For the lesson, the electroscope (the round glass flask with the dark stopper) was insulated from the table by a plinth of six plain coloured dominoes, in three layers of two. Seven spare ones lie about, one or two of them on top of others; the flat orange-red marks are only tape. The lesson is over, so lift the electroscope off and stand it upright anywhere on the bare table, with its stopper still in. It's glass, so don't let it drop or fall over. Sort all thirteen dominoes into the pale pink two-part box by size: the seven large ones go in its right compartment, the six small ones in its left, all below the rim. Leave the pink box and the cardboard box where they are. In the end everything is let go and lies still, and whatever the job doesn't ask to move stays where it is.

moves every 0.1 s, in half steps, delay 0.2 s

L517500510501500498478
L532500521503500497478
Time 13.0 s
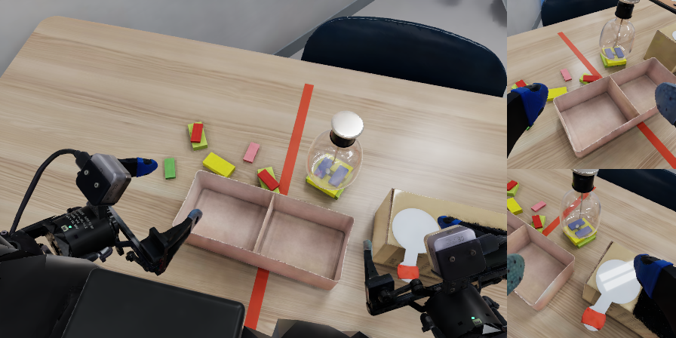C561 R548626300482540590596487525092e549588203 L476622314571533562567495426092e420589235

L569506538507500494486
L596514552511498493500
L622518560512500489500
L634518565514502488500
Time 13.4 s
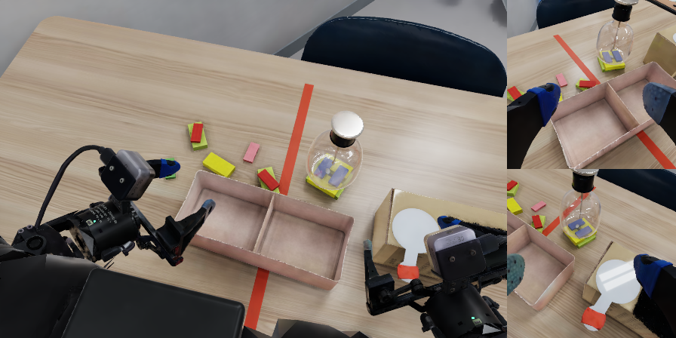C561 R548626300482540590596487525092e549588203 L484624317572532561566496425070e424595239

L634518563514504488500
L629514560514504488500
L608508551512502491500
L593504542511500493500
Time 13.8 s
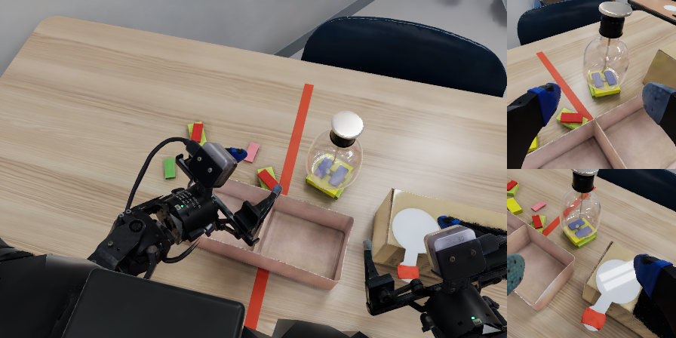C561 R548626300482540590596487525092e549588203 L507632327574525562564497423070e439608251

L566500531507500496500
L549498523e523502544
L527492516e506500532
L513492509
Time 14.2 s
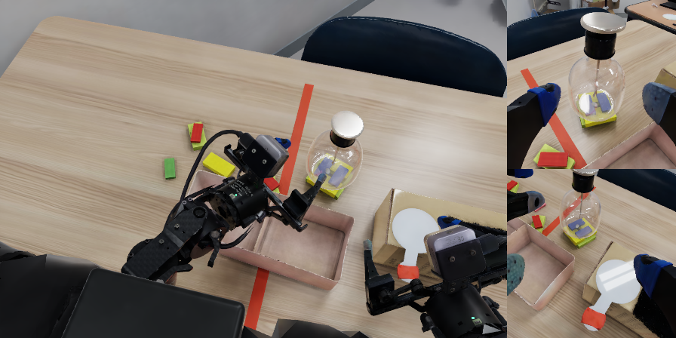C561 R548626300482540590596487525092e549588203 L522635333575521562564498423070e451611260

L498496509
L497498505
L499496504
L501496504
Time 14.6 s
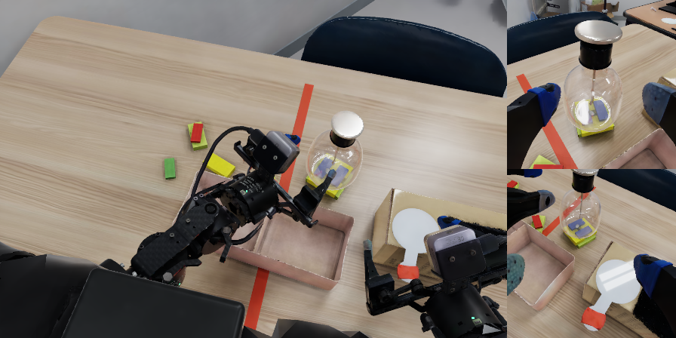C561 R548626300482540590596487525092e549588203 L525634334576520562564498423070e452612263

L501498504
hold
hold
hold
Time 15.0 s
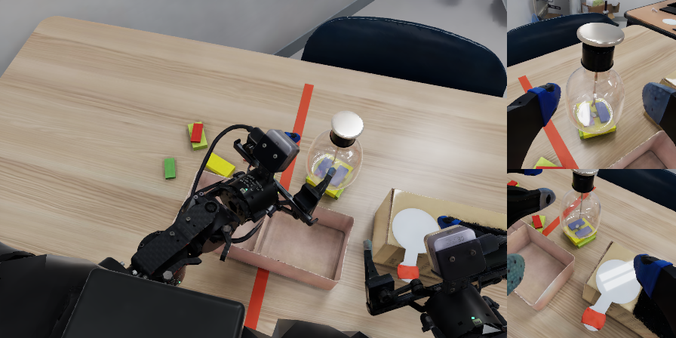C561 R548626300482540590596487525092e549588203 L525634335576519562564499423070e452612264

hold
L518502514
L536504528
L549500537
L553496540
L548496535e531488556
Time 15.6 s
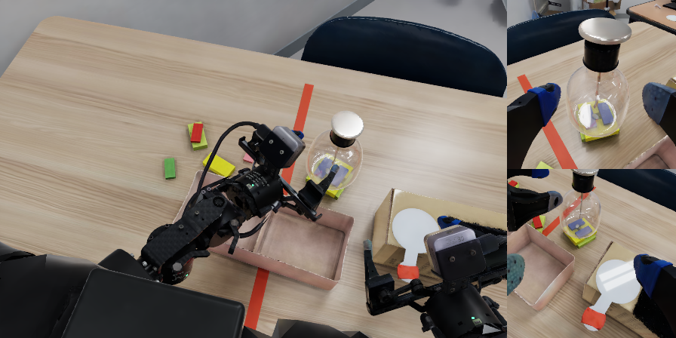C561 R548626300482540590596487525092e549588203 L528636338575521563564499423070e455611267

L542496529e523486552
L530496519
L518498514
L514494505
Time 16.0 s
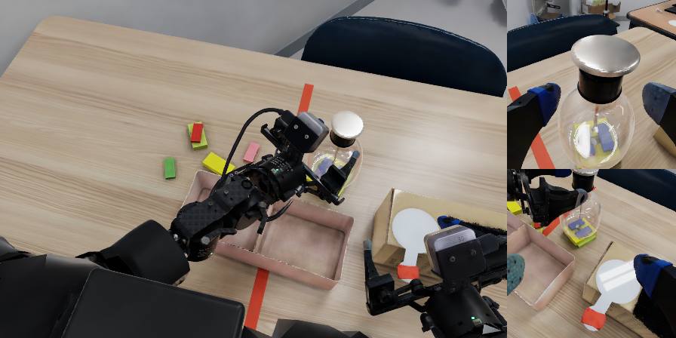C561 R548626300482540590596487525092e549588203 L535637344575520563564499423070e461610275

L508496500
L506496499
L505498497
L505498497
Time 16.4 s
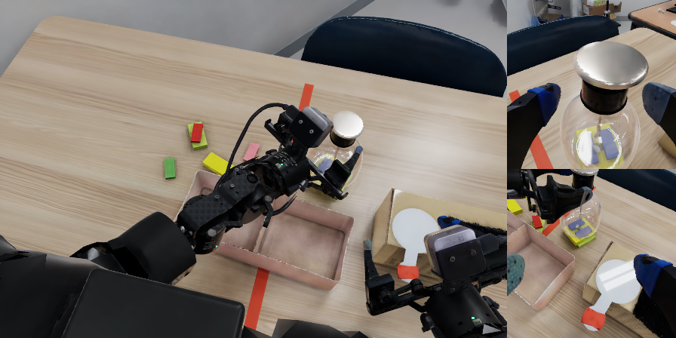C561 R548626300482540590596487525092e549588203 L537636345575520563564500423070e462609277

L505498497
L504498499
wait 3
L500500500500500500460
L500500500500500500460
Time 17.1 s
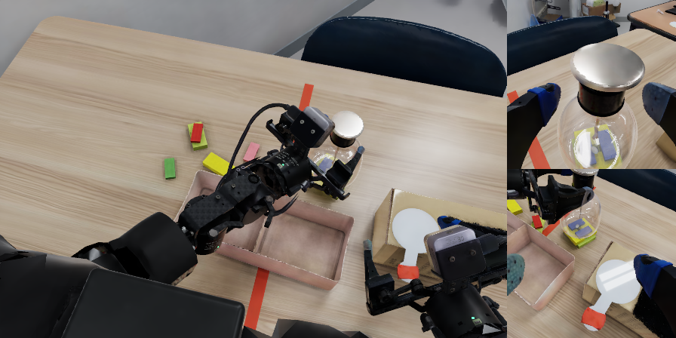C561 R548626300482540590596487525092e549588203 L537636345576519563564499423070e462609277

L500500500500500500460
L500500500500500500460
L500500500500500500462
L500500500500500500462
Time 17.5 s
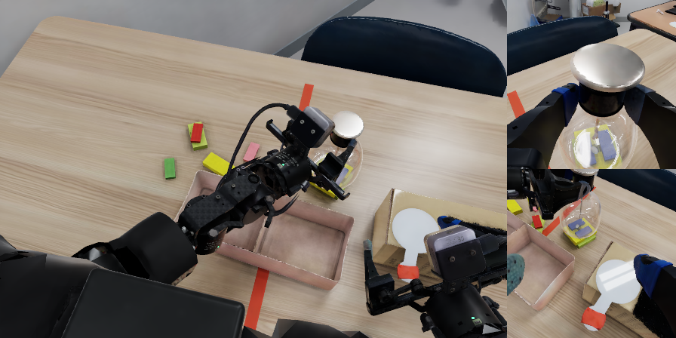C561 R548626300482540590596487525092e549588203 L537636345576519563564499423038e462609277

L500500500500500500462
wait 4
L494490501
L488482503
L463480509502496500490
L441488511502494500490
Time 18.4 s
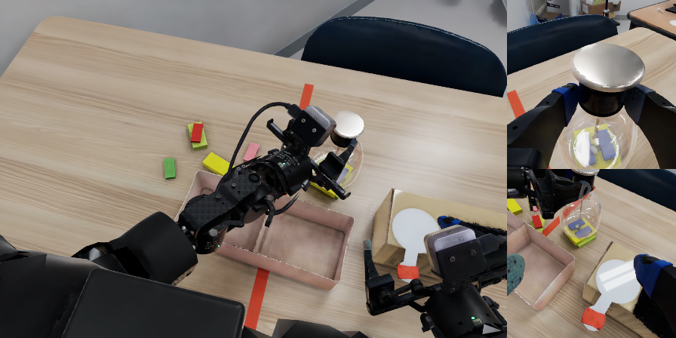C561 R548626300482540590596487525092e549588203 L537635345576520562564499423038e462609277

L411500516498486500490e434504490
L393510519497482503490e426502486
L382510522501478504490
L379512520499476502490
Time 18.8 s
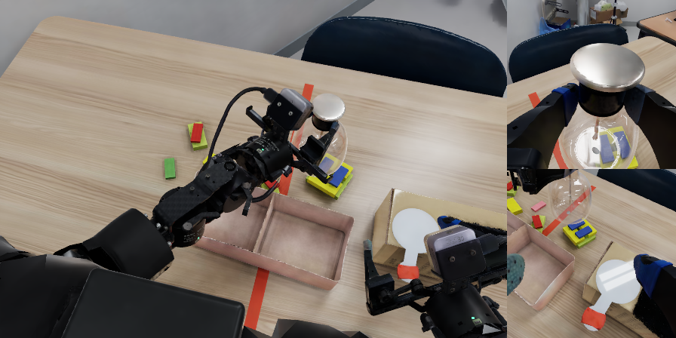C561 R548626300482540590596487525092e549588203 L527630350572518567568499427038e455609276

L374514525499470502490
L375514527499470502490
L376514525499470502490
L376512525499468502490
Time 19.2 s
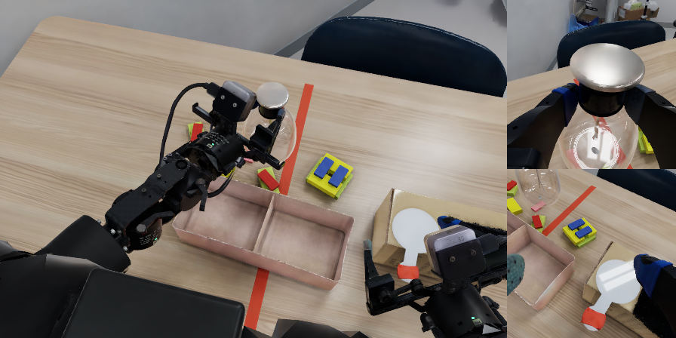C561 R548626300482540590596487525092e549588203 L506630355560519578579500439038e444609273

L374512525499466502490
L376514525500466502490
L376514525500468502490
L374518525499468502490
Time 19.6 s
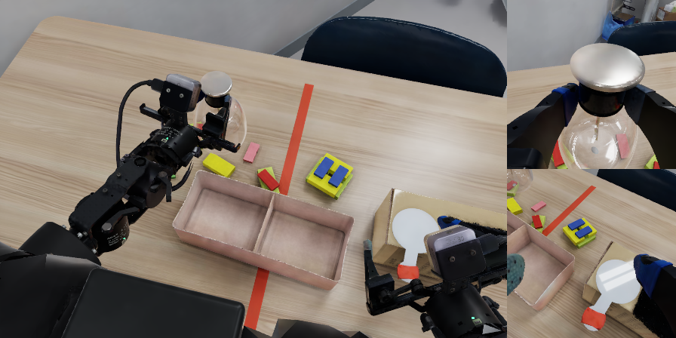C561 R548626300482540590596487525092e549588203 L484631362542519589591499458038e438608270

L372518526499468504490
L373518528499468504490
L379518526499472502490
L383516527500474502490
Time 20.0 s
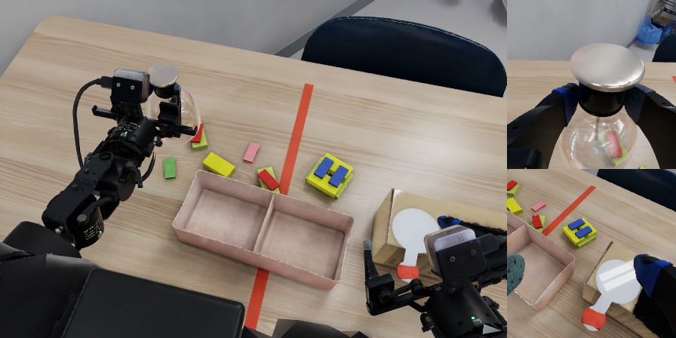C561 R548626300482540590596487525092e549588203 L461634368522520596598499478038e436607270

L396508530505478503490
L409502533507482502490
L429506528504488501490
L438510524504490501490
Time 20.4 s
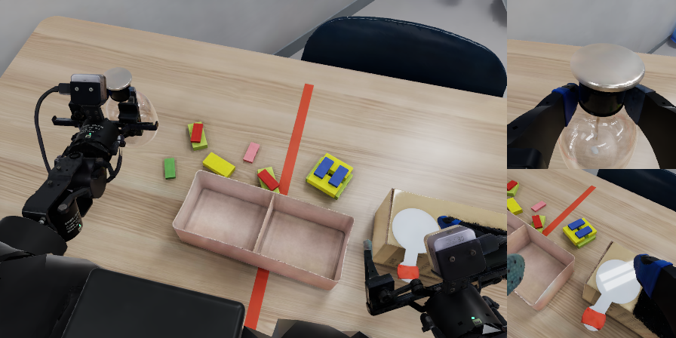C561 R548626300482540590596487525092e549588203 L441640371506522597600499495038e434606273

L459508519506494500490
L473506515506498500490
L488504511
L495504505
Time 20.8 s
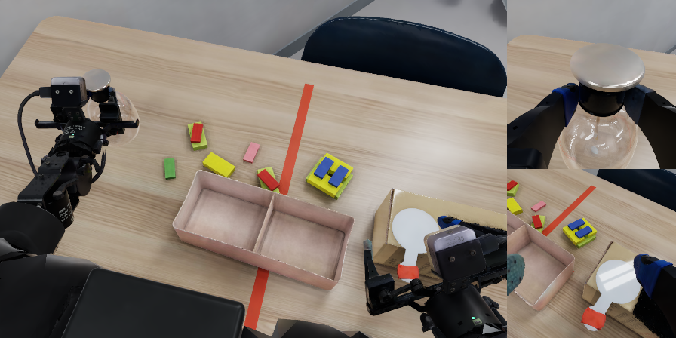C561 R548626300482540590596487525092e549588203 L432644374500521598600499500038e435605278

hold
hold
hold
hold
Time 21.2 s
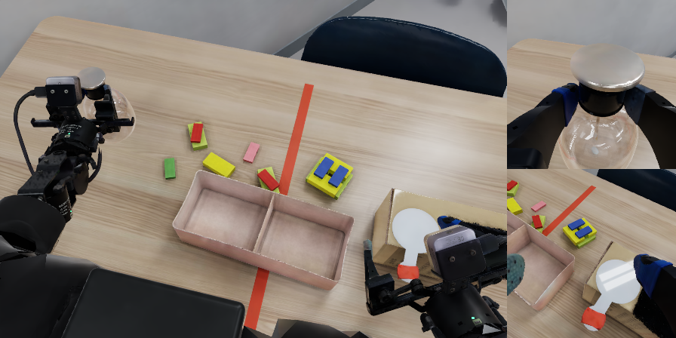C561 R548626300482540590596487525092e549588203 L430644375499519598600499501038e436605281

L500500500500502500532
L500500500500502500532
L500500500500500502528
L498498500500500502510
hold
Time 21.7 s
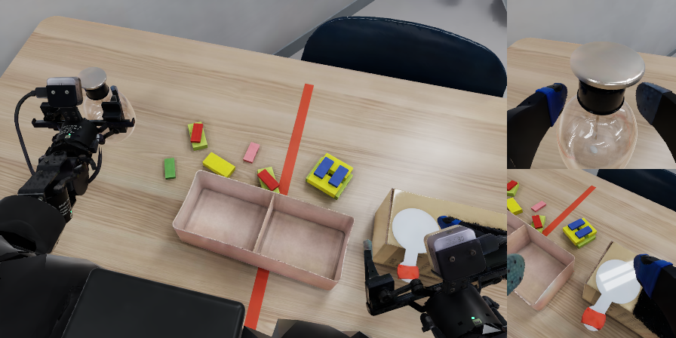C561 R548626300482540590596487525092e549588203 L430645375500519598600499500063e436604281

hold
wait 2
L501498489
L504498476
L513504447498502500500
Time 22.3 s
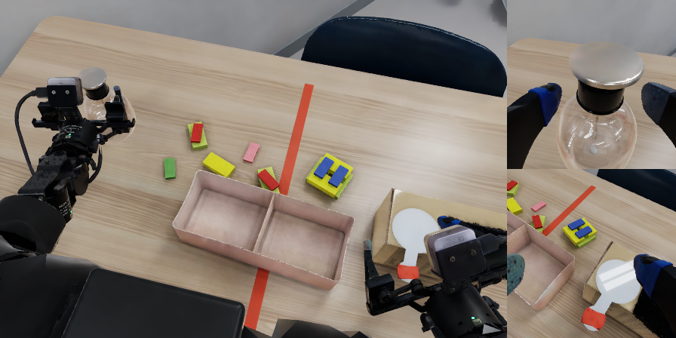C561 R548626300482540590596487525092e549588203 L431644375501518598600499499068e436605280

L516520418494502500500
L527530419473500499500
L535540433452496498500
L539536451444494498500
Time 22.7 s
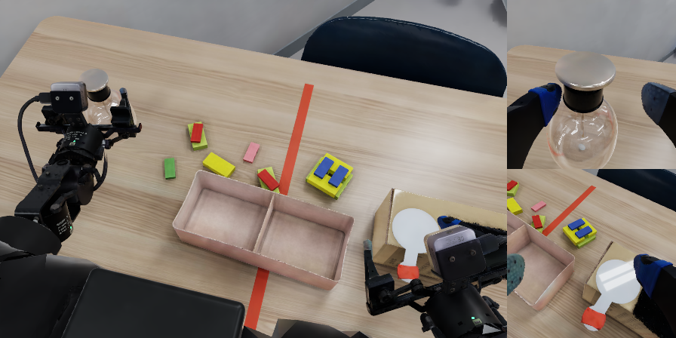C561 R548626300482540590596487525092e549588203 L436641369502519598600498498069e434606272

L537536460441492496500
L537538466437492495500
L541536473437494495500
L542526487439494495500
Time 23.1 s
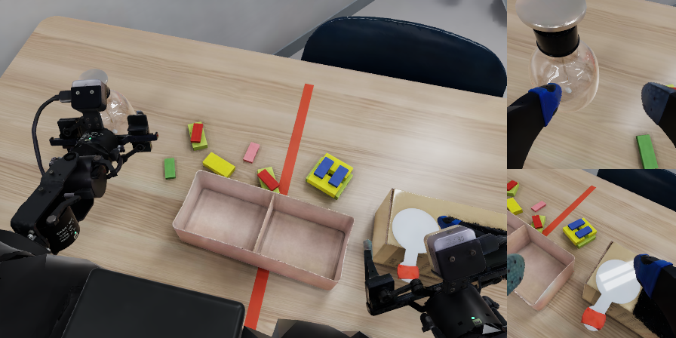C561 R548626300482540590596487525092e549588203 L442649360498557582600496505069e432606268

L544522493439492495500
L543524491443492496500
L547524488447492495500
L548526486453494495500
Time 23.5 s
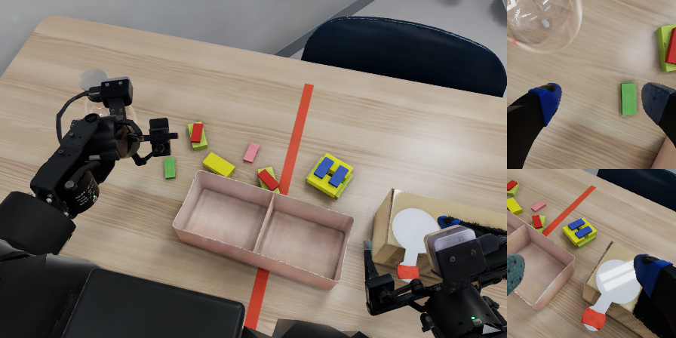C561 R548626300482540590596487525092e549588203 L450658353496588547599498512069e435605278

L546524486462496495500
L538520488479498497500
L532516490491500498500e534504506
L519510493e524506496
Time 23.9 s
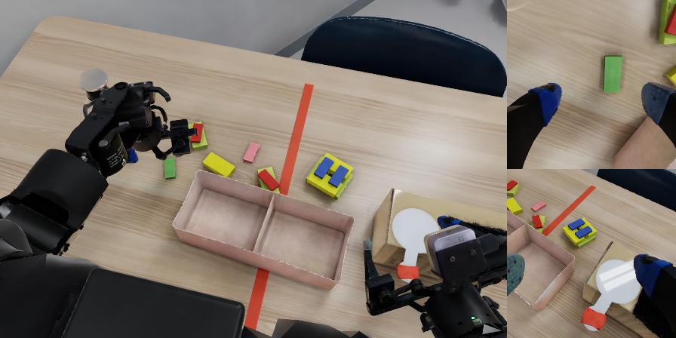C561 R548626300482540590596487525092e549588203 L457663350497598518599500516069e443603289

L515506492
L504506493
L502506493
L502506493
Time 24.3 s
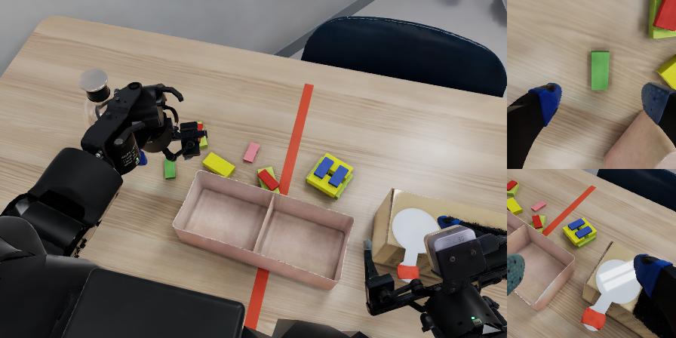C561 R548626300482540590596487525092e549588203 L460665349497599516599500516069e447603290

L502504493
L500504494
L501504496
L500502498
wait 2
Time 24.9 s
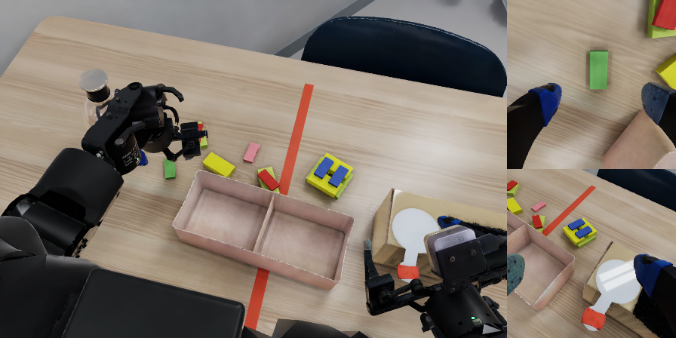C561 R548626300482540590596487525092e549588203 L460665349498599516599500516069e447603290

hold
L500504498500500500463
L500508498500500500463
L500518500500500500474
L500526500500500500492
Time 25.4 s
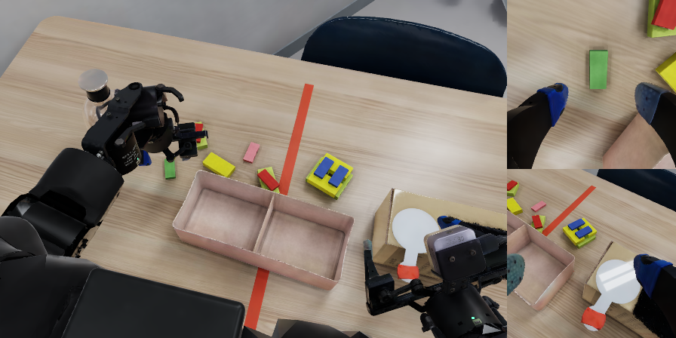C561 R548626300482540590596487525092e549588203 L460665349498599516599500516048e447603290

L500534502
L504536507
L507522511
L507510513
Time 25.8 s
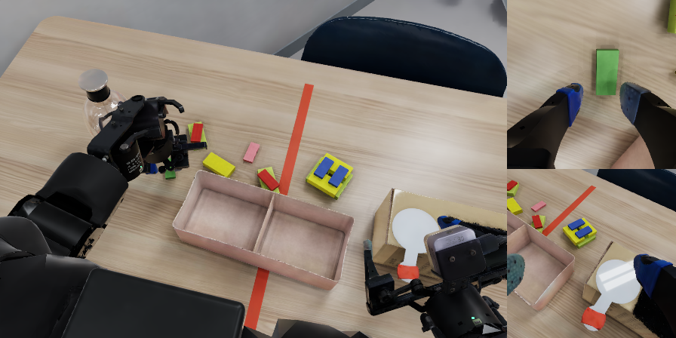C561 R548626300482540590596487525092e549588203 L459672347496599515599501515032e449603290

L500500500500500500500
L500500500500500500500
L499500504
L492510494
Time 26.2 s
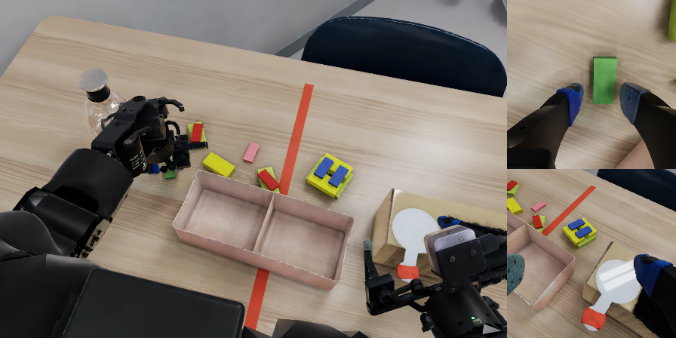C561 R548626300482540590596487525092e549588203 L460672349498599516599499516032e450603292

L495504497
L497504497
L497486495
L499466494
L494464493499498502500
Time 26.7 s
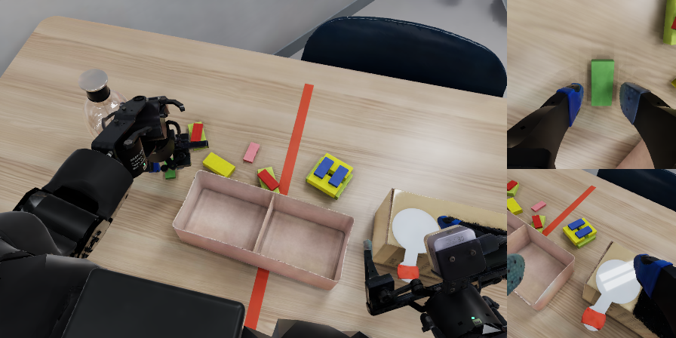C561 R548626300482540590596487525092e549588203 L460672349498599516599499515032e450603291

L489472490
L492488492
L492498494
L492506492
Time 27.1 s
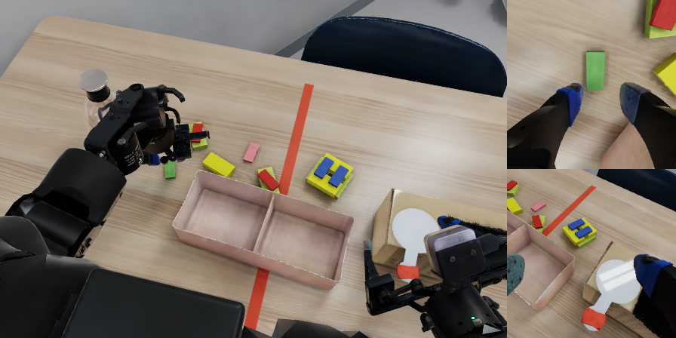C561 R548626300482540590596487525092e549588203 L461665349499599516599499516032e448603290

L492506492
L492506492
L492506492
L495504495
L497502497
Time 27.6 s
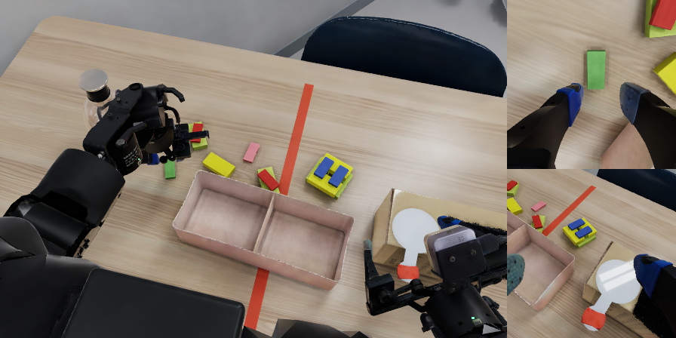C561 R548626300482540590596487525092e549588203 L461665349498599516599499516032e447603289

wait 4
L499516502
L497532503
L499538504
L511532510
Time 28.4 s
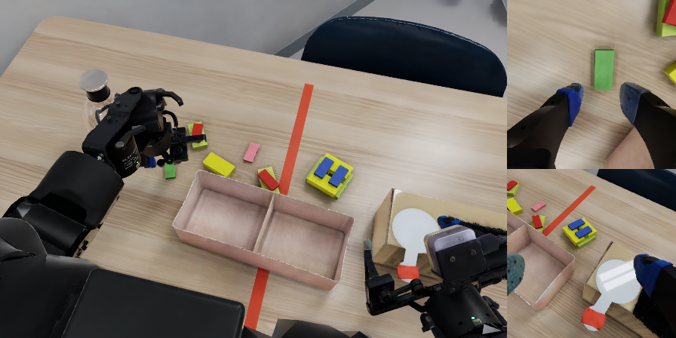C561 R548626300482540590596487525092e549588203 L458668348496599515599502516032e447603289

L515518517
L512518505
L511518495
L509516487
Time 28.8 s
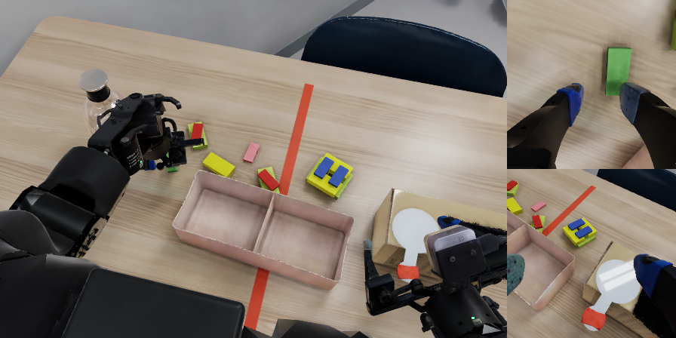C561 R548626300482540590596487525092e549588203 L458672351496598517599501517031e449602292

L508516483
L508516483
L508516483
L508516483
L508516482
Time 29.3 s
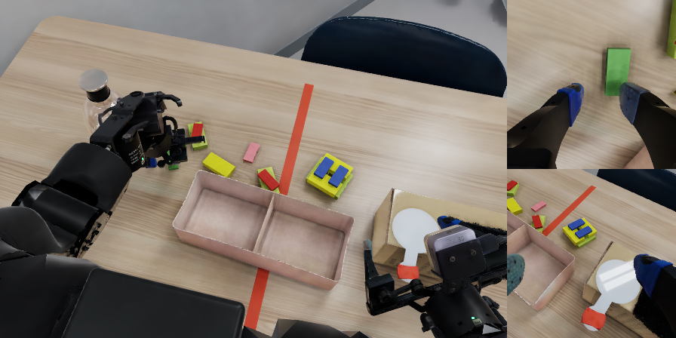C561 R548626300482540590596487525092e549588203 L458672352496598518599500517031e450602293

L508516482
L508516482
L509494479
L509472477
L506464482
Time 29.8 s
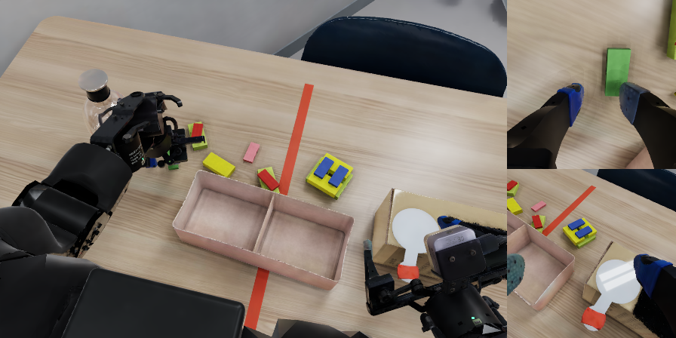C561 R548626300482540590596487525092e549588203 L458672351496598518599501517031e450602292

L497462497
L498478499
L498494500
L498500499
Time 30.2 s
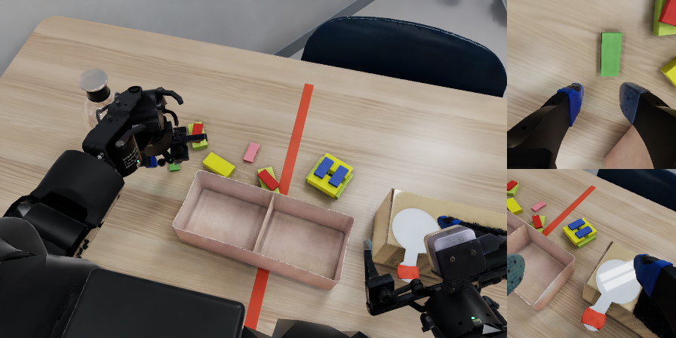C561 R548626300482540590596487525092e549588203 L460666348498599516599500516031e447603289

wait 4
L504504509500498500505
L509506520500498500505
L513512528
L525506541507500494500
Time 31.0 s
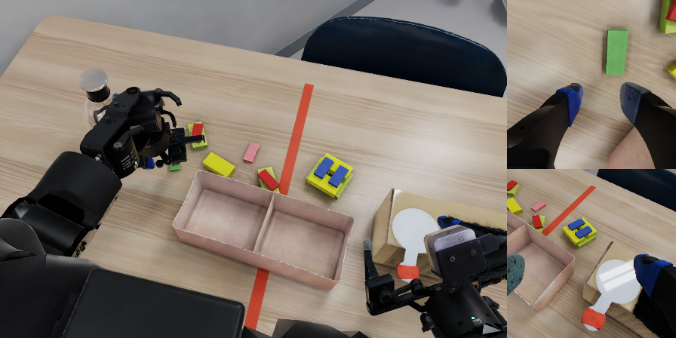C561 R548626300482540590596487525092e549588203 L458668347496599513598502517033e447603289

L523514535505500495500
L519522528
L518520520
L513520503
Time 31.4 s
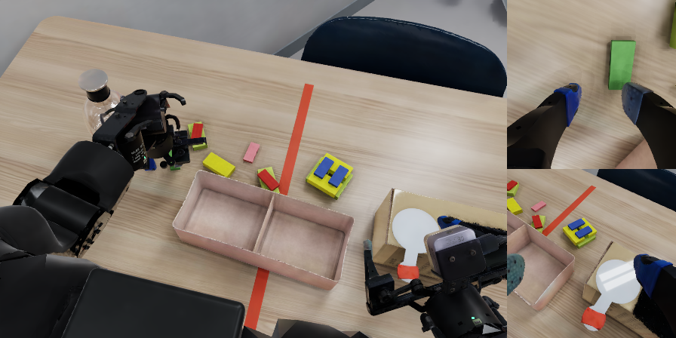C561 R548626300482540590596487525092e549588203 L459672351495599515598502517035e451601294

L510518491
L509518485
L510518481
L510518481
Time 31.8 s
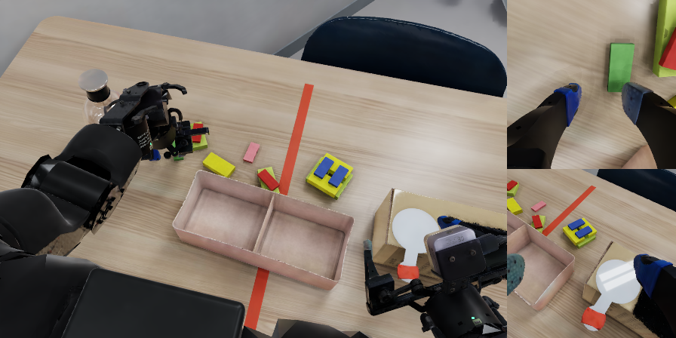C561 R548626300482540590596487525092e549588203 L460672356497598518598500518035e454597299

L509518479
L509518479
L509518479
L509518479
L503504487498500500500
L499490494
L503478495496504501500
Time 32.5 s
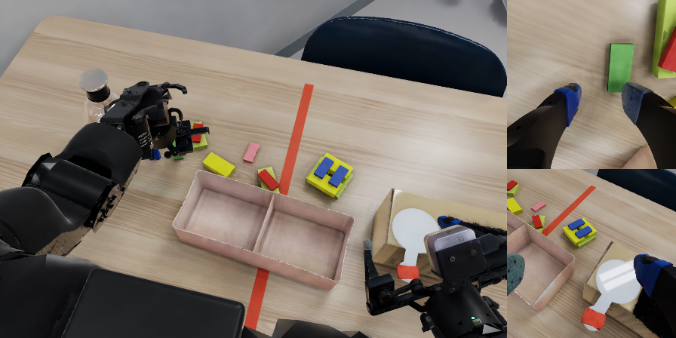C561 R548626300482540590596487525092e549588203 L460672356497598518598500518035e454597299

L504468501497506505500
L515470502497508505500
L522476498495508505500
L518486499497506503500
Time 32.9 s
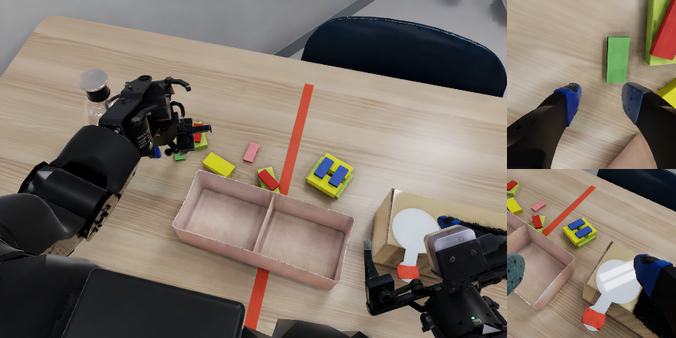C561 R548626300482540590596487525092e549588203 L461668355496599515599502515035e453599297

L517488508
L515490509
L513492509
L513492509
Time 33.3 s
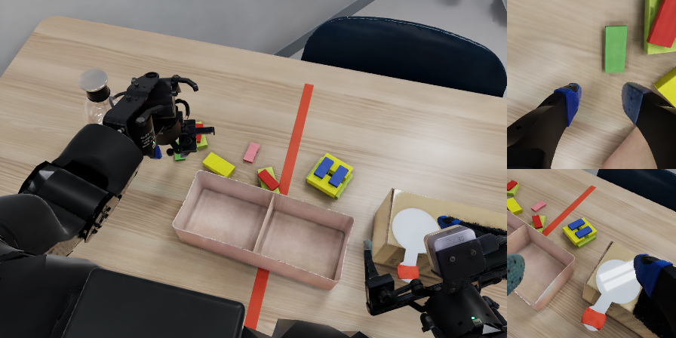C561 R548626300482540590596487525092e549588203 L462667353493599512599506513035e453599297

L513492509
L508492508
L506492509
L504494507
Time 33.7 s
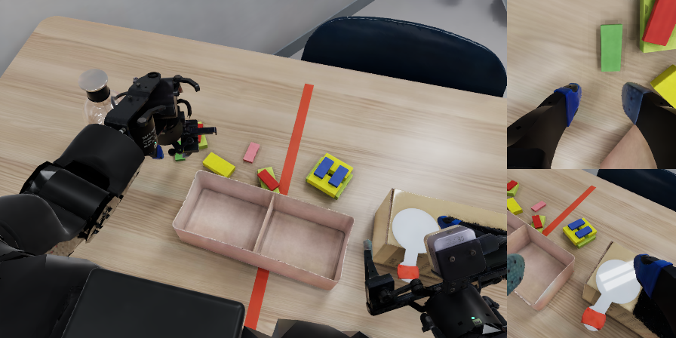C561 R548626300482540590596487525092e549588203 L463667353493599512599505512035e453599297

L504496507
L501498504
hold
hold
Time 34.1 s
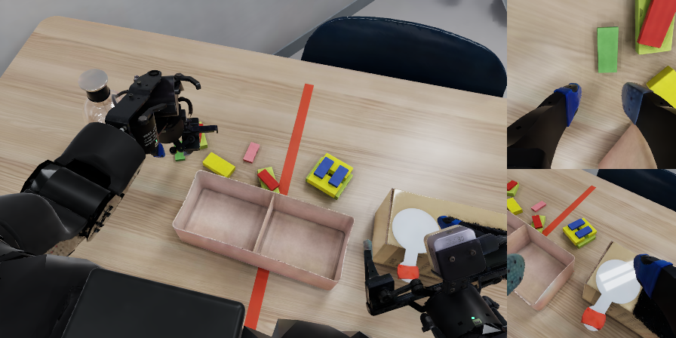C561 R548626300482540590596487525092e549588203 L463666353494599512599505512035e454599297

hold
L500506500502500500500
L502512501504500501500
L503516497504498499500
L506520492503498497500
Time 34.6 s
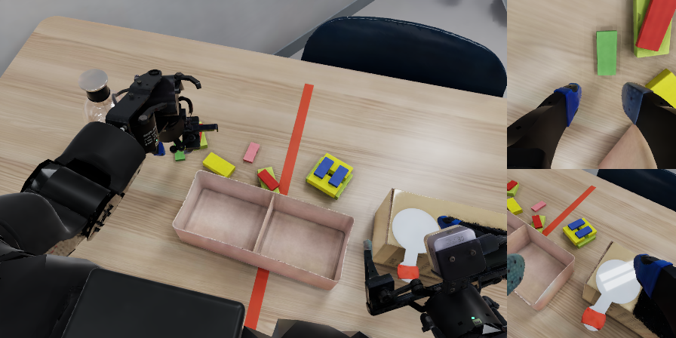C561 R548626300482540590596487525092e549588203 L463666354493599514599505512035e454598297

L502516491
L501520489500500500500
L499526488502500500500
L501528487503500497500
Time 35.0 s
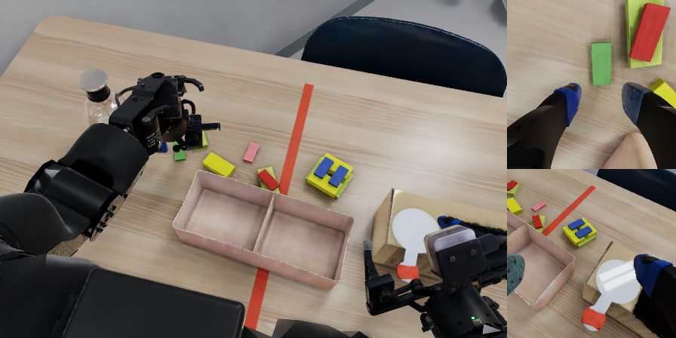C561 R548626300482540590596487525092e549588203 L464667357493598519599504512035e455599297

L499526486
L497532480501498498500
L498532482504500499500
L499532480502500500500
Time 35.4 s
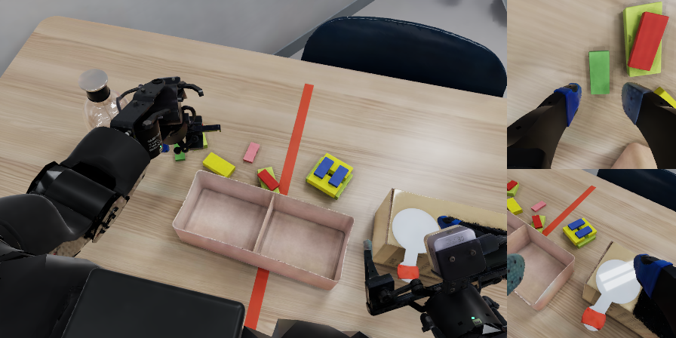C561 R548626300482540590596487525092e549588203 L464669358494597525599503512035e455599297

L499530480501500498500
L498528482501500498500
L495524481
L497522480498500499500
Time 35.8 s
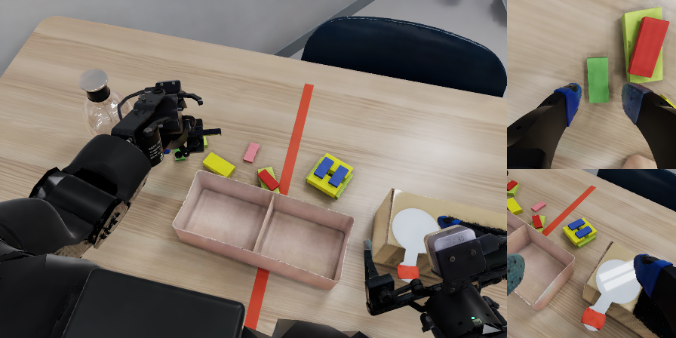C561 R548626300482540590596487525092e549588203 L464671359495595530599501512035e455600296

L498518482
L497518480
L497518478
L497518480
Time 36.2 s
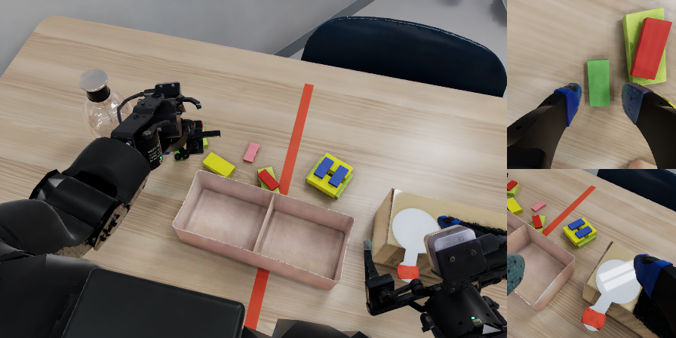C561 R548626300482540590596487525092e549588203 L464672359496595532599500511035e455600295

L498514484
L500506494
L501504496
hold
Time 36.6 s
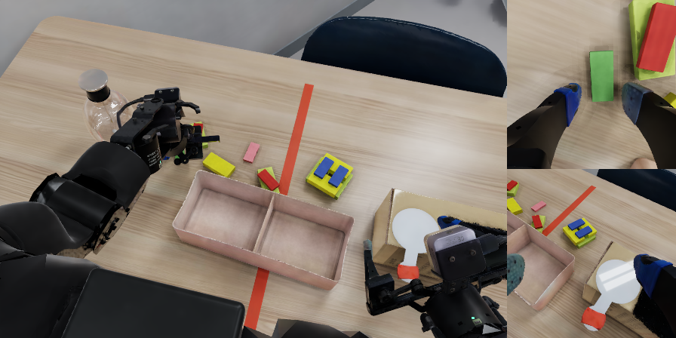C561 R548626300482540590596487525092e549588203 L464674357496595530599500512035e455601295

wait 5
L500500498500500500464
L500498498500500500464
L498498499500500502477
L496498499498500500482
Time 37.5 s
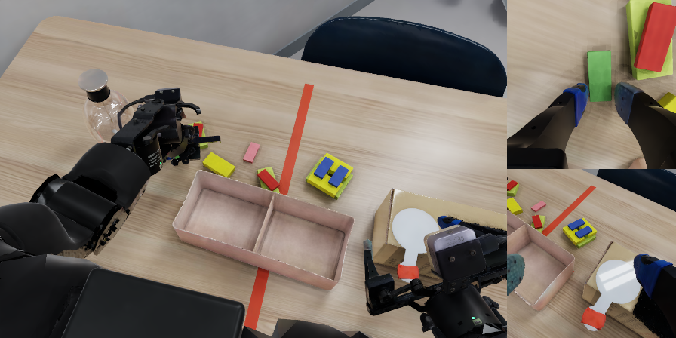C561 R548626300482540590596487525092e549588203 L465674357497595531599500511020e455601294

L494498501498500500482
L494498501499498502482
L494498501
L494498501
L496498501
L496498501
L496490501500500500490
L496480499
L496466499514504499490
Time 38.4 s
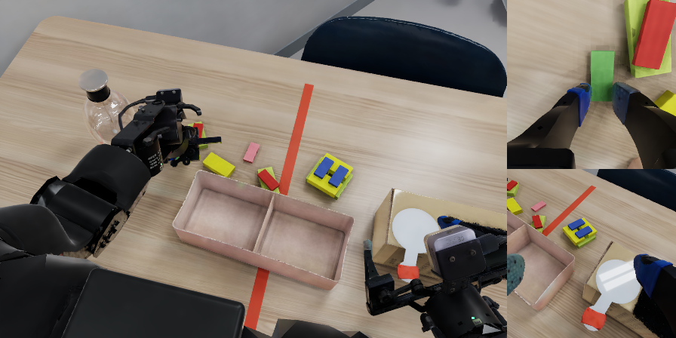C561 R548626300482540590596487525092e549588203 L465674357497595530599500511018e455602293

L492456502525504500490
L495450489531506500490
L501446479534508498490
L513440468538512497490
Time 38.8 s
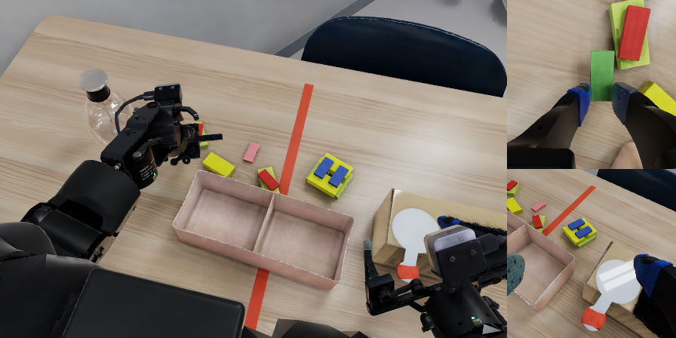C561 R548626300482540590596487525092e549588203 L467667356500592539599496509018e450605286

L518442458538514497490
L538444439536518495490
L551446425533522494490
L571462406517528494490e496500410
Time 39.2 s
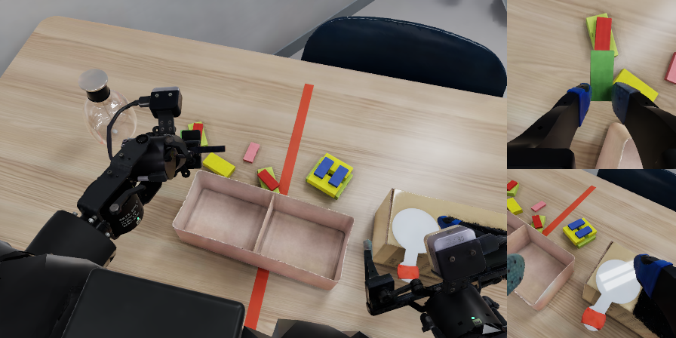C561 R548626300482540590596487525092e549588203 L471655350507579561600491500018e443609271

L579480397501530498490e506498424
L579512406482526501490
L571536420471524507490
L545546451470518514490
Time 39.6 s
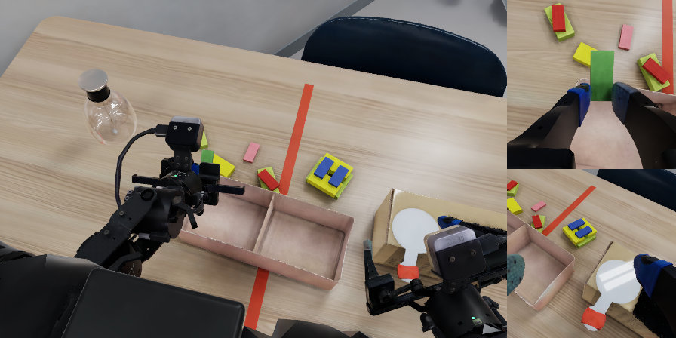C561 R548626300482540590596487525092e549588203 L483650333519573565598491482018e442610257

L530546478475512515490
L518528508485508514490
L517516518490506511490
L514508523496506507490
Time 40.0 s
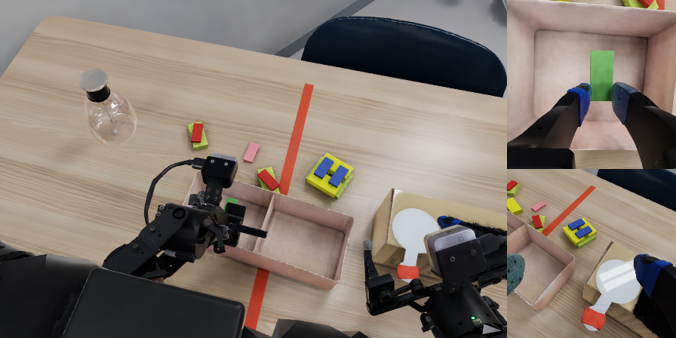C561 R548626300482540590596487525092e549588203 L490663319517590541596495472018e445611258

L510504524497504505490
L510502524499504504490
L510500524499504504490
L510496524499504502490
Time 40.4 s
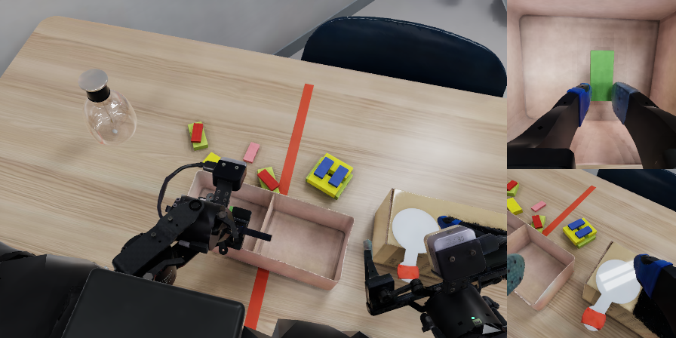C561 R548626300482540590596487525092e549588203 L490668319513593534596498471018e448611261

L511496526500502502490
L511496526500502502490
L510498522500502502490
L510496524502502501490
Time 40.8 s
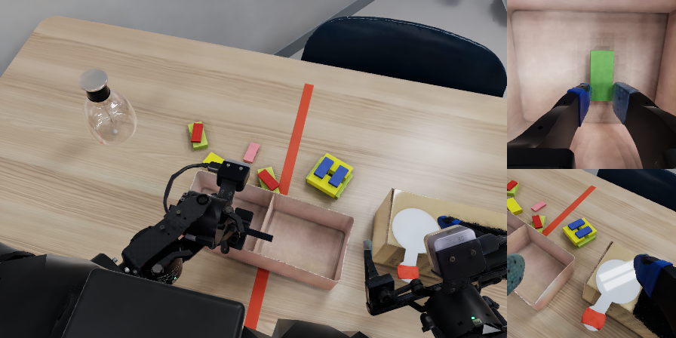C561 R548626300482540590596487525092e549588203 L490670319510595529595500469018e450611264

L508498525
L511496526506502499490
L508498525506502499490e498498523
L507496521e495498522
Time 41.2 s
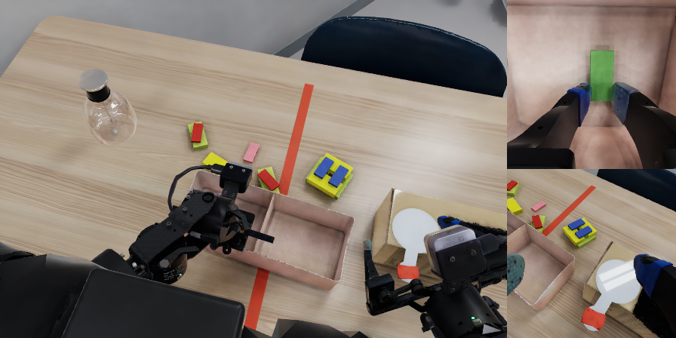C561 R548626300482540590596487525092e549588203 L491673319508596527595500469018e451611266

L502496516
L498494517
L498494517
L498494515
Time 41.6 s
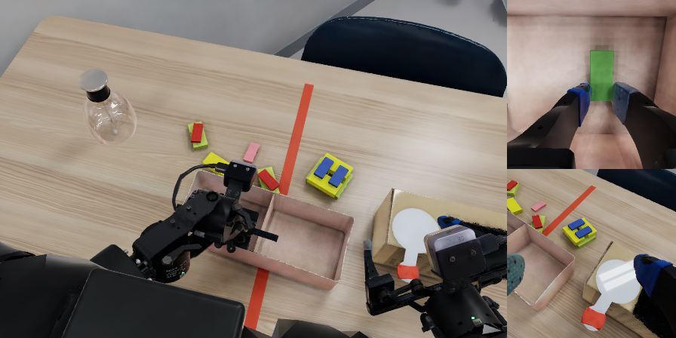C561 R548626300482540590596487525092e549588203 L492673320510596528595500469018e451611267

L498494515
L498494515
L498494515
L498494515502502501514
L498494515502502501510
L498494517502500501508
L492494518
L495496514
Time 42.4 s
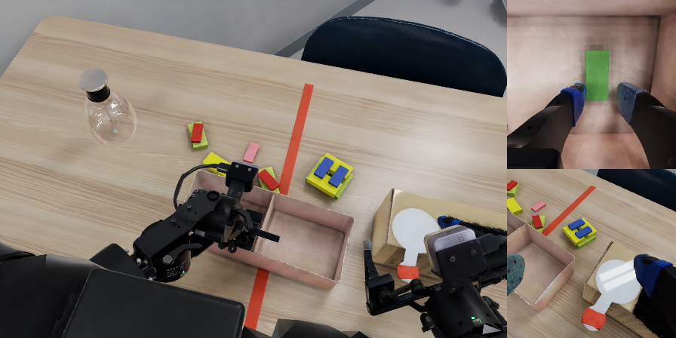C561 R548626300482540590596487525092e549588203 L493673319511596527594499467026e451611267

L495496512
L500480515506500499500
L504464516505500497500
L513438519501502498500
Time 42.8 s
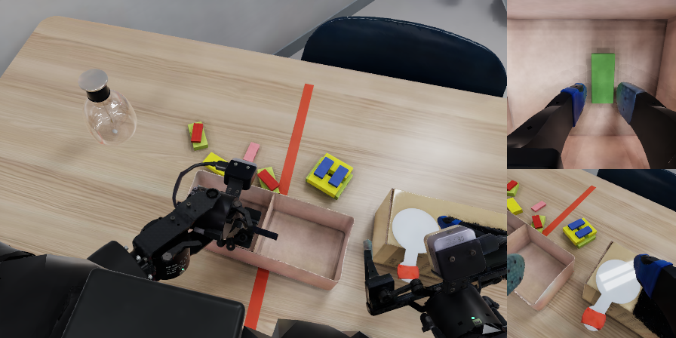C561 R548626300482540590596487525092e549588203 L492673320509596527595500468026e451611268

L516424521498504499500
L529412542493506498500
L536414551489506499500
L547428562489504499500
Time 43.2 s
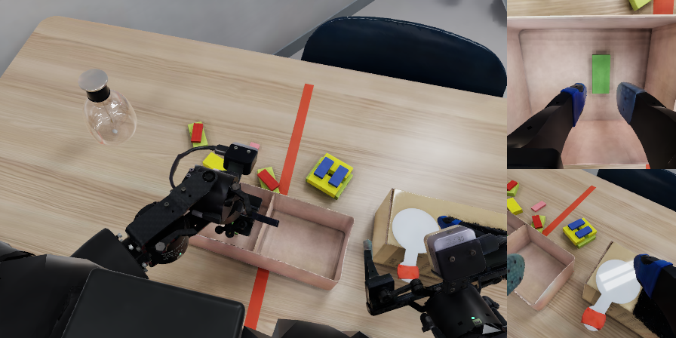C561 R548626300482540590596487525092e549588203 L492663322508597523594500467026e451610272

L557444562487506499500
L554464552487506499500
L549476545491506496500e537460567
L542494535491504496500e529462557
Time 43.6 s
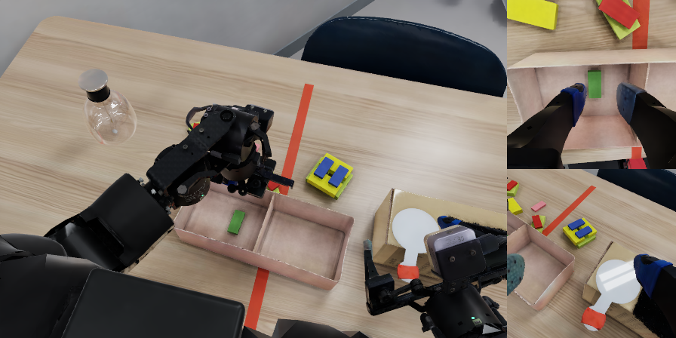C561 R548626300482540590596487525092e549588203 L498653331506599512593499464026e457606285

L528504538496504501500
L524516531496504501500
L532524521494506500500
L530528511495504497500
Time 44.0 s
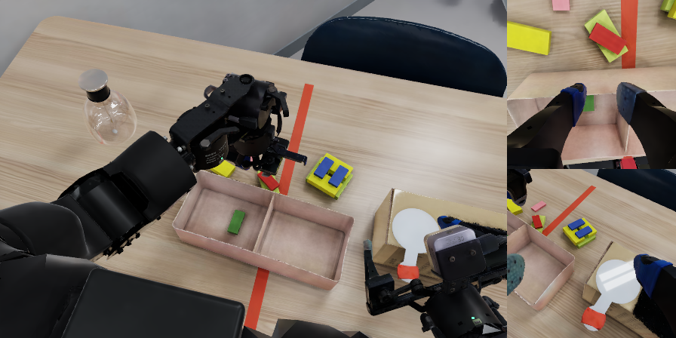C561 R548626300482540590596487525092e549588203 L502654338506600505593496464026e463600295

L527526510
L524518504e522476515
L521512503e516480515
L511502510504506499500
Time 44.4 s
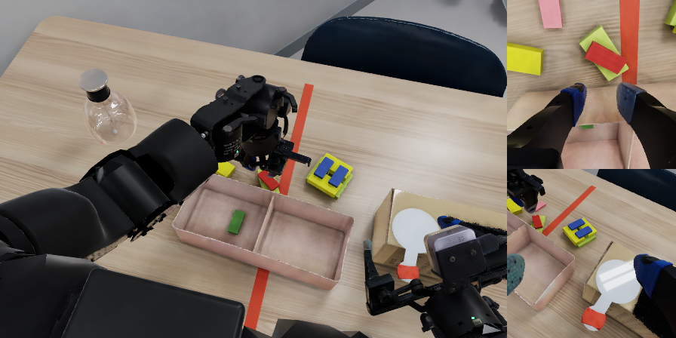C561 R548626300482540590596487525092e549588203 L505661340506600501593495463026e470595298

L510496506
L515494500
L513494501
L513494501
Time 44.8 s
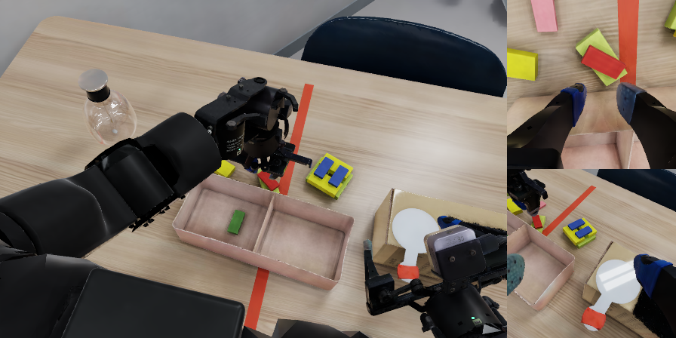C561 R548626300482540590596487525092e549588203 L505663341506600501592495462026e471593299

L515494500
L510496499
L508496500
L506498499
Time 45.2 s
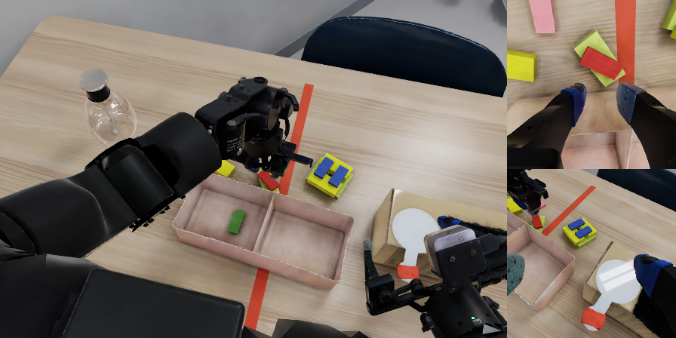C561 R548626300482540590596487525092e549588203 L506662341507600502592494462026e471593299

hold
hold
hold
hold
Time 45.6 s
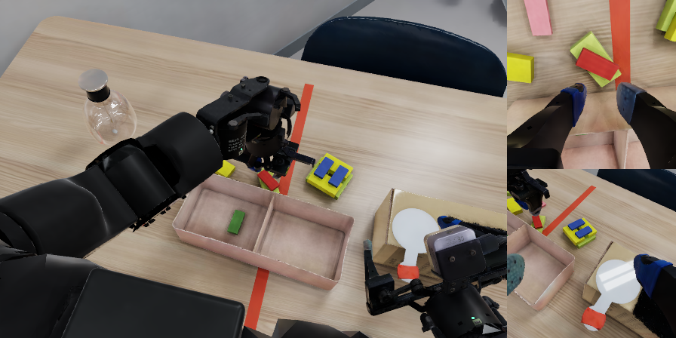C561 R548626300482540590596487525092e549588203 L507662341508600502592494461026e471593299

hold
L500512500504498499532
L498524500508498498532
L499534496508500498520
L496542491506500499505
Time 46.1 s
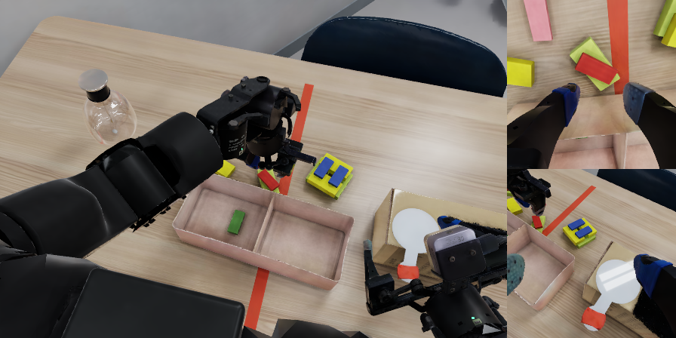C561 R548626300482540590596487525092e549588203 L508662343509599505592494461045e471593299

L494544483504500499500
L495540481504498499500
L496534483504498499500
L495532481502500500500
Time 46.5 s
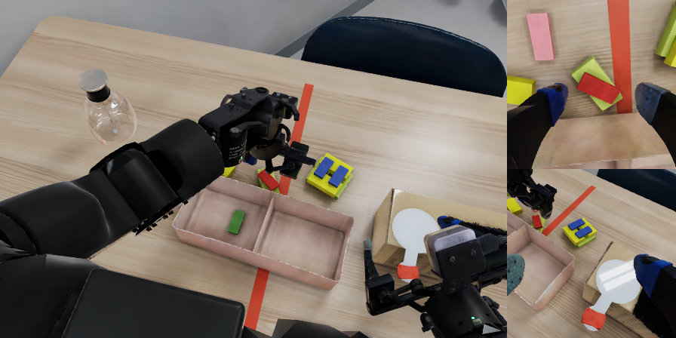C561 R548626300482540590596487525092e549588203 L509665345512598514592494461058e472594298

L493526481
L493522481
L494518483
L494516485
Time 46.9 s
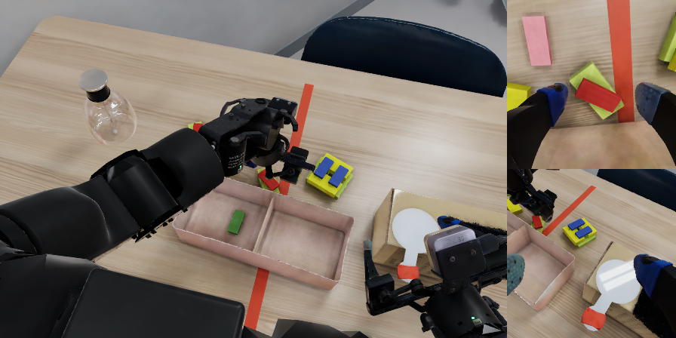C561 R548626300482540590596487525092e549588203 L509668345513597518592495461058e472595297

L495512489
L495510489
L496510491
L496510491
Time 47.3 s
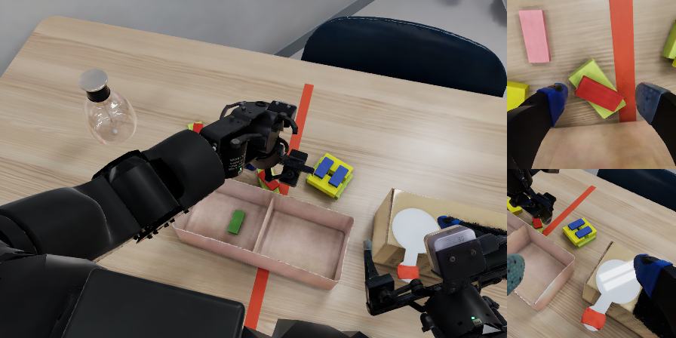C561 R548626300482540590596487525092e549588203 L509669345513598517592495461058e472595297

L496506493
L501502496
L500502498
hold
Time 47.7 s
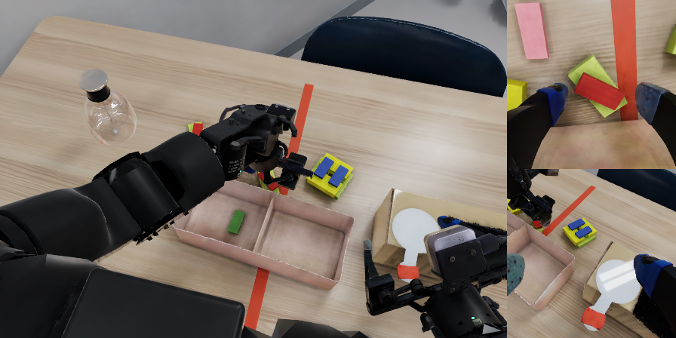C561 R548626300482540590596487525092e549588203 L508670344513598516592495461058e472595296

hold
hold
L500500500502500500460
L500500500502500500460
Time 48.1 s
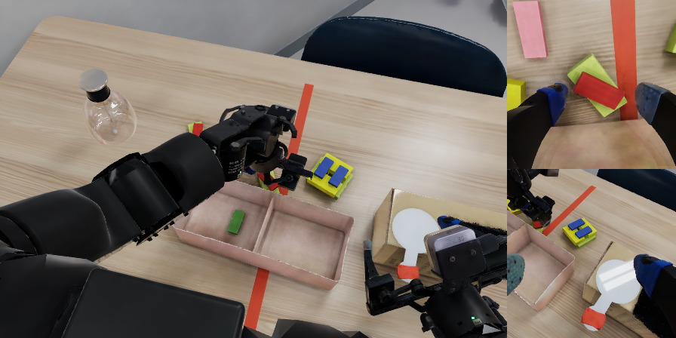C561 R548626300482540590596487525092e549588203 L508670343512598516592495461058e472596296

L498502499500500500460
L496502499500498502472
L493504498499498502482
L492506494
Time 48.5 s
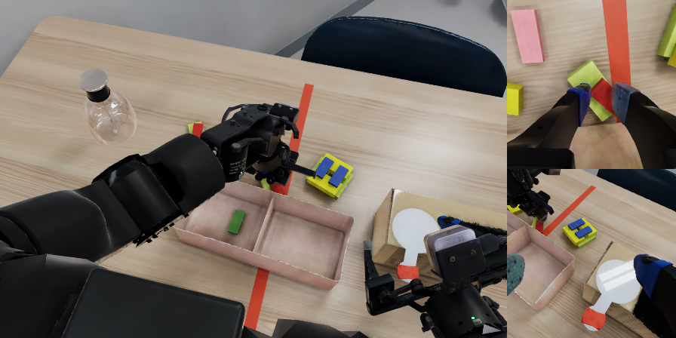C561 R548626300482540590596487525092e549588203 L510669344514597518591494460010e472596296

L492506494
L492506494
L492506494
L492506494
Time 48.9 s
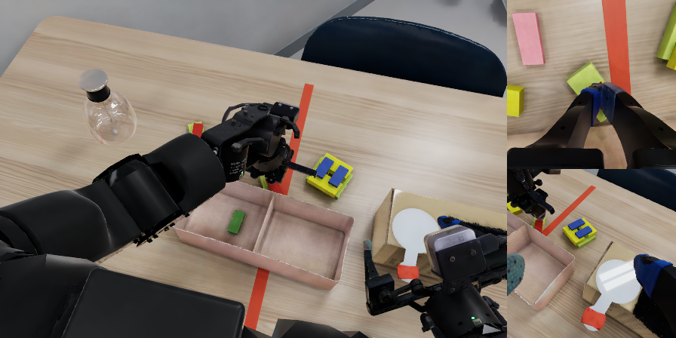C561 R548626300482540590596487525092e549588203 L510669344514597519592495460000e472596296

L492506494
L492506494
L492506494
L492506494
L492506494
L490506494
L492506494
L498498499498500500514
L502492501500500500507
L502488500503494503505
L502486500507488504500
L503494495507488504500
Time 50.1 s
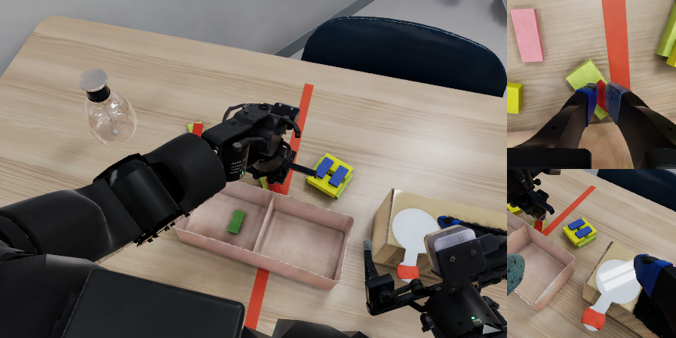C561 R548626300482540590596487525092e549588203 L510668344513598518592495461006e472596296

L502502491505490505500
L502506493503496503500
L507508496
L508504498
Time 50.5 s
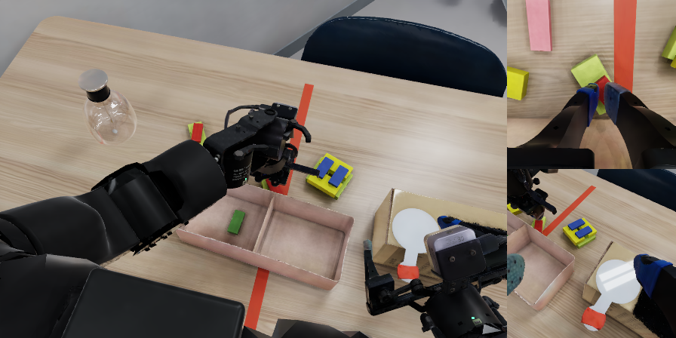C561 R548626300482540590596487525092e549588203 L509668343507597522595500469005e472597294

L506500500
L504500501
L504500501e496496507
L504500501
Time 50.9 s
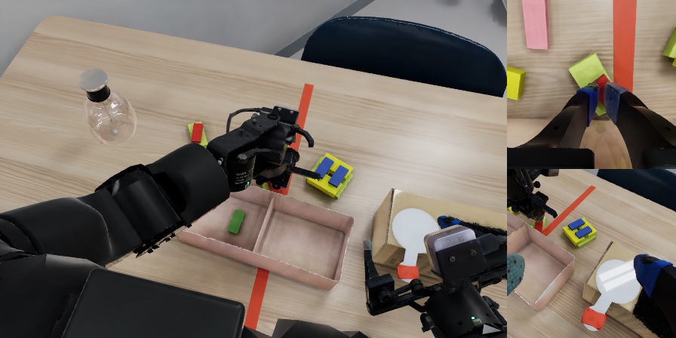C561 R548626300482540590596487525092e549588203 L509669342506597522595501469005e473597294

hold
hold
hold
L499498502
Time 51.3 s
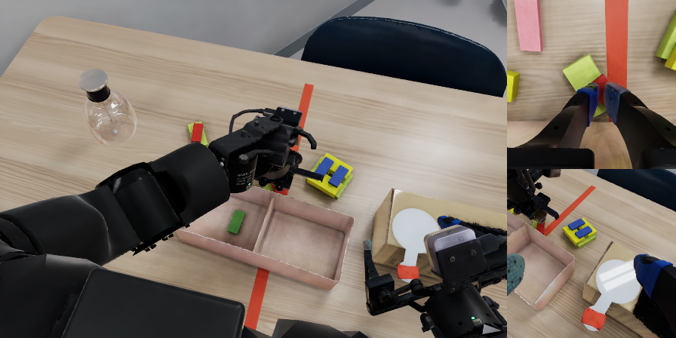C561 R548626300482540590596487525092e549588203 L511669342507597523595500468005e473597294

hold
L497498503500502500500
L497498505500506500500
L494498510501514498500
L493498512503520497500
L489498515506524499500
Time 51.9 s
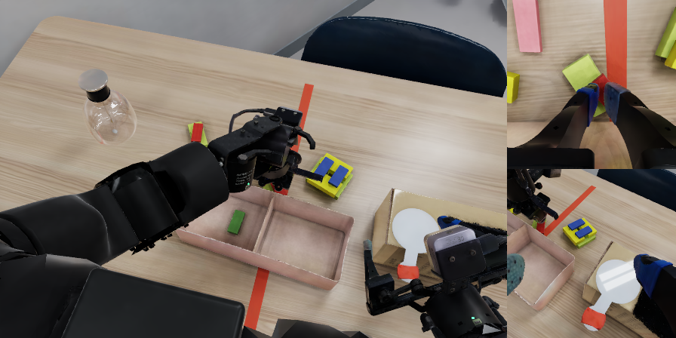C561 R548626300482540590596487525092e549588203 L511669342509597523594500466005e472597295

L488500517508526500500
L487504516508530500500
L488504517508530498500
L483502521508530498500
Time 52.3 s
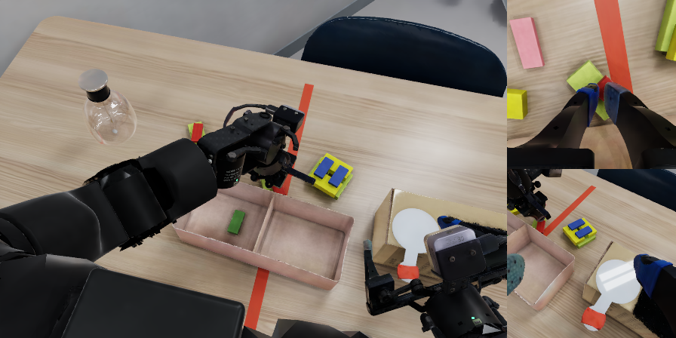C561 R548626300482540590596487525092e549588203 L510669344515596522586498450005e469597296

L479500522506528500500
L475498523507524502500
L473498525507520502500
L473498523507514504500
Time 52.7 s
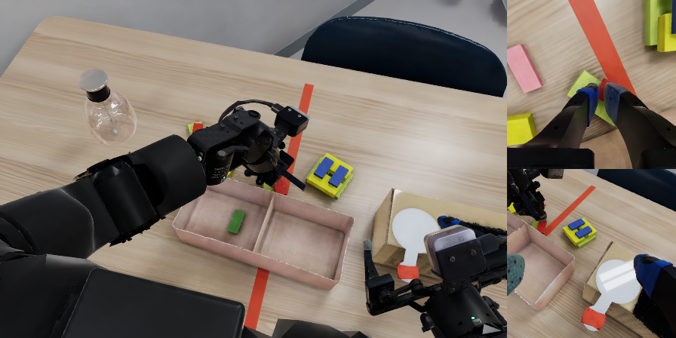C561 R548626300482540590596487525092e549588203 L511669345525595521573496432005e466597297

L472500521508508506500
L474500521506502507500
L474498519506500507500
L474498519506498509500
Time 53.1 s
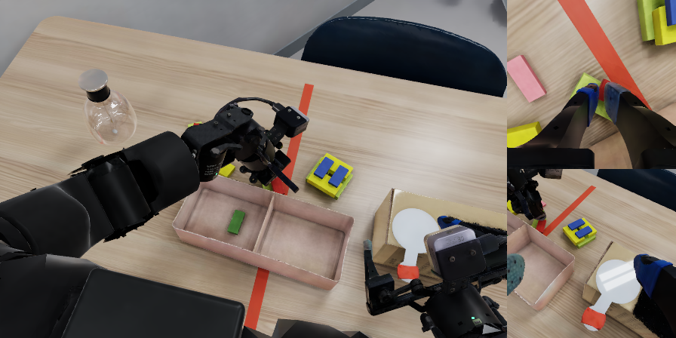C561 R548626300482540590596487525092e549588203 L511669346529594519566495425005e465597298

L479500516504498507500
L500500500500500500500
L500500500
L499498504
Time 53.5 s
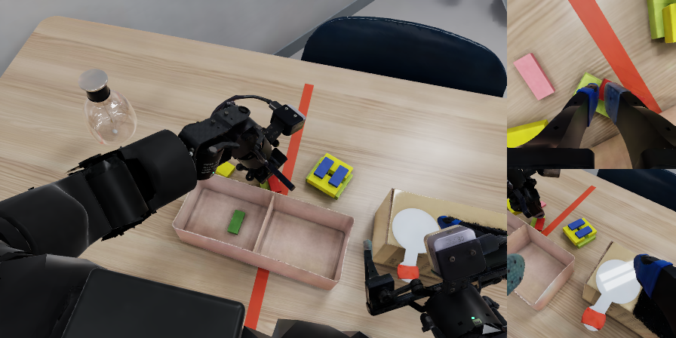C561 R548626300482540590596487525092e549588203 L509669347528594520566497425005e464597298

hold
L499498504
L499498504
L497498505
L497498505
L497498505
L499498504
L499498504
L497498505
L499492502
L500488502
L503480503500490502500
L500474502497480503500
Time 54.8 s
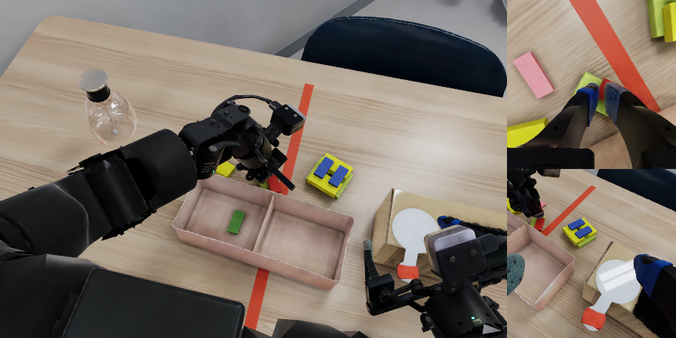C561 R548626300482540590596487525092e549588203 L509668347527594520566497425005e464597298

L506474492491460506500
L507476486488444509500
L517484477486442510500
L528488472485446508500
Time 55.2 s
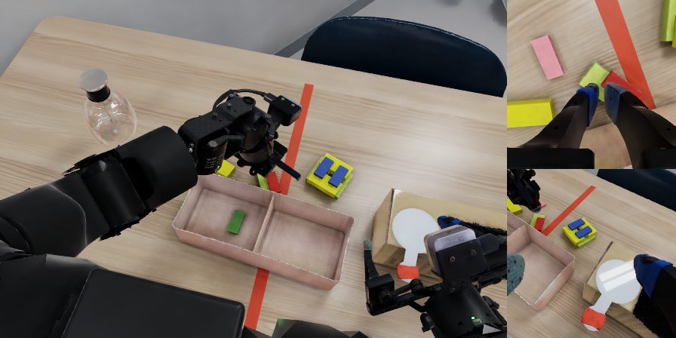C561 R548626300482540590596487525092e549588203 L506665347515597520581500441005e464597298

L525490483491462504500
L523486500498478500500
L518482516504490499500
L515482519505498497500
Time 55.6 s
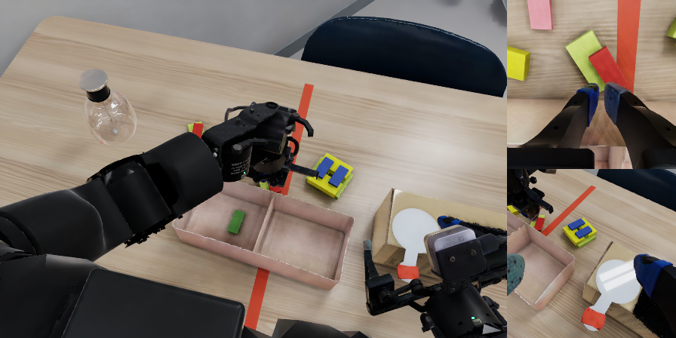C561 R548626300482540590596487525092e549588203 L507666339502599512596501471005e471596296

L513480519507500496500
L511482520507500496500
L511484518505500497500
L508486516
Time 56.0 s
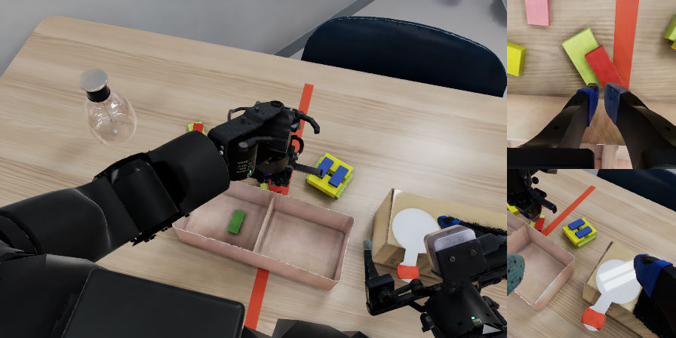C561 R548626300482540590596487525092e549588203 L508666339502599511596501473005e472596296

L506486517
L507490511
L503494505
L502498501
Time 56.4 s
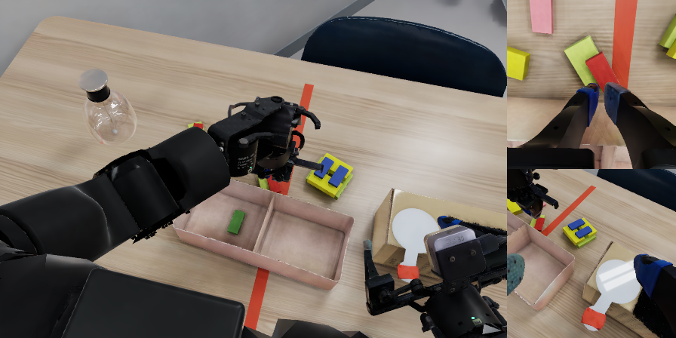C561 R548626300482540590596487525092e549588203 L509664341503599513597501474005e473595297

hold
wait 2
L501502498498504500540
L501506496498508499540
L503510495497510497531
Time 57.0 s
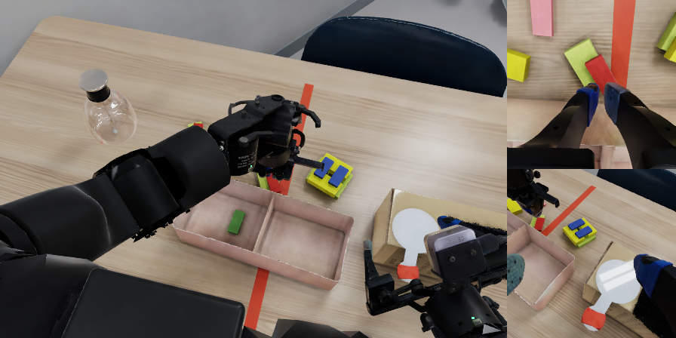C561 R548626300482540590596487525092e549588203 L509664341503599513596501473011e473595297

L501516496499510496512
L497518495500506498500
L500514494500504498500
L500520492504502499500
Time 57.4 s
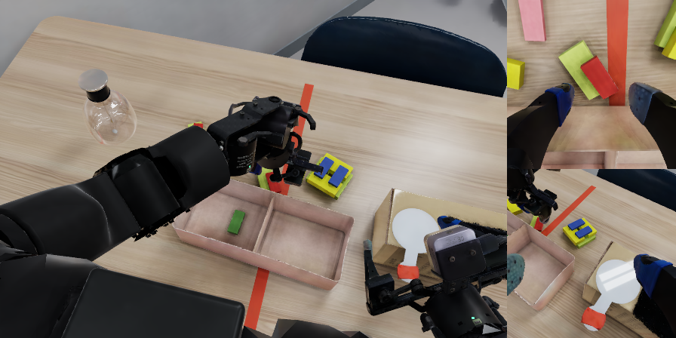C561 R548626300482540590596487525092e549588203 L510665341506599513595498468047e473595297

L500524492506502499500
L499526490506500499500
L498532482502500500500
L495532479500500500500
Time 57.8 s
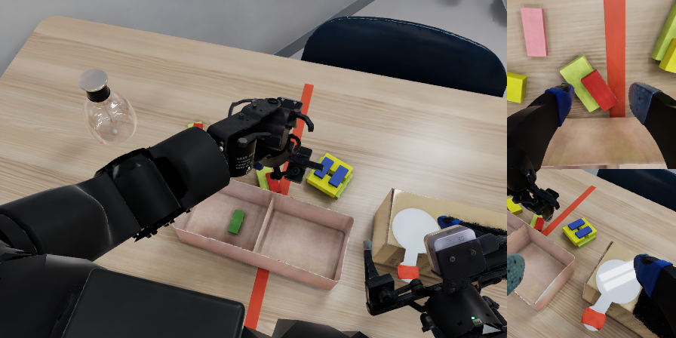C561 R548626300482540590596487525092e549588203 L511666344509598519594498467047e473595297

L497526478
L497522478498502500500
L495520481
L493520481
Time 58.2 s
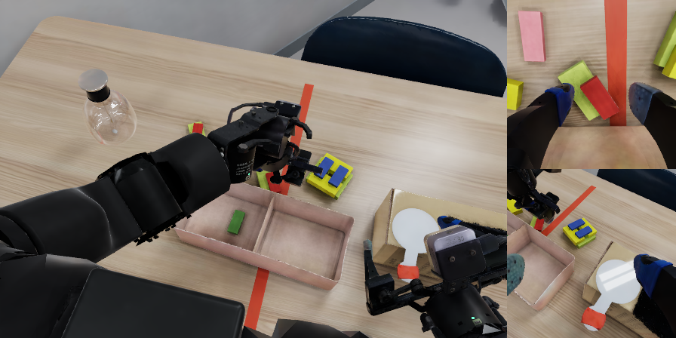C561 R548626300482540590596487525092e549588203 L511668345510597522594498467047e473595296

L491518480
L493518479
L493518481
L491518480495500503500
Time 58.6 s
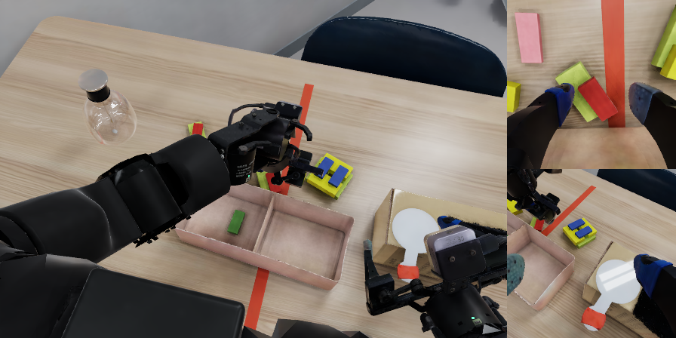C561 R548626300482540590596487525092e549588203 L512668345511597523594497467047e473596296

L494514485
L498508490
L497504497
hold
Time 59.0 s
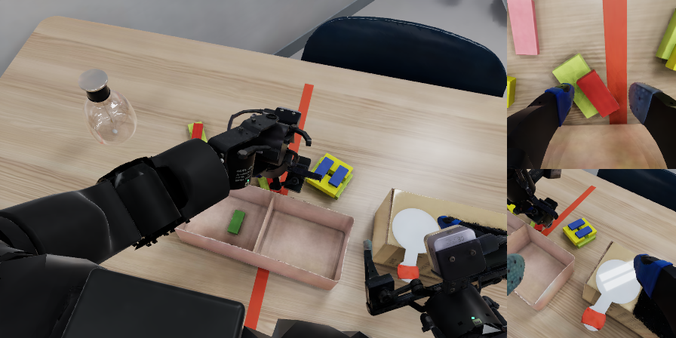C561 R548626300482540590596487525092e549588203 L511670342510597521594498466047e473596295

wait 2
L500500498
L499502496
L499502496
L496502499
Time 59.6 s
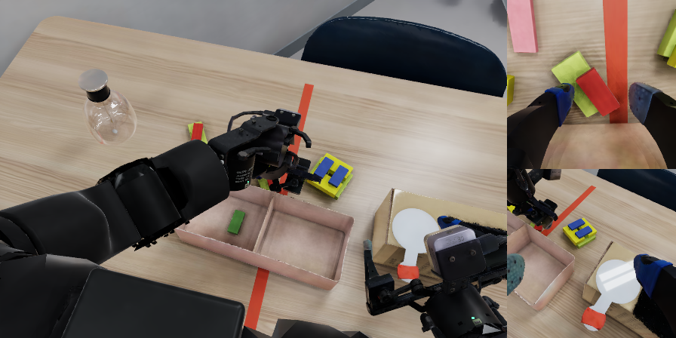C561 R548626300482540590596487525092e549588203 L511670342510597521594498466047e473596295

L494502501
L494502501
L494502501
L496502501
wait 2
L498500500500500500478
L498500500500500500478
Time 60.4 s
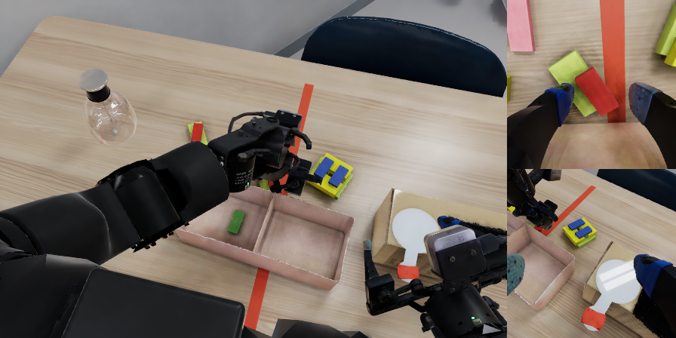C561 R548626300482540590596487525092e549588203 L511670341510597521594497466047e473597295

L501500498500500500486
L507500494
L505500495
L503500497
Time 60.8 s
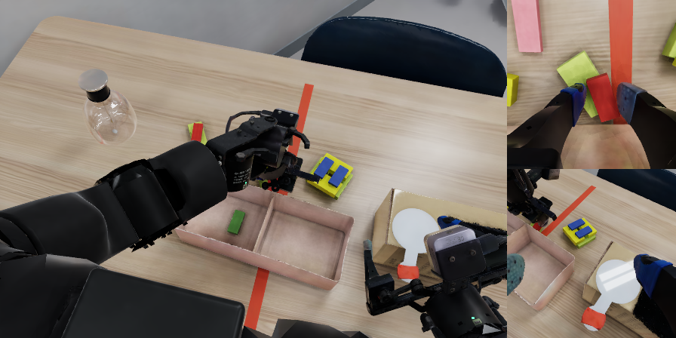C561 R548626300482540590596487525092e549588203 L510671342509597522594499467027e472597295

hold
hold
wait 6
L500500500500500500473
L500500500500500500473
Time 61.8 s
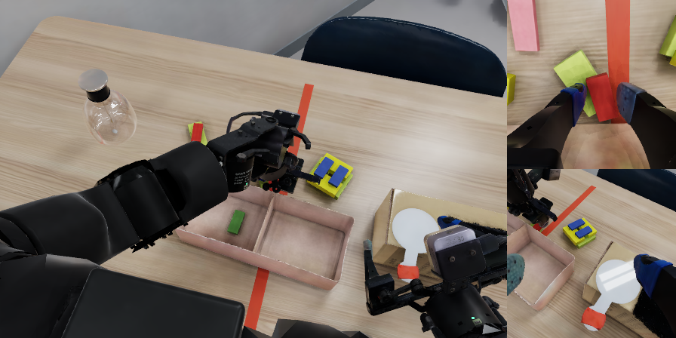C561 R548626300482540590596487525092e549588203 L510671342509597522594498467026e473597295

L502500500500500498481
L502500500500500498481
L500500500500500498481
hold
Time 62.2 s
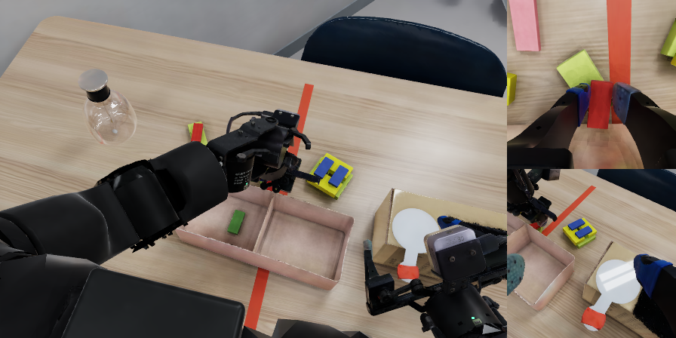C561 R548626300482540590596487525092e549588203 L510671342509597522594499467019e473597295

hold
hold
hold
hold
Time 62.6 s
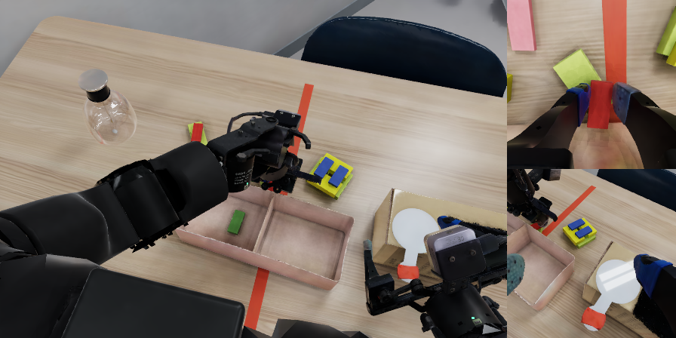C561 R548626300482540590596487525092e549588203 L511671341510597521594497467019e473597295

L496500501
hold
hold
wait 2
L501482512502500500490
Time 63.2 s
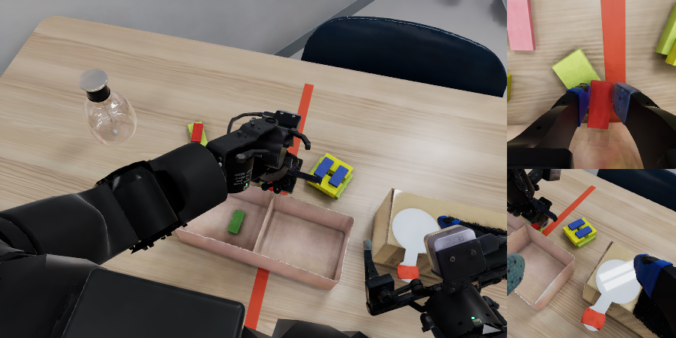C561 R548626300482540590596487525092e549588203 L511671341511597521594497466019e472597295

L504464524506500499490
L508436531508500498490
L508416531506498499490
L491400521506496499490
L472392511506494500490
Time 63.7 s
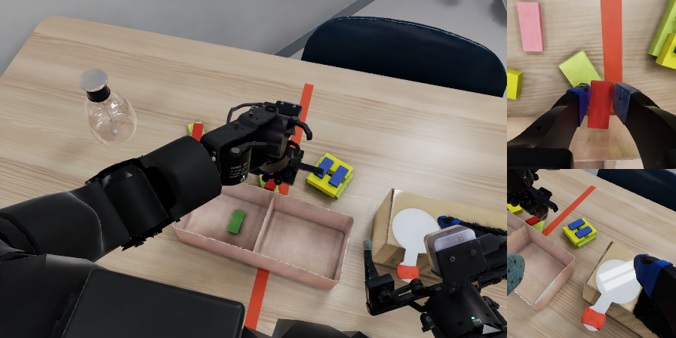C561 R548626300482540590596487525092e549588203 L511664342510597520594497467019e468597296

L448414490506492500490
L432444468502490501490
L421486448499490504490
L416516439497492505490
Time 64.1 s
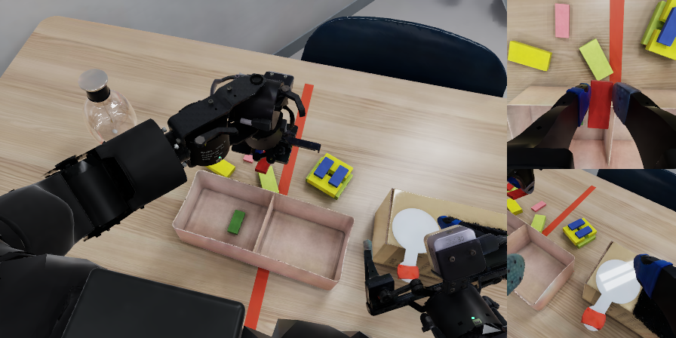C561 R548626300482540590596487525092e549588203 L505647341509597521596497473019e457598297

L427548440497490503490
L435570446499488502490
L459582459499490502490
L479580472498492500490e515532436
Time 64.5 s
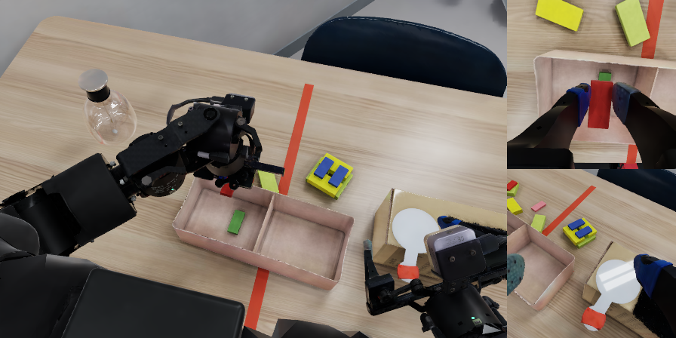C561 R548626300482540590596487525092e549588203 L491650331505598521598500478019e445603289

L493566489e532528447
L509556487497496495490
L512540491
L510530498
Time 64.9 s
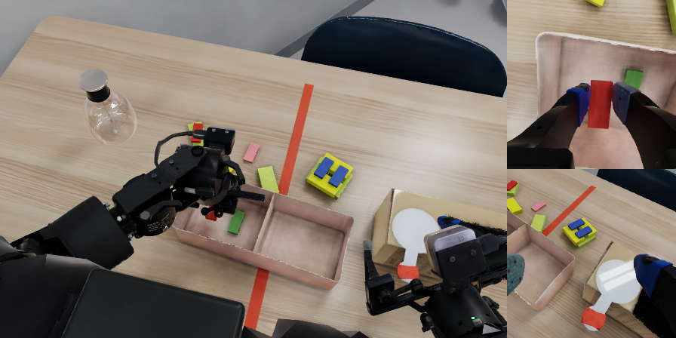C561 R548626300482540590596487525092e549588203 L485664327502597522598502483019e445608279

L509522502501500498490e525508483
L507518504e525508483
L510510499
L510504499
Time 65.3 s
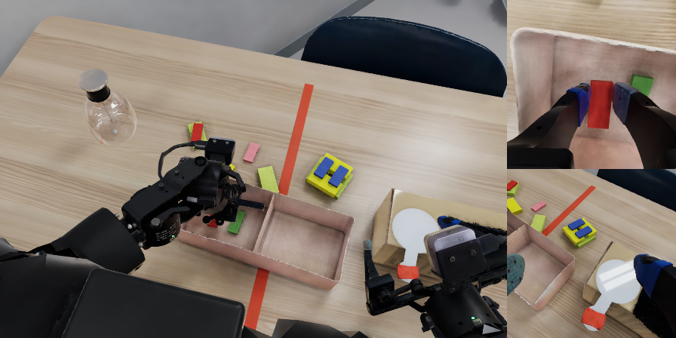C561 R548626300482540590596487525092e549588203 L485670327502597522599502483018e448609276

L509498504
L507498504
L509496504
L509496504
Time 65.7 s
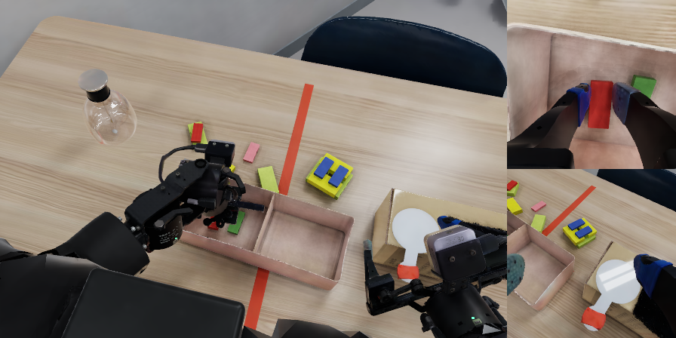C561 R548626300482540590596487525092e549588203 L485672327502598522599501484018e450610275

L507496502
L505498503
hold
hold
hold
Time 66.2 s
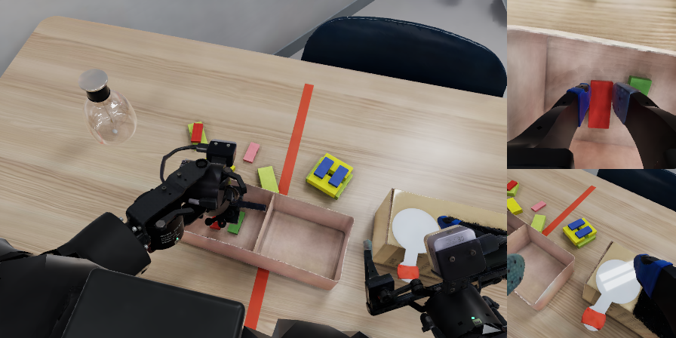C561 R548626300482540590596487525092e549588203 L486671327503597522599500484018e450610275

hold
L500498502502500500514
L500498502502500500510
L498500500500500500508
hold
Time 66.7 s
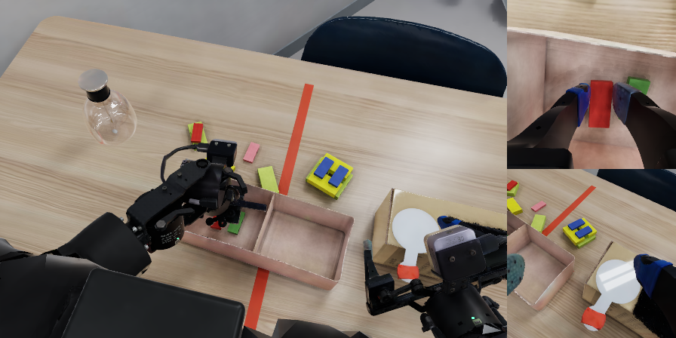C561 R548626300482540590596487525092e549588203 L486671327503597523599500484023e450610275

hold
hold
L500482500504500499500
L500462502506500499500
L495428512516498496500
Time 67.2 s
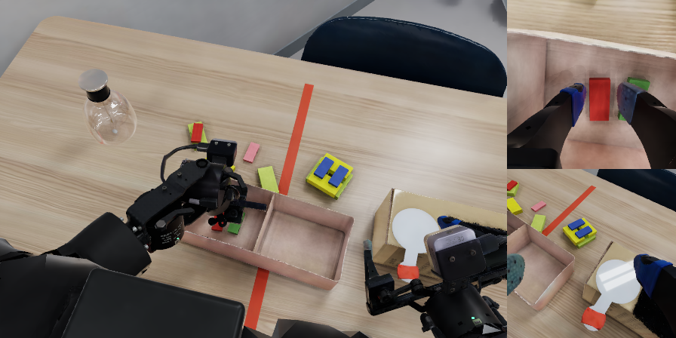C561 R548626300482540590596487525092e549588203 L486671327504597523599500483027e449610275

L486402520521494495500
L476414545522492497500e491502490
L465438567516492500500e509500504
L466476570506490500500
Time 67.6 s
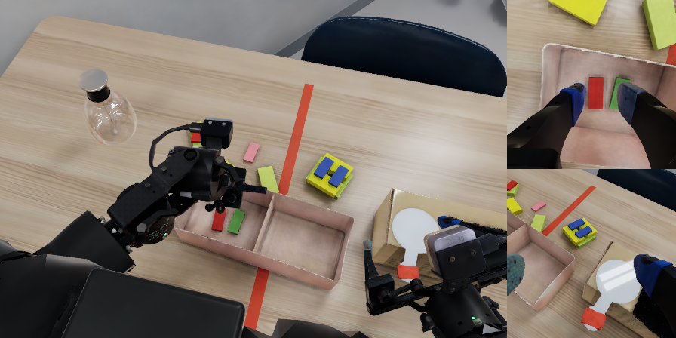C561 R548626300482540590596487525092e549588203 L485656331506594534599499485027e446609274

L475494574502492500500
L481500579502494501500
L484498576502494501500
L489504569499496502500
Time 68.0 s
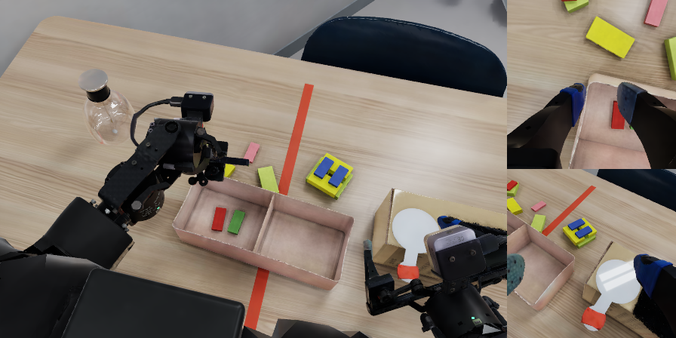C561 R548626300482540590596487525092e549588203 L478654341502593536600501490027e447609277

L487506571497496503500
L489510571492496502500
L490510568492496502500
L496506559494496501500
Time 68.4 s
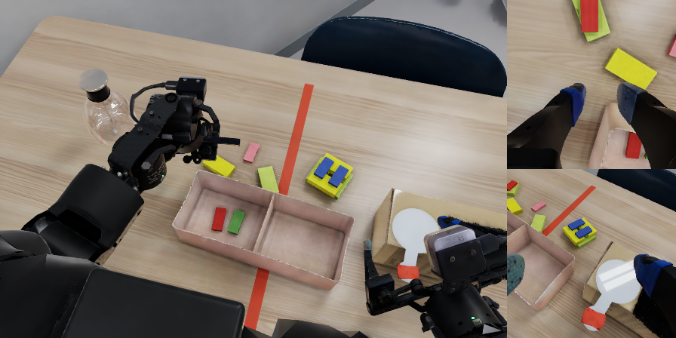C561 R548626300482540590596487525092e549588203 L474659352498595531600504493027e451605287

L501502551498498499500
L506498540
L508496531
L510490522
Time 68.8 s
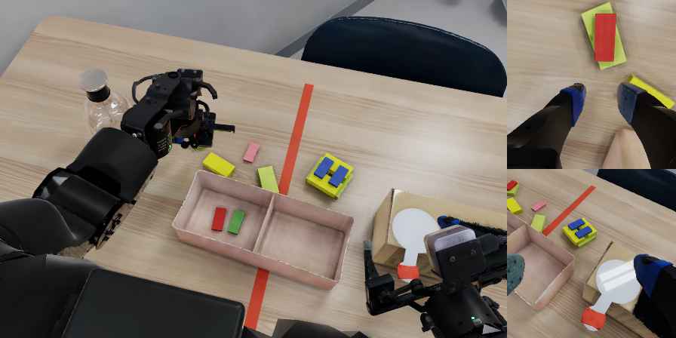C561 R548626300482540590596487525092e549588203 L471664359496597526600506494027e456600296

L511486518
L510484516
L508484516
L508484515
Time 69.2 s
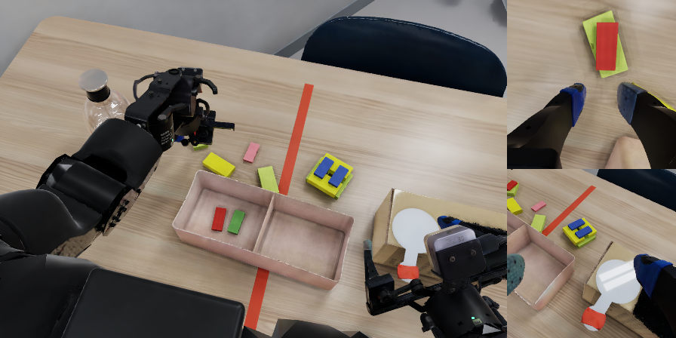C561 R548626300482540590596487525092e549588203 L471665360496597525600505494027e458597298

L508484515
L507490511
L504494507
L503496505
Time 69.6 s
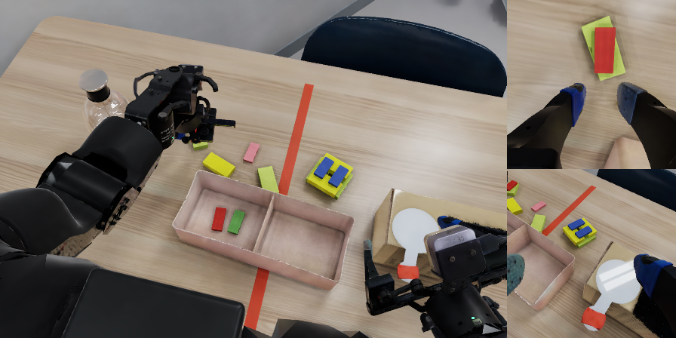C561 R548626300482540590596487525092e549588203 L472664362497596526600505494027e458597299

hold
hold
hold
hold
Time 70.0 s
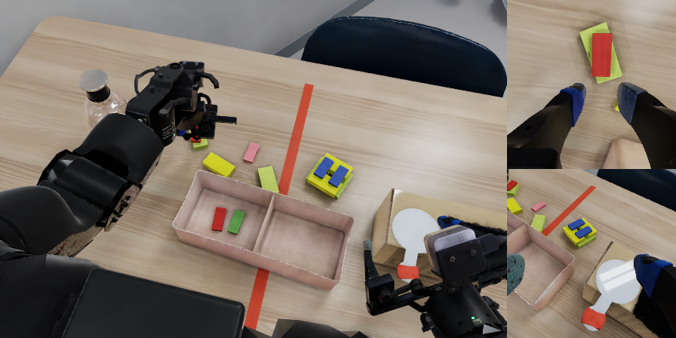C561 R548626300482540590596487525092e549588203 L472663362497596527600505495027e459597299

L500512500506500499508
L500526500510500499508
L499538494514500499505
L497544488514500497500
L494546485514500497500
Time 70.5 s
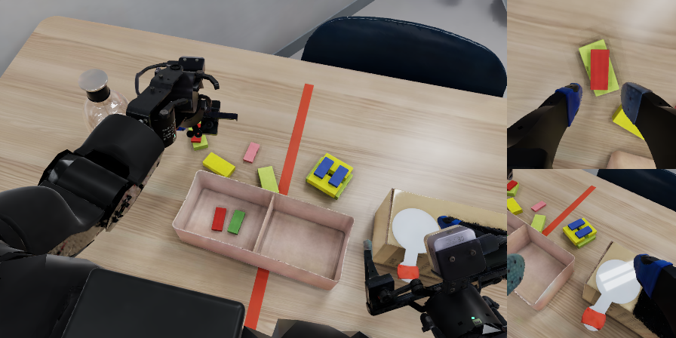C561 R548626300482540590596487525092e549588203 L473663366498593536600504495034e459597299

L494544483516500498500
L496538483512502499500
L497536480508502498500
L496528483
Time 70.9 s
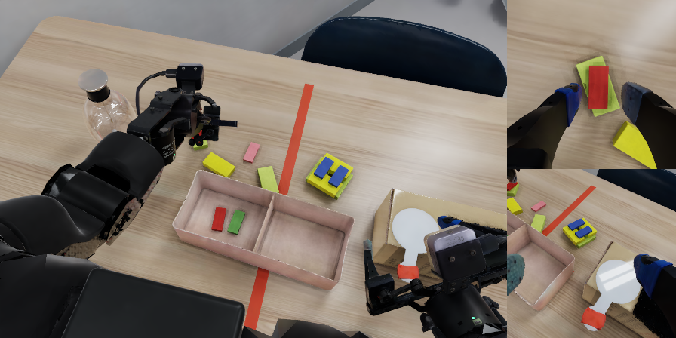C561 R548626300482540590596487525092e549588203 L473666369501587550600501495034e459599296

L495524481500500500500
L495520481
L495522479
L495520481
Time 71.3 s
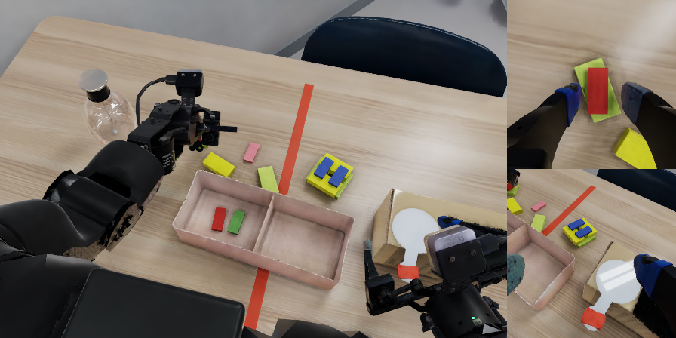C561 R548626300482540590596487525092e549588203 L473668369503584554600500494034e459600295

L495518481
L496516484
L498510490
L499502496
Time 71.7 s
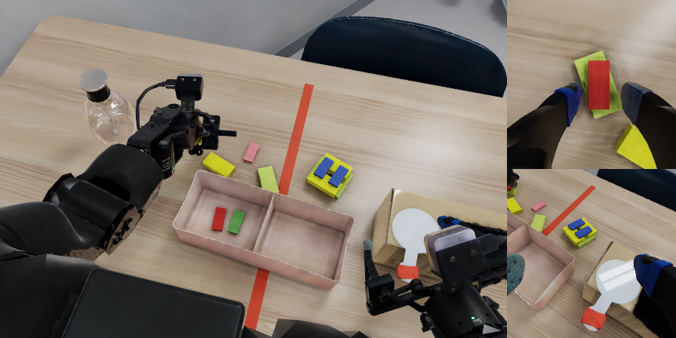C561 R548626300482540590596487525092e549588203 L473670367503585553600500494034e459601294

hold
hold
hold
hold
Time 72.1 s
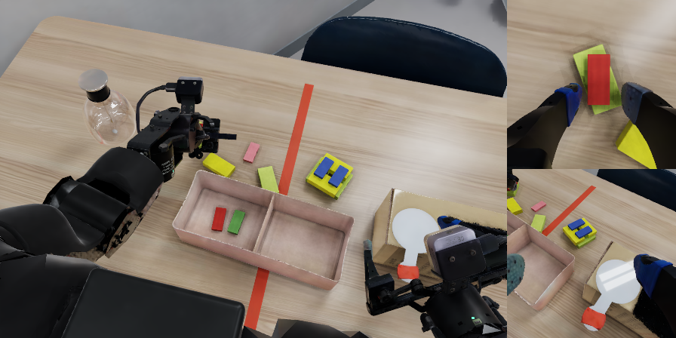C561 R548626300482540590596487525092e549588203 L473670367503585553600500494034e459601294

L498502500500500500465
L498504500500500500465
L498502500500500500477
L500502498498500500482
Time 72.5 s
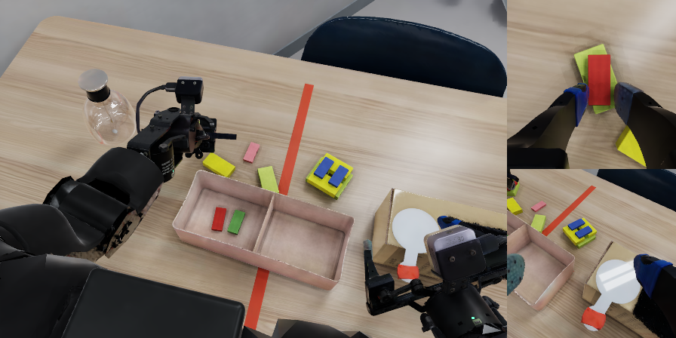C561 R548626300482540590596487525092e549588203 L473670367503584554600500494020e459601294

L500502498498500500482
L500502498498500500482
L498494500
L496486501500500502490
L500464498
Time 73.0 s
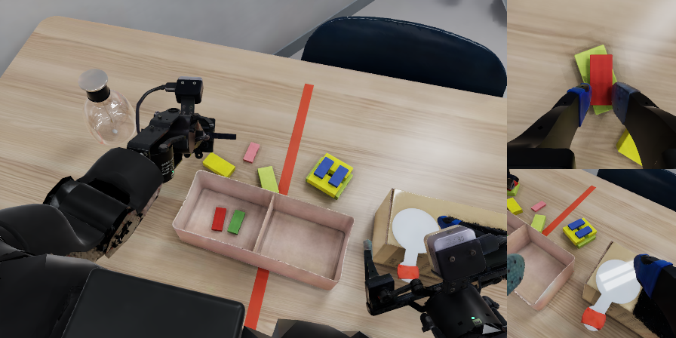C561 R548626300482540590596487525092e549588203 L473670367503584554600500494018e458601293

L498450492502504501490
L503438470500508502490
L508432449497510503490
L520436417493516504490
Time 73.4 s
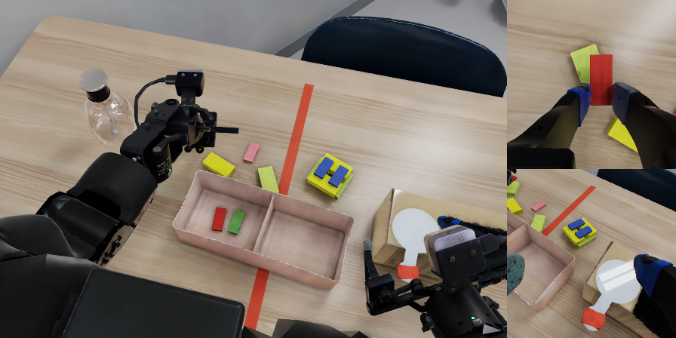C561 R548626300482540590596487525092e549588203 L474663365504586551600499493018e455604289

L524438399489518505490
L528456382484520504490
L531468377484520504490
L528502382484518504490
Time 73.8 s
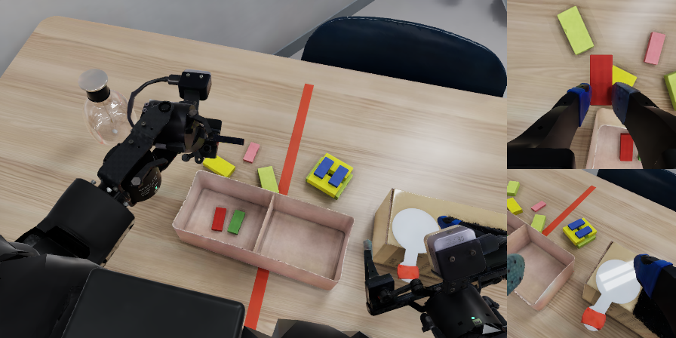C561 R548626300482540590596487525092e549588203 L479651349507590543599500484018e447608280

L528528392484516504490
L517560421486512503490
L513576447488510503490
L508572475492508502490
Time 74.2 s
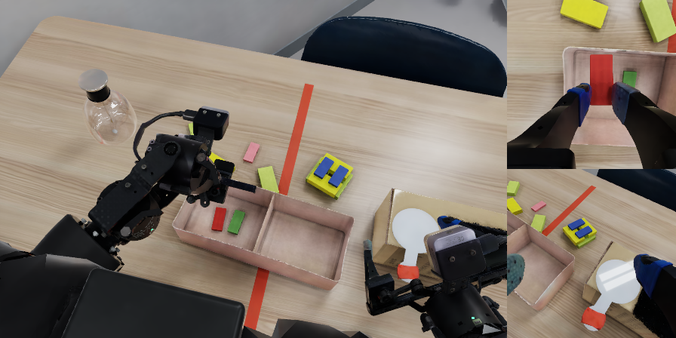C561 R548626300482540590596487525092e549588203 L483652328508594532596501473018e444610272

L510560489496508499490
L508542498
L504532499
L504516499
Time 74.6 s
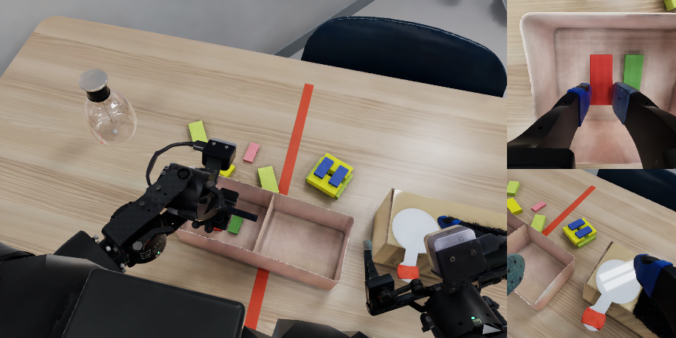C561 R548626300482540590596487525092e549588203 L484665324508596527595501469018e445610269

L506504499
L506498500
L506498500
L506498500
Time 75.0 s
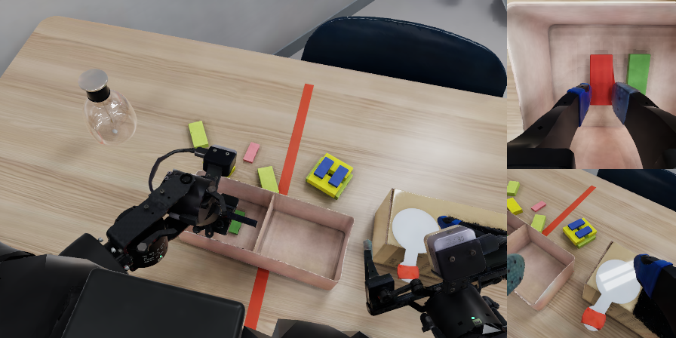C561 R548626300482540590596487525092e549588203 L484668324508596527595501468018e446610269

L506498500
L504498501
hold
hold
L502500500500502500518
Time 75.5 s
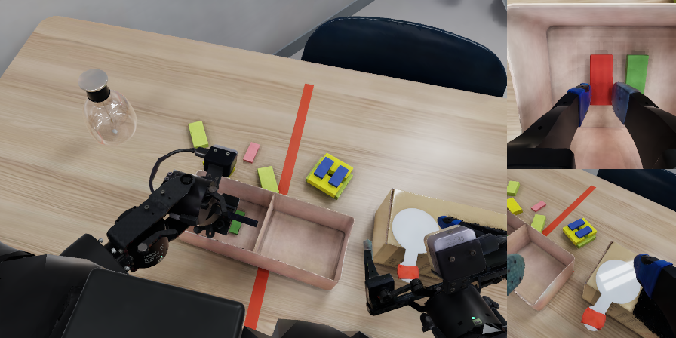C561 R548626300482540590596487525092e549588203 L484668324508596527595501468018e446610268

L500500500500502500518
L500500500500500500515
hold
hold
hold
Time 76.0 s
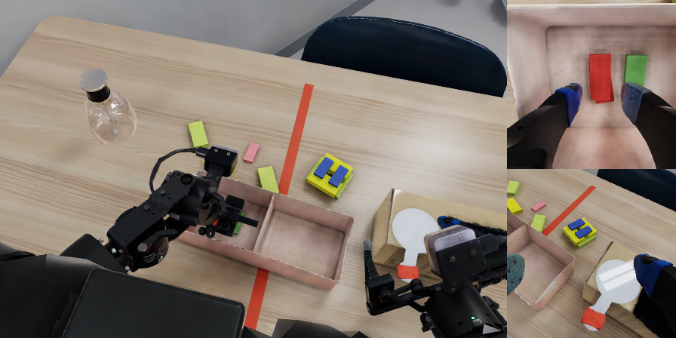C561 R548626300482540590596487525092e549588203 L485668324509596527595501468034e446610268

hold
L501480504502500500500
L502460510504500499500
L509432527
L508416541500500500500
L520424569502502500500
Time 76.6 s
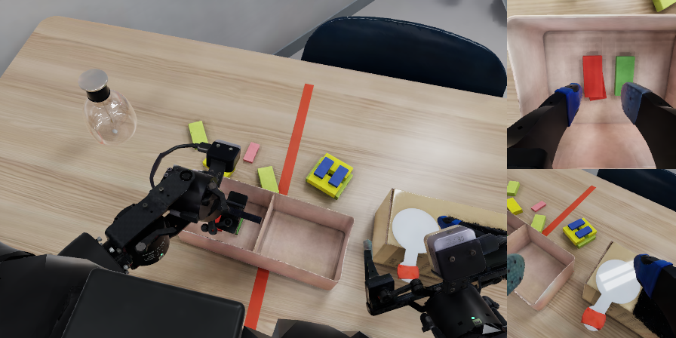C561 R548626300482540590596487525092e549588203 L486664323510596527595499467034e446610270

L526438595504502499500
L525464582
L528474569503500497500
L522484554
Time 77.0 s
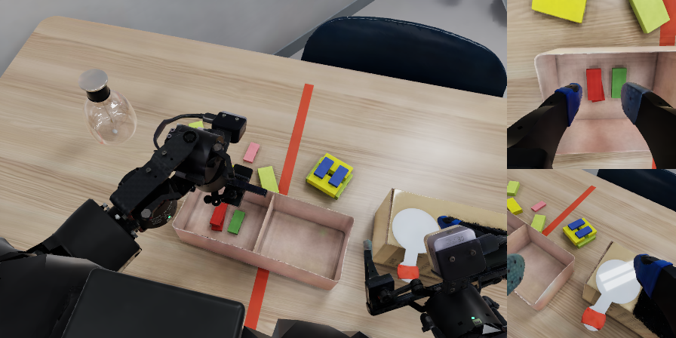C561 R548626300482540590596487525092e549588203 L488655331509597522594499466034e448609278

L517488549e513480544
L516492548501500498500e511478545
L511494553
L511500559
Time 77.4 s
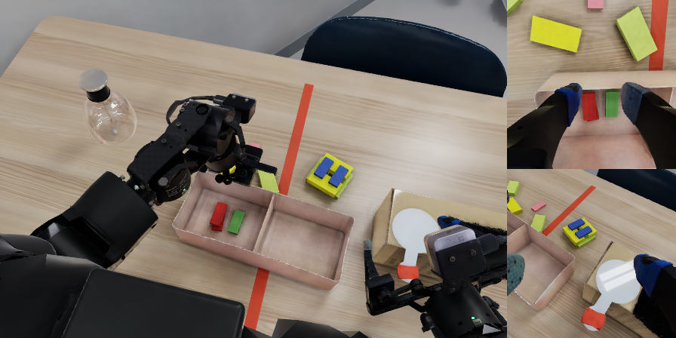C561 R548626300482540590596487525092e549588203 L492655338511597520594496466034e453606285

L522504556502502500500
L524516554
L524524554501500498500
L519522545
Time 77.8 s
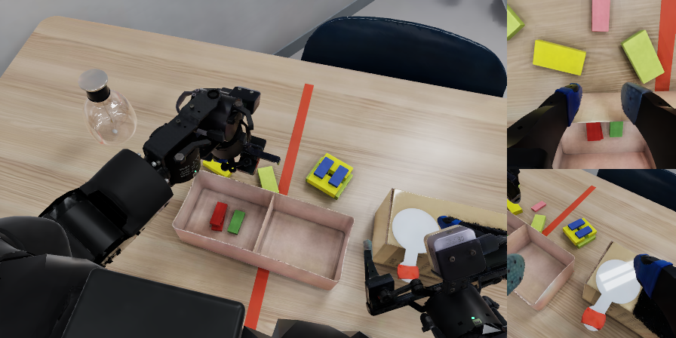C561 R548626300482540590596487525092e549588203 L494660345509598519594498465034e458603291

L518514537
L514502532505500497500
L515494527505502497500
L510488524
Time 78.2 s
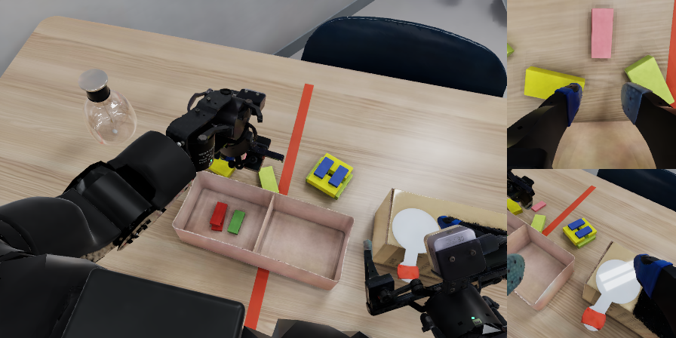C561 R548626300482540590596487525092e549588203 L496667350510598518594497465034e465598296

L507484521
L507480519
L507482519
L504484517
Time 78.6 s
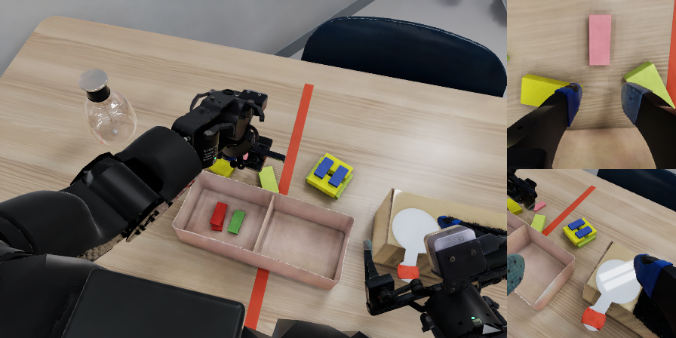C561 R548626300482540590596487525092e549588203 L496669351510598519593497464034e467597297

L503488514
L502492508
L503494503
L500498502
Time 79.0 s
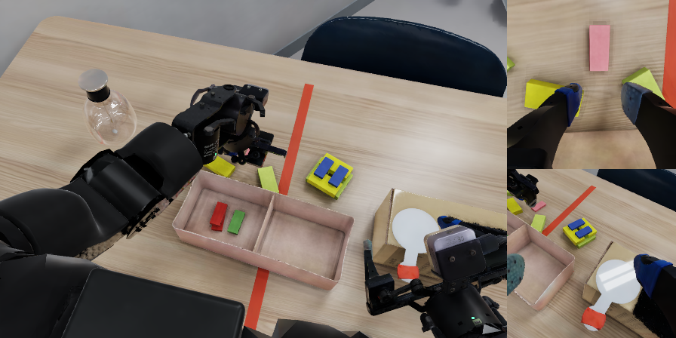C561 R548626300482540590596487525092e549588203 L497667353511597520593497464034e467596298

hold
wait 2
L500514500506498499500
L500526498509498496500
L500536494515500494500
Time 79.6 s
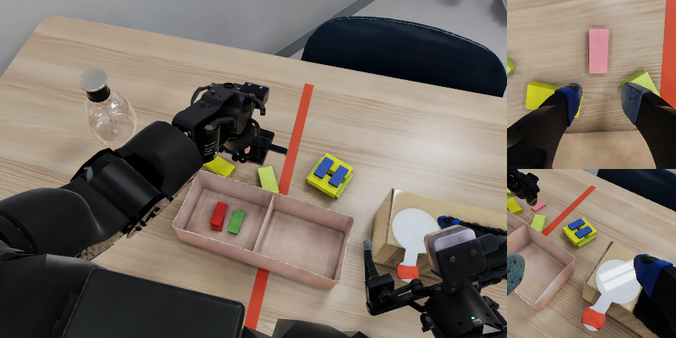C561 R548626300482540590596487525092e549588203 L497666354512597522593497464034e467596298

L501544489519500493500
L497550480517498494500
L496546483517498496500
L496538483514500497500
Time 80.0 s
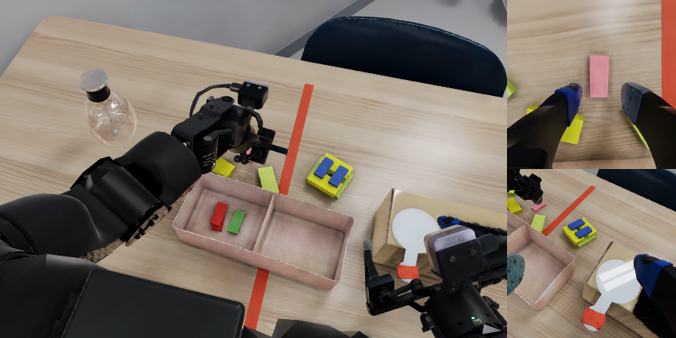C561 R548626300482540590596487525092e549588203 L499668358517591537594497465034e467598296

L499532480508500498500
L499526482504500499500
L499524480502500500500
L497520480
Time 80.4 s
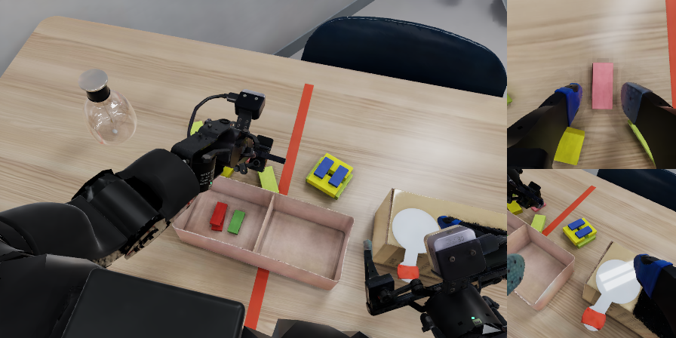C561 R548626300482540590596487525092e549588203 L499671359520585548594498466034e467600294

L497520478
L497518478
L497518480
L497518480
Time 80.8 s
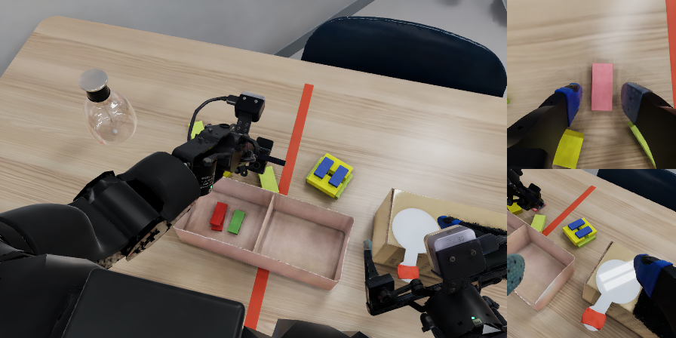C561 R548626300482540590596487525092e549588203 L499672359520584550594498466034e467600294

L496514484
L499508490
L500504494
L499504496
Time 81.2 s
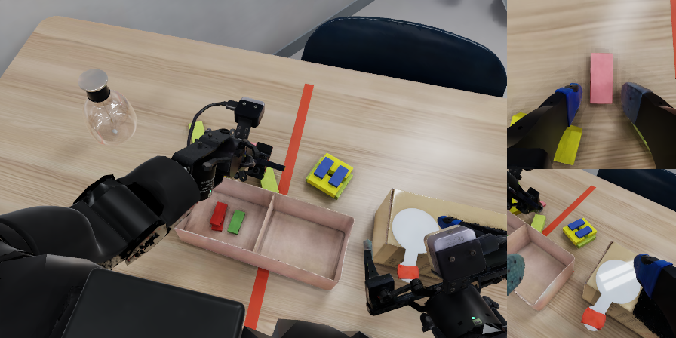C561 R548626300482540590596487525092e549588203 L499674357520585549594498466034e467600293

L499504496
hold
L500502498498500500465
L500500498498500500465
L503500497498502499478
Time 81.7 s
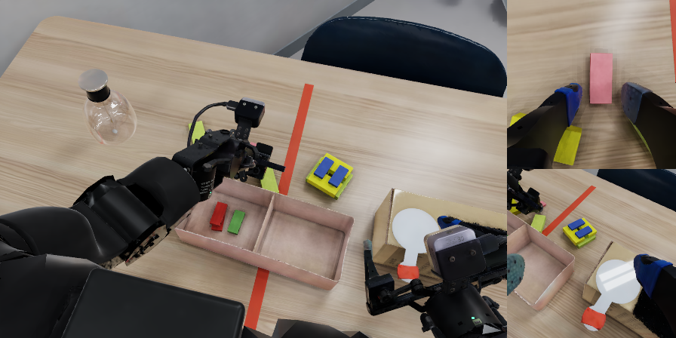C561 R548626300482540590596487525092e549588203 L499674357520585550594498466028e467600293

L503500497498502499482
L500500500500500500482
L498500500500500500482
hold
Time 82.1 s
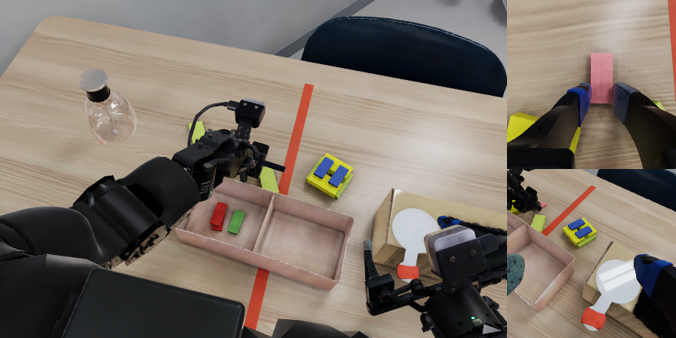C561 R548626300482540590596487525092e549588203 L499674357520585549594498465018e467601292

L496494499
L494486500
L492472500510500498490
L489460505519498493490
L491446496528500489490
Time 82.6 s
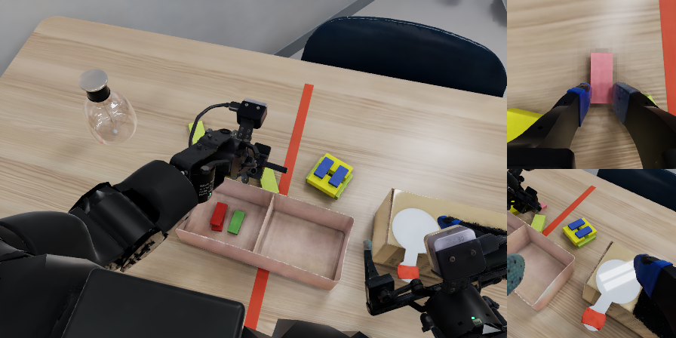C561 R548626300482540590596487525092e549588203 L500672356522585547593496465018e464602290

L487440491534500487490
L486428479537500484490
L486422468537498484490e431516437
L482422447532498486490e429510431
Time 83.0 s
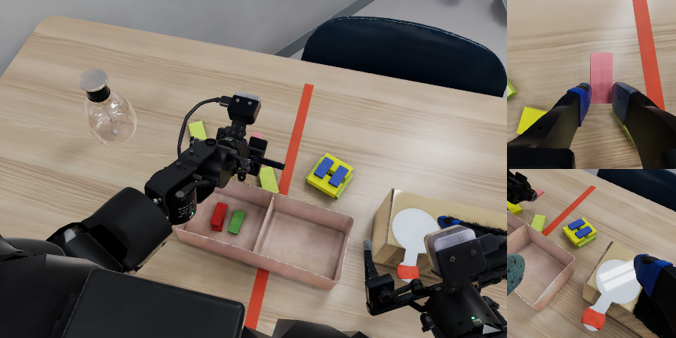C561 R548626300482540590596487525092e549588203 L500661355529573562593494464018e455608281

L482428430524502490490
L477452403507502494490
L475472385494500500490
L478514398476500510490
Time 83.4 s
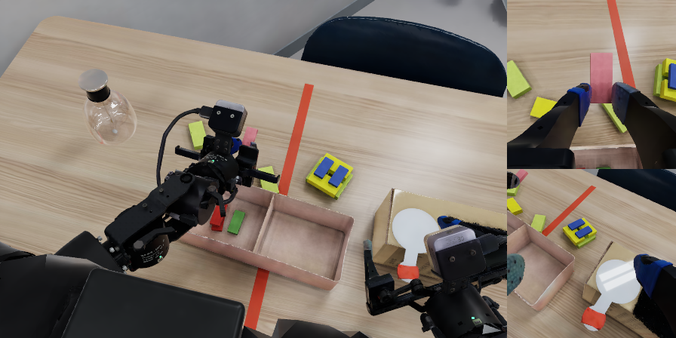C561 R548626300482540590596487525092e549588203 L497646345534557575593491464018e444610268

L488544419465500517490
L491552455468500520490e525506485
L497550478472500519490e538510497
L501544489474496513490
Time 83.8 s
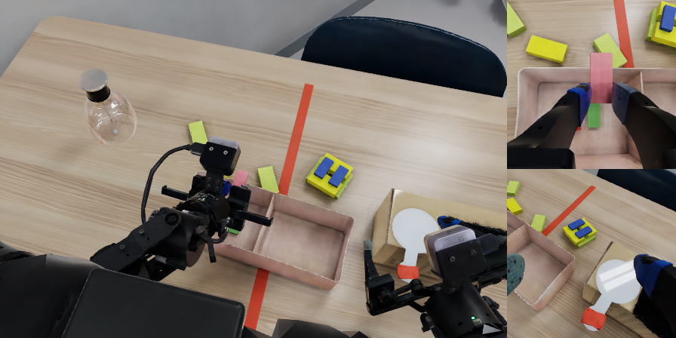C561 R548626300482540590596487525092e549588203 L494651326529573562594493465018e438609260

L504530501482498511490
L507510521494500508490
L509502527498500507490
L507500527497500505490e525504518
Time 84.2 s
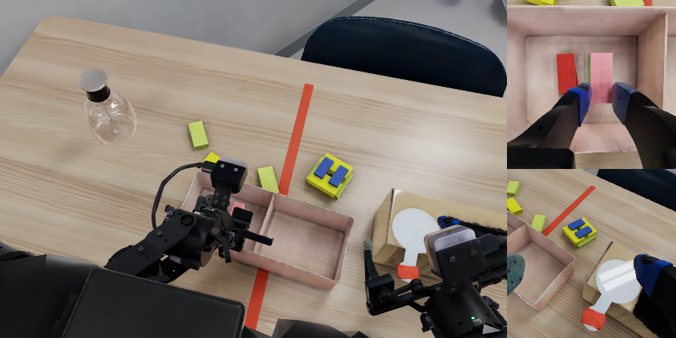C561 R548626300482540590596487525092e549588203 L492662319519587546594496467018e443610259

L508500525499500504490e525504516
L510500522499498502490
L506498525501498504490
L506498523502500501490
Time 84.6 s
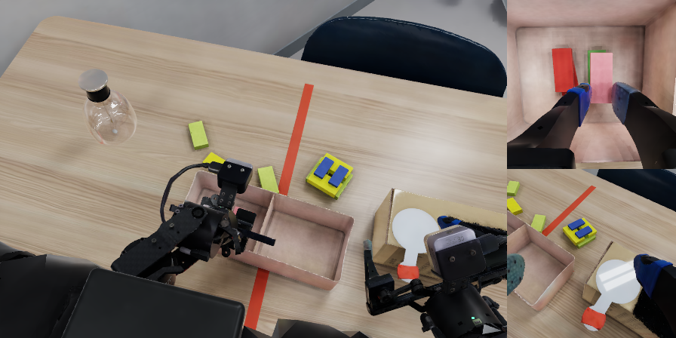C561 R548626300482540590596487525092e549588203 L492666319515591539594499466018e446611261

L505500521502500501490
L503502520
L505500521506500499490
L508494523508500498490
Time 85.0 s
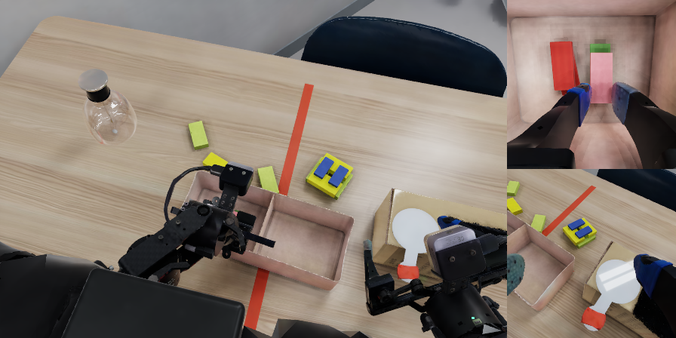C561 R548626300482540590596487525092e549588203 L491669318512593535594501467018e448611262

L505492521506500499490
L503492520
L502492518
L502490518
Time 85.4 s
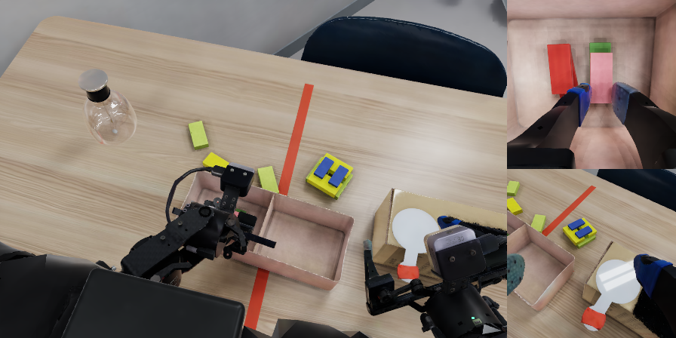C561 R548626300482540590596487525092e549588203 L492670319512592536594501467018e448611262

L502490518
L502492518
L503492514
L502492510
L501494506
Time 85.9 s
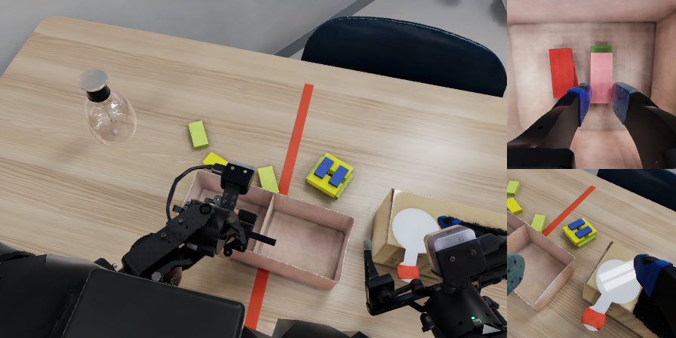C561 R548626300482540590596487525092e549588203 L492669320512592537594501467018e449611263

L501496504
L501498504
hold
hold
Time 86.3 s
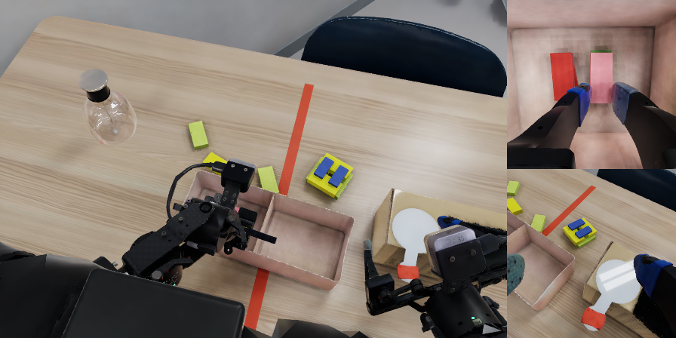C561 R548626300482540590596487525092e549588203 L492669321513592537594501467018e449611263

hold
hold
R500500500500500500478 L500500500500500500514
R500500500500500500478 L500500500500500500510
R500500500500500500488 L500500500500500500508
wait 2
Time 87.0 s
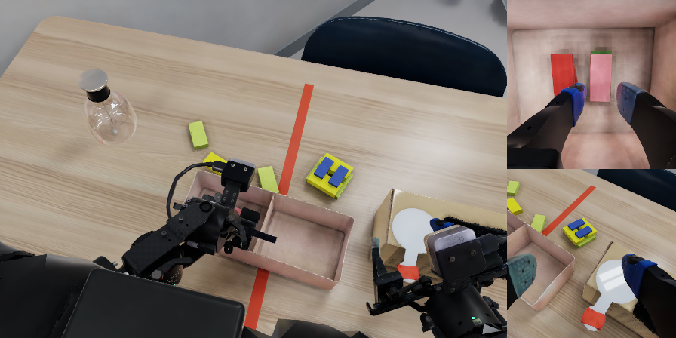C561 R548626300482540590596487525072e549589203 L492669321513592537594501467026e449611264

hold
R494502516 L497484503
R490504533502502501500 L493468506504500499500
R483514556493512506500 L470446514508500498500
R480526567480520509500 L442436515508500500500
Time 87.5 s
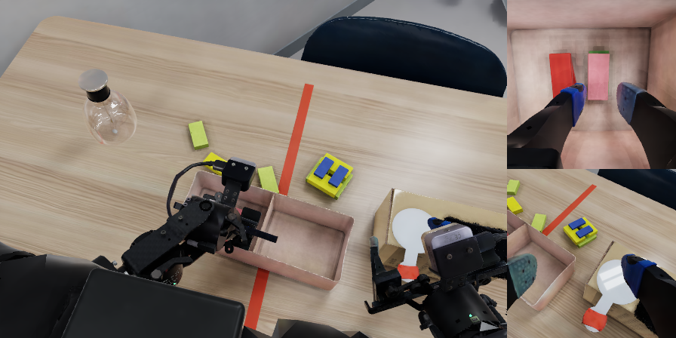C561 R548626301482540590596488525071e549590205 L493667321514592537594500466027e448611264

R473526575472526511500 L412432518511500501500
R474526577468530510500 L395438510509502502500
R472522569468528510500 L384440513511502501500
R476522560469526510500 L380442516511502503500e422462468
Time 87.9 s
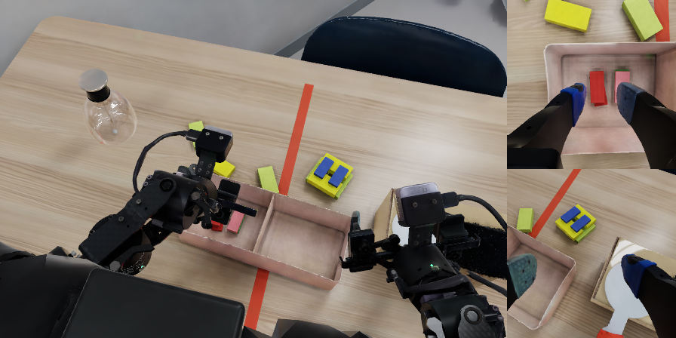C561 R545634312494557582599495511071e545600216 L483652327517587546594500467027e439609264

R483522548473524509500 L379444518511502503500e428458467
R484520541477520508500 L383444517510500499500
R486518536479518505500 L389448520511502501500
R488518534479516505500 L397452518509502502500
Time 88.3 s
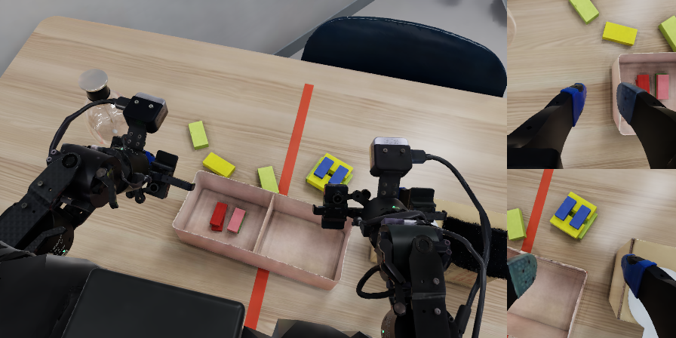C561 R541640321504574567600501493071e540608232 L463638333520582554594500466027e425602260

R486516534479516505500 L422464511504502501500
R488516536479518505500e503498569 L442474506502502501500
R485518539479518505500e509492576 L468494496
R487520540476518504500 L483508492
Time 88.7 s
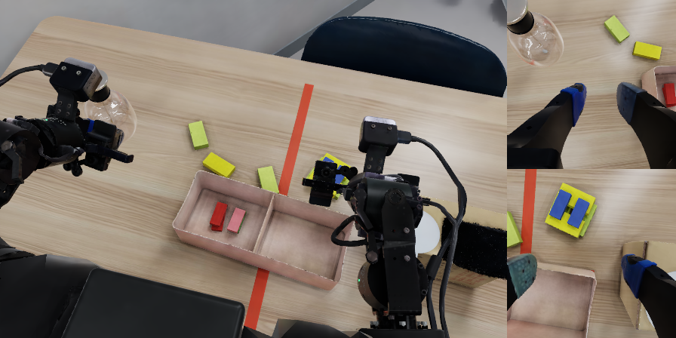C561 R540644326510584553598502479071e536610245 L447626339523576560593500464027e416596258

R488526542472520505500 L497516486494500501500
R485528545471522507500 L497514486
R488532542473520507500e493464588 L497514488
R489532538477518506500e494456584 L499514488
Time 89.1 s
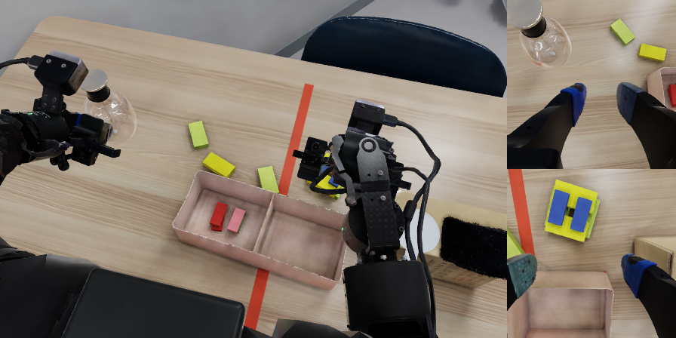C561 R537650333513593535594500465071e536607260 L445625340523576561593501464027e415594257

R499530529482514501500 L499510490
R498526523488510501500 L499506494
R498522517494506501500 L499502496
R501520512 L500502498
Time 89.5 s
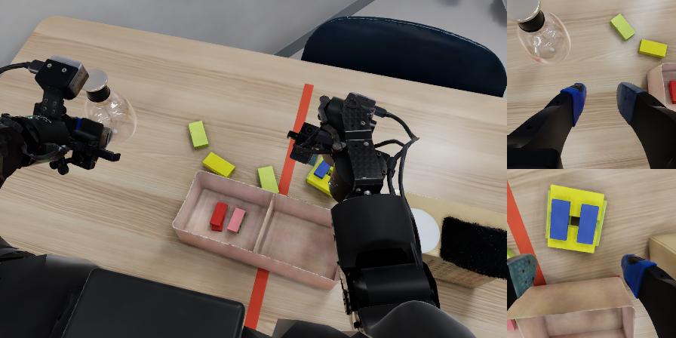C561 R536657339513597519589497455071e534601274 L444626338523577560593500464027e415594257

R500510506
R499502502
R497498503
R497500503
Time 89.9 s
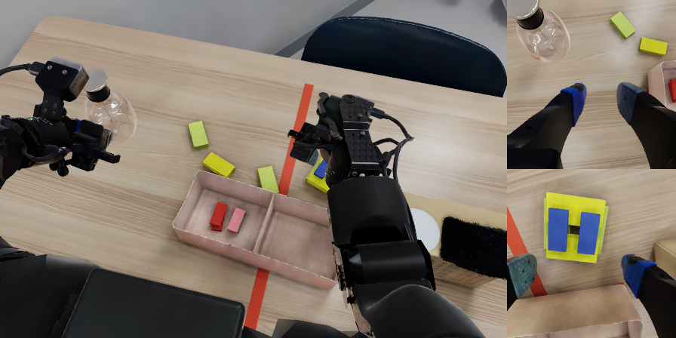C561 R537660340514598517588496453071e532598278 L444627338523577559593500464027e415594256

R497500503
hold
hold
hold
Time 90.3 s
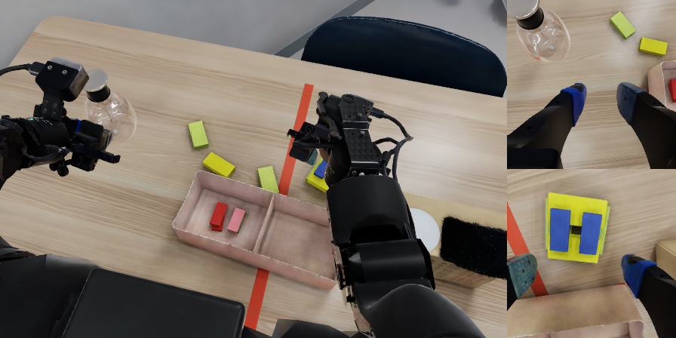C561 R537660341513598517588496453071e532598278 L444627338523577559593500464027e415594256

R494512501506500499500
R490524502510502498500
R492532500509502496500
R495536497509502496500
R500530500513500495500
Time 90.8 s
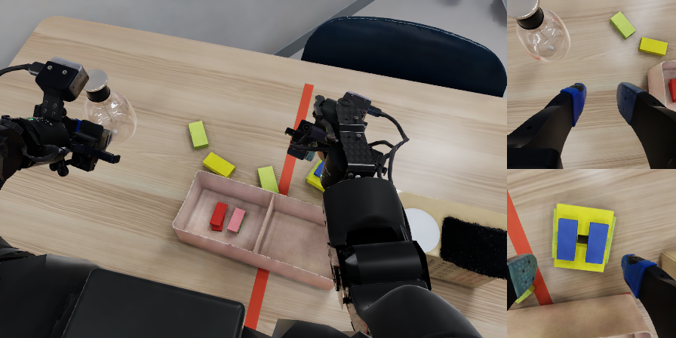C561 R536661343515596523588498453071e531598278 L444627338523577559593500464027e415594256

R501528498511500495500
R501522496509500496500
R501516496507500496500
R500512498e509504494
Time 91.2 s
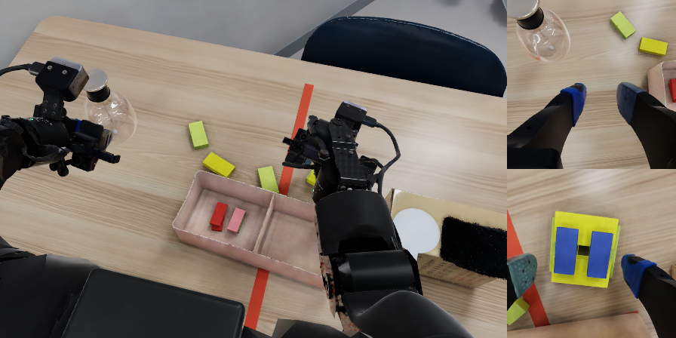C561 R536666344519593532588499452071e530599276 L444627338523577559593500464027e415594256

R500508498504498499500e512502497
R508504498
R510502498
R503502497
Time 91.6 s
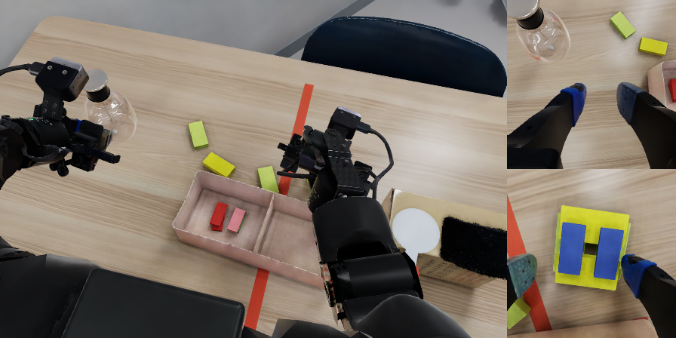C561 R535668344519591536588500453071e530600275 L444627338523577559593500464027e415594256

R503502497
R503502495
R503502497
hold
hold
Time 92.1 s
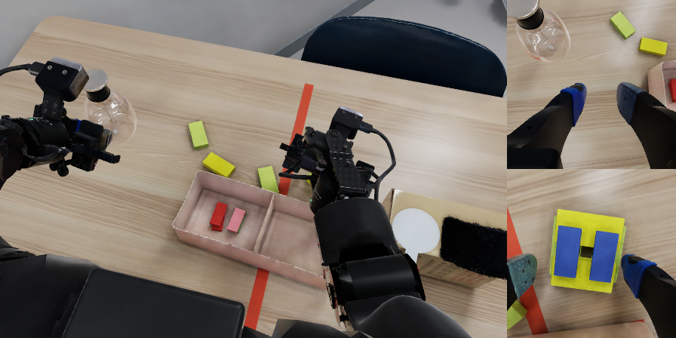C561 R535668344519591536588500453071e530600275 L444627338523577559593500464027e415594256

hold
R500500500500502500460
R500500500500502500460
R500500500500500500460
R500500498498500500461
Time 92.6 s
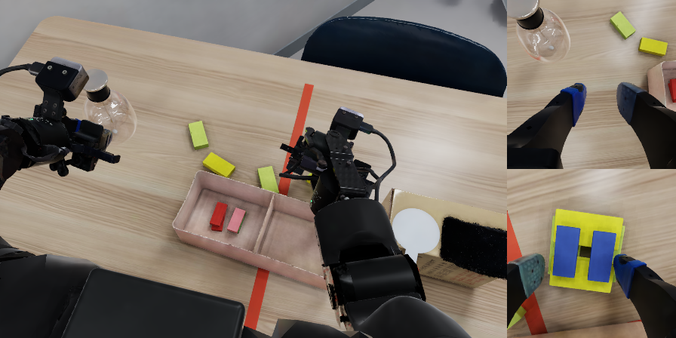C561 R536668344520591537588500453038e530600275 L444627338523577559593500464027e415594256

R500500500500500500463
R500500500500500500463
R500500500500500500463
R498500500
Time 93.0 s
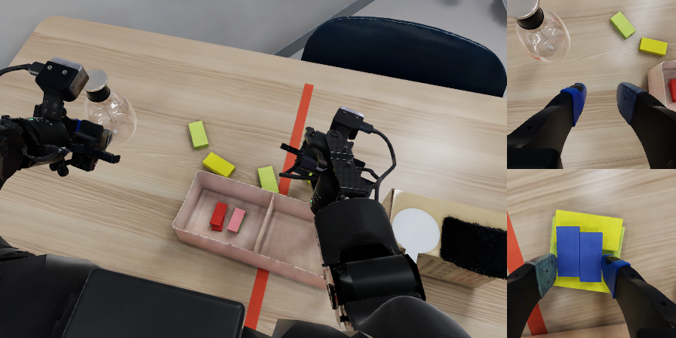C561 R536668344520591536588500453037e530601274 L444627338523577559593500464027e415594256

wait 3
R503492497
R505482497
R499466496512496499490
R493456496523494500490
R475454484530490503490
R464450478533488502490
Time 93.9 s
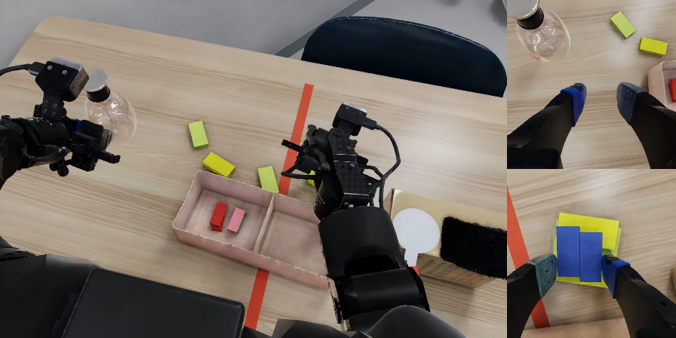C561 R536663344519589541589502454037e532603270 L444627338523577559593500464027e415594256

R441448472538482505490
R426446467541476508490e506522410
R399450459534466514490e507514420
R380452458529460515490
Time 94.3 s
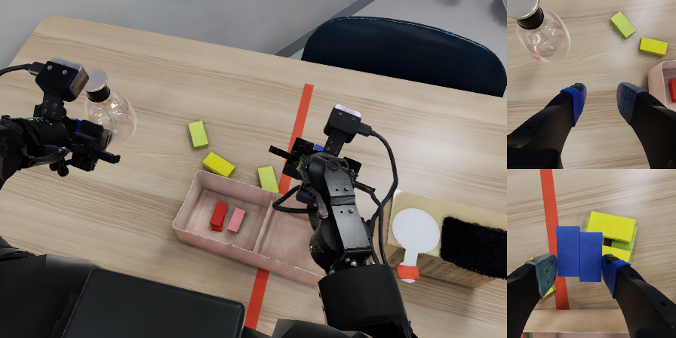C561 R528653341512577563592515464037e532609255 L444627338523577559593500464027e415594256

R367464461510458516490
R365476462493456512490
R382510466472460505490e497498538
R398534472463466499490e490494560
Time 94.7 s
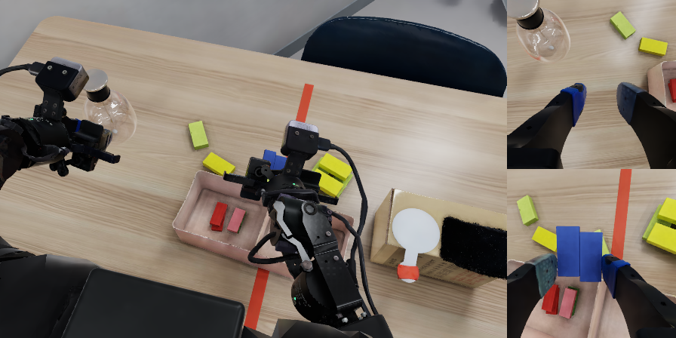C561 R506646333488569571596527491037e532610246 L444627338523577559593500464027e415594256

R440554482463474491490
R463558491466480488490
R485550498472488488490
R490538501479490489490
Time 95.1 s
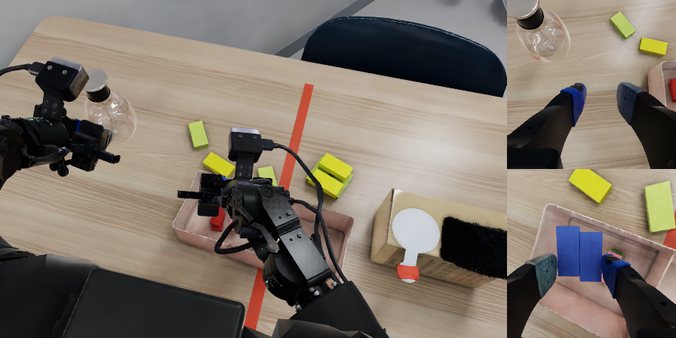C561 R489654326476584548597525505037e530609254 L444627338523577559593500464027e415594256

R496532501482492492490e502484547
R498530500483494492490e503482545
R504528501490496494490
R497530495
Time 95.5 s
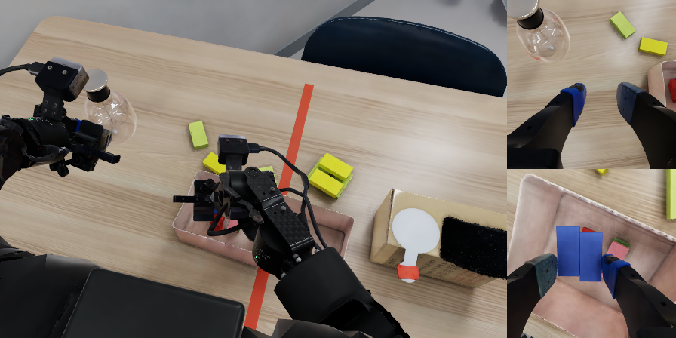C561 R487663325478593531598521507037e528607262 L444627338523577559593500464027e415594256

R492518494
R493506496
R494498500
R494498500
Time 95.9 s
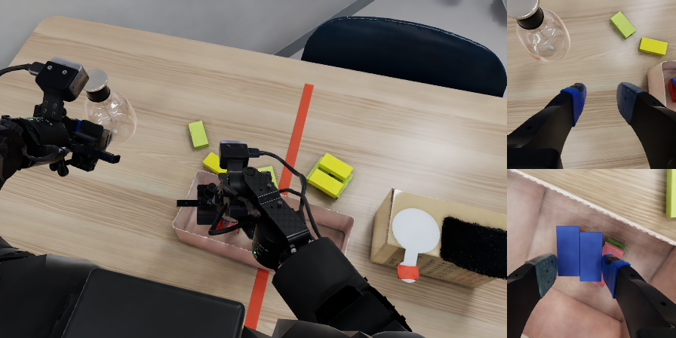C561 R488667324481594528598518507037e527606265 L444627338523577559593500464027e415594256

R494498500
R494498500
R496498499
hold
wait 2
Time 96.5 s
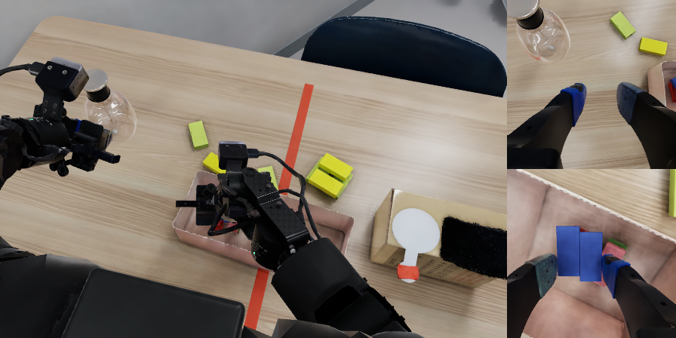C561 R488667324480594528598519507037e527606265 L444627338523577559593500464027e415594256

hold
R500500500498500500514
R500500500498500500510
R500500502500500500508
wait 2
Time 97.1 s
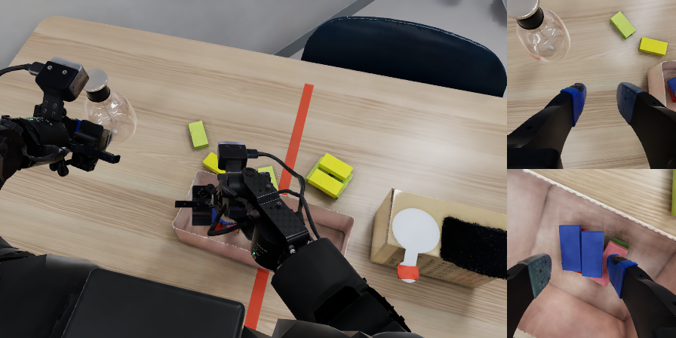C561 R487667324480594528598519507047e527606265 L444627338523577559593500464027e415594256

hold
R499482502502500500500
R497462503504500501500
R515432511509510502500
R536418514513520501500
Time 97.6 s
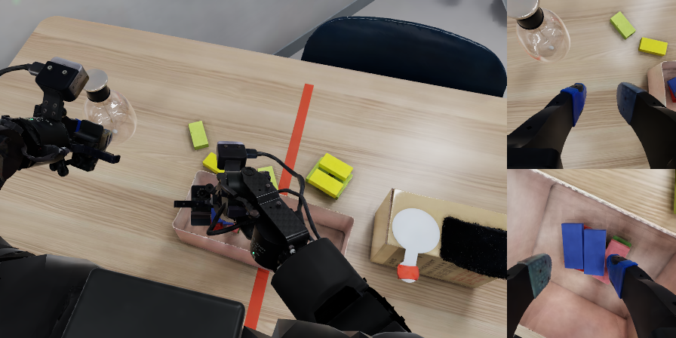C561 R486665324479594528598520508047e528606265 L444627338523577559593500464027e415594256

R576438522509530496500
R604462527502536493500
R617490530495538489500
R607500533493536487500
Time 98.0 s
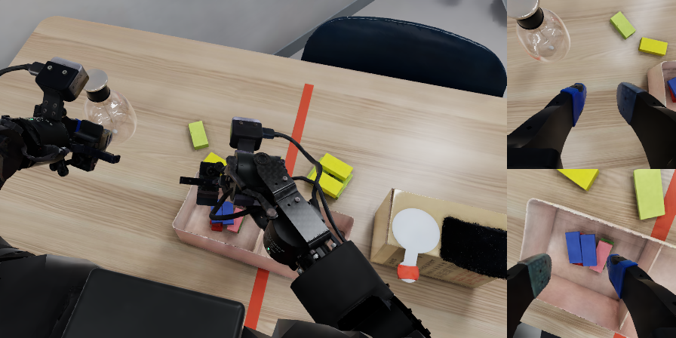C561 R494653327484592535598519495047e533607263 L444627338523577559593500464027e415594256

R585508528489528488500
R573514521485524491500
R566514518485522491500e494488524
R562514517485520491500e490488527
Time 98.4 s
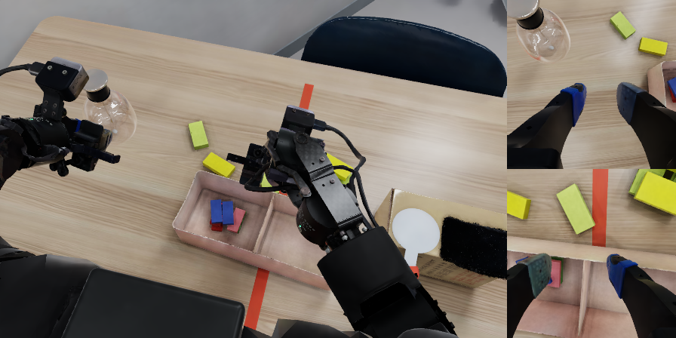C561 R512654332497595531596511473047e537605266 L444627338523577559593500464027e415594256

R553518515482518494500
R556520517480516495500
R554518517483514496500
R545518515487512497500
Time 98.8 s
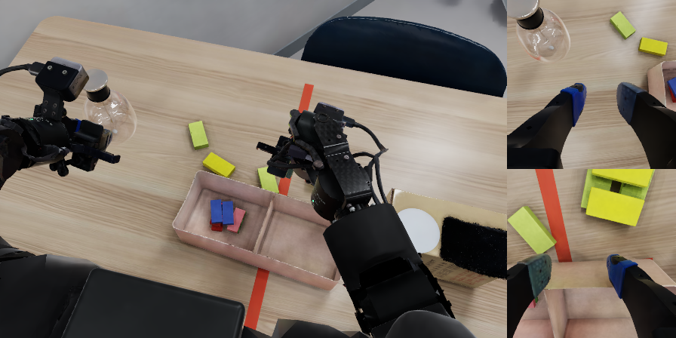C561 R524658335507598519592502460047e537602272 L444627338523577559593500464027e415594256

R528516514493506498500
R517516512
R506510509
R503502503
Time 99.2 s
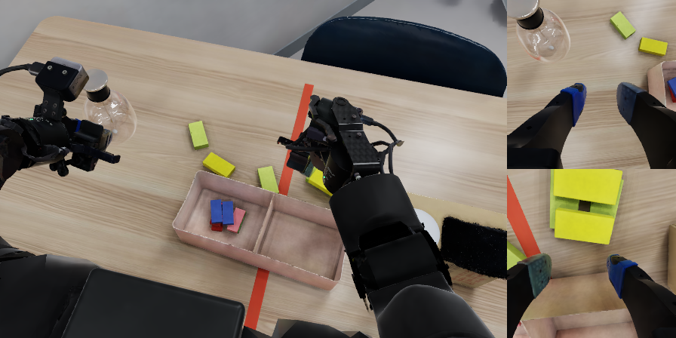C561 R532662337509599511589496455047e536597278 L444627338523577559593500464027e415594256

hold
R500498502
R500498502
R504510501504502499530
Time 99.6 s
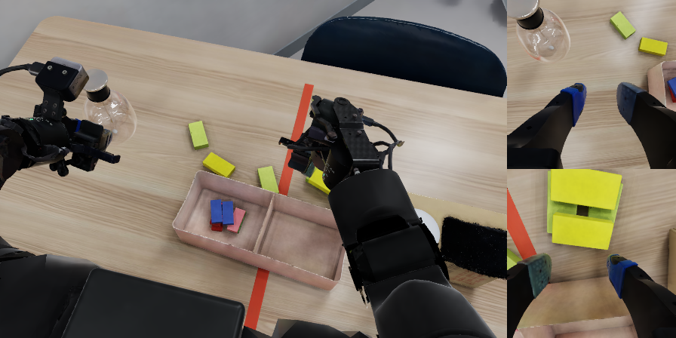C561 R533663337510599510589496455047e535596279 L444627338523577559593500464027e415594256

R506524499508502498530
R506530499512500497518
R502536493509500496500
R501530498511500495500
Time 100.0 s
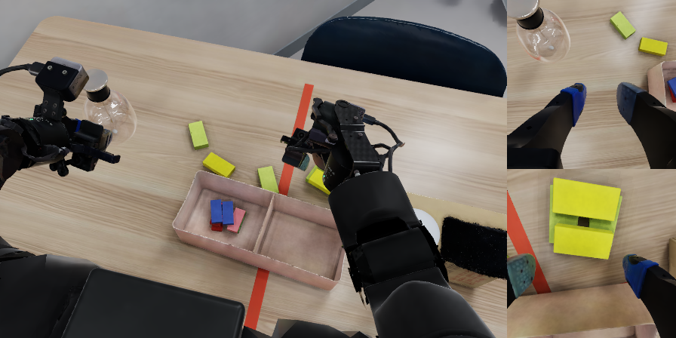C561 R534664339511598516589497454075e535597279 L444627338523577559593500464027e415594256

R500526500512500497500
R500520500510500498500
R501518498506500499500
R500512500504500499500
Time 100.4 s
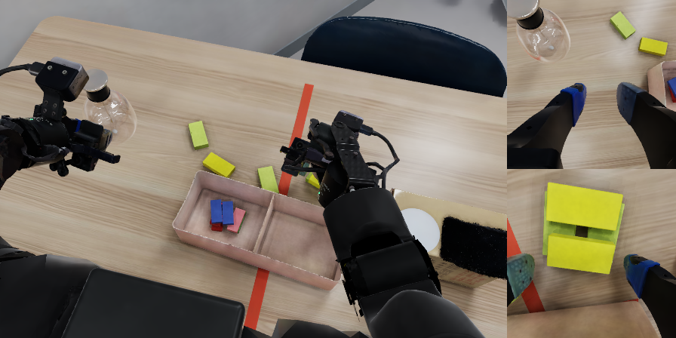C561 R534669340514596525589499454075e534599277 L444627338523577559593500464027e415594256

R500508498
R498504499
hold
hold
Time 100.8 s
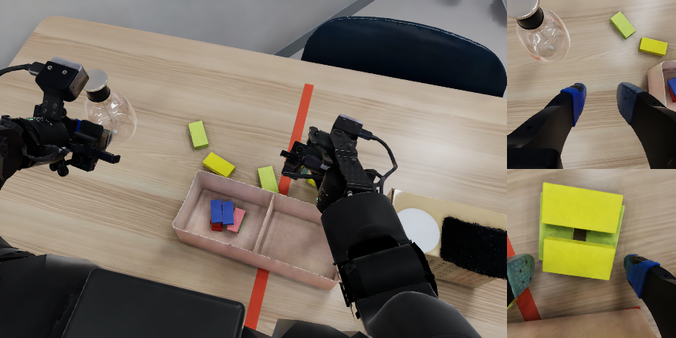C561 R535671340515595527589499454075e533599276 L444627338523577559593500464027e415594256

hold
hold
R500500500502500500460
R500500500502500500460
R501502498500500500460
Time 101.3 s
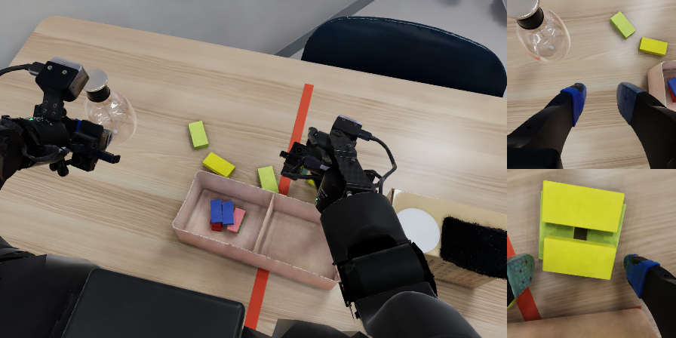C561 R534671340515595527589499454069e533599276 L444627338523577559593500464027e415594256

R501502498500500500460
R500500498500500500460
R500500498500500500460
hold
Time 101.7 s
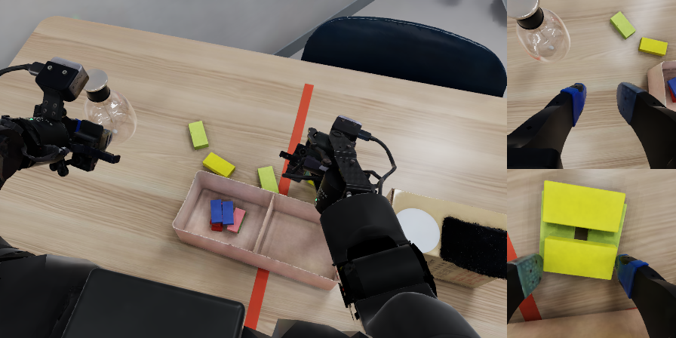C561 R534671340515595527589499454061e533599276 L444627338523577559593500464027e415594256

hold
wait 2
R504490501
R507480502504500499490
R505456503510498498490
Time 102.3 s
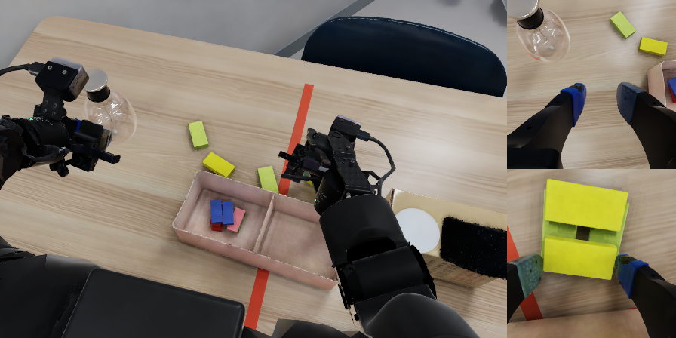C561 R534671340514595527589500454061e533600275 L444627338523577559593500464027e415594256

R500442498512496499490
R488430478515492500490
R484424461513492501490
R466444424507490502490
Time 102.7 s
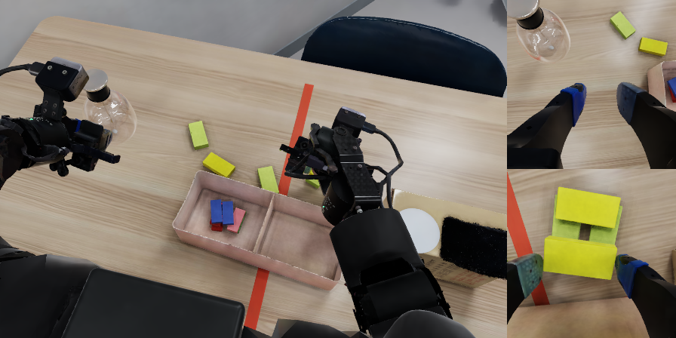C561 R534662339514593533590502456061e537603269 L444627338523577559593500464027e415594256

R456464400501490504490
R446504386489488507490e486526411
R447526390481488507490e465522420
R457550412475494506490
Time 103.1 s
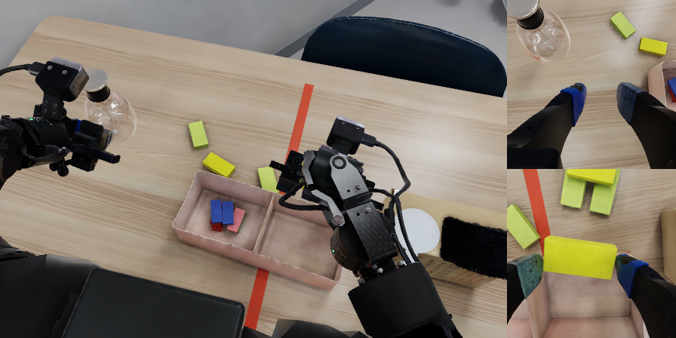C561 R528652325511592537592505461060e543607255 L444627338523577559593500464027e415594256

R468560438476494504490
R484556471482494501490
R493550489485496500490e465504509
R497542497491498498490e466504504
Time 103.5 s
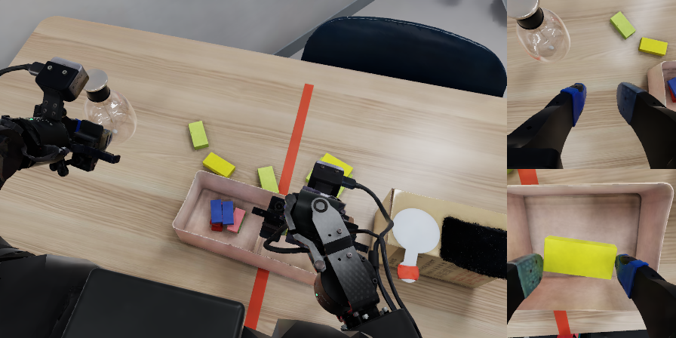C561 R521661309507597523594501465060e538610246 L444627338523577559593500464027e415594256

R497536497
R498522492
R499508496
hold
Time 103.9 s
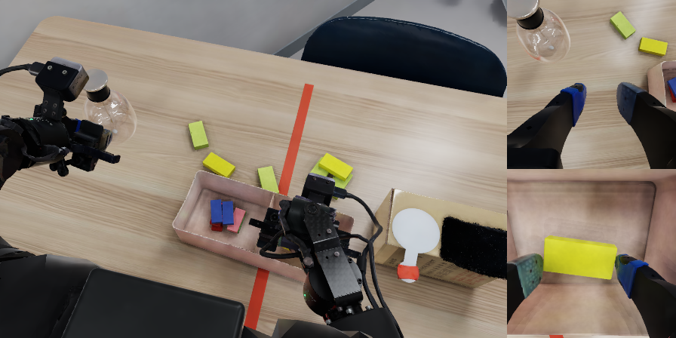C561 R521669308508598518594499467060e533610246 L444627338523577559593500464027e415594256

hold
R499500502500500502514
R499500502500500502510
R500500502500500500508
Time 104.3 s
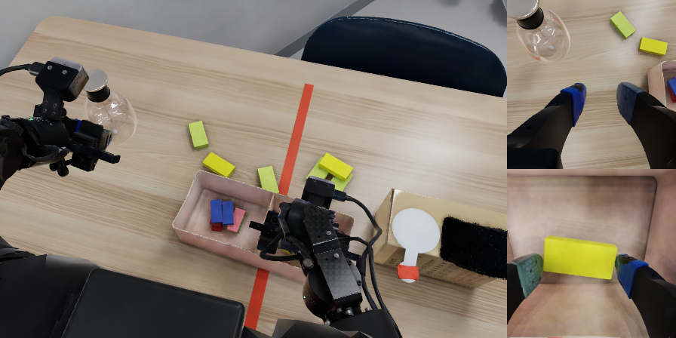C561 R521669308507598518594499467061e533610246 L444627338523577559593500464027e415594256

hold
hold
hold
R500488500
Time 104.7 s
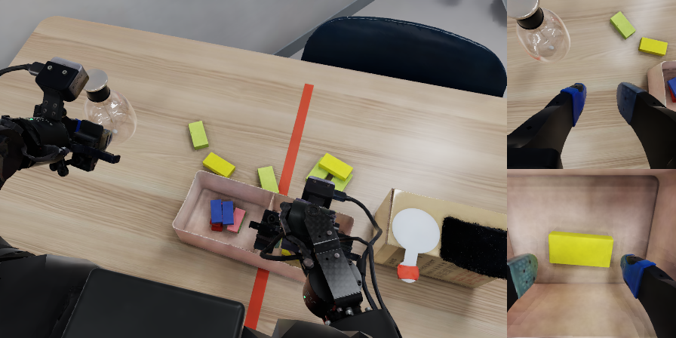C561 R521669308507598517594499467070e533610246 L444627338523577559593500464027e415594256

R499478502502500500500
R502452510511500501500
R505434511517500502500
R521426534522502498500
R530428554524504498500e499500511
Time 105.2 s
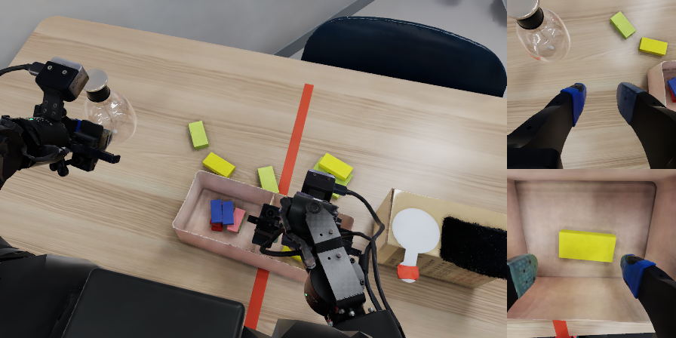C561 R520663309506598521594502467070e534610246 L444627338523577559593500464027e415594256

R539450573520504497500e494498533
R537472581514506499500
R532492570506504499500
R529500559
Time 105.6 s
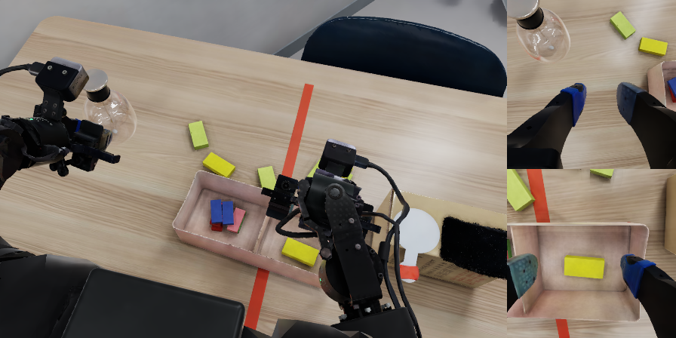C561 R526653319508594533594504466070e535610248 L444627338523577559593500464027e415594256

R524504554500502500500
R523506550498504499500
R524510554496504499500
R527516557492502500500
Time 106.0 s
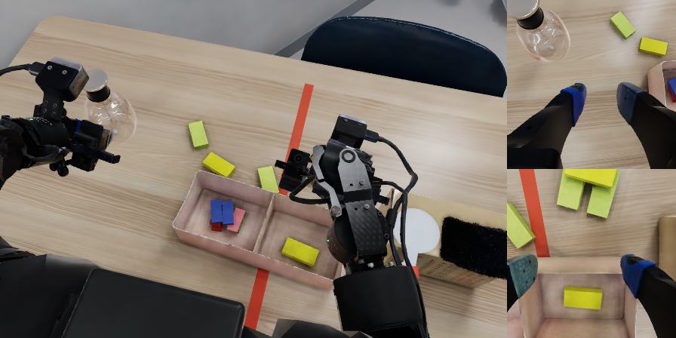C561 R531654329509594534593504464070e535608258 L444627338523577559593500464027e415594256

R526522555490502501500
R523522552488502501500
R516522537490502501500e508458564
R512520530e507462552
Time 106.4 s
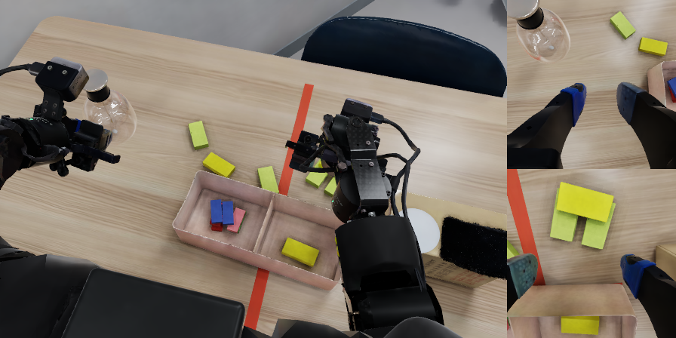C561 R536658339509596527593502463070e535603270 L444627338523577559593500464027e415594256

R513516519
R511514512
R500506508
R501500504
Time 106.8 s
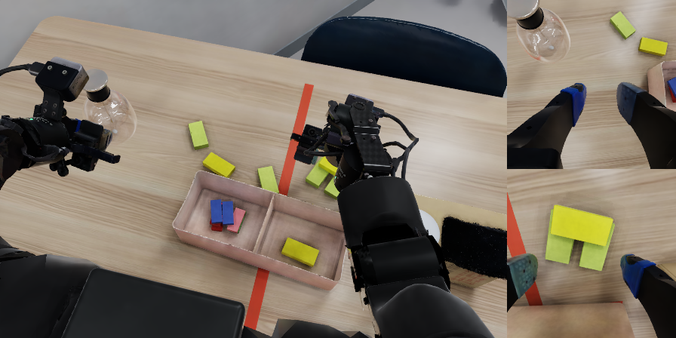C561 R538663344509597524592501462070e535597278 L444627338523577559593500464027e415594256

R501496504
R500496502
R500496502
hold
hold
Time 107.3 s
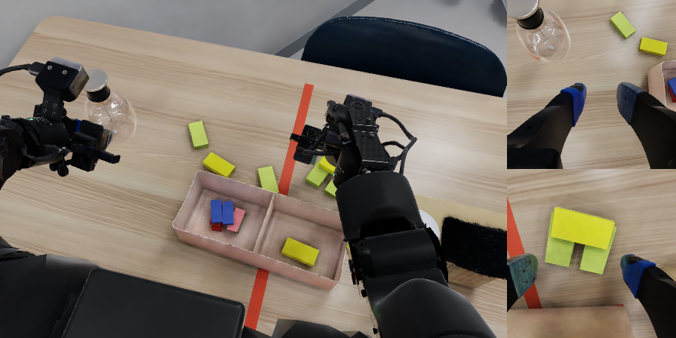C561 R538664344509597524592500462070e535596280 L444627338523577559593500464027e415594256

hold
hold
hold
hold
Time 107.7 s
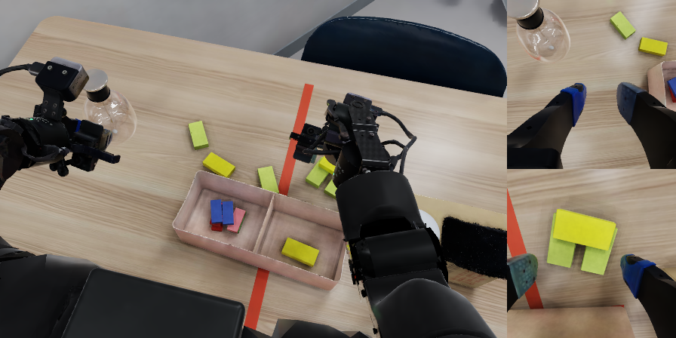C561 R537663344509597524593501462070e535596279 L444627338523577559593500464027e415594256

hold
R502514500506500499508
R505526497510500498508
R505536497516500496506
R506534499521500493500
R506532499521500493500
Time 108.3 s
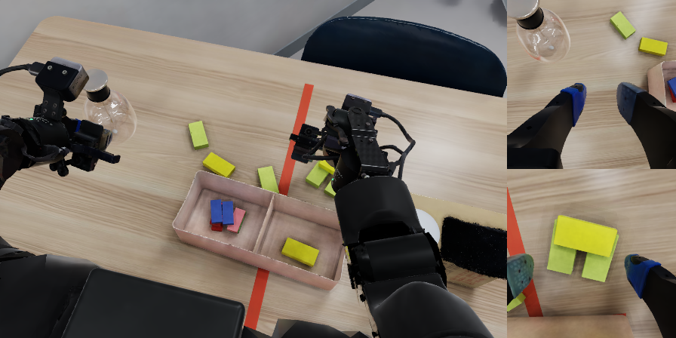C561 R538665346511595531593502462077e535597278 L444627338523577559593500464027e415594256

R504528499521500493500
R503518503517500496500
R500516500514500497500
R500512500508500498500
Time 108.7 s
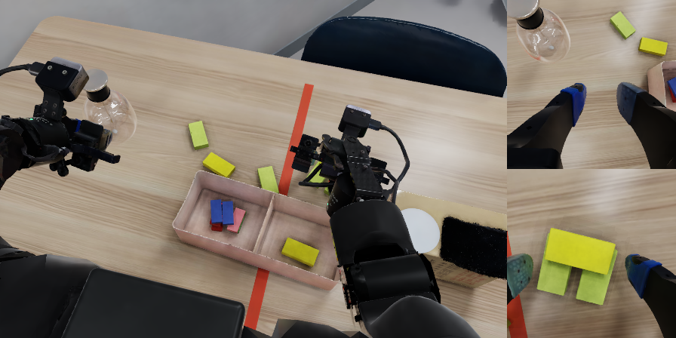C561 R540669348516587547593503463078e534600274 L444627338523577559593500464027e415594256

R498510499504500499500e506498500
R498506499
R504502499501498496500
R511498501
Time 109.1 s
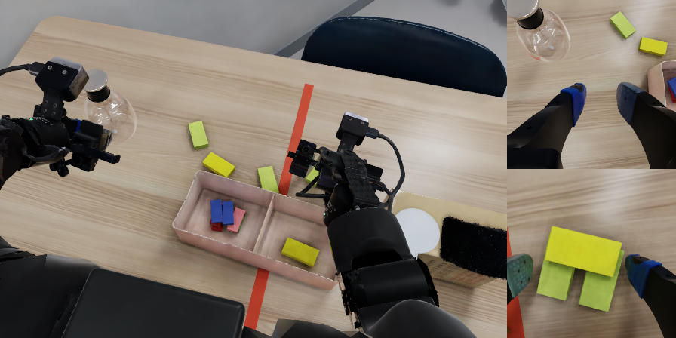C561 R538671347515585550593506463078e534601274 L444627338523577559593500464027e415594256

R506500500
R506500500
hold
hold
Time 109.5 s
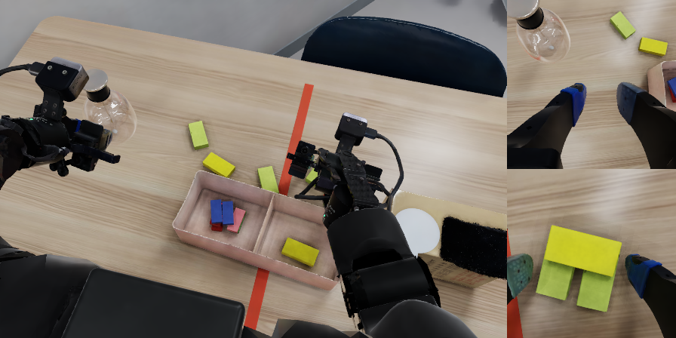C561 R538671347515585551593505463078e534601274 L444627338523577559593500464027e415594256

hold
hold
hold
R500500500500500498460
R500500500500500498460
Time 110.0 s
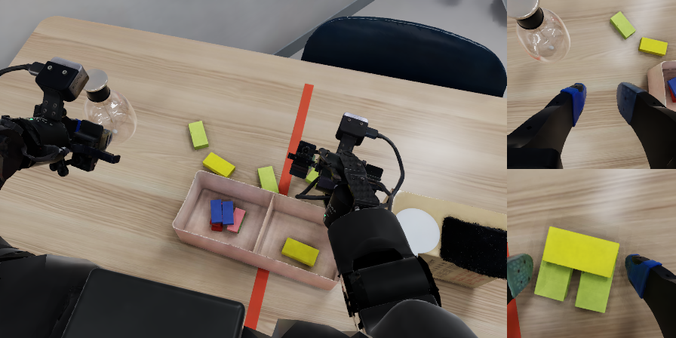C561 R539671348516585551593505463078e534601274 L444627338523577559593500464027e415594256

R498500500500498500460
R498500500500498500460
R498500500500500500460
R498500500500500500460
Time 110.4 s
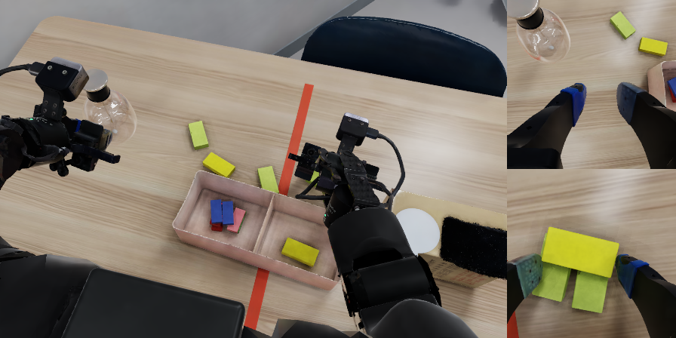C561 R539671347517585550593504463061e534601274 L444627338523577559593500464027e415594256

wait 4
R501492498
R503486497
R498474492506500500490
R495472481510498499490
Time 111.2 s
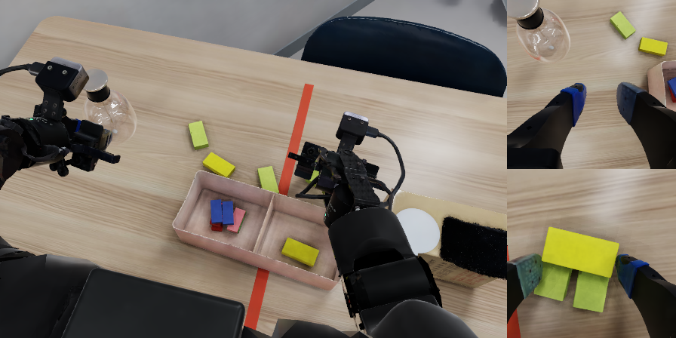C561 R539670348516585551593504463061e535601273 L444627338523577559593500464027e415594256

R486468470515498500490
R482466463515498500490
R476460454516498500490
R472456447516496500490
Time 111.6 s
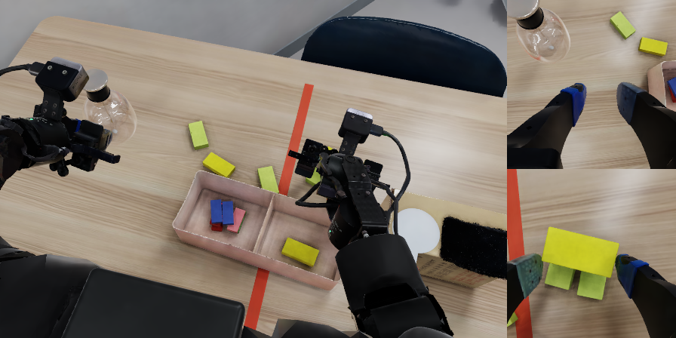C561 R538663346517580558593507464061e537606264 L444627338523577559593500464027e415594256

R468454438511496503490e517512421
R464454433505496505490
R461458425495494505490
R457464420487494505490
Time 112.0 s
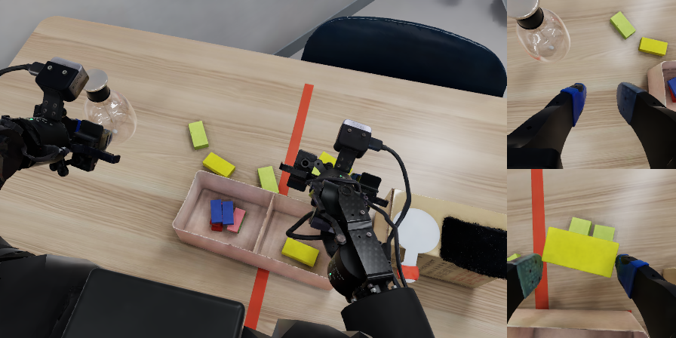C561 R534654336516574566593511466061e540609250 L444627338523577559593500464027e415594256

R457488428479496505490e480504460
R460510438472496505490e463508474
R467548453463500507490
R478568470458500504490
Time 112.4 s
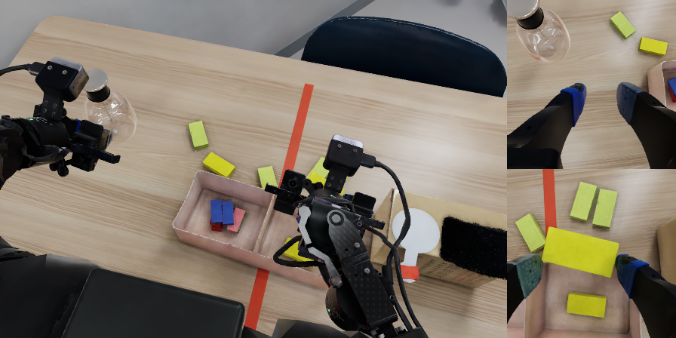C561 R527649323513580558594508468061e541609242 L444627338523577559593500464027e415594256

R492570484461500502490
R494556493467498500490e471502540
R496546491480498501490e472502519
R495540487488502503490
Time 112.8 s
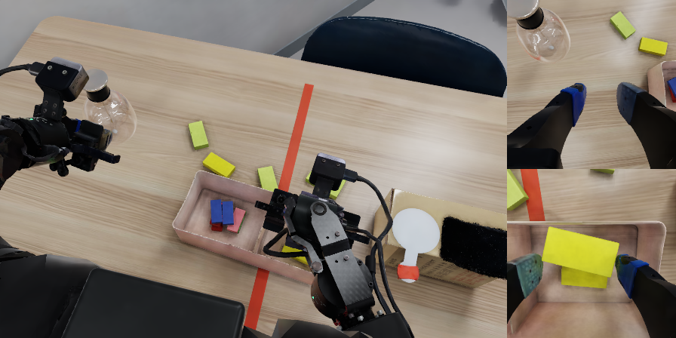C561 R524661316511593535594501466061e536610245 L444627338523577559593500464027e415594256

R497524488
R496510493
R496500499
hold
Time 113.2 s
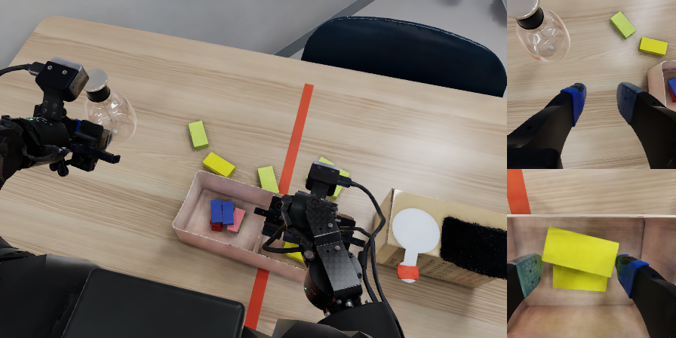C561 R524667315511595527594498466061e533610248 L444627338523577559593500464027e415594256

hold
R496500499
R498500499
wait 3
R498510500
R499518504
R499520502
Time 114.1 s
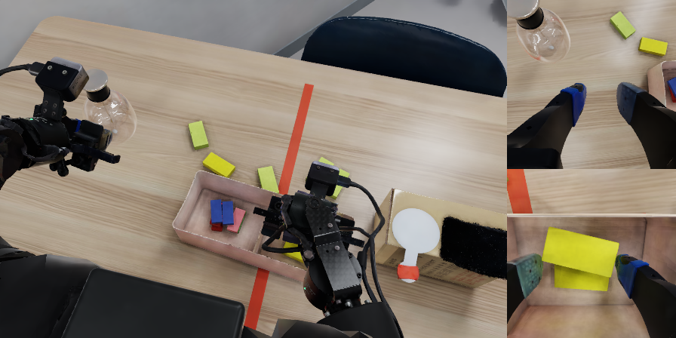C561 R523667315511595528594499466061e532610248 L444627338523577559593500464027e415594256

R498516500
R499506502
hold
hold
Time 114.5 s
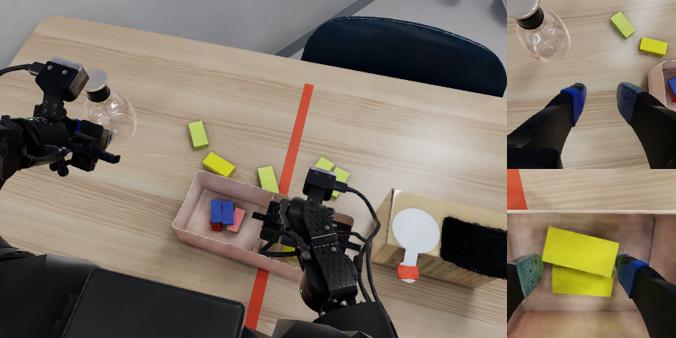C561 R523671314511596527594499466061e531610248 L444627338523577559593500464027e415594256

hold
R501498504
hold
R500500502502498500514
R500500502502500500510
R500500500500500500508
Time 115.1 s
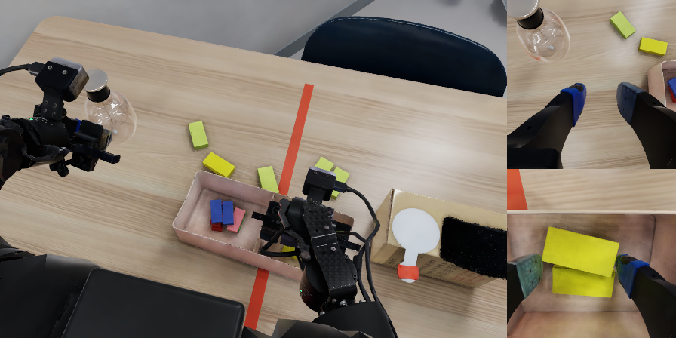C561 R523671315511596527594499467061e531610248 L444627338523577559593500464027e415594256

hold
hold
hold
R500494500
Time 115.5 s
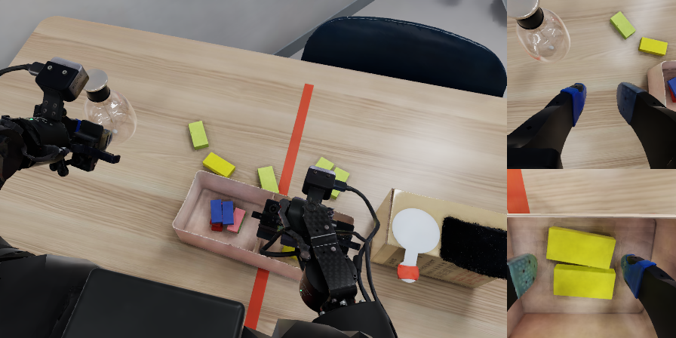C561 R523671315511595528594499467071e531610248 L444627338523577559593500464027e415594256

R500486502
R501478504
R502472508504500499500
R507454511
R507440513
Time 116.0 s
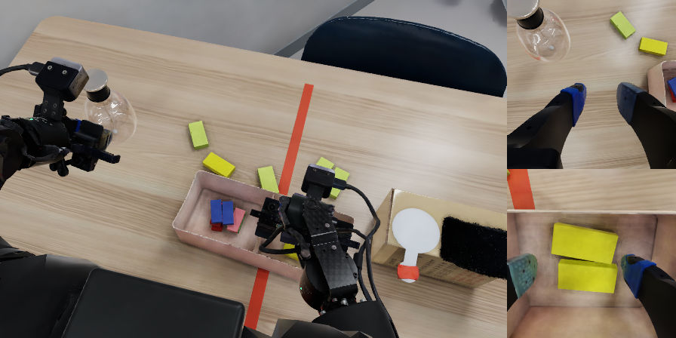C561 R522668315509596527594500467071e532610249 L444627338523577559593500464027e415594256

R516432531500504500500
R522430546496506501500
R525452551496504501500
R527476551498504500500
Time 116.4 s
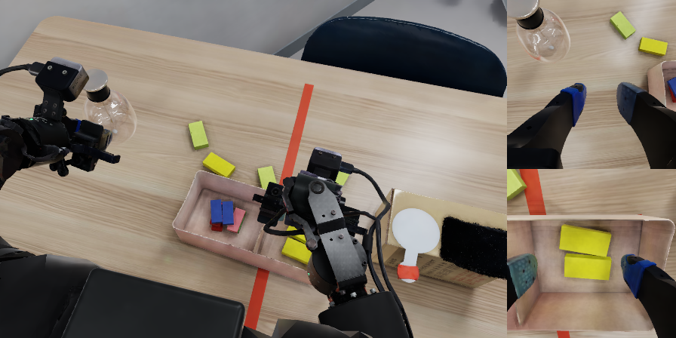C561 R523658317509597524594500466071e534610251 L444627338523577559593500464027e415594256

R522498538
R516504531496502501500
R514506530
R514508530498502500500
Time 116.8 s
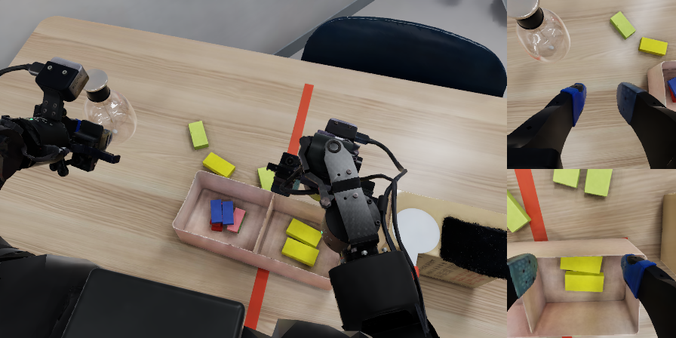C561 R528655325509597521593499463071e536607260 L444627338523577559593500464027e415594256

R514514532496504501500
R515516535
R518522539496502501500
R518530539
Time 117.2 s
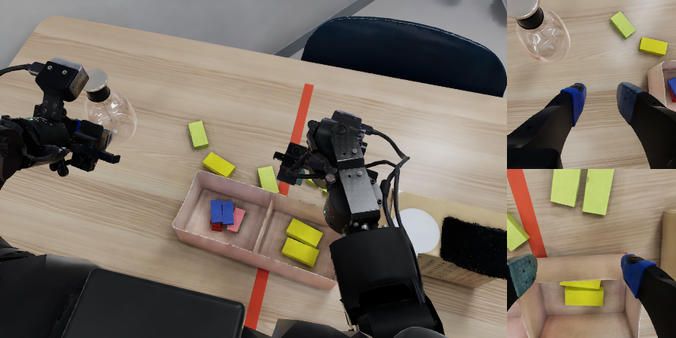C561 R531657331509598519592499461071e535605266 L444627338523577559593500464027e415594256

R515530533498502500500
R510530524
R504524516
R501516512
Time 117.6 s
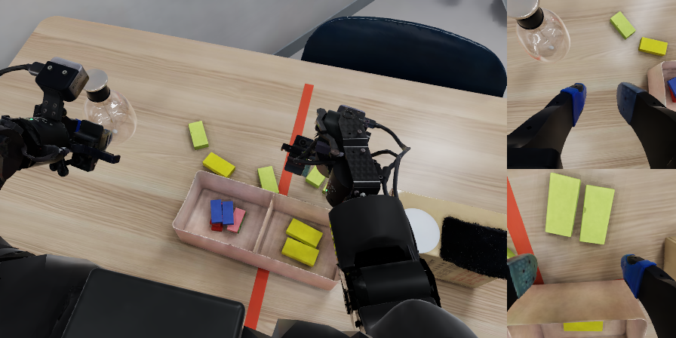C561 R534663337509598518592499460071e534601274 L444627338523577559593500464027e415594256

R500506508e507488513
R500500506e510494506
R507498502
R511498501
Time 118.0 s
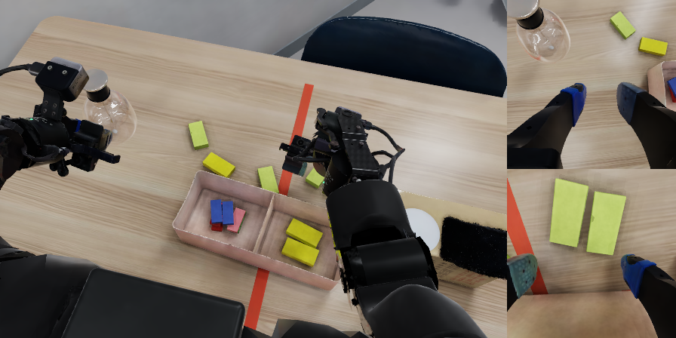C561 R532666339506598517592501461071e533598278 L444627338523577559593500464027e415594256

R506498500
R504500501
R504500501
hold
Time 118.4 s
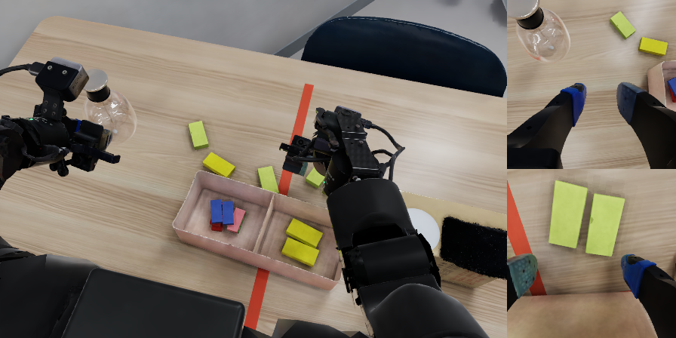C561 R533666339507598517592500461071e534598278 L444627338523577559593500464027e415594256

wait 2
R504512499506498499511
R508524498512498497511
R507534494514498497507
R501536496516498498500
R500530500518498498500
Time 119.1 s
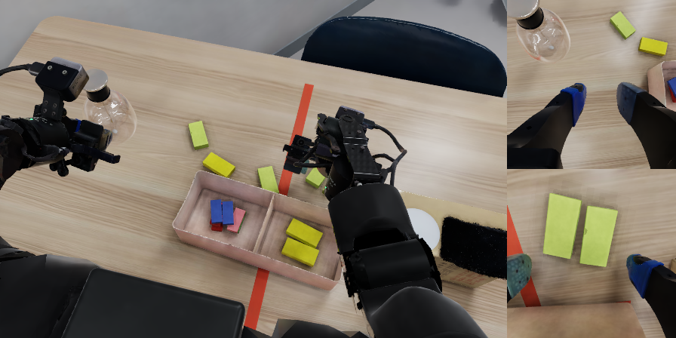C561 R535668341510596524592500461081e534598277 L444627338523577559593500464027e415594256

R499528496516498496500
R497524497512500497500
R496518499510500498500
R496512499508500500500
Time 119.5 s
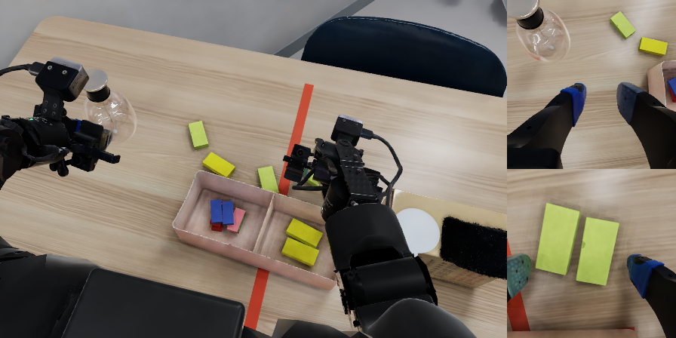C561 R537672342514592537593501463081e533601274 L444627338523577559593500464027e415594256

R491508498e507502496
R491506496e510500498
R500504498
R503504495
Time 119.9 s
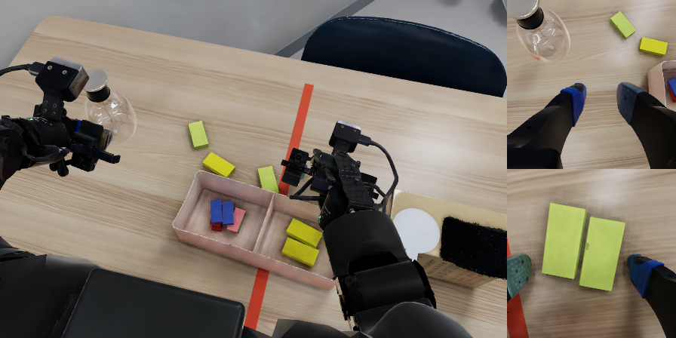C561 R535674343513590542593504463081e533601273 L444627338523577559593500464027e415594256

R501504496
hold
hold
hold
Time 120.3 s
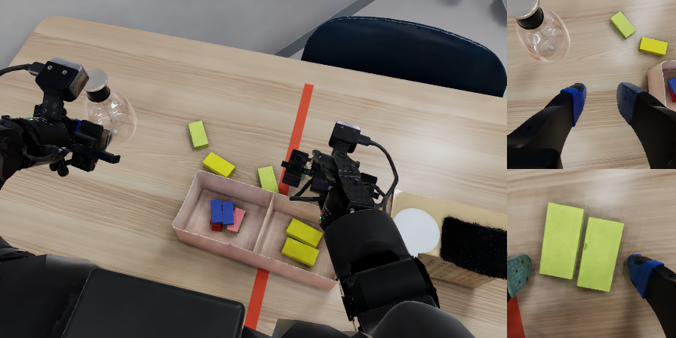C561 R536674343514590542593503463081e534601273 L444627338523577559593500464027e415594256

R498500499500500500460
R500500498502500500460
R500500500502500500460
R500502498500500500460
R500500500500500500460
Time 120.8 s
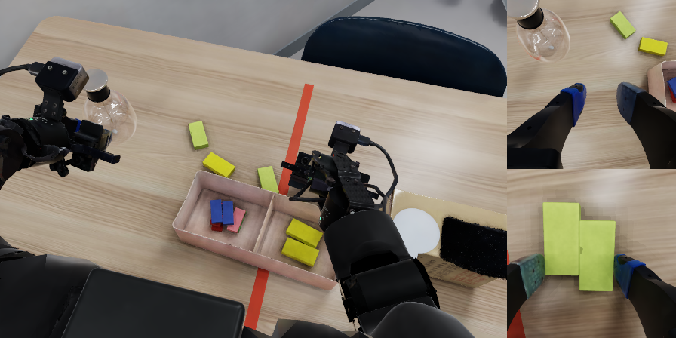C561 R535674342514590542593503463057e534601273 L444627338523577559593500464027e415594256

R500500500500500500460
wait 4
R502490501
R503480505504500499490
R503458503
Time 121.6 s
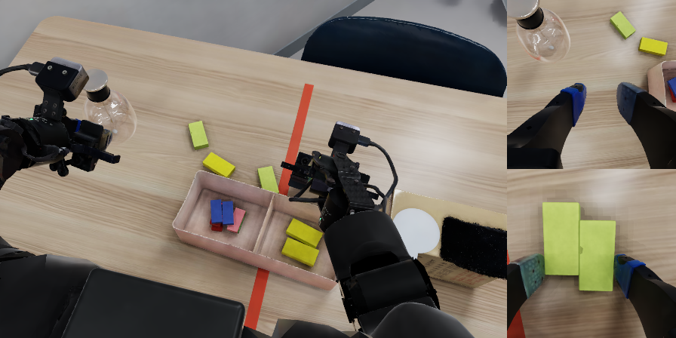C561 R535674342514590542593503463057e534602272 L444627338523577559593500464027e415594256

R497442497502498500490
R489422480500496500490
R481414464498494500490
R465418435496494501490
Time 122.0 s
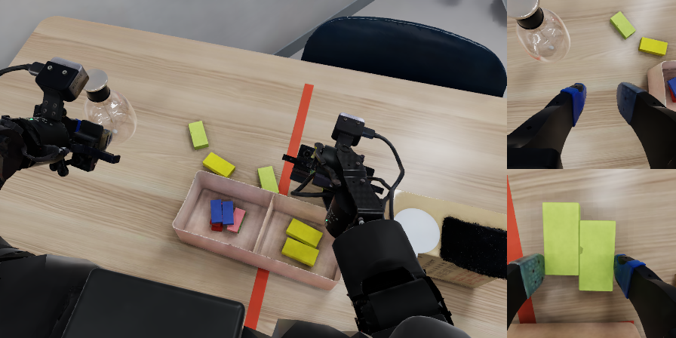C561 R535666341514590542593503463057e538604268 L444627338523577559593500464027e415594256

R456424414492496502490
R445450398491496504490
R445468398491494504490e480522431
R454510406488496503490
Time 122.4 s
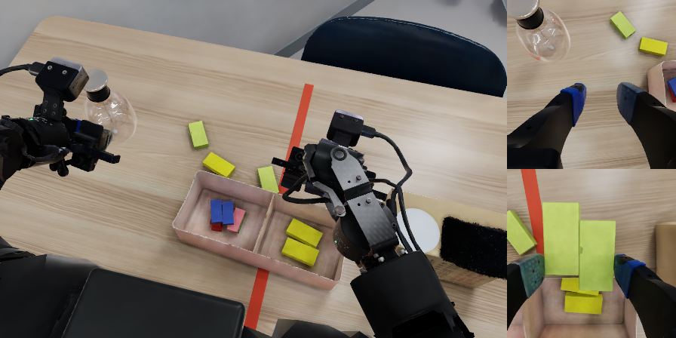C561 R529651328513592537593501465057e544606258 L444627338523577559593500464027e415594256

R464540422491500504490
R480560452492500500490
R488568470494500500490e447510462
R493564487e444508473
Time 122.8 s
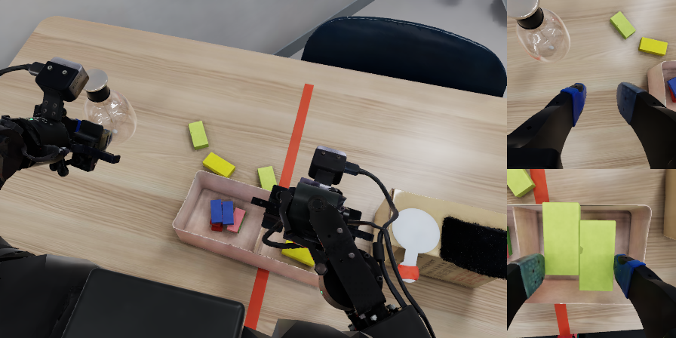C561 R522653312511594531594500466057e540609246 L444627338523577559593500464027e415594256

R493564487495502503490
R499548494
R504534501
R503516503
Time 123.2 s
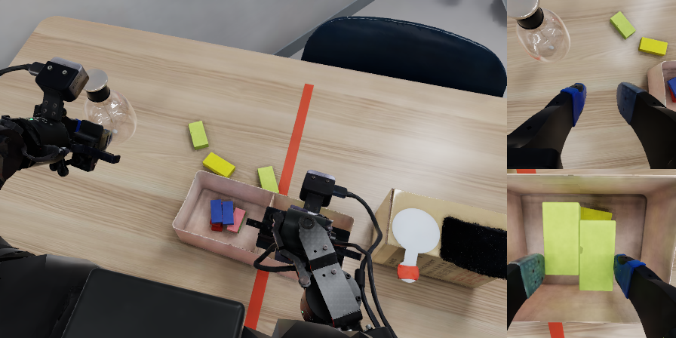C561 R521664309511595530594499467057e533610242 L444627338523577559593500464027e415594256

R500504502e487500497
Re488500495
hold
hold
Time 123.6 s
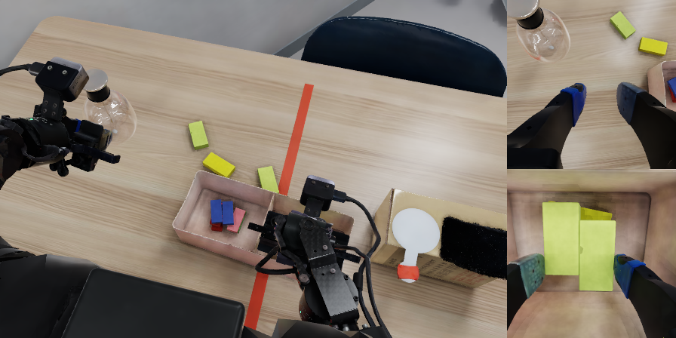C561 R521667310511595530594499467057e532611242 L444627338523577559593500464027e415594256

hold
hold
R500500500502500500514 L500500500500500500528
R500500500502500500510 L500500500500500500528
R500502500500500500508 L500500500500500500518
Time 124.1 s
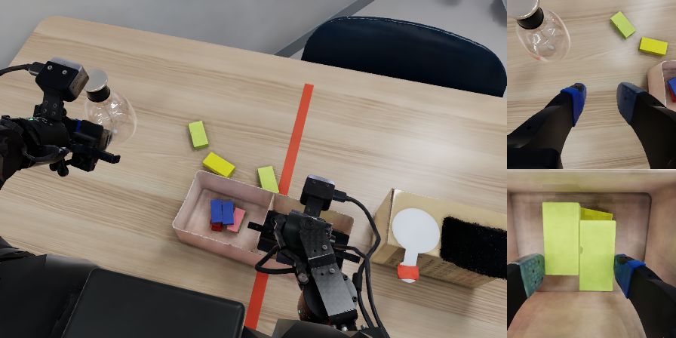C561 R521668310511595529594499467057e531611242 L444627338523577559593500464032e415594256

hold
hold
hold
hold
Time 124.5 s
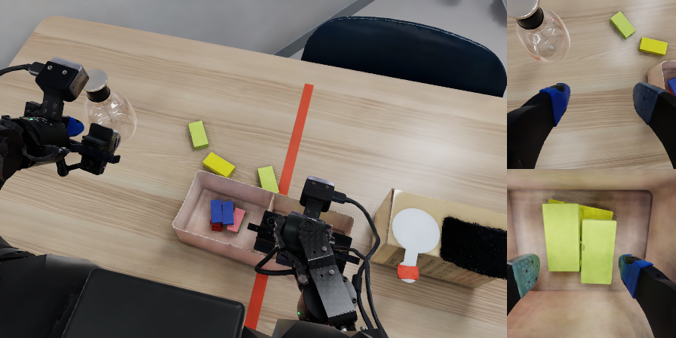C561 R521668309511595529594500467066e531611242 L444627338523577559593500464054e415594257

R500482502504500499500 L518504506
R501464504 L536508512501502498500
R515430502508496498500 L570520517495504497500
R532408496511494495500 L591530525487500499500
R565402488516494492500e534492456 L609536524482502501500
R587408478517492494500e540488447 L614534527479502499500
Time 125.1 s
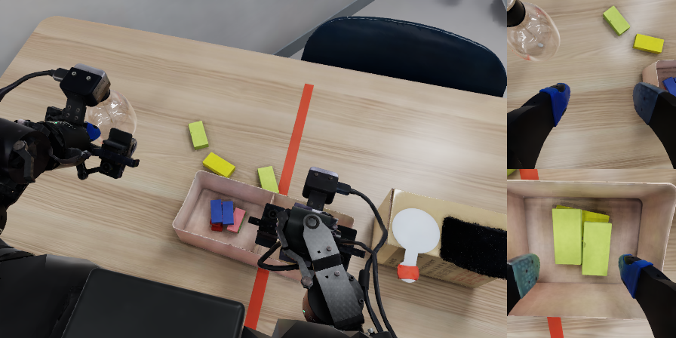C561 R523659310511594533595500468066e534610240 L451632338521581555593500464054e418597261

R612426470516494492500 L614536525477502500500
R622436469518494491500 L611536524476502502500
R629448472518492491500 L604534521474502502500
R633452473518492489500 L600532520476502502500
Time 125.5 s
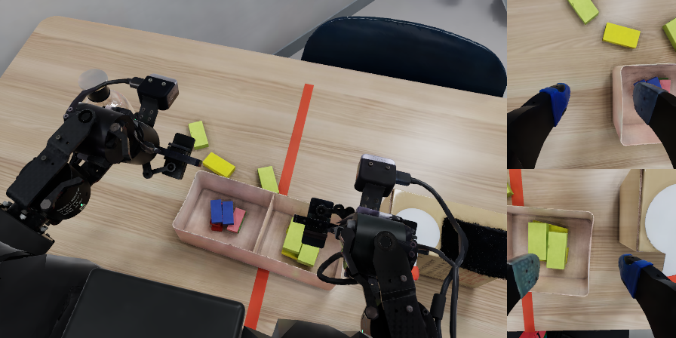C561 R539642307512589545596500474066e543607231 L469643339518591538593497465054e430604274

R630456475516494490500 L583522520482500502500
R620458478515494492500 L570514515486502501500
R593466485511496495500 L555508515492502500500e543486541
R571474488508498498500 L547508515494502500500e534484537
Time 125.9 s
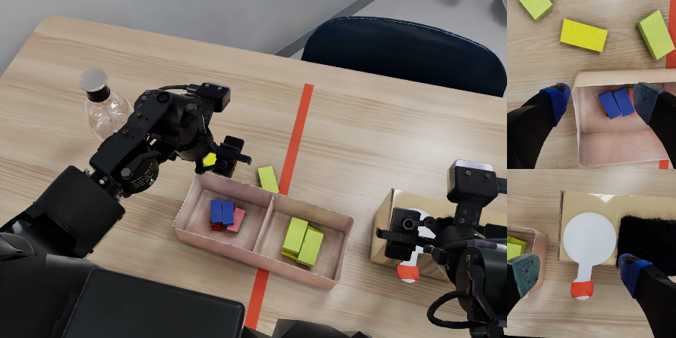C561 R563632303511581558598500481066e553599220 L485652340515597521594494465054e445605285

R534488496 L539506517494500501500
R517496496 L539504517494500501500
L541504516496500499500
L541504516496502499500
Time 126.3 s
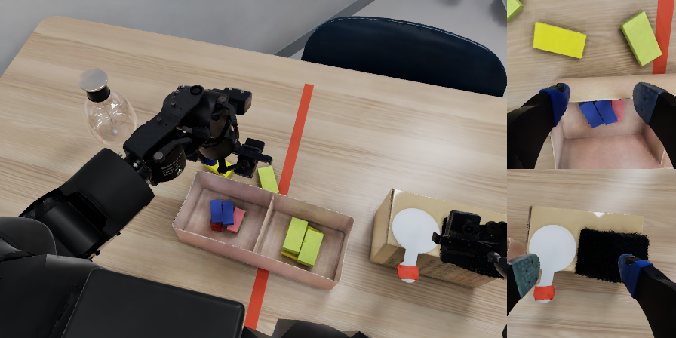C561 R574627302511577562598500482066e557595217 L491657341513598513594493466054e452603290

L541504514496502499500
L541504514496502499500
L541506514
L541506514498502500500e540468529
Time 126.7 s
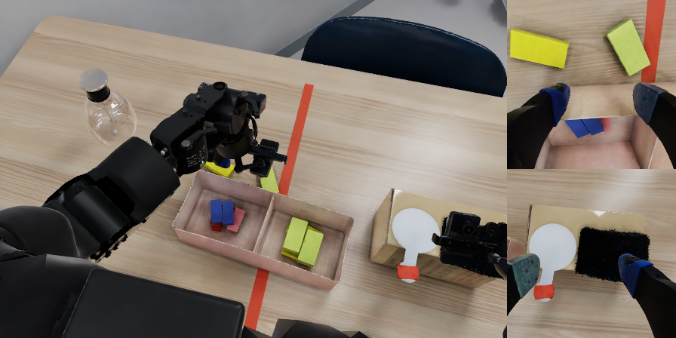C561 R574628302511577562598500482066e557595217 L497660341512599508594492467054e459601294

L536506514e540466529
L528504520500502502500
L521502519
L520498515503502497500
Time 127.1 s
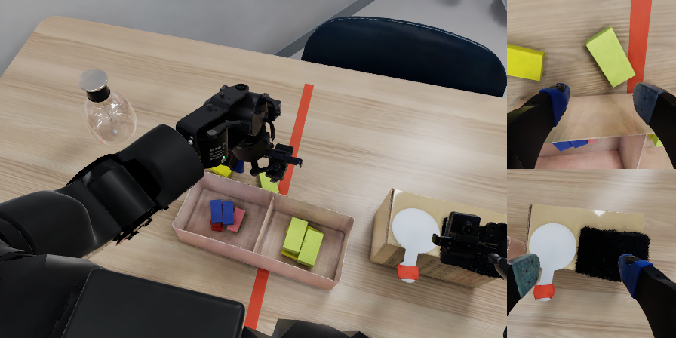C561 R574628302511578562598500482066e557595217 L503665341511599504594491467054e466597297

L515492517505502497500
L510490514
L509488512
L509486512
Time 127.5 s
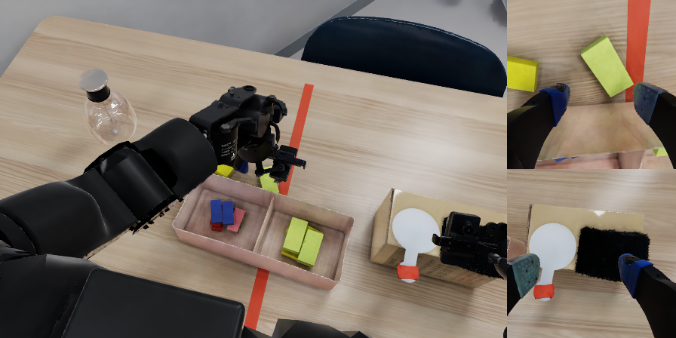C561 R574628302511578562598500482066e557595217 L504667342511599504594491466054e471594299

L509486512
L507488513
L504490509
L505494505
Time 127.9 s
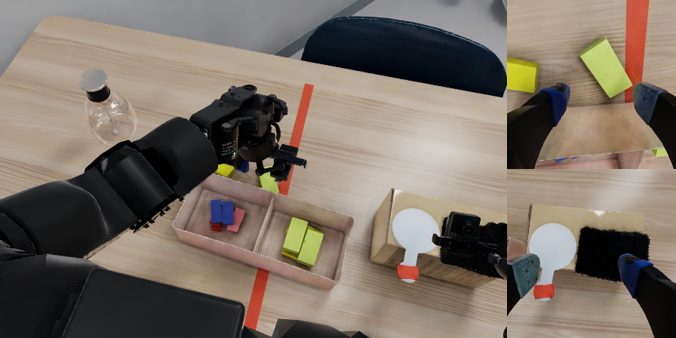C561 R574628302511578562598500482066e557595217 L505666343511599504593491466054e471594299

hold
hold
hold
hold
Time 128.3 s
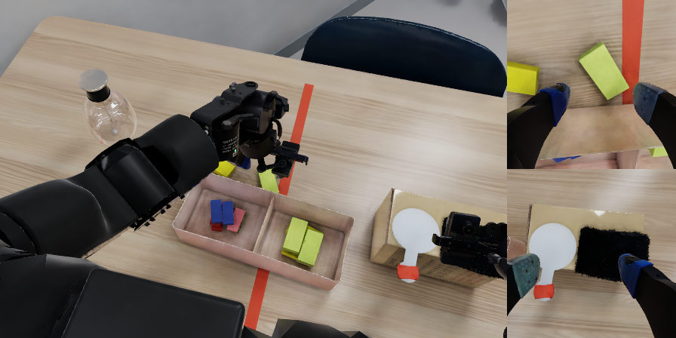C561 R574628302511578562598500482066e557595217 L505665344512599505593491465054e471593299

L503512497504502499500
L506524492505504497500
L506532490507504496500
L503536489509502496500
L500540485509500496500
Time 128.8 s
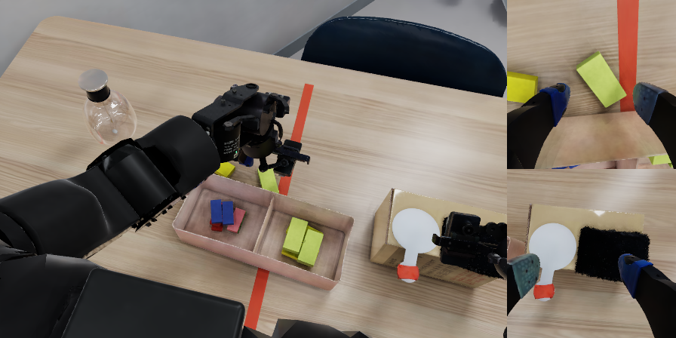C561 R574628302511578562598500482066e557595217 L507666346514598510593490464054e472593299

L497544478506500499500
L497538478504500499500
L499530480502500500500
L497524480500502500500
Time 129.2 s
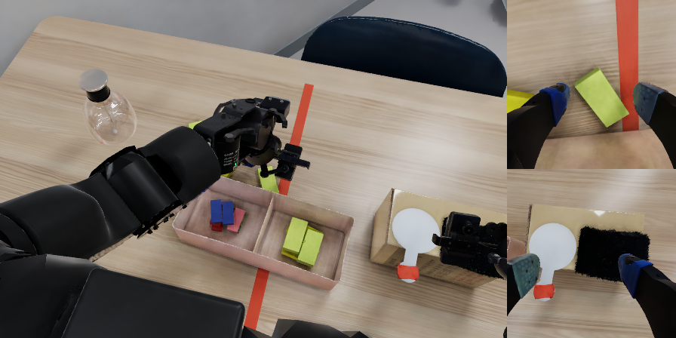C561 R574628302511578562598500482066e557595217 L508670347518596520593490464054e472595298

L495522481500502500500
L495520481
L491520482
L491518482
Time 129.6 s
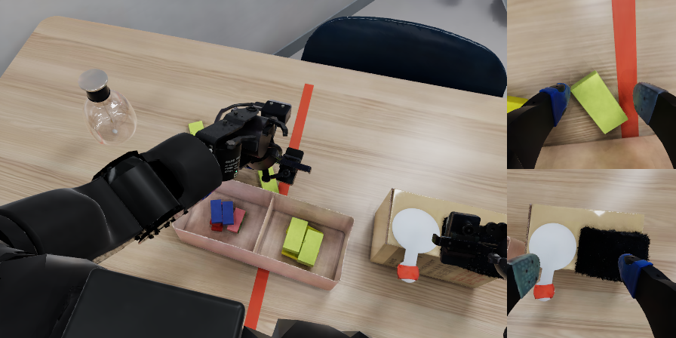C561 R574628302511578562598500482066e557595217 L509671347519595523592490463054e472595297

L491518482
L492514485
L494508491
L496504499
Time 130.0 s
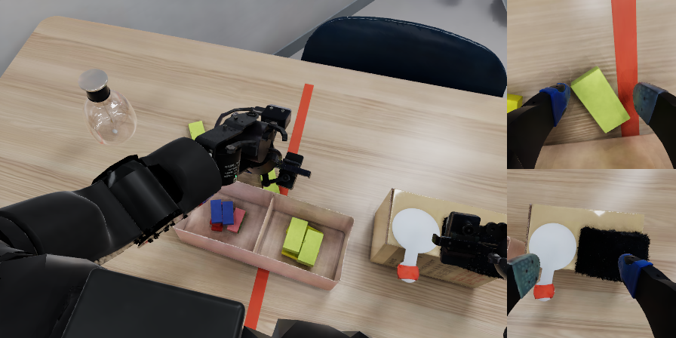C561 R574628302511578562598500482066e557595217 L509673345519596522592490463054e472596296

L496502501
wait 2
L498498499500500500495
L497498497500500500495
L495500497498500500490
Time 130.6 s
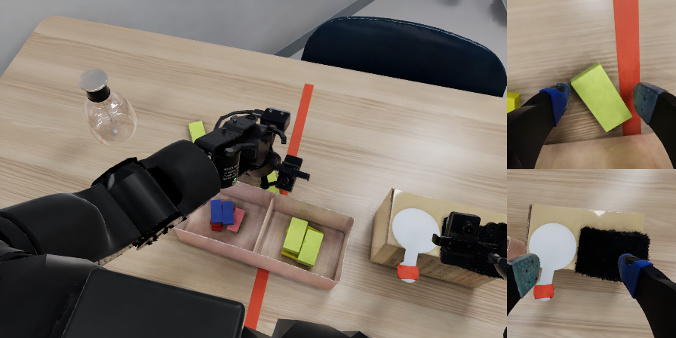C561 R574628302511578562598500482066e557595217 L509673345519596521592490463054e472597295

L495502497499500502490
L498500500500500500490
L500498502500500500490
L498500500500498500490
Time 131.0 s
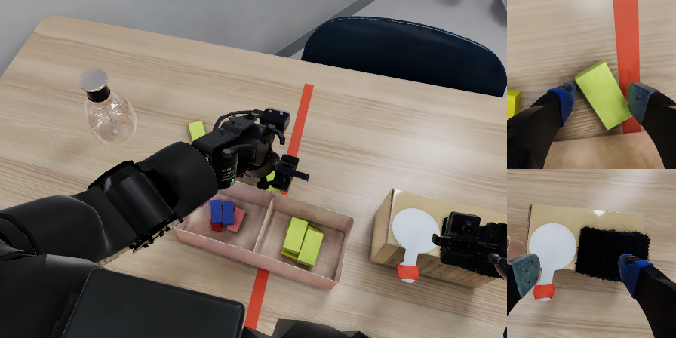C561 R574628302511578562598500482066e557595217 L508673344520596521592489463042e471597295

L500500500500500500490
L500500500500500500490
L500500500500500500490
L500500500500500500495
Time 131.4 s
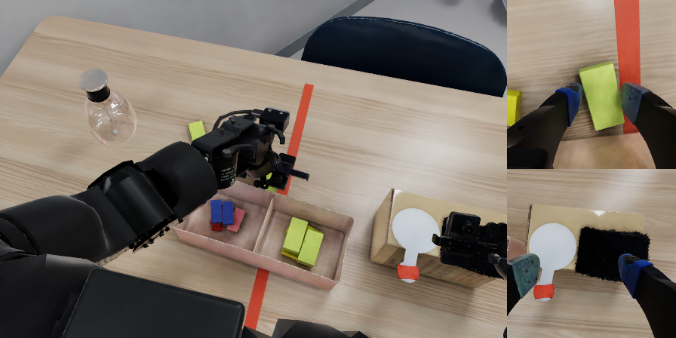C561 R574628302511578562598500482066e557595217 L508673345519596521592490463033e471597295

L500500500500500500495
L500500500500500500495
L502486508502500500505
L501472514504500499500
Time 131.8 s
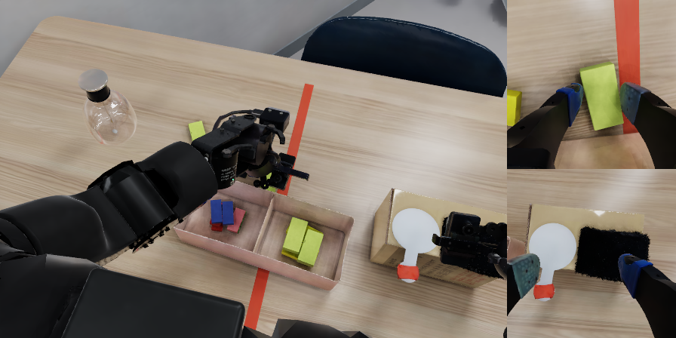C561 R574628302511578562598500482066e557595217 L508673345519596521592490463032e470597295

L507444521506506499500
L511424520504512501500
L517410508506516500500
L520404497507518502500
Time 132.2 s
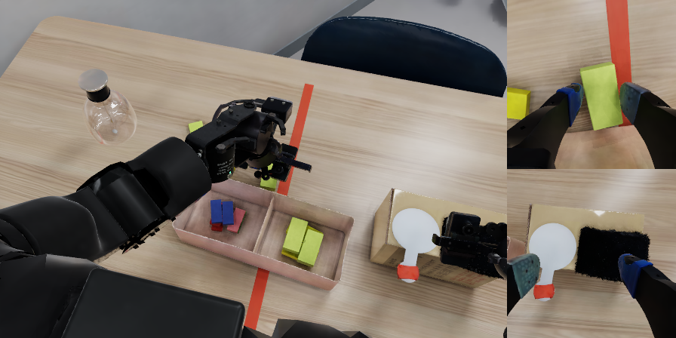C561 R574628302511578562598500482066e557595217 L509666346520596521591490460032e467598295

L522412474505520503500
L523424453503520503500e468496510
L526444432502522501500e470500505
L523458420503524505500
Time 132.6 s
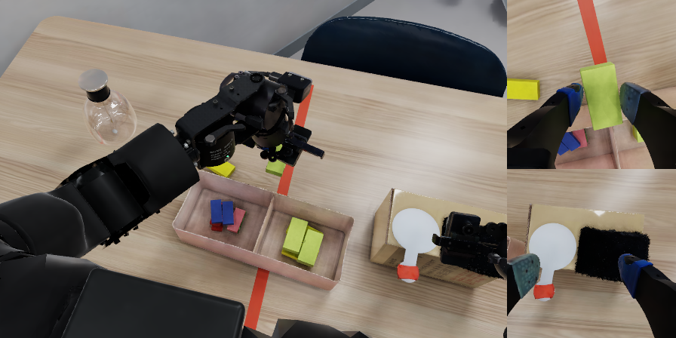C561 R574628302511578562598500482066e557595217 L513649343520596520586493449032e462599296

L526480413505524503500
L526506401501524504500
L517542411497520505500
L515562428499518504500
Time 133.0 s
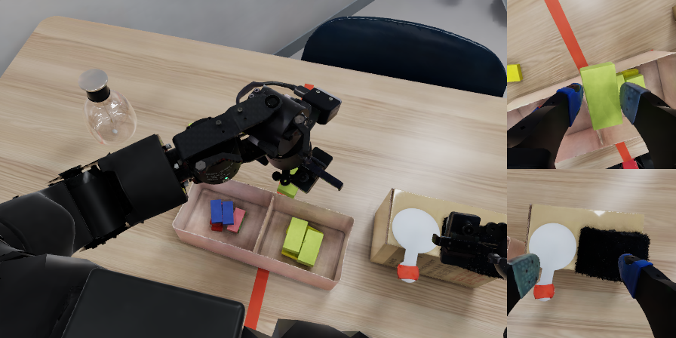C561 R574628302511578562598500482066e557595217 L518642328520596520577497436032e459600296

L511570452501516504500
L510566467499514502500
L506560484498510500500e508506490
L508556490500508500500
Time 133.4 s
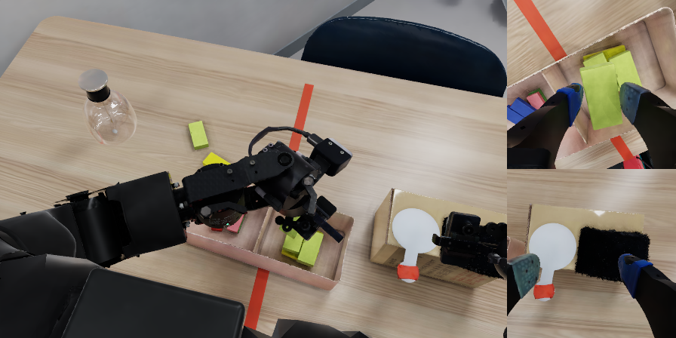C561 R574628302511578562598500482066e557595217 L519653317519597518570500428032e458603290

L505544495502506501500
L505532497
L507516496
L507506496
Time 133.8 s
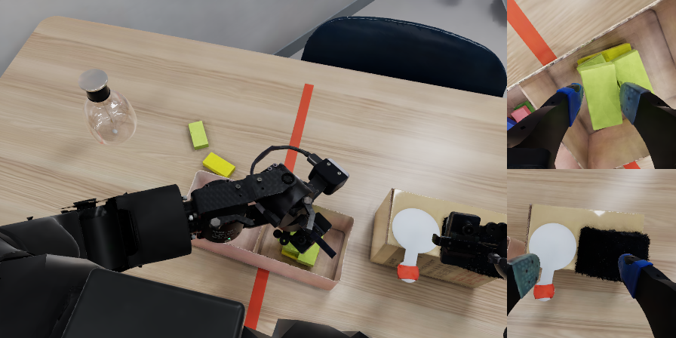C561 R574628302511578562598500482066e557595217 L520663316518597518566501425032e460604289

L509500496
L507498496
L507498496
L507498496
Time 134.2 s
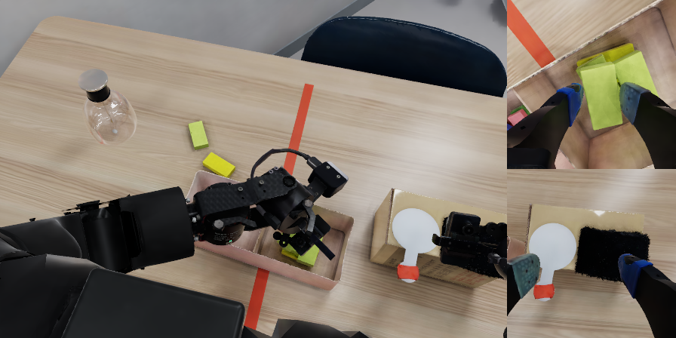C561 R574628302511578562598500482066e557595217 L519664316518597518566502425032e460604288

L505498497
L503498497
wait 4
L500500502500500498521
L500500502500500500521
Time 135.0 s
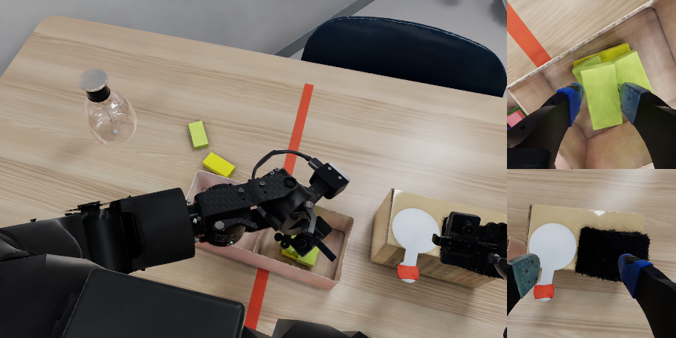C561 R574628302511578562598500482066e557595217 L520664316519597518566501425032e460605288

L498502500500500500514
hold
hold
hold
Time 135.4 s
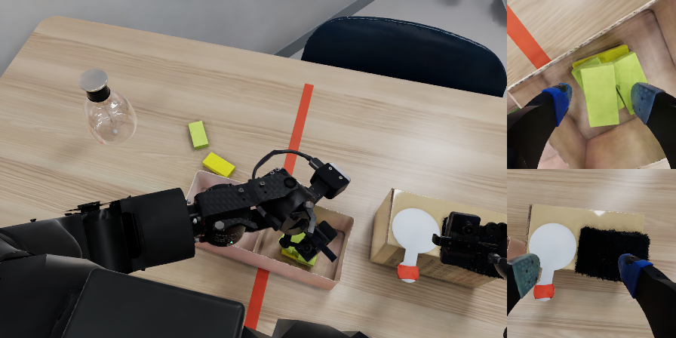C561 R574628302511578562598500482066e557595217 L520664316519596518566501425051e460605288

hold
L500482502
L505464503501500498500
L491438521504490499500
L470422538504478501500
L440432573506466500500
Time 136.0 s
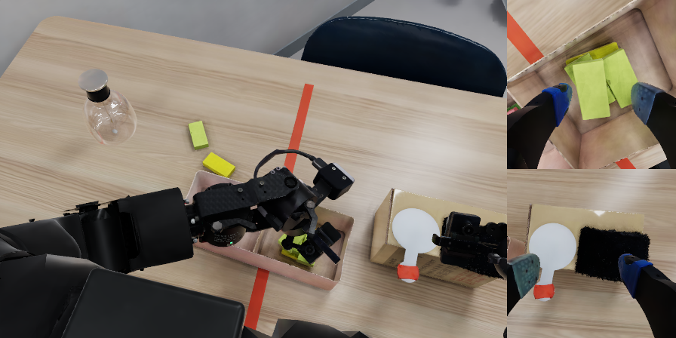C561 R574628302511578562598500482066e557595217 L521661314520597516566499425051e459604289

L418446599508458500500
L396476611505448505500
L394492611505444503500
L396506613505442503500
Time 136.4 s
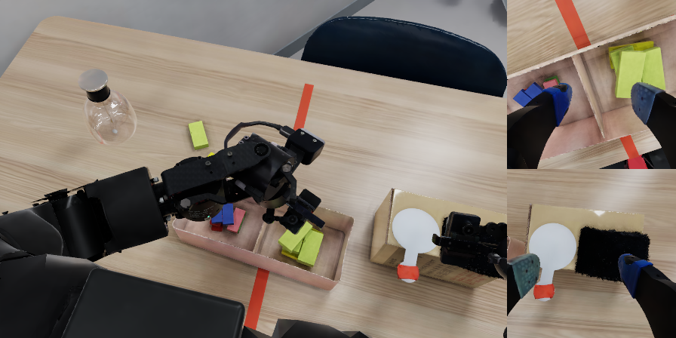C561 R574628302511578562598500482066e557595217 L509652323514597519581500442051e452603291

L394514613505440503500e495496503
L398520610503442503500e512496507
L406528602502446500500
L433532585500460498500
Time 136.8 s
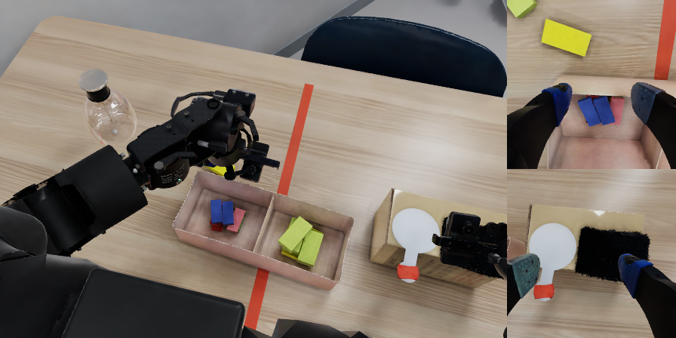C561 R574628302511578562598500482066e557595217 L488655342503597524597503478051e448601293

L451524583503468497500
L477514566505482497500
L495508547505492497500
L509500535505498497500
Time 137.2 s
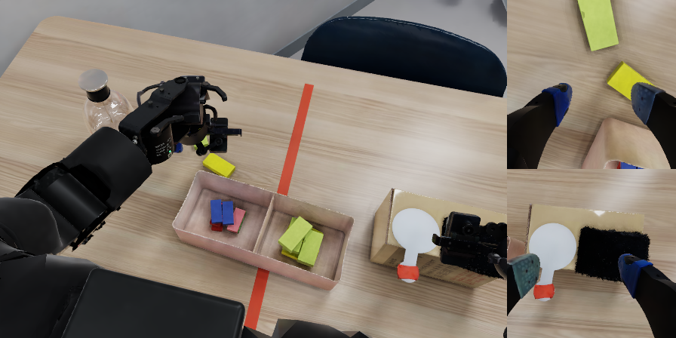C561 R574628302511578562598500482066e557595217 L473664355495597523600504503051e453599296

L511494528505498497500
L512486524505500497500
L512482522
L511482520
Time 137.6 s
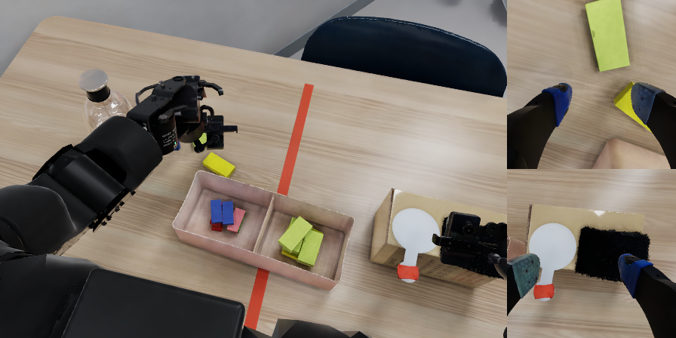C561 R574628302511578562598500482066e557595217 L472668358495597523600503506051e457596300

L511480520
L511480518
L509482518
L506486515
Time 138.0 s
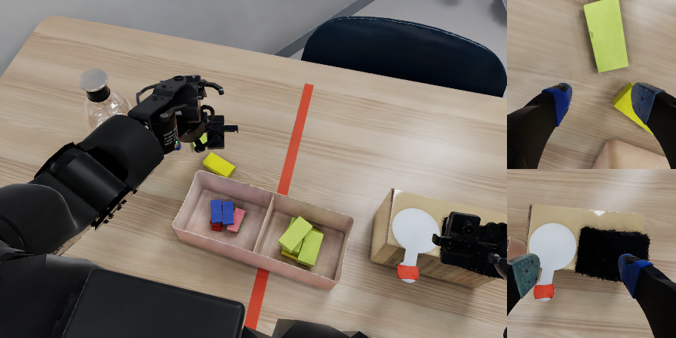C561 R574628302511578562598500482066e557595217 L472668359496597524600503505051e458596300

L504492509
L503496503
hold
hold
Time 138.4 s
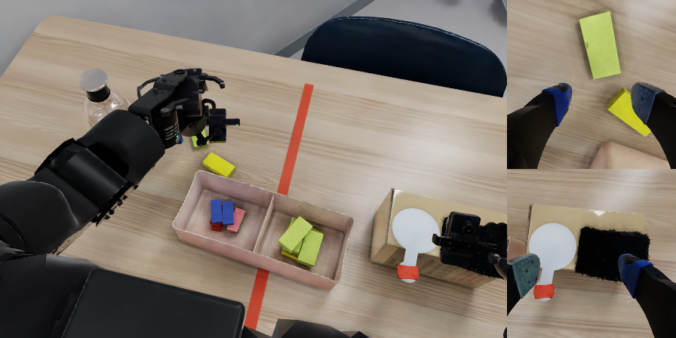C561 R574628302511578562598500482066e557595217 L473666361496597525600502506051e458595301

hold
L500514500506500499500
L502526501512500497500
L503536495516502498500
L502542491518502498500
L498548484517502496500
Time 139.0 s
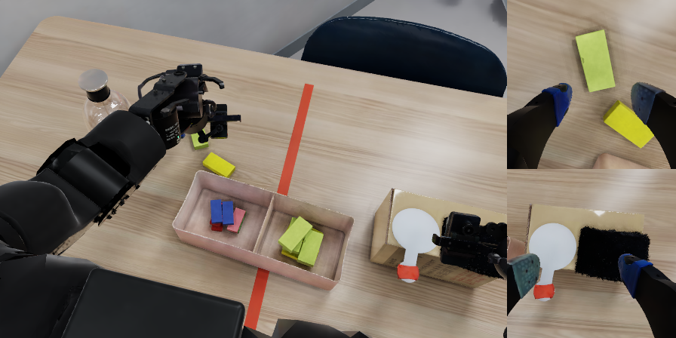C561 R574628302511578562598500482066e557595217 L474666365498594534600500506051e459595300

L498546482517502496500
L495538481512502499500
L497534478508502500500
L498528482504502499500
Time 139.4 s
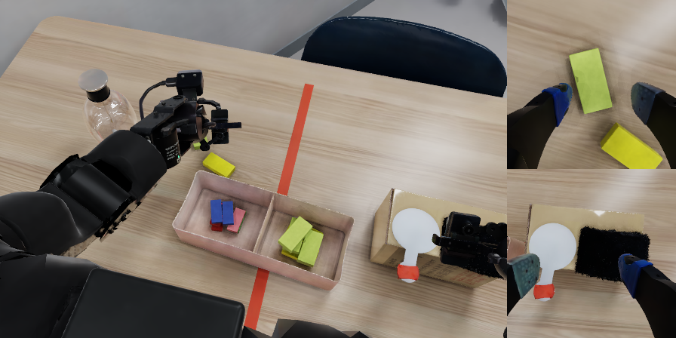C561 R574628302511578562598500482066e557595217 L475669367502586550600496504051e459598298

L497526480500502500500
L495522481
L498516482
L498516482
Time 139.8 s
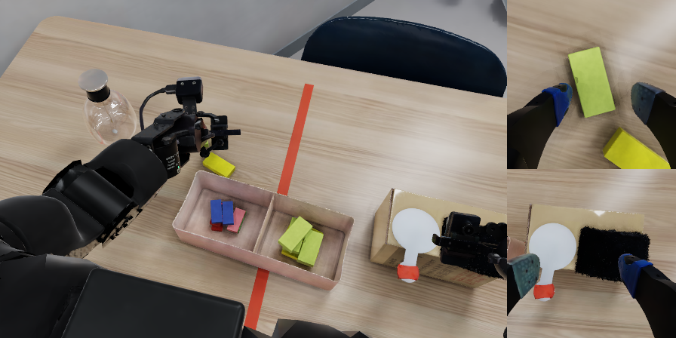C561 R574628302511578562598500482066e557595217 L475671368503584555600495503051e459599297

L496518483
L493520481
L496514484
L500508492
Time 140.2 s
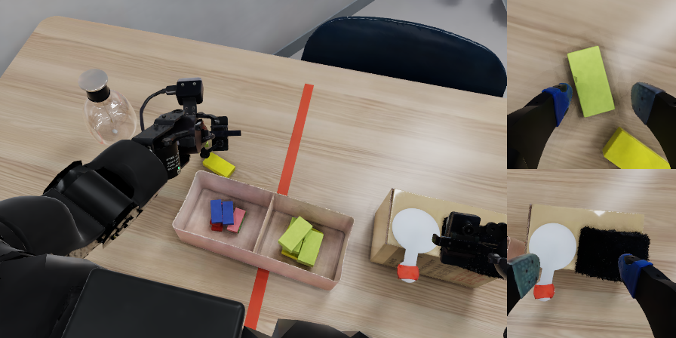C561 R574628302511578562598500482066e557595217 L475672367503584555600495503051e459599296

L499504496
hold
hold
hold
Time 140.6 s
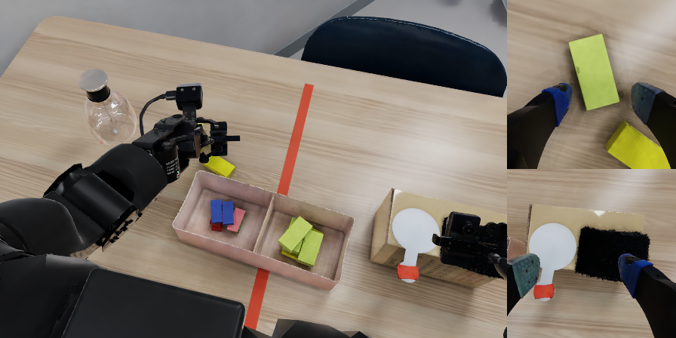C561 R574628302511578562598500482066e557595217 L474673365503584554600495502051e459599296

L500500500500500500460
L500500500502500500460
L500500500500500500460
L500502498500500500467
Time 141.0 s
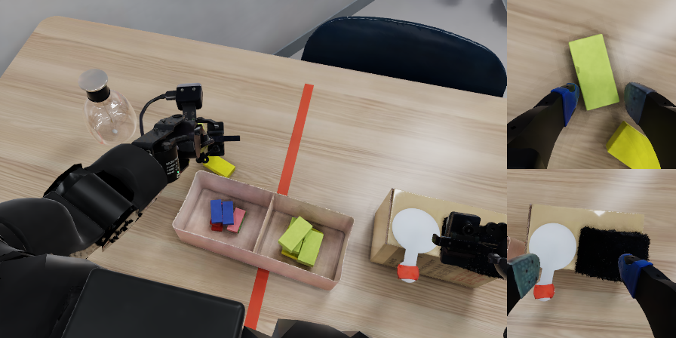C561 R574628302511578562598500482066e557595217 L474673365503584554600495502036e459600296

L500500500500498500467
L500500500500500500467
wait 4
L499492502502500500490
L497484503
L503466495504504499490
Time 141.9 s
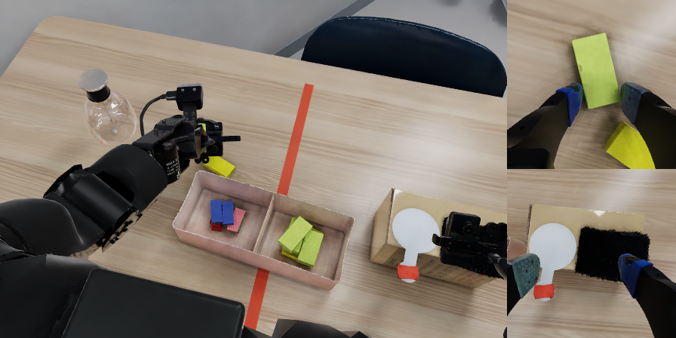C561 R574628302511578562598500482066e557595217 L475673365503584554600495502032e459600295

L503454487502506501490
L527440460500518502490
L548432436499526504490
L570432416497534505490
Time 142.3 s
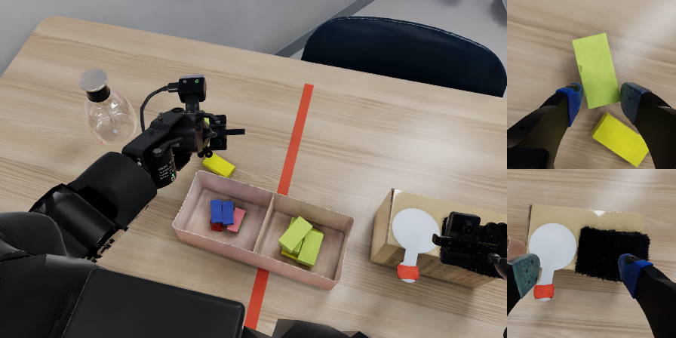C561 R574628302511578562598500482066e557595217 L478665364506584554600493499032e453603291

L579438404495540505490
L591440403497544505490
L597442403499546504490e511512479
L598452399497546505490e527514477
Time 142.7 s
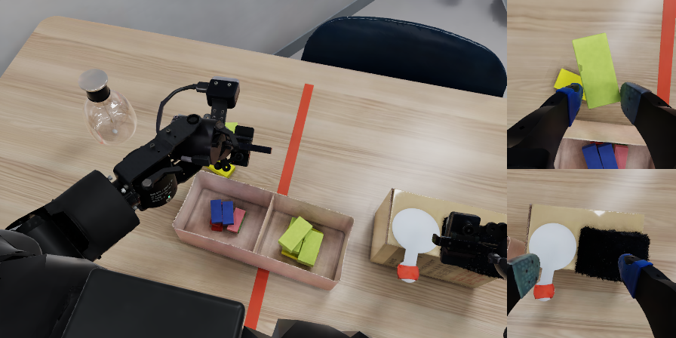C561 R574628302511578562598500482066e557595217 L492652348516586549597496476032e447606285

L607464386492546502490
L602486381491546504490
L594502381491544504490
L577526404493536504490
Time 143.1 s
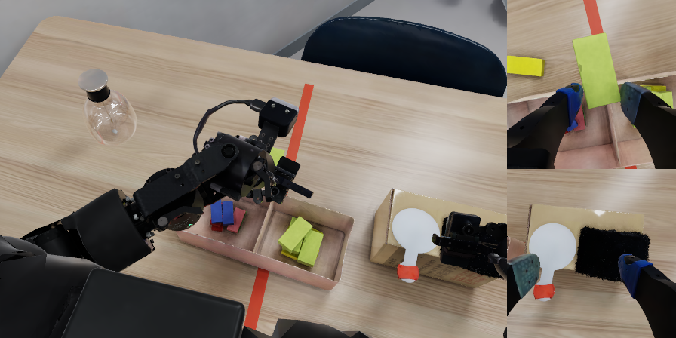C561 R574628302511578562598500482066e557595217 L510644329524588541586500449032e450607282

L563544422495528505490e540510471
L537556451497520505490e528508472
L524554463497516503490
L510550481497510503490
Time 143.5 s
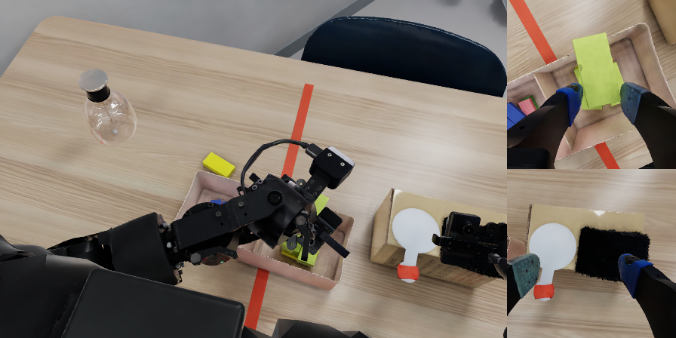C561 R574628302511578562598500482066e557595217 L523649314529590532572501431032e457609279

L507546486496508501490
L504534493498506500490
L502526493
L503520497
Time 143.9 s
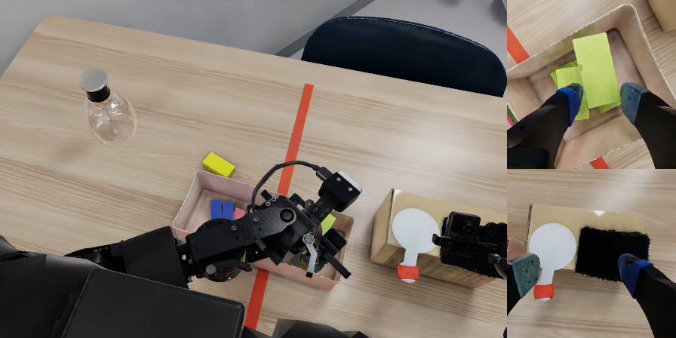C561 R574628302511578562598500482066e557595217 L526658311530591529567501426032e459609277

L501518498500502500490e497496513
L501510498e495496514
L498502507
L497492521506500500490
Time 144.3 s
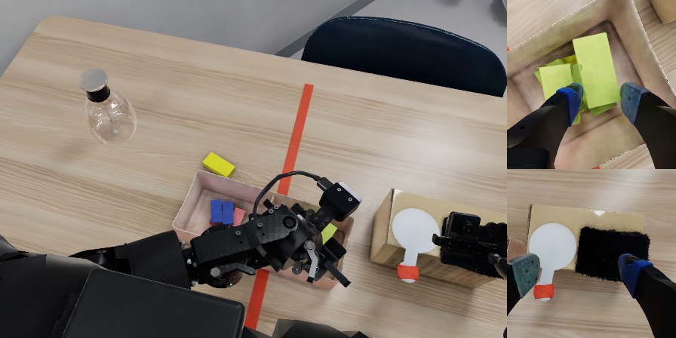C561 R574628302511578562598500482066e557595217 L527663307531592525566498425032e460609276

L497492521506500499490
L499492521506500499490
L499492521
L501492514
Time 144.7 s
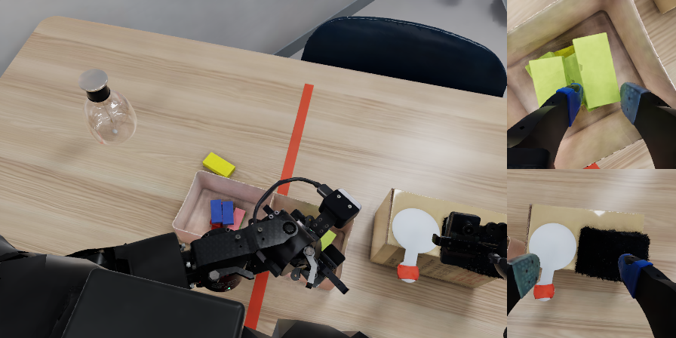C561 R574628302511578562598500482066e557595217 L526664307531592525565499424032e459609277

L500496508
L501498504
hold
hold
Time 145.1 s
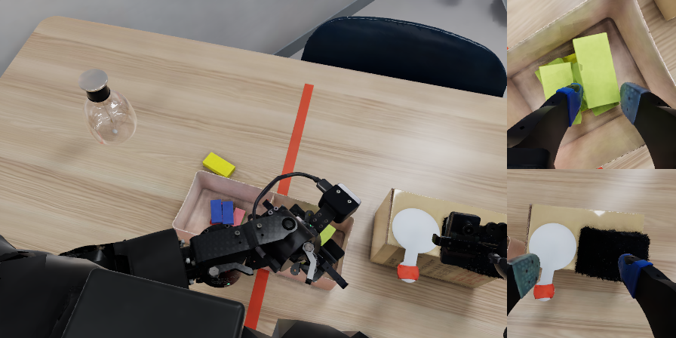C561 R574628302511578562598500482066e557595217 L526663309531591527565500424032e459609278

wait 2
L498500500500500500514
L500500500500500500510
L500500500500500500509
hold
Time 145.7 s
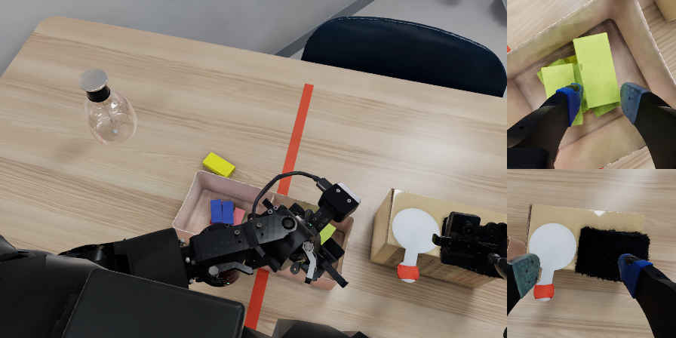C561 R574628302511578562598500482066e557595217 L526663309531591527565500424037e459609278

hold
hold
L501480504
L502462508502498500500
L476446535498490500500
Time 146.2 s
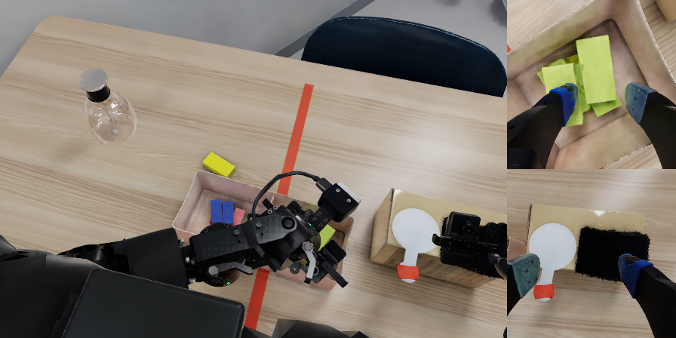C561 R574628302511578562598500482066e557595217 L526662309531591527565500424041e459609278

L446442555493482506500
L412454586488470511500
L398468596483464513500
L390486602479460514500
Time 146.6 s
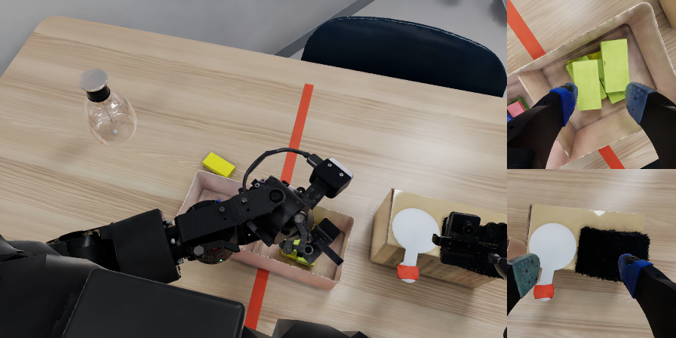C561 R574628302511578562598500482066e557595217 L520653315527593525571498429041e456608282

L391496600477460514500
L404504586478464512500
L418506576482470511500
L436512557484476508500
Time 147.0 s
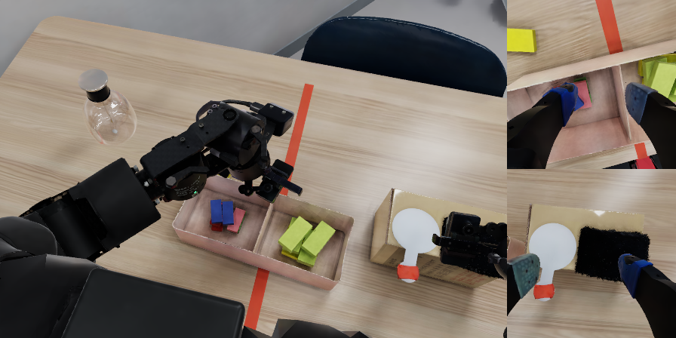C561 R574628302511578562598500482066e557595217 L501651332514598515586495450041e451603290

L448514548487480505500e499472535
L460516537489486505500e502474531
L458518539494488508500
L470528530493490506500
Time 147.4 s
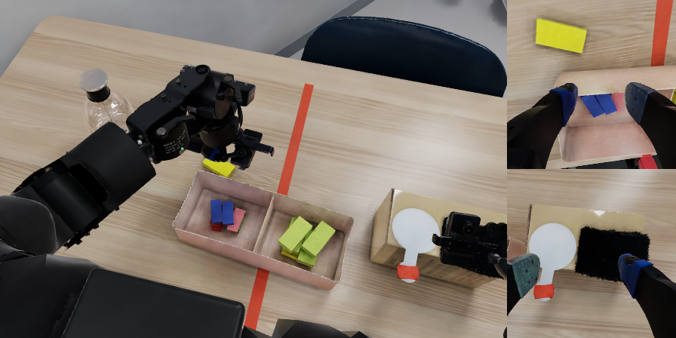C561 R574628302511578562598500482066e557595217 L490654342509600505593494465041e452599297

L481536523493490504500
L497536513494494501500
L504532507496496499500
L509524504
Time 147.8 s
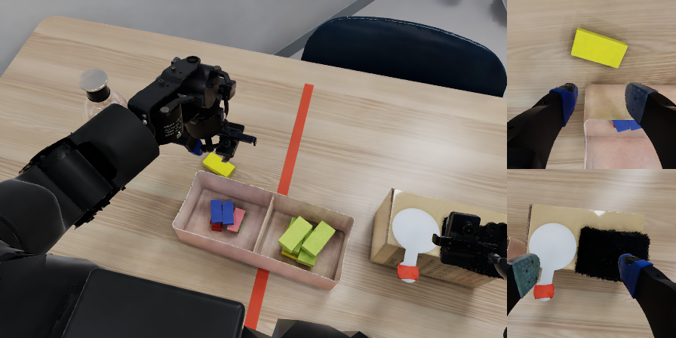C561 R574628302511578562598500482066e557595217 L482660348503600502596498471041e455595301

L509518502
L511508501
L510502498
L510498498
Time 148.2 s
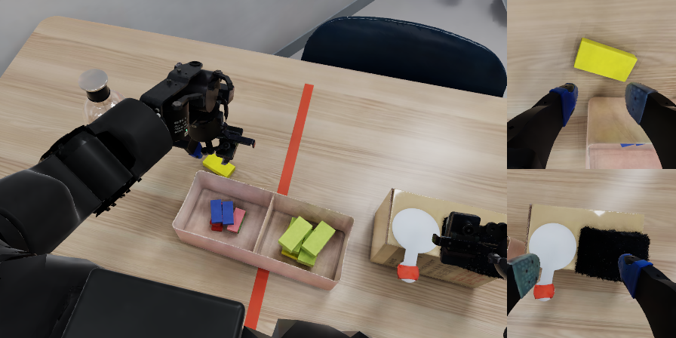C561 R574628302511578562598500482066e557595217 L482665350503600501596497473041e460593303

L507500496
L505500497
L505502497
L505502497
L505500497
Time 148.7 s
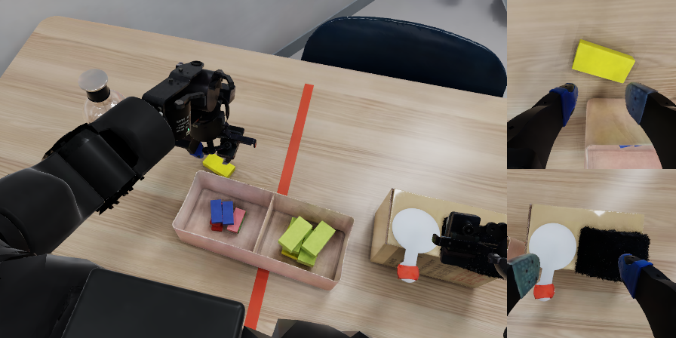C561 R574628302511578562598500482066e557595217 L482665350503600501596497473041e461592303

hold
hold
hold
hold
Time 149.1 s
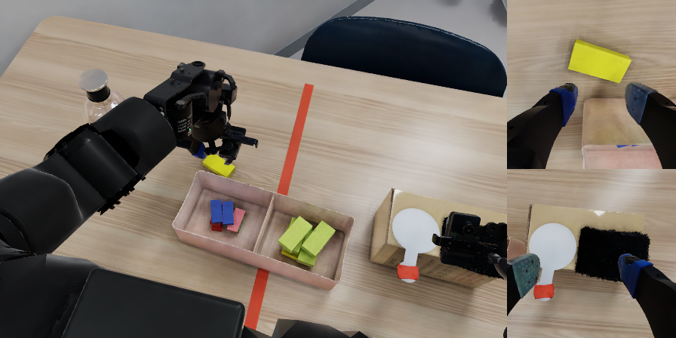C561 R574628302511578562598500482066e557595217 L483665349504600500596497473041e461592303

L498504499502500500540
L500508498502500500540
L499518494504500499527
L496526493504498499508
L495536489506500499500
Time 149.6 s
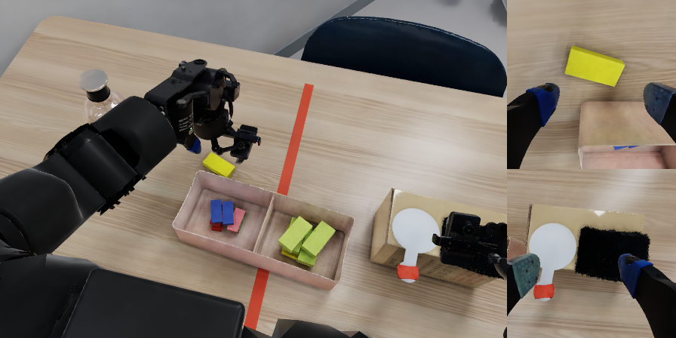C561 R574628302511578562598500482066e557595217 L484664351505600503596496472075e461592303

L494544485506500499500
L496544483506500499500
L498540482504500499500
L499532482503500497500
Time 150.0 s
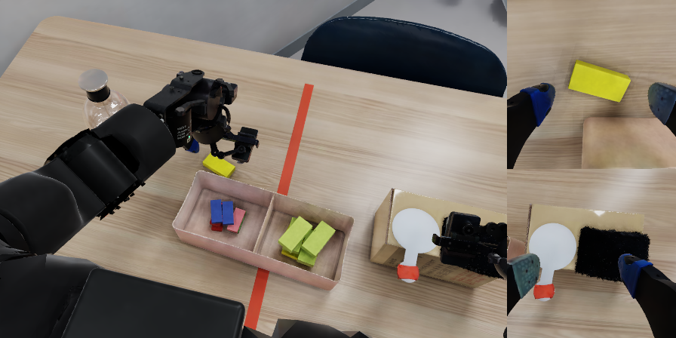C561 R574628302511578562598500482066e557595217 L484668353507599511596496473079e461594302

L500528484502500500500
L496524484
L494518485498500500500
L501510489
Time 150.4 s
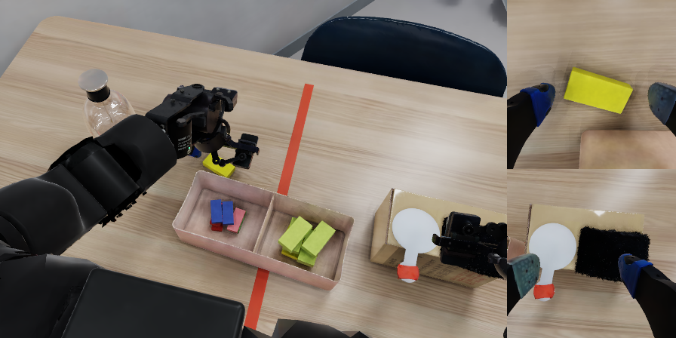C561 R574628302511578562598500482066e557595217 L484672353509598516596496473079e461595301

L499510490
L494514483
L494514483
L495510489
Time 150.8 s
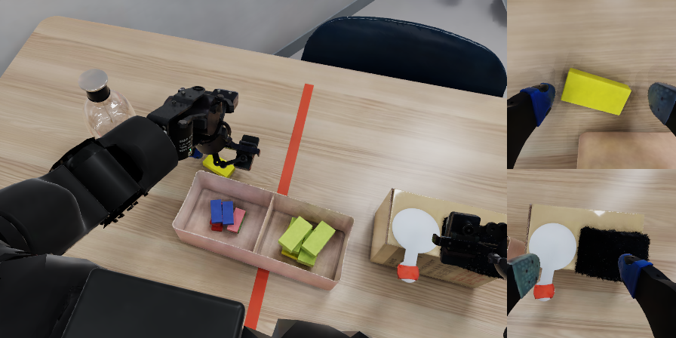C561 R574628302511578562598500482066e557595217 L485672353510598516596495473079e462595300

L495506495
L496502499
hold
hold
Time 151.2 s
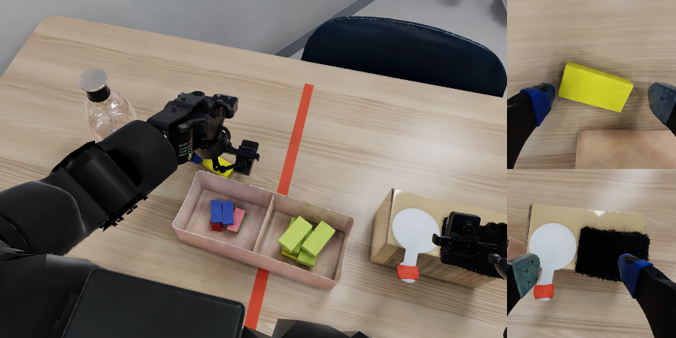C561 R574628302511578562598500482066e557595217 L485673351510598515596495473079e462596300

L496502501500500500460
L492502502500500500460
L494500501500500500460
L496500501500500500460
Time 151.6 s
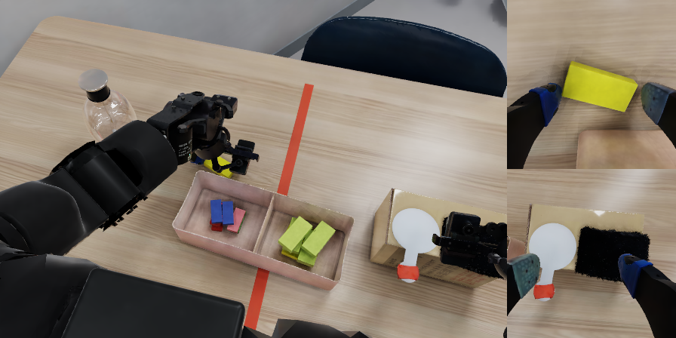C561 R574628302511578562598500482066e557595217 L485673351509598515596495472065e462596300

L496500501500500500460
L500500500500500500460
hold
L499490504
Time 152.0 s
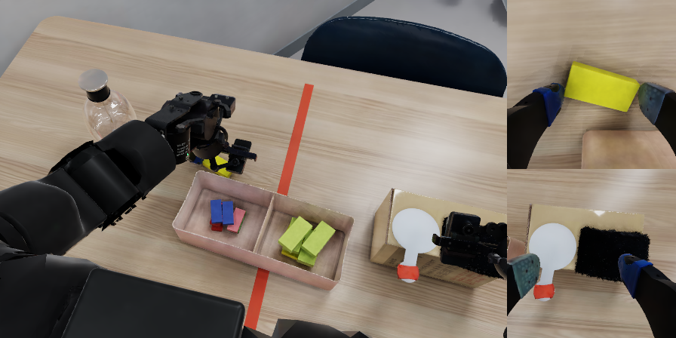C561 R574628302511578562598500482066e557595217 L484673351509598515596495473063e461596300

L501480510504502499490
L506448515506506499490
L509422512504512501490
L531400492504522501490
L548394469504528501490
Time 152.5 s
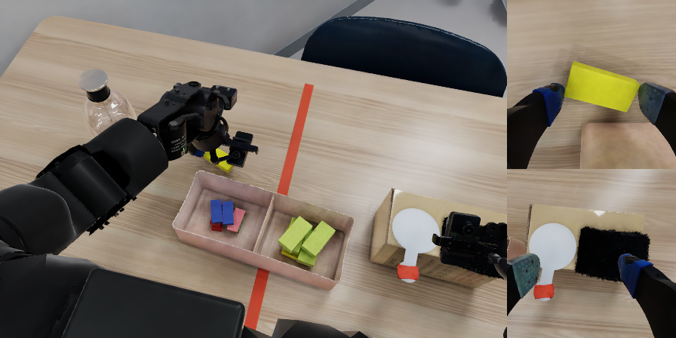C561 R574628302511578562598500482066e557595217 L485666353511598516595495470063e457597299

L576416431502534500490
L588440408500536502490
L595470387499538502490
L598486382500538500490
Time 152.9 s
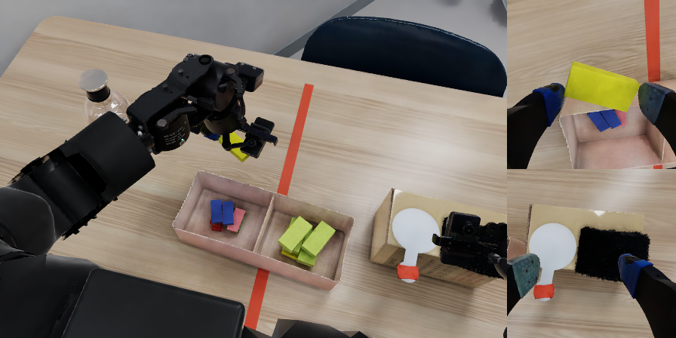C561 R574628302511578562598500482066e557595217 L495648345512598515588497454063e452598298

L594506381498536500490
L585520388497532503490e541508490
L570536408499526502490e537504491
L555542432502522501490
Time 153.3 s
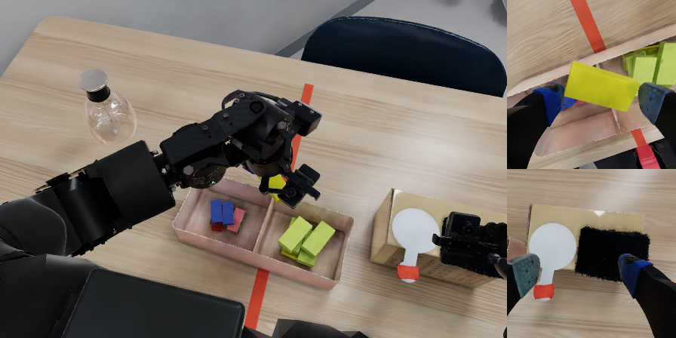C561 R574628302511578562598500482066e557595217 L511647325512599512576499435063e456601295

L534546463502514501490
L524552471500510500490
L513544484500506500490
L508534492
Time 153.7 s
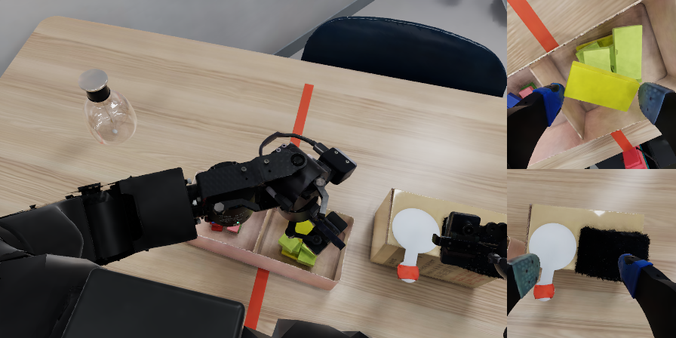C561 R574628302511578562598500482066e557595217 L520655314512599512568501426063e461602292

L507518496
L505506495
L507498494
L507498494
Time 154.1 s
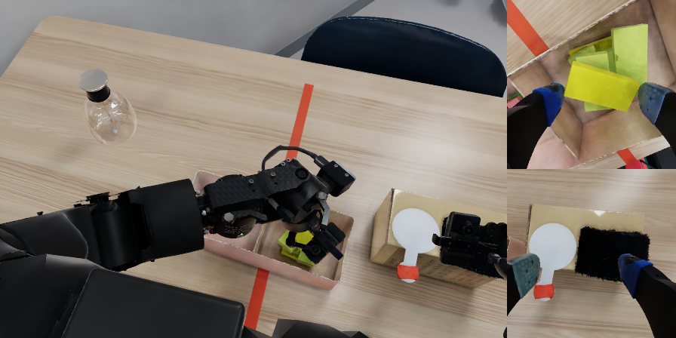C561 R574628302511578562598500482066e557595217 L520661314512599512567501426063e463603290

L507500496
L505500497
L505498497
L503498497
hold
L501500498500502500514
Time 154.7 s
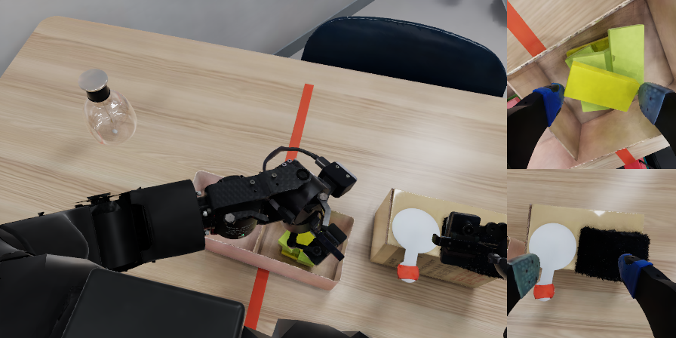C561 R574628302511578562598500482066e557595217 L520661313512599512566501425063e463603290

L500500500500502500510
L500500500500500500508
hold
hold
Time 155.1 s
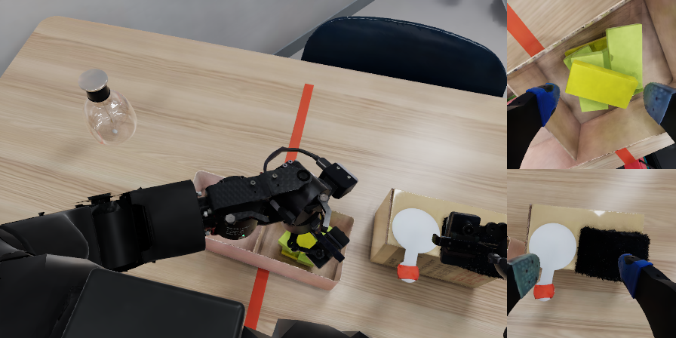C561 R574628302511578562598500482066e557595217 L521661313512599512566501425072e463603290

hold
L499484502
L499468504501500498500
L471448518507496494500
L438436532513490495500
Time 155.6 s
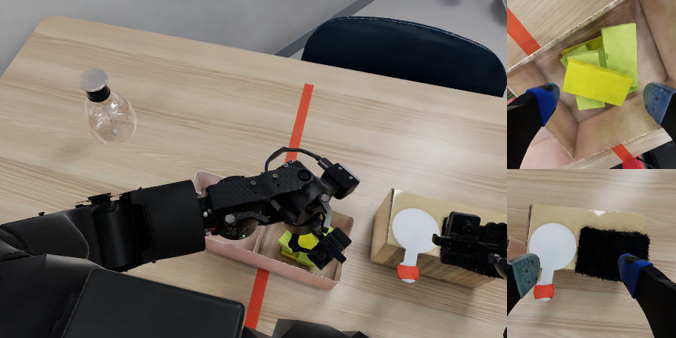C561 R574628302511578562598500482066e557595217 L522659312513599511565499424072e462603290

L405440542516484496500
L391446544515480494500
L381458542517478494500
L375466538517478494500
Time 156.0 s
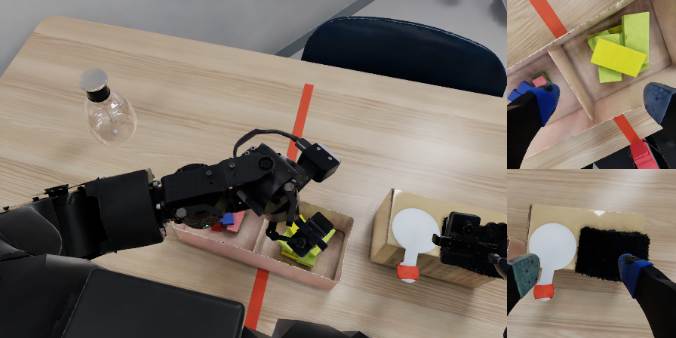C561 R574628302511578562598500482066e557595217 L511648315518597518569501428072e450602292

L375472538517476494500
L373474536517474494500
L374476534516476496500
L374476532516476496500e413458433
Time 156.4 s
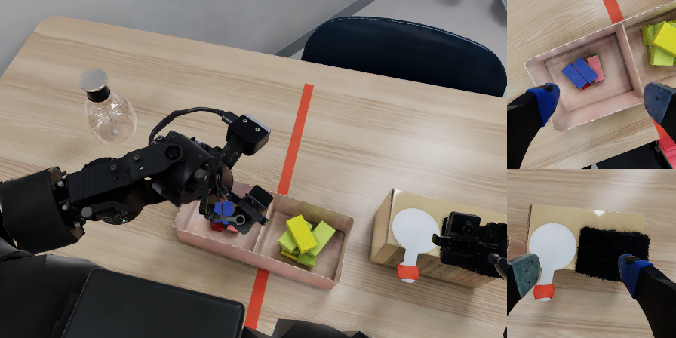C561 R574628302511578562598500482066e557595217 L491640322522592532579503438072e430598287

L376476533516478496500e423452431
L377482527514478497500
L379484526512482499500
L381482528512484499500
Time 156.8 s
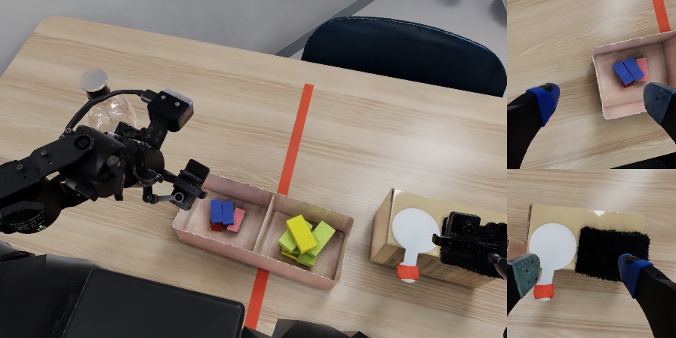C561 R574628302511578562598500482066e557595217 L470634329523586545587502452072e414589276

L391482525511488501500
L399484523509490504500
L431484520506494500500e483452482
L459486517506496499500e495488481
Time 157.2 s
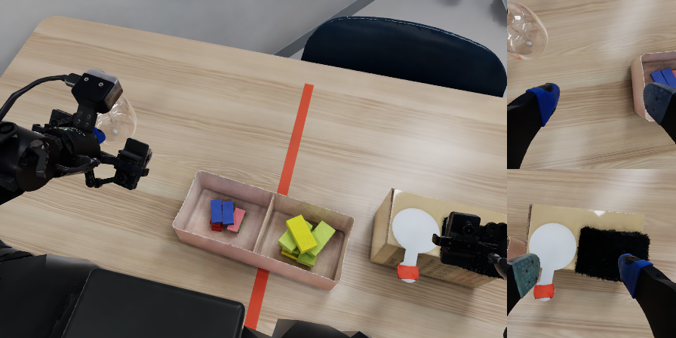C561 R574628302511578562598500482066e557595217 L452629335523580556592500461072e404575270

L483496506
L492502500
hold
hold
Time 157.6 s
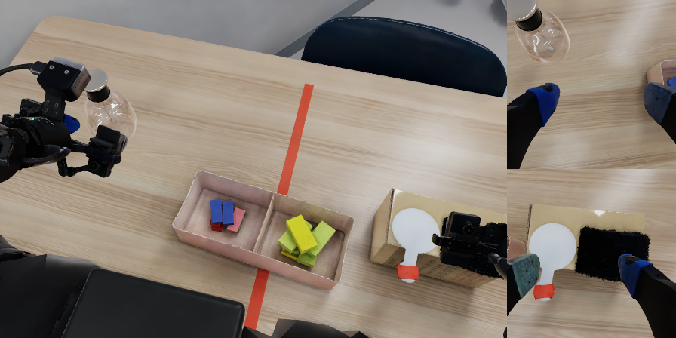C561 R574628302511578562598500482066e557595217 L445627338523577559593501463072e402570267

hold
hold
hold
hold
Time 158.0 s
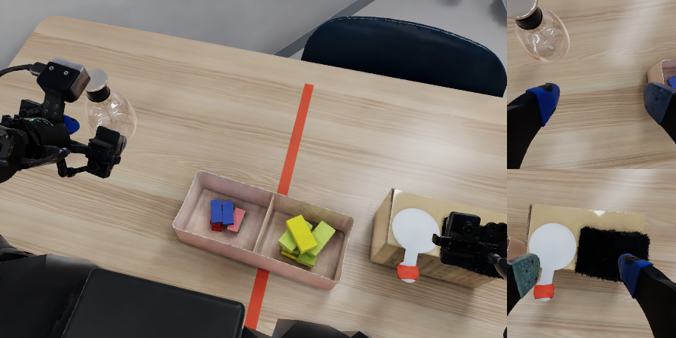C561 R574628302511578562598500482066e557595217 L445627338523577559593501463072e402570267

hold
hold
hold
hold
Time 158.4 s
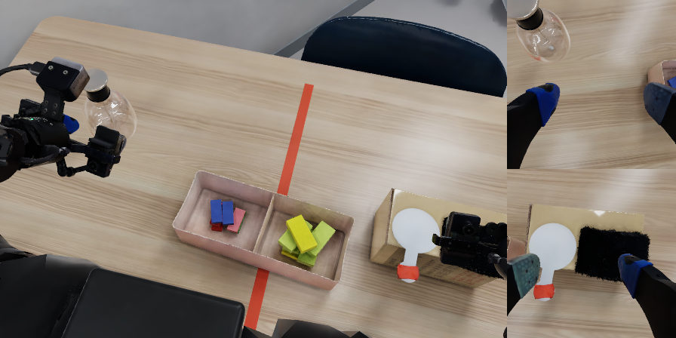C561 R574628302511578562598500482066e557595217 L444627338523577559593501463072e402570267

hold
hold
hold
hold
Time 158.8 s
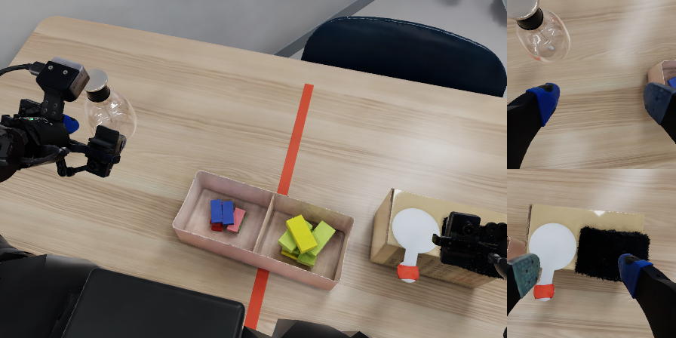C561 R574628302511578562598500482066e557595217 L444627338523577559593501464072e402570267

done
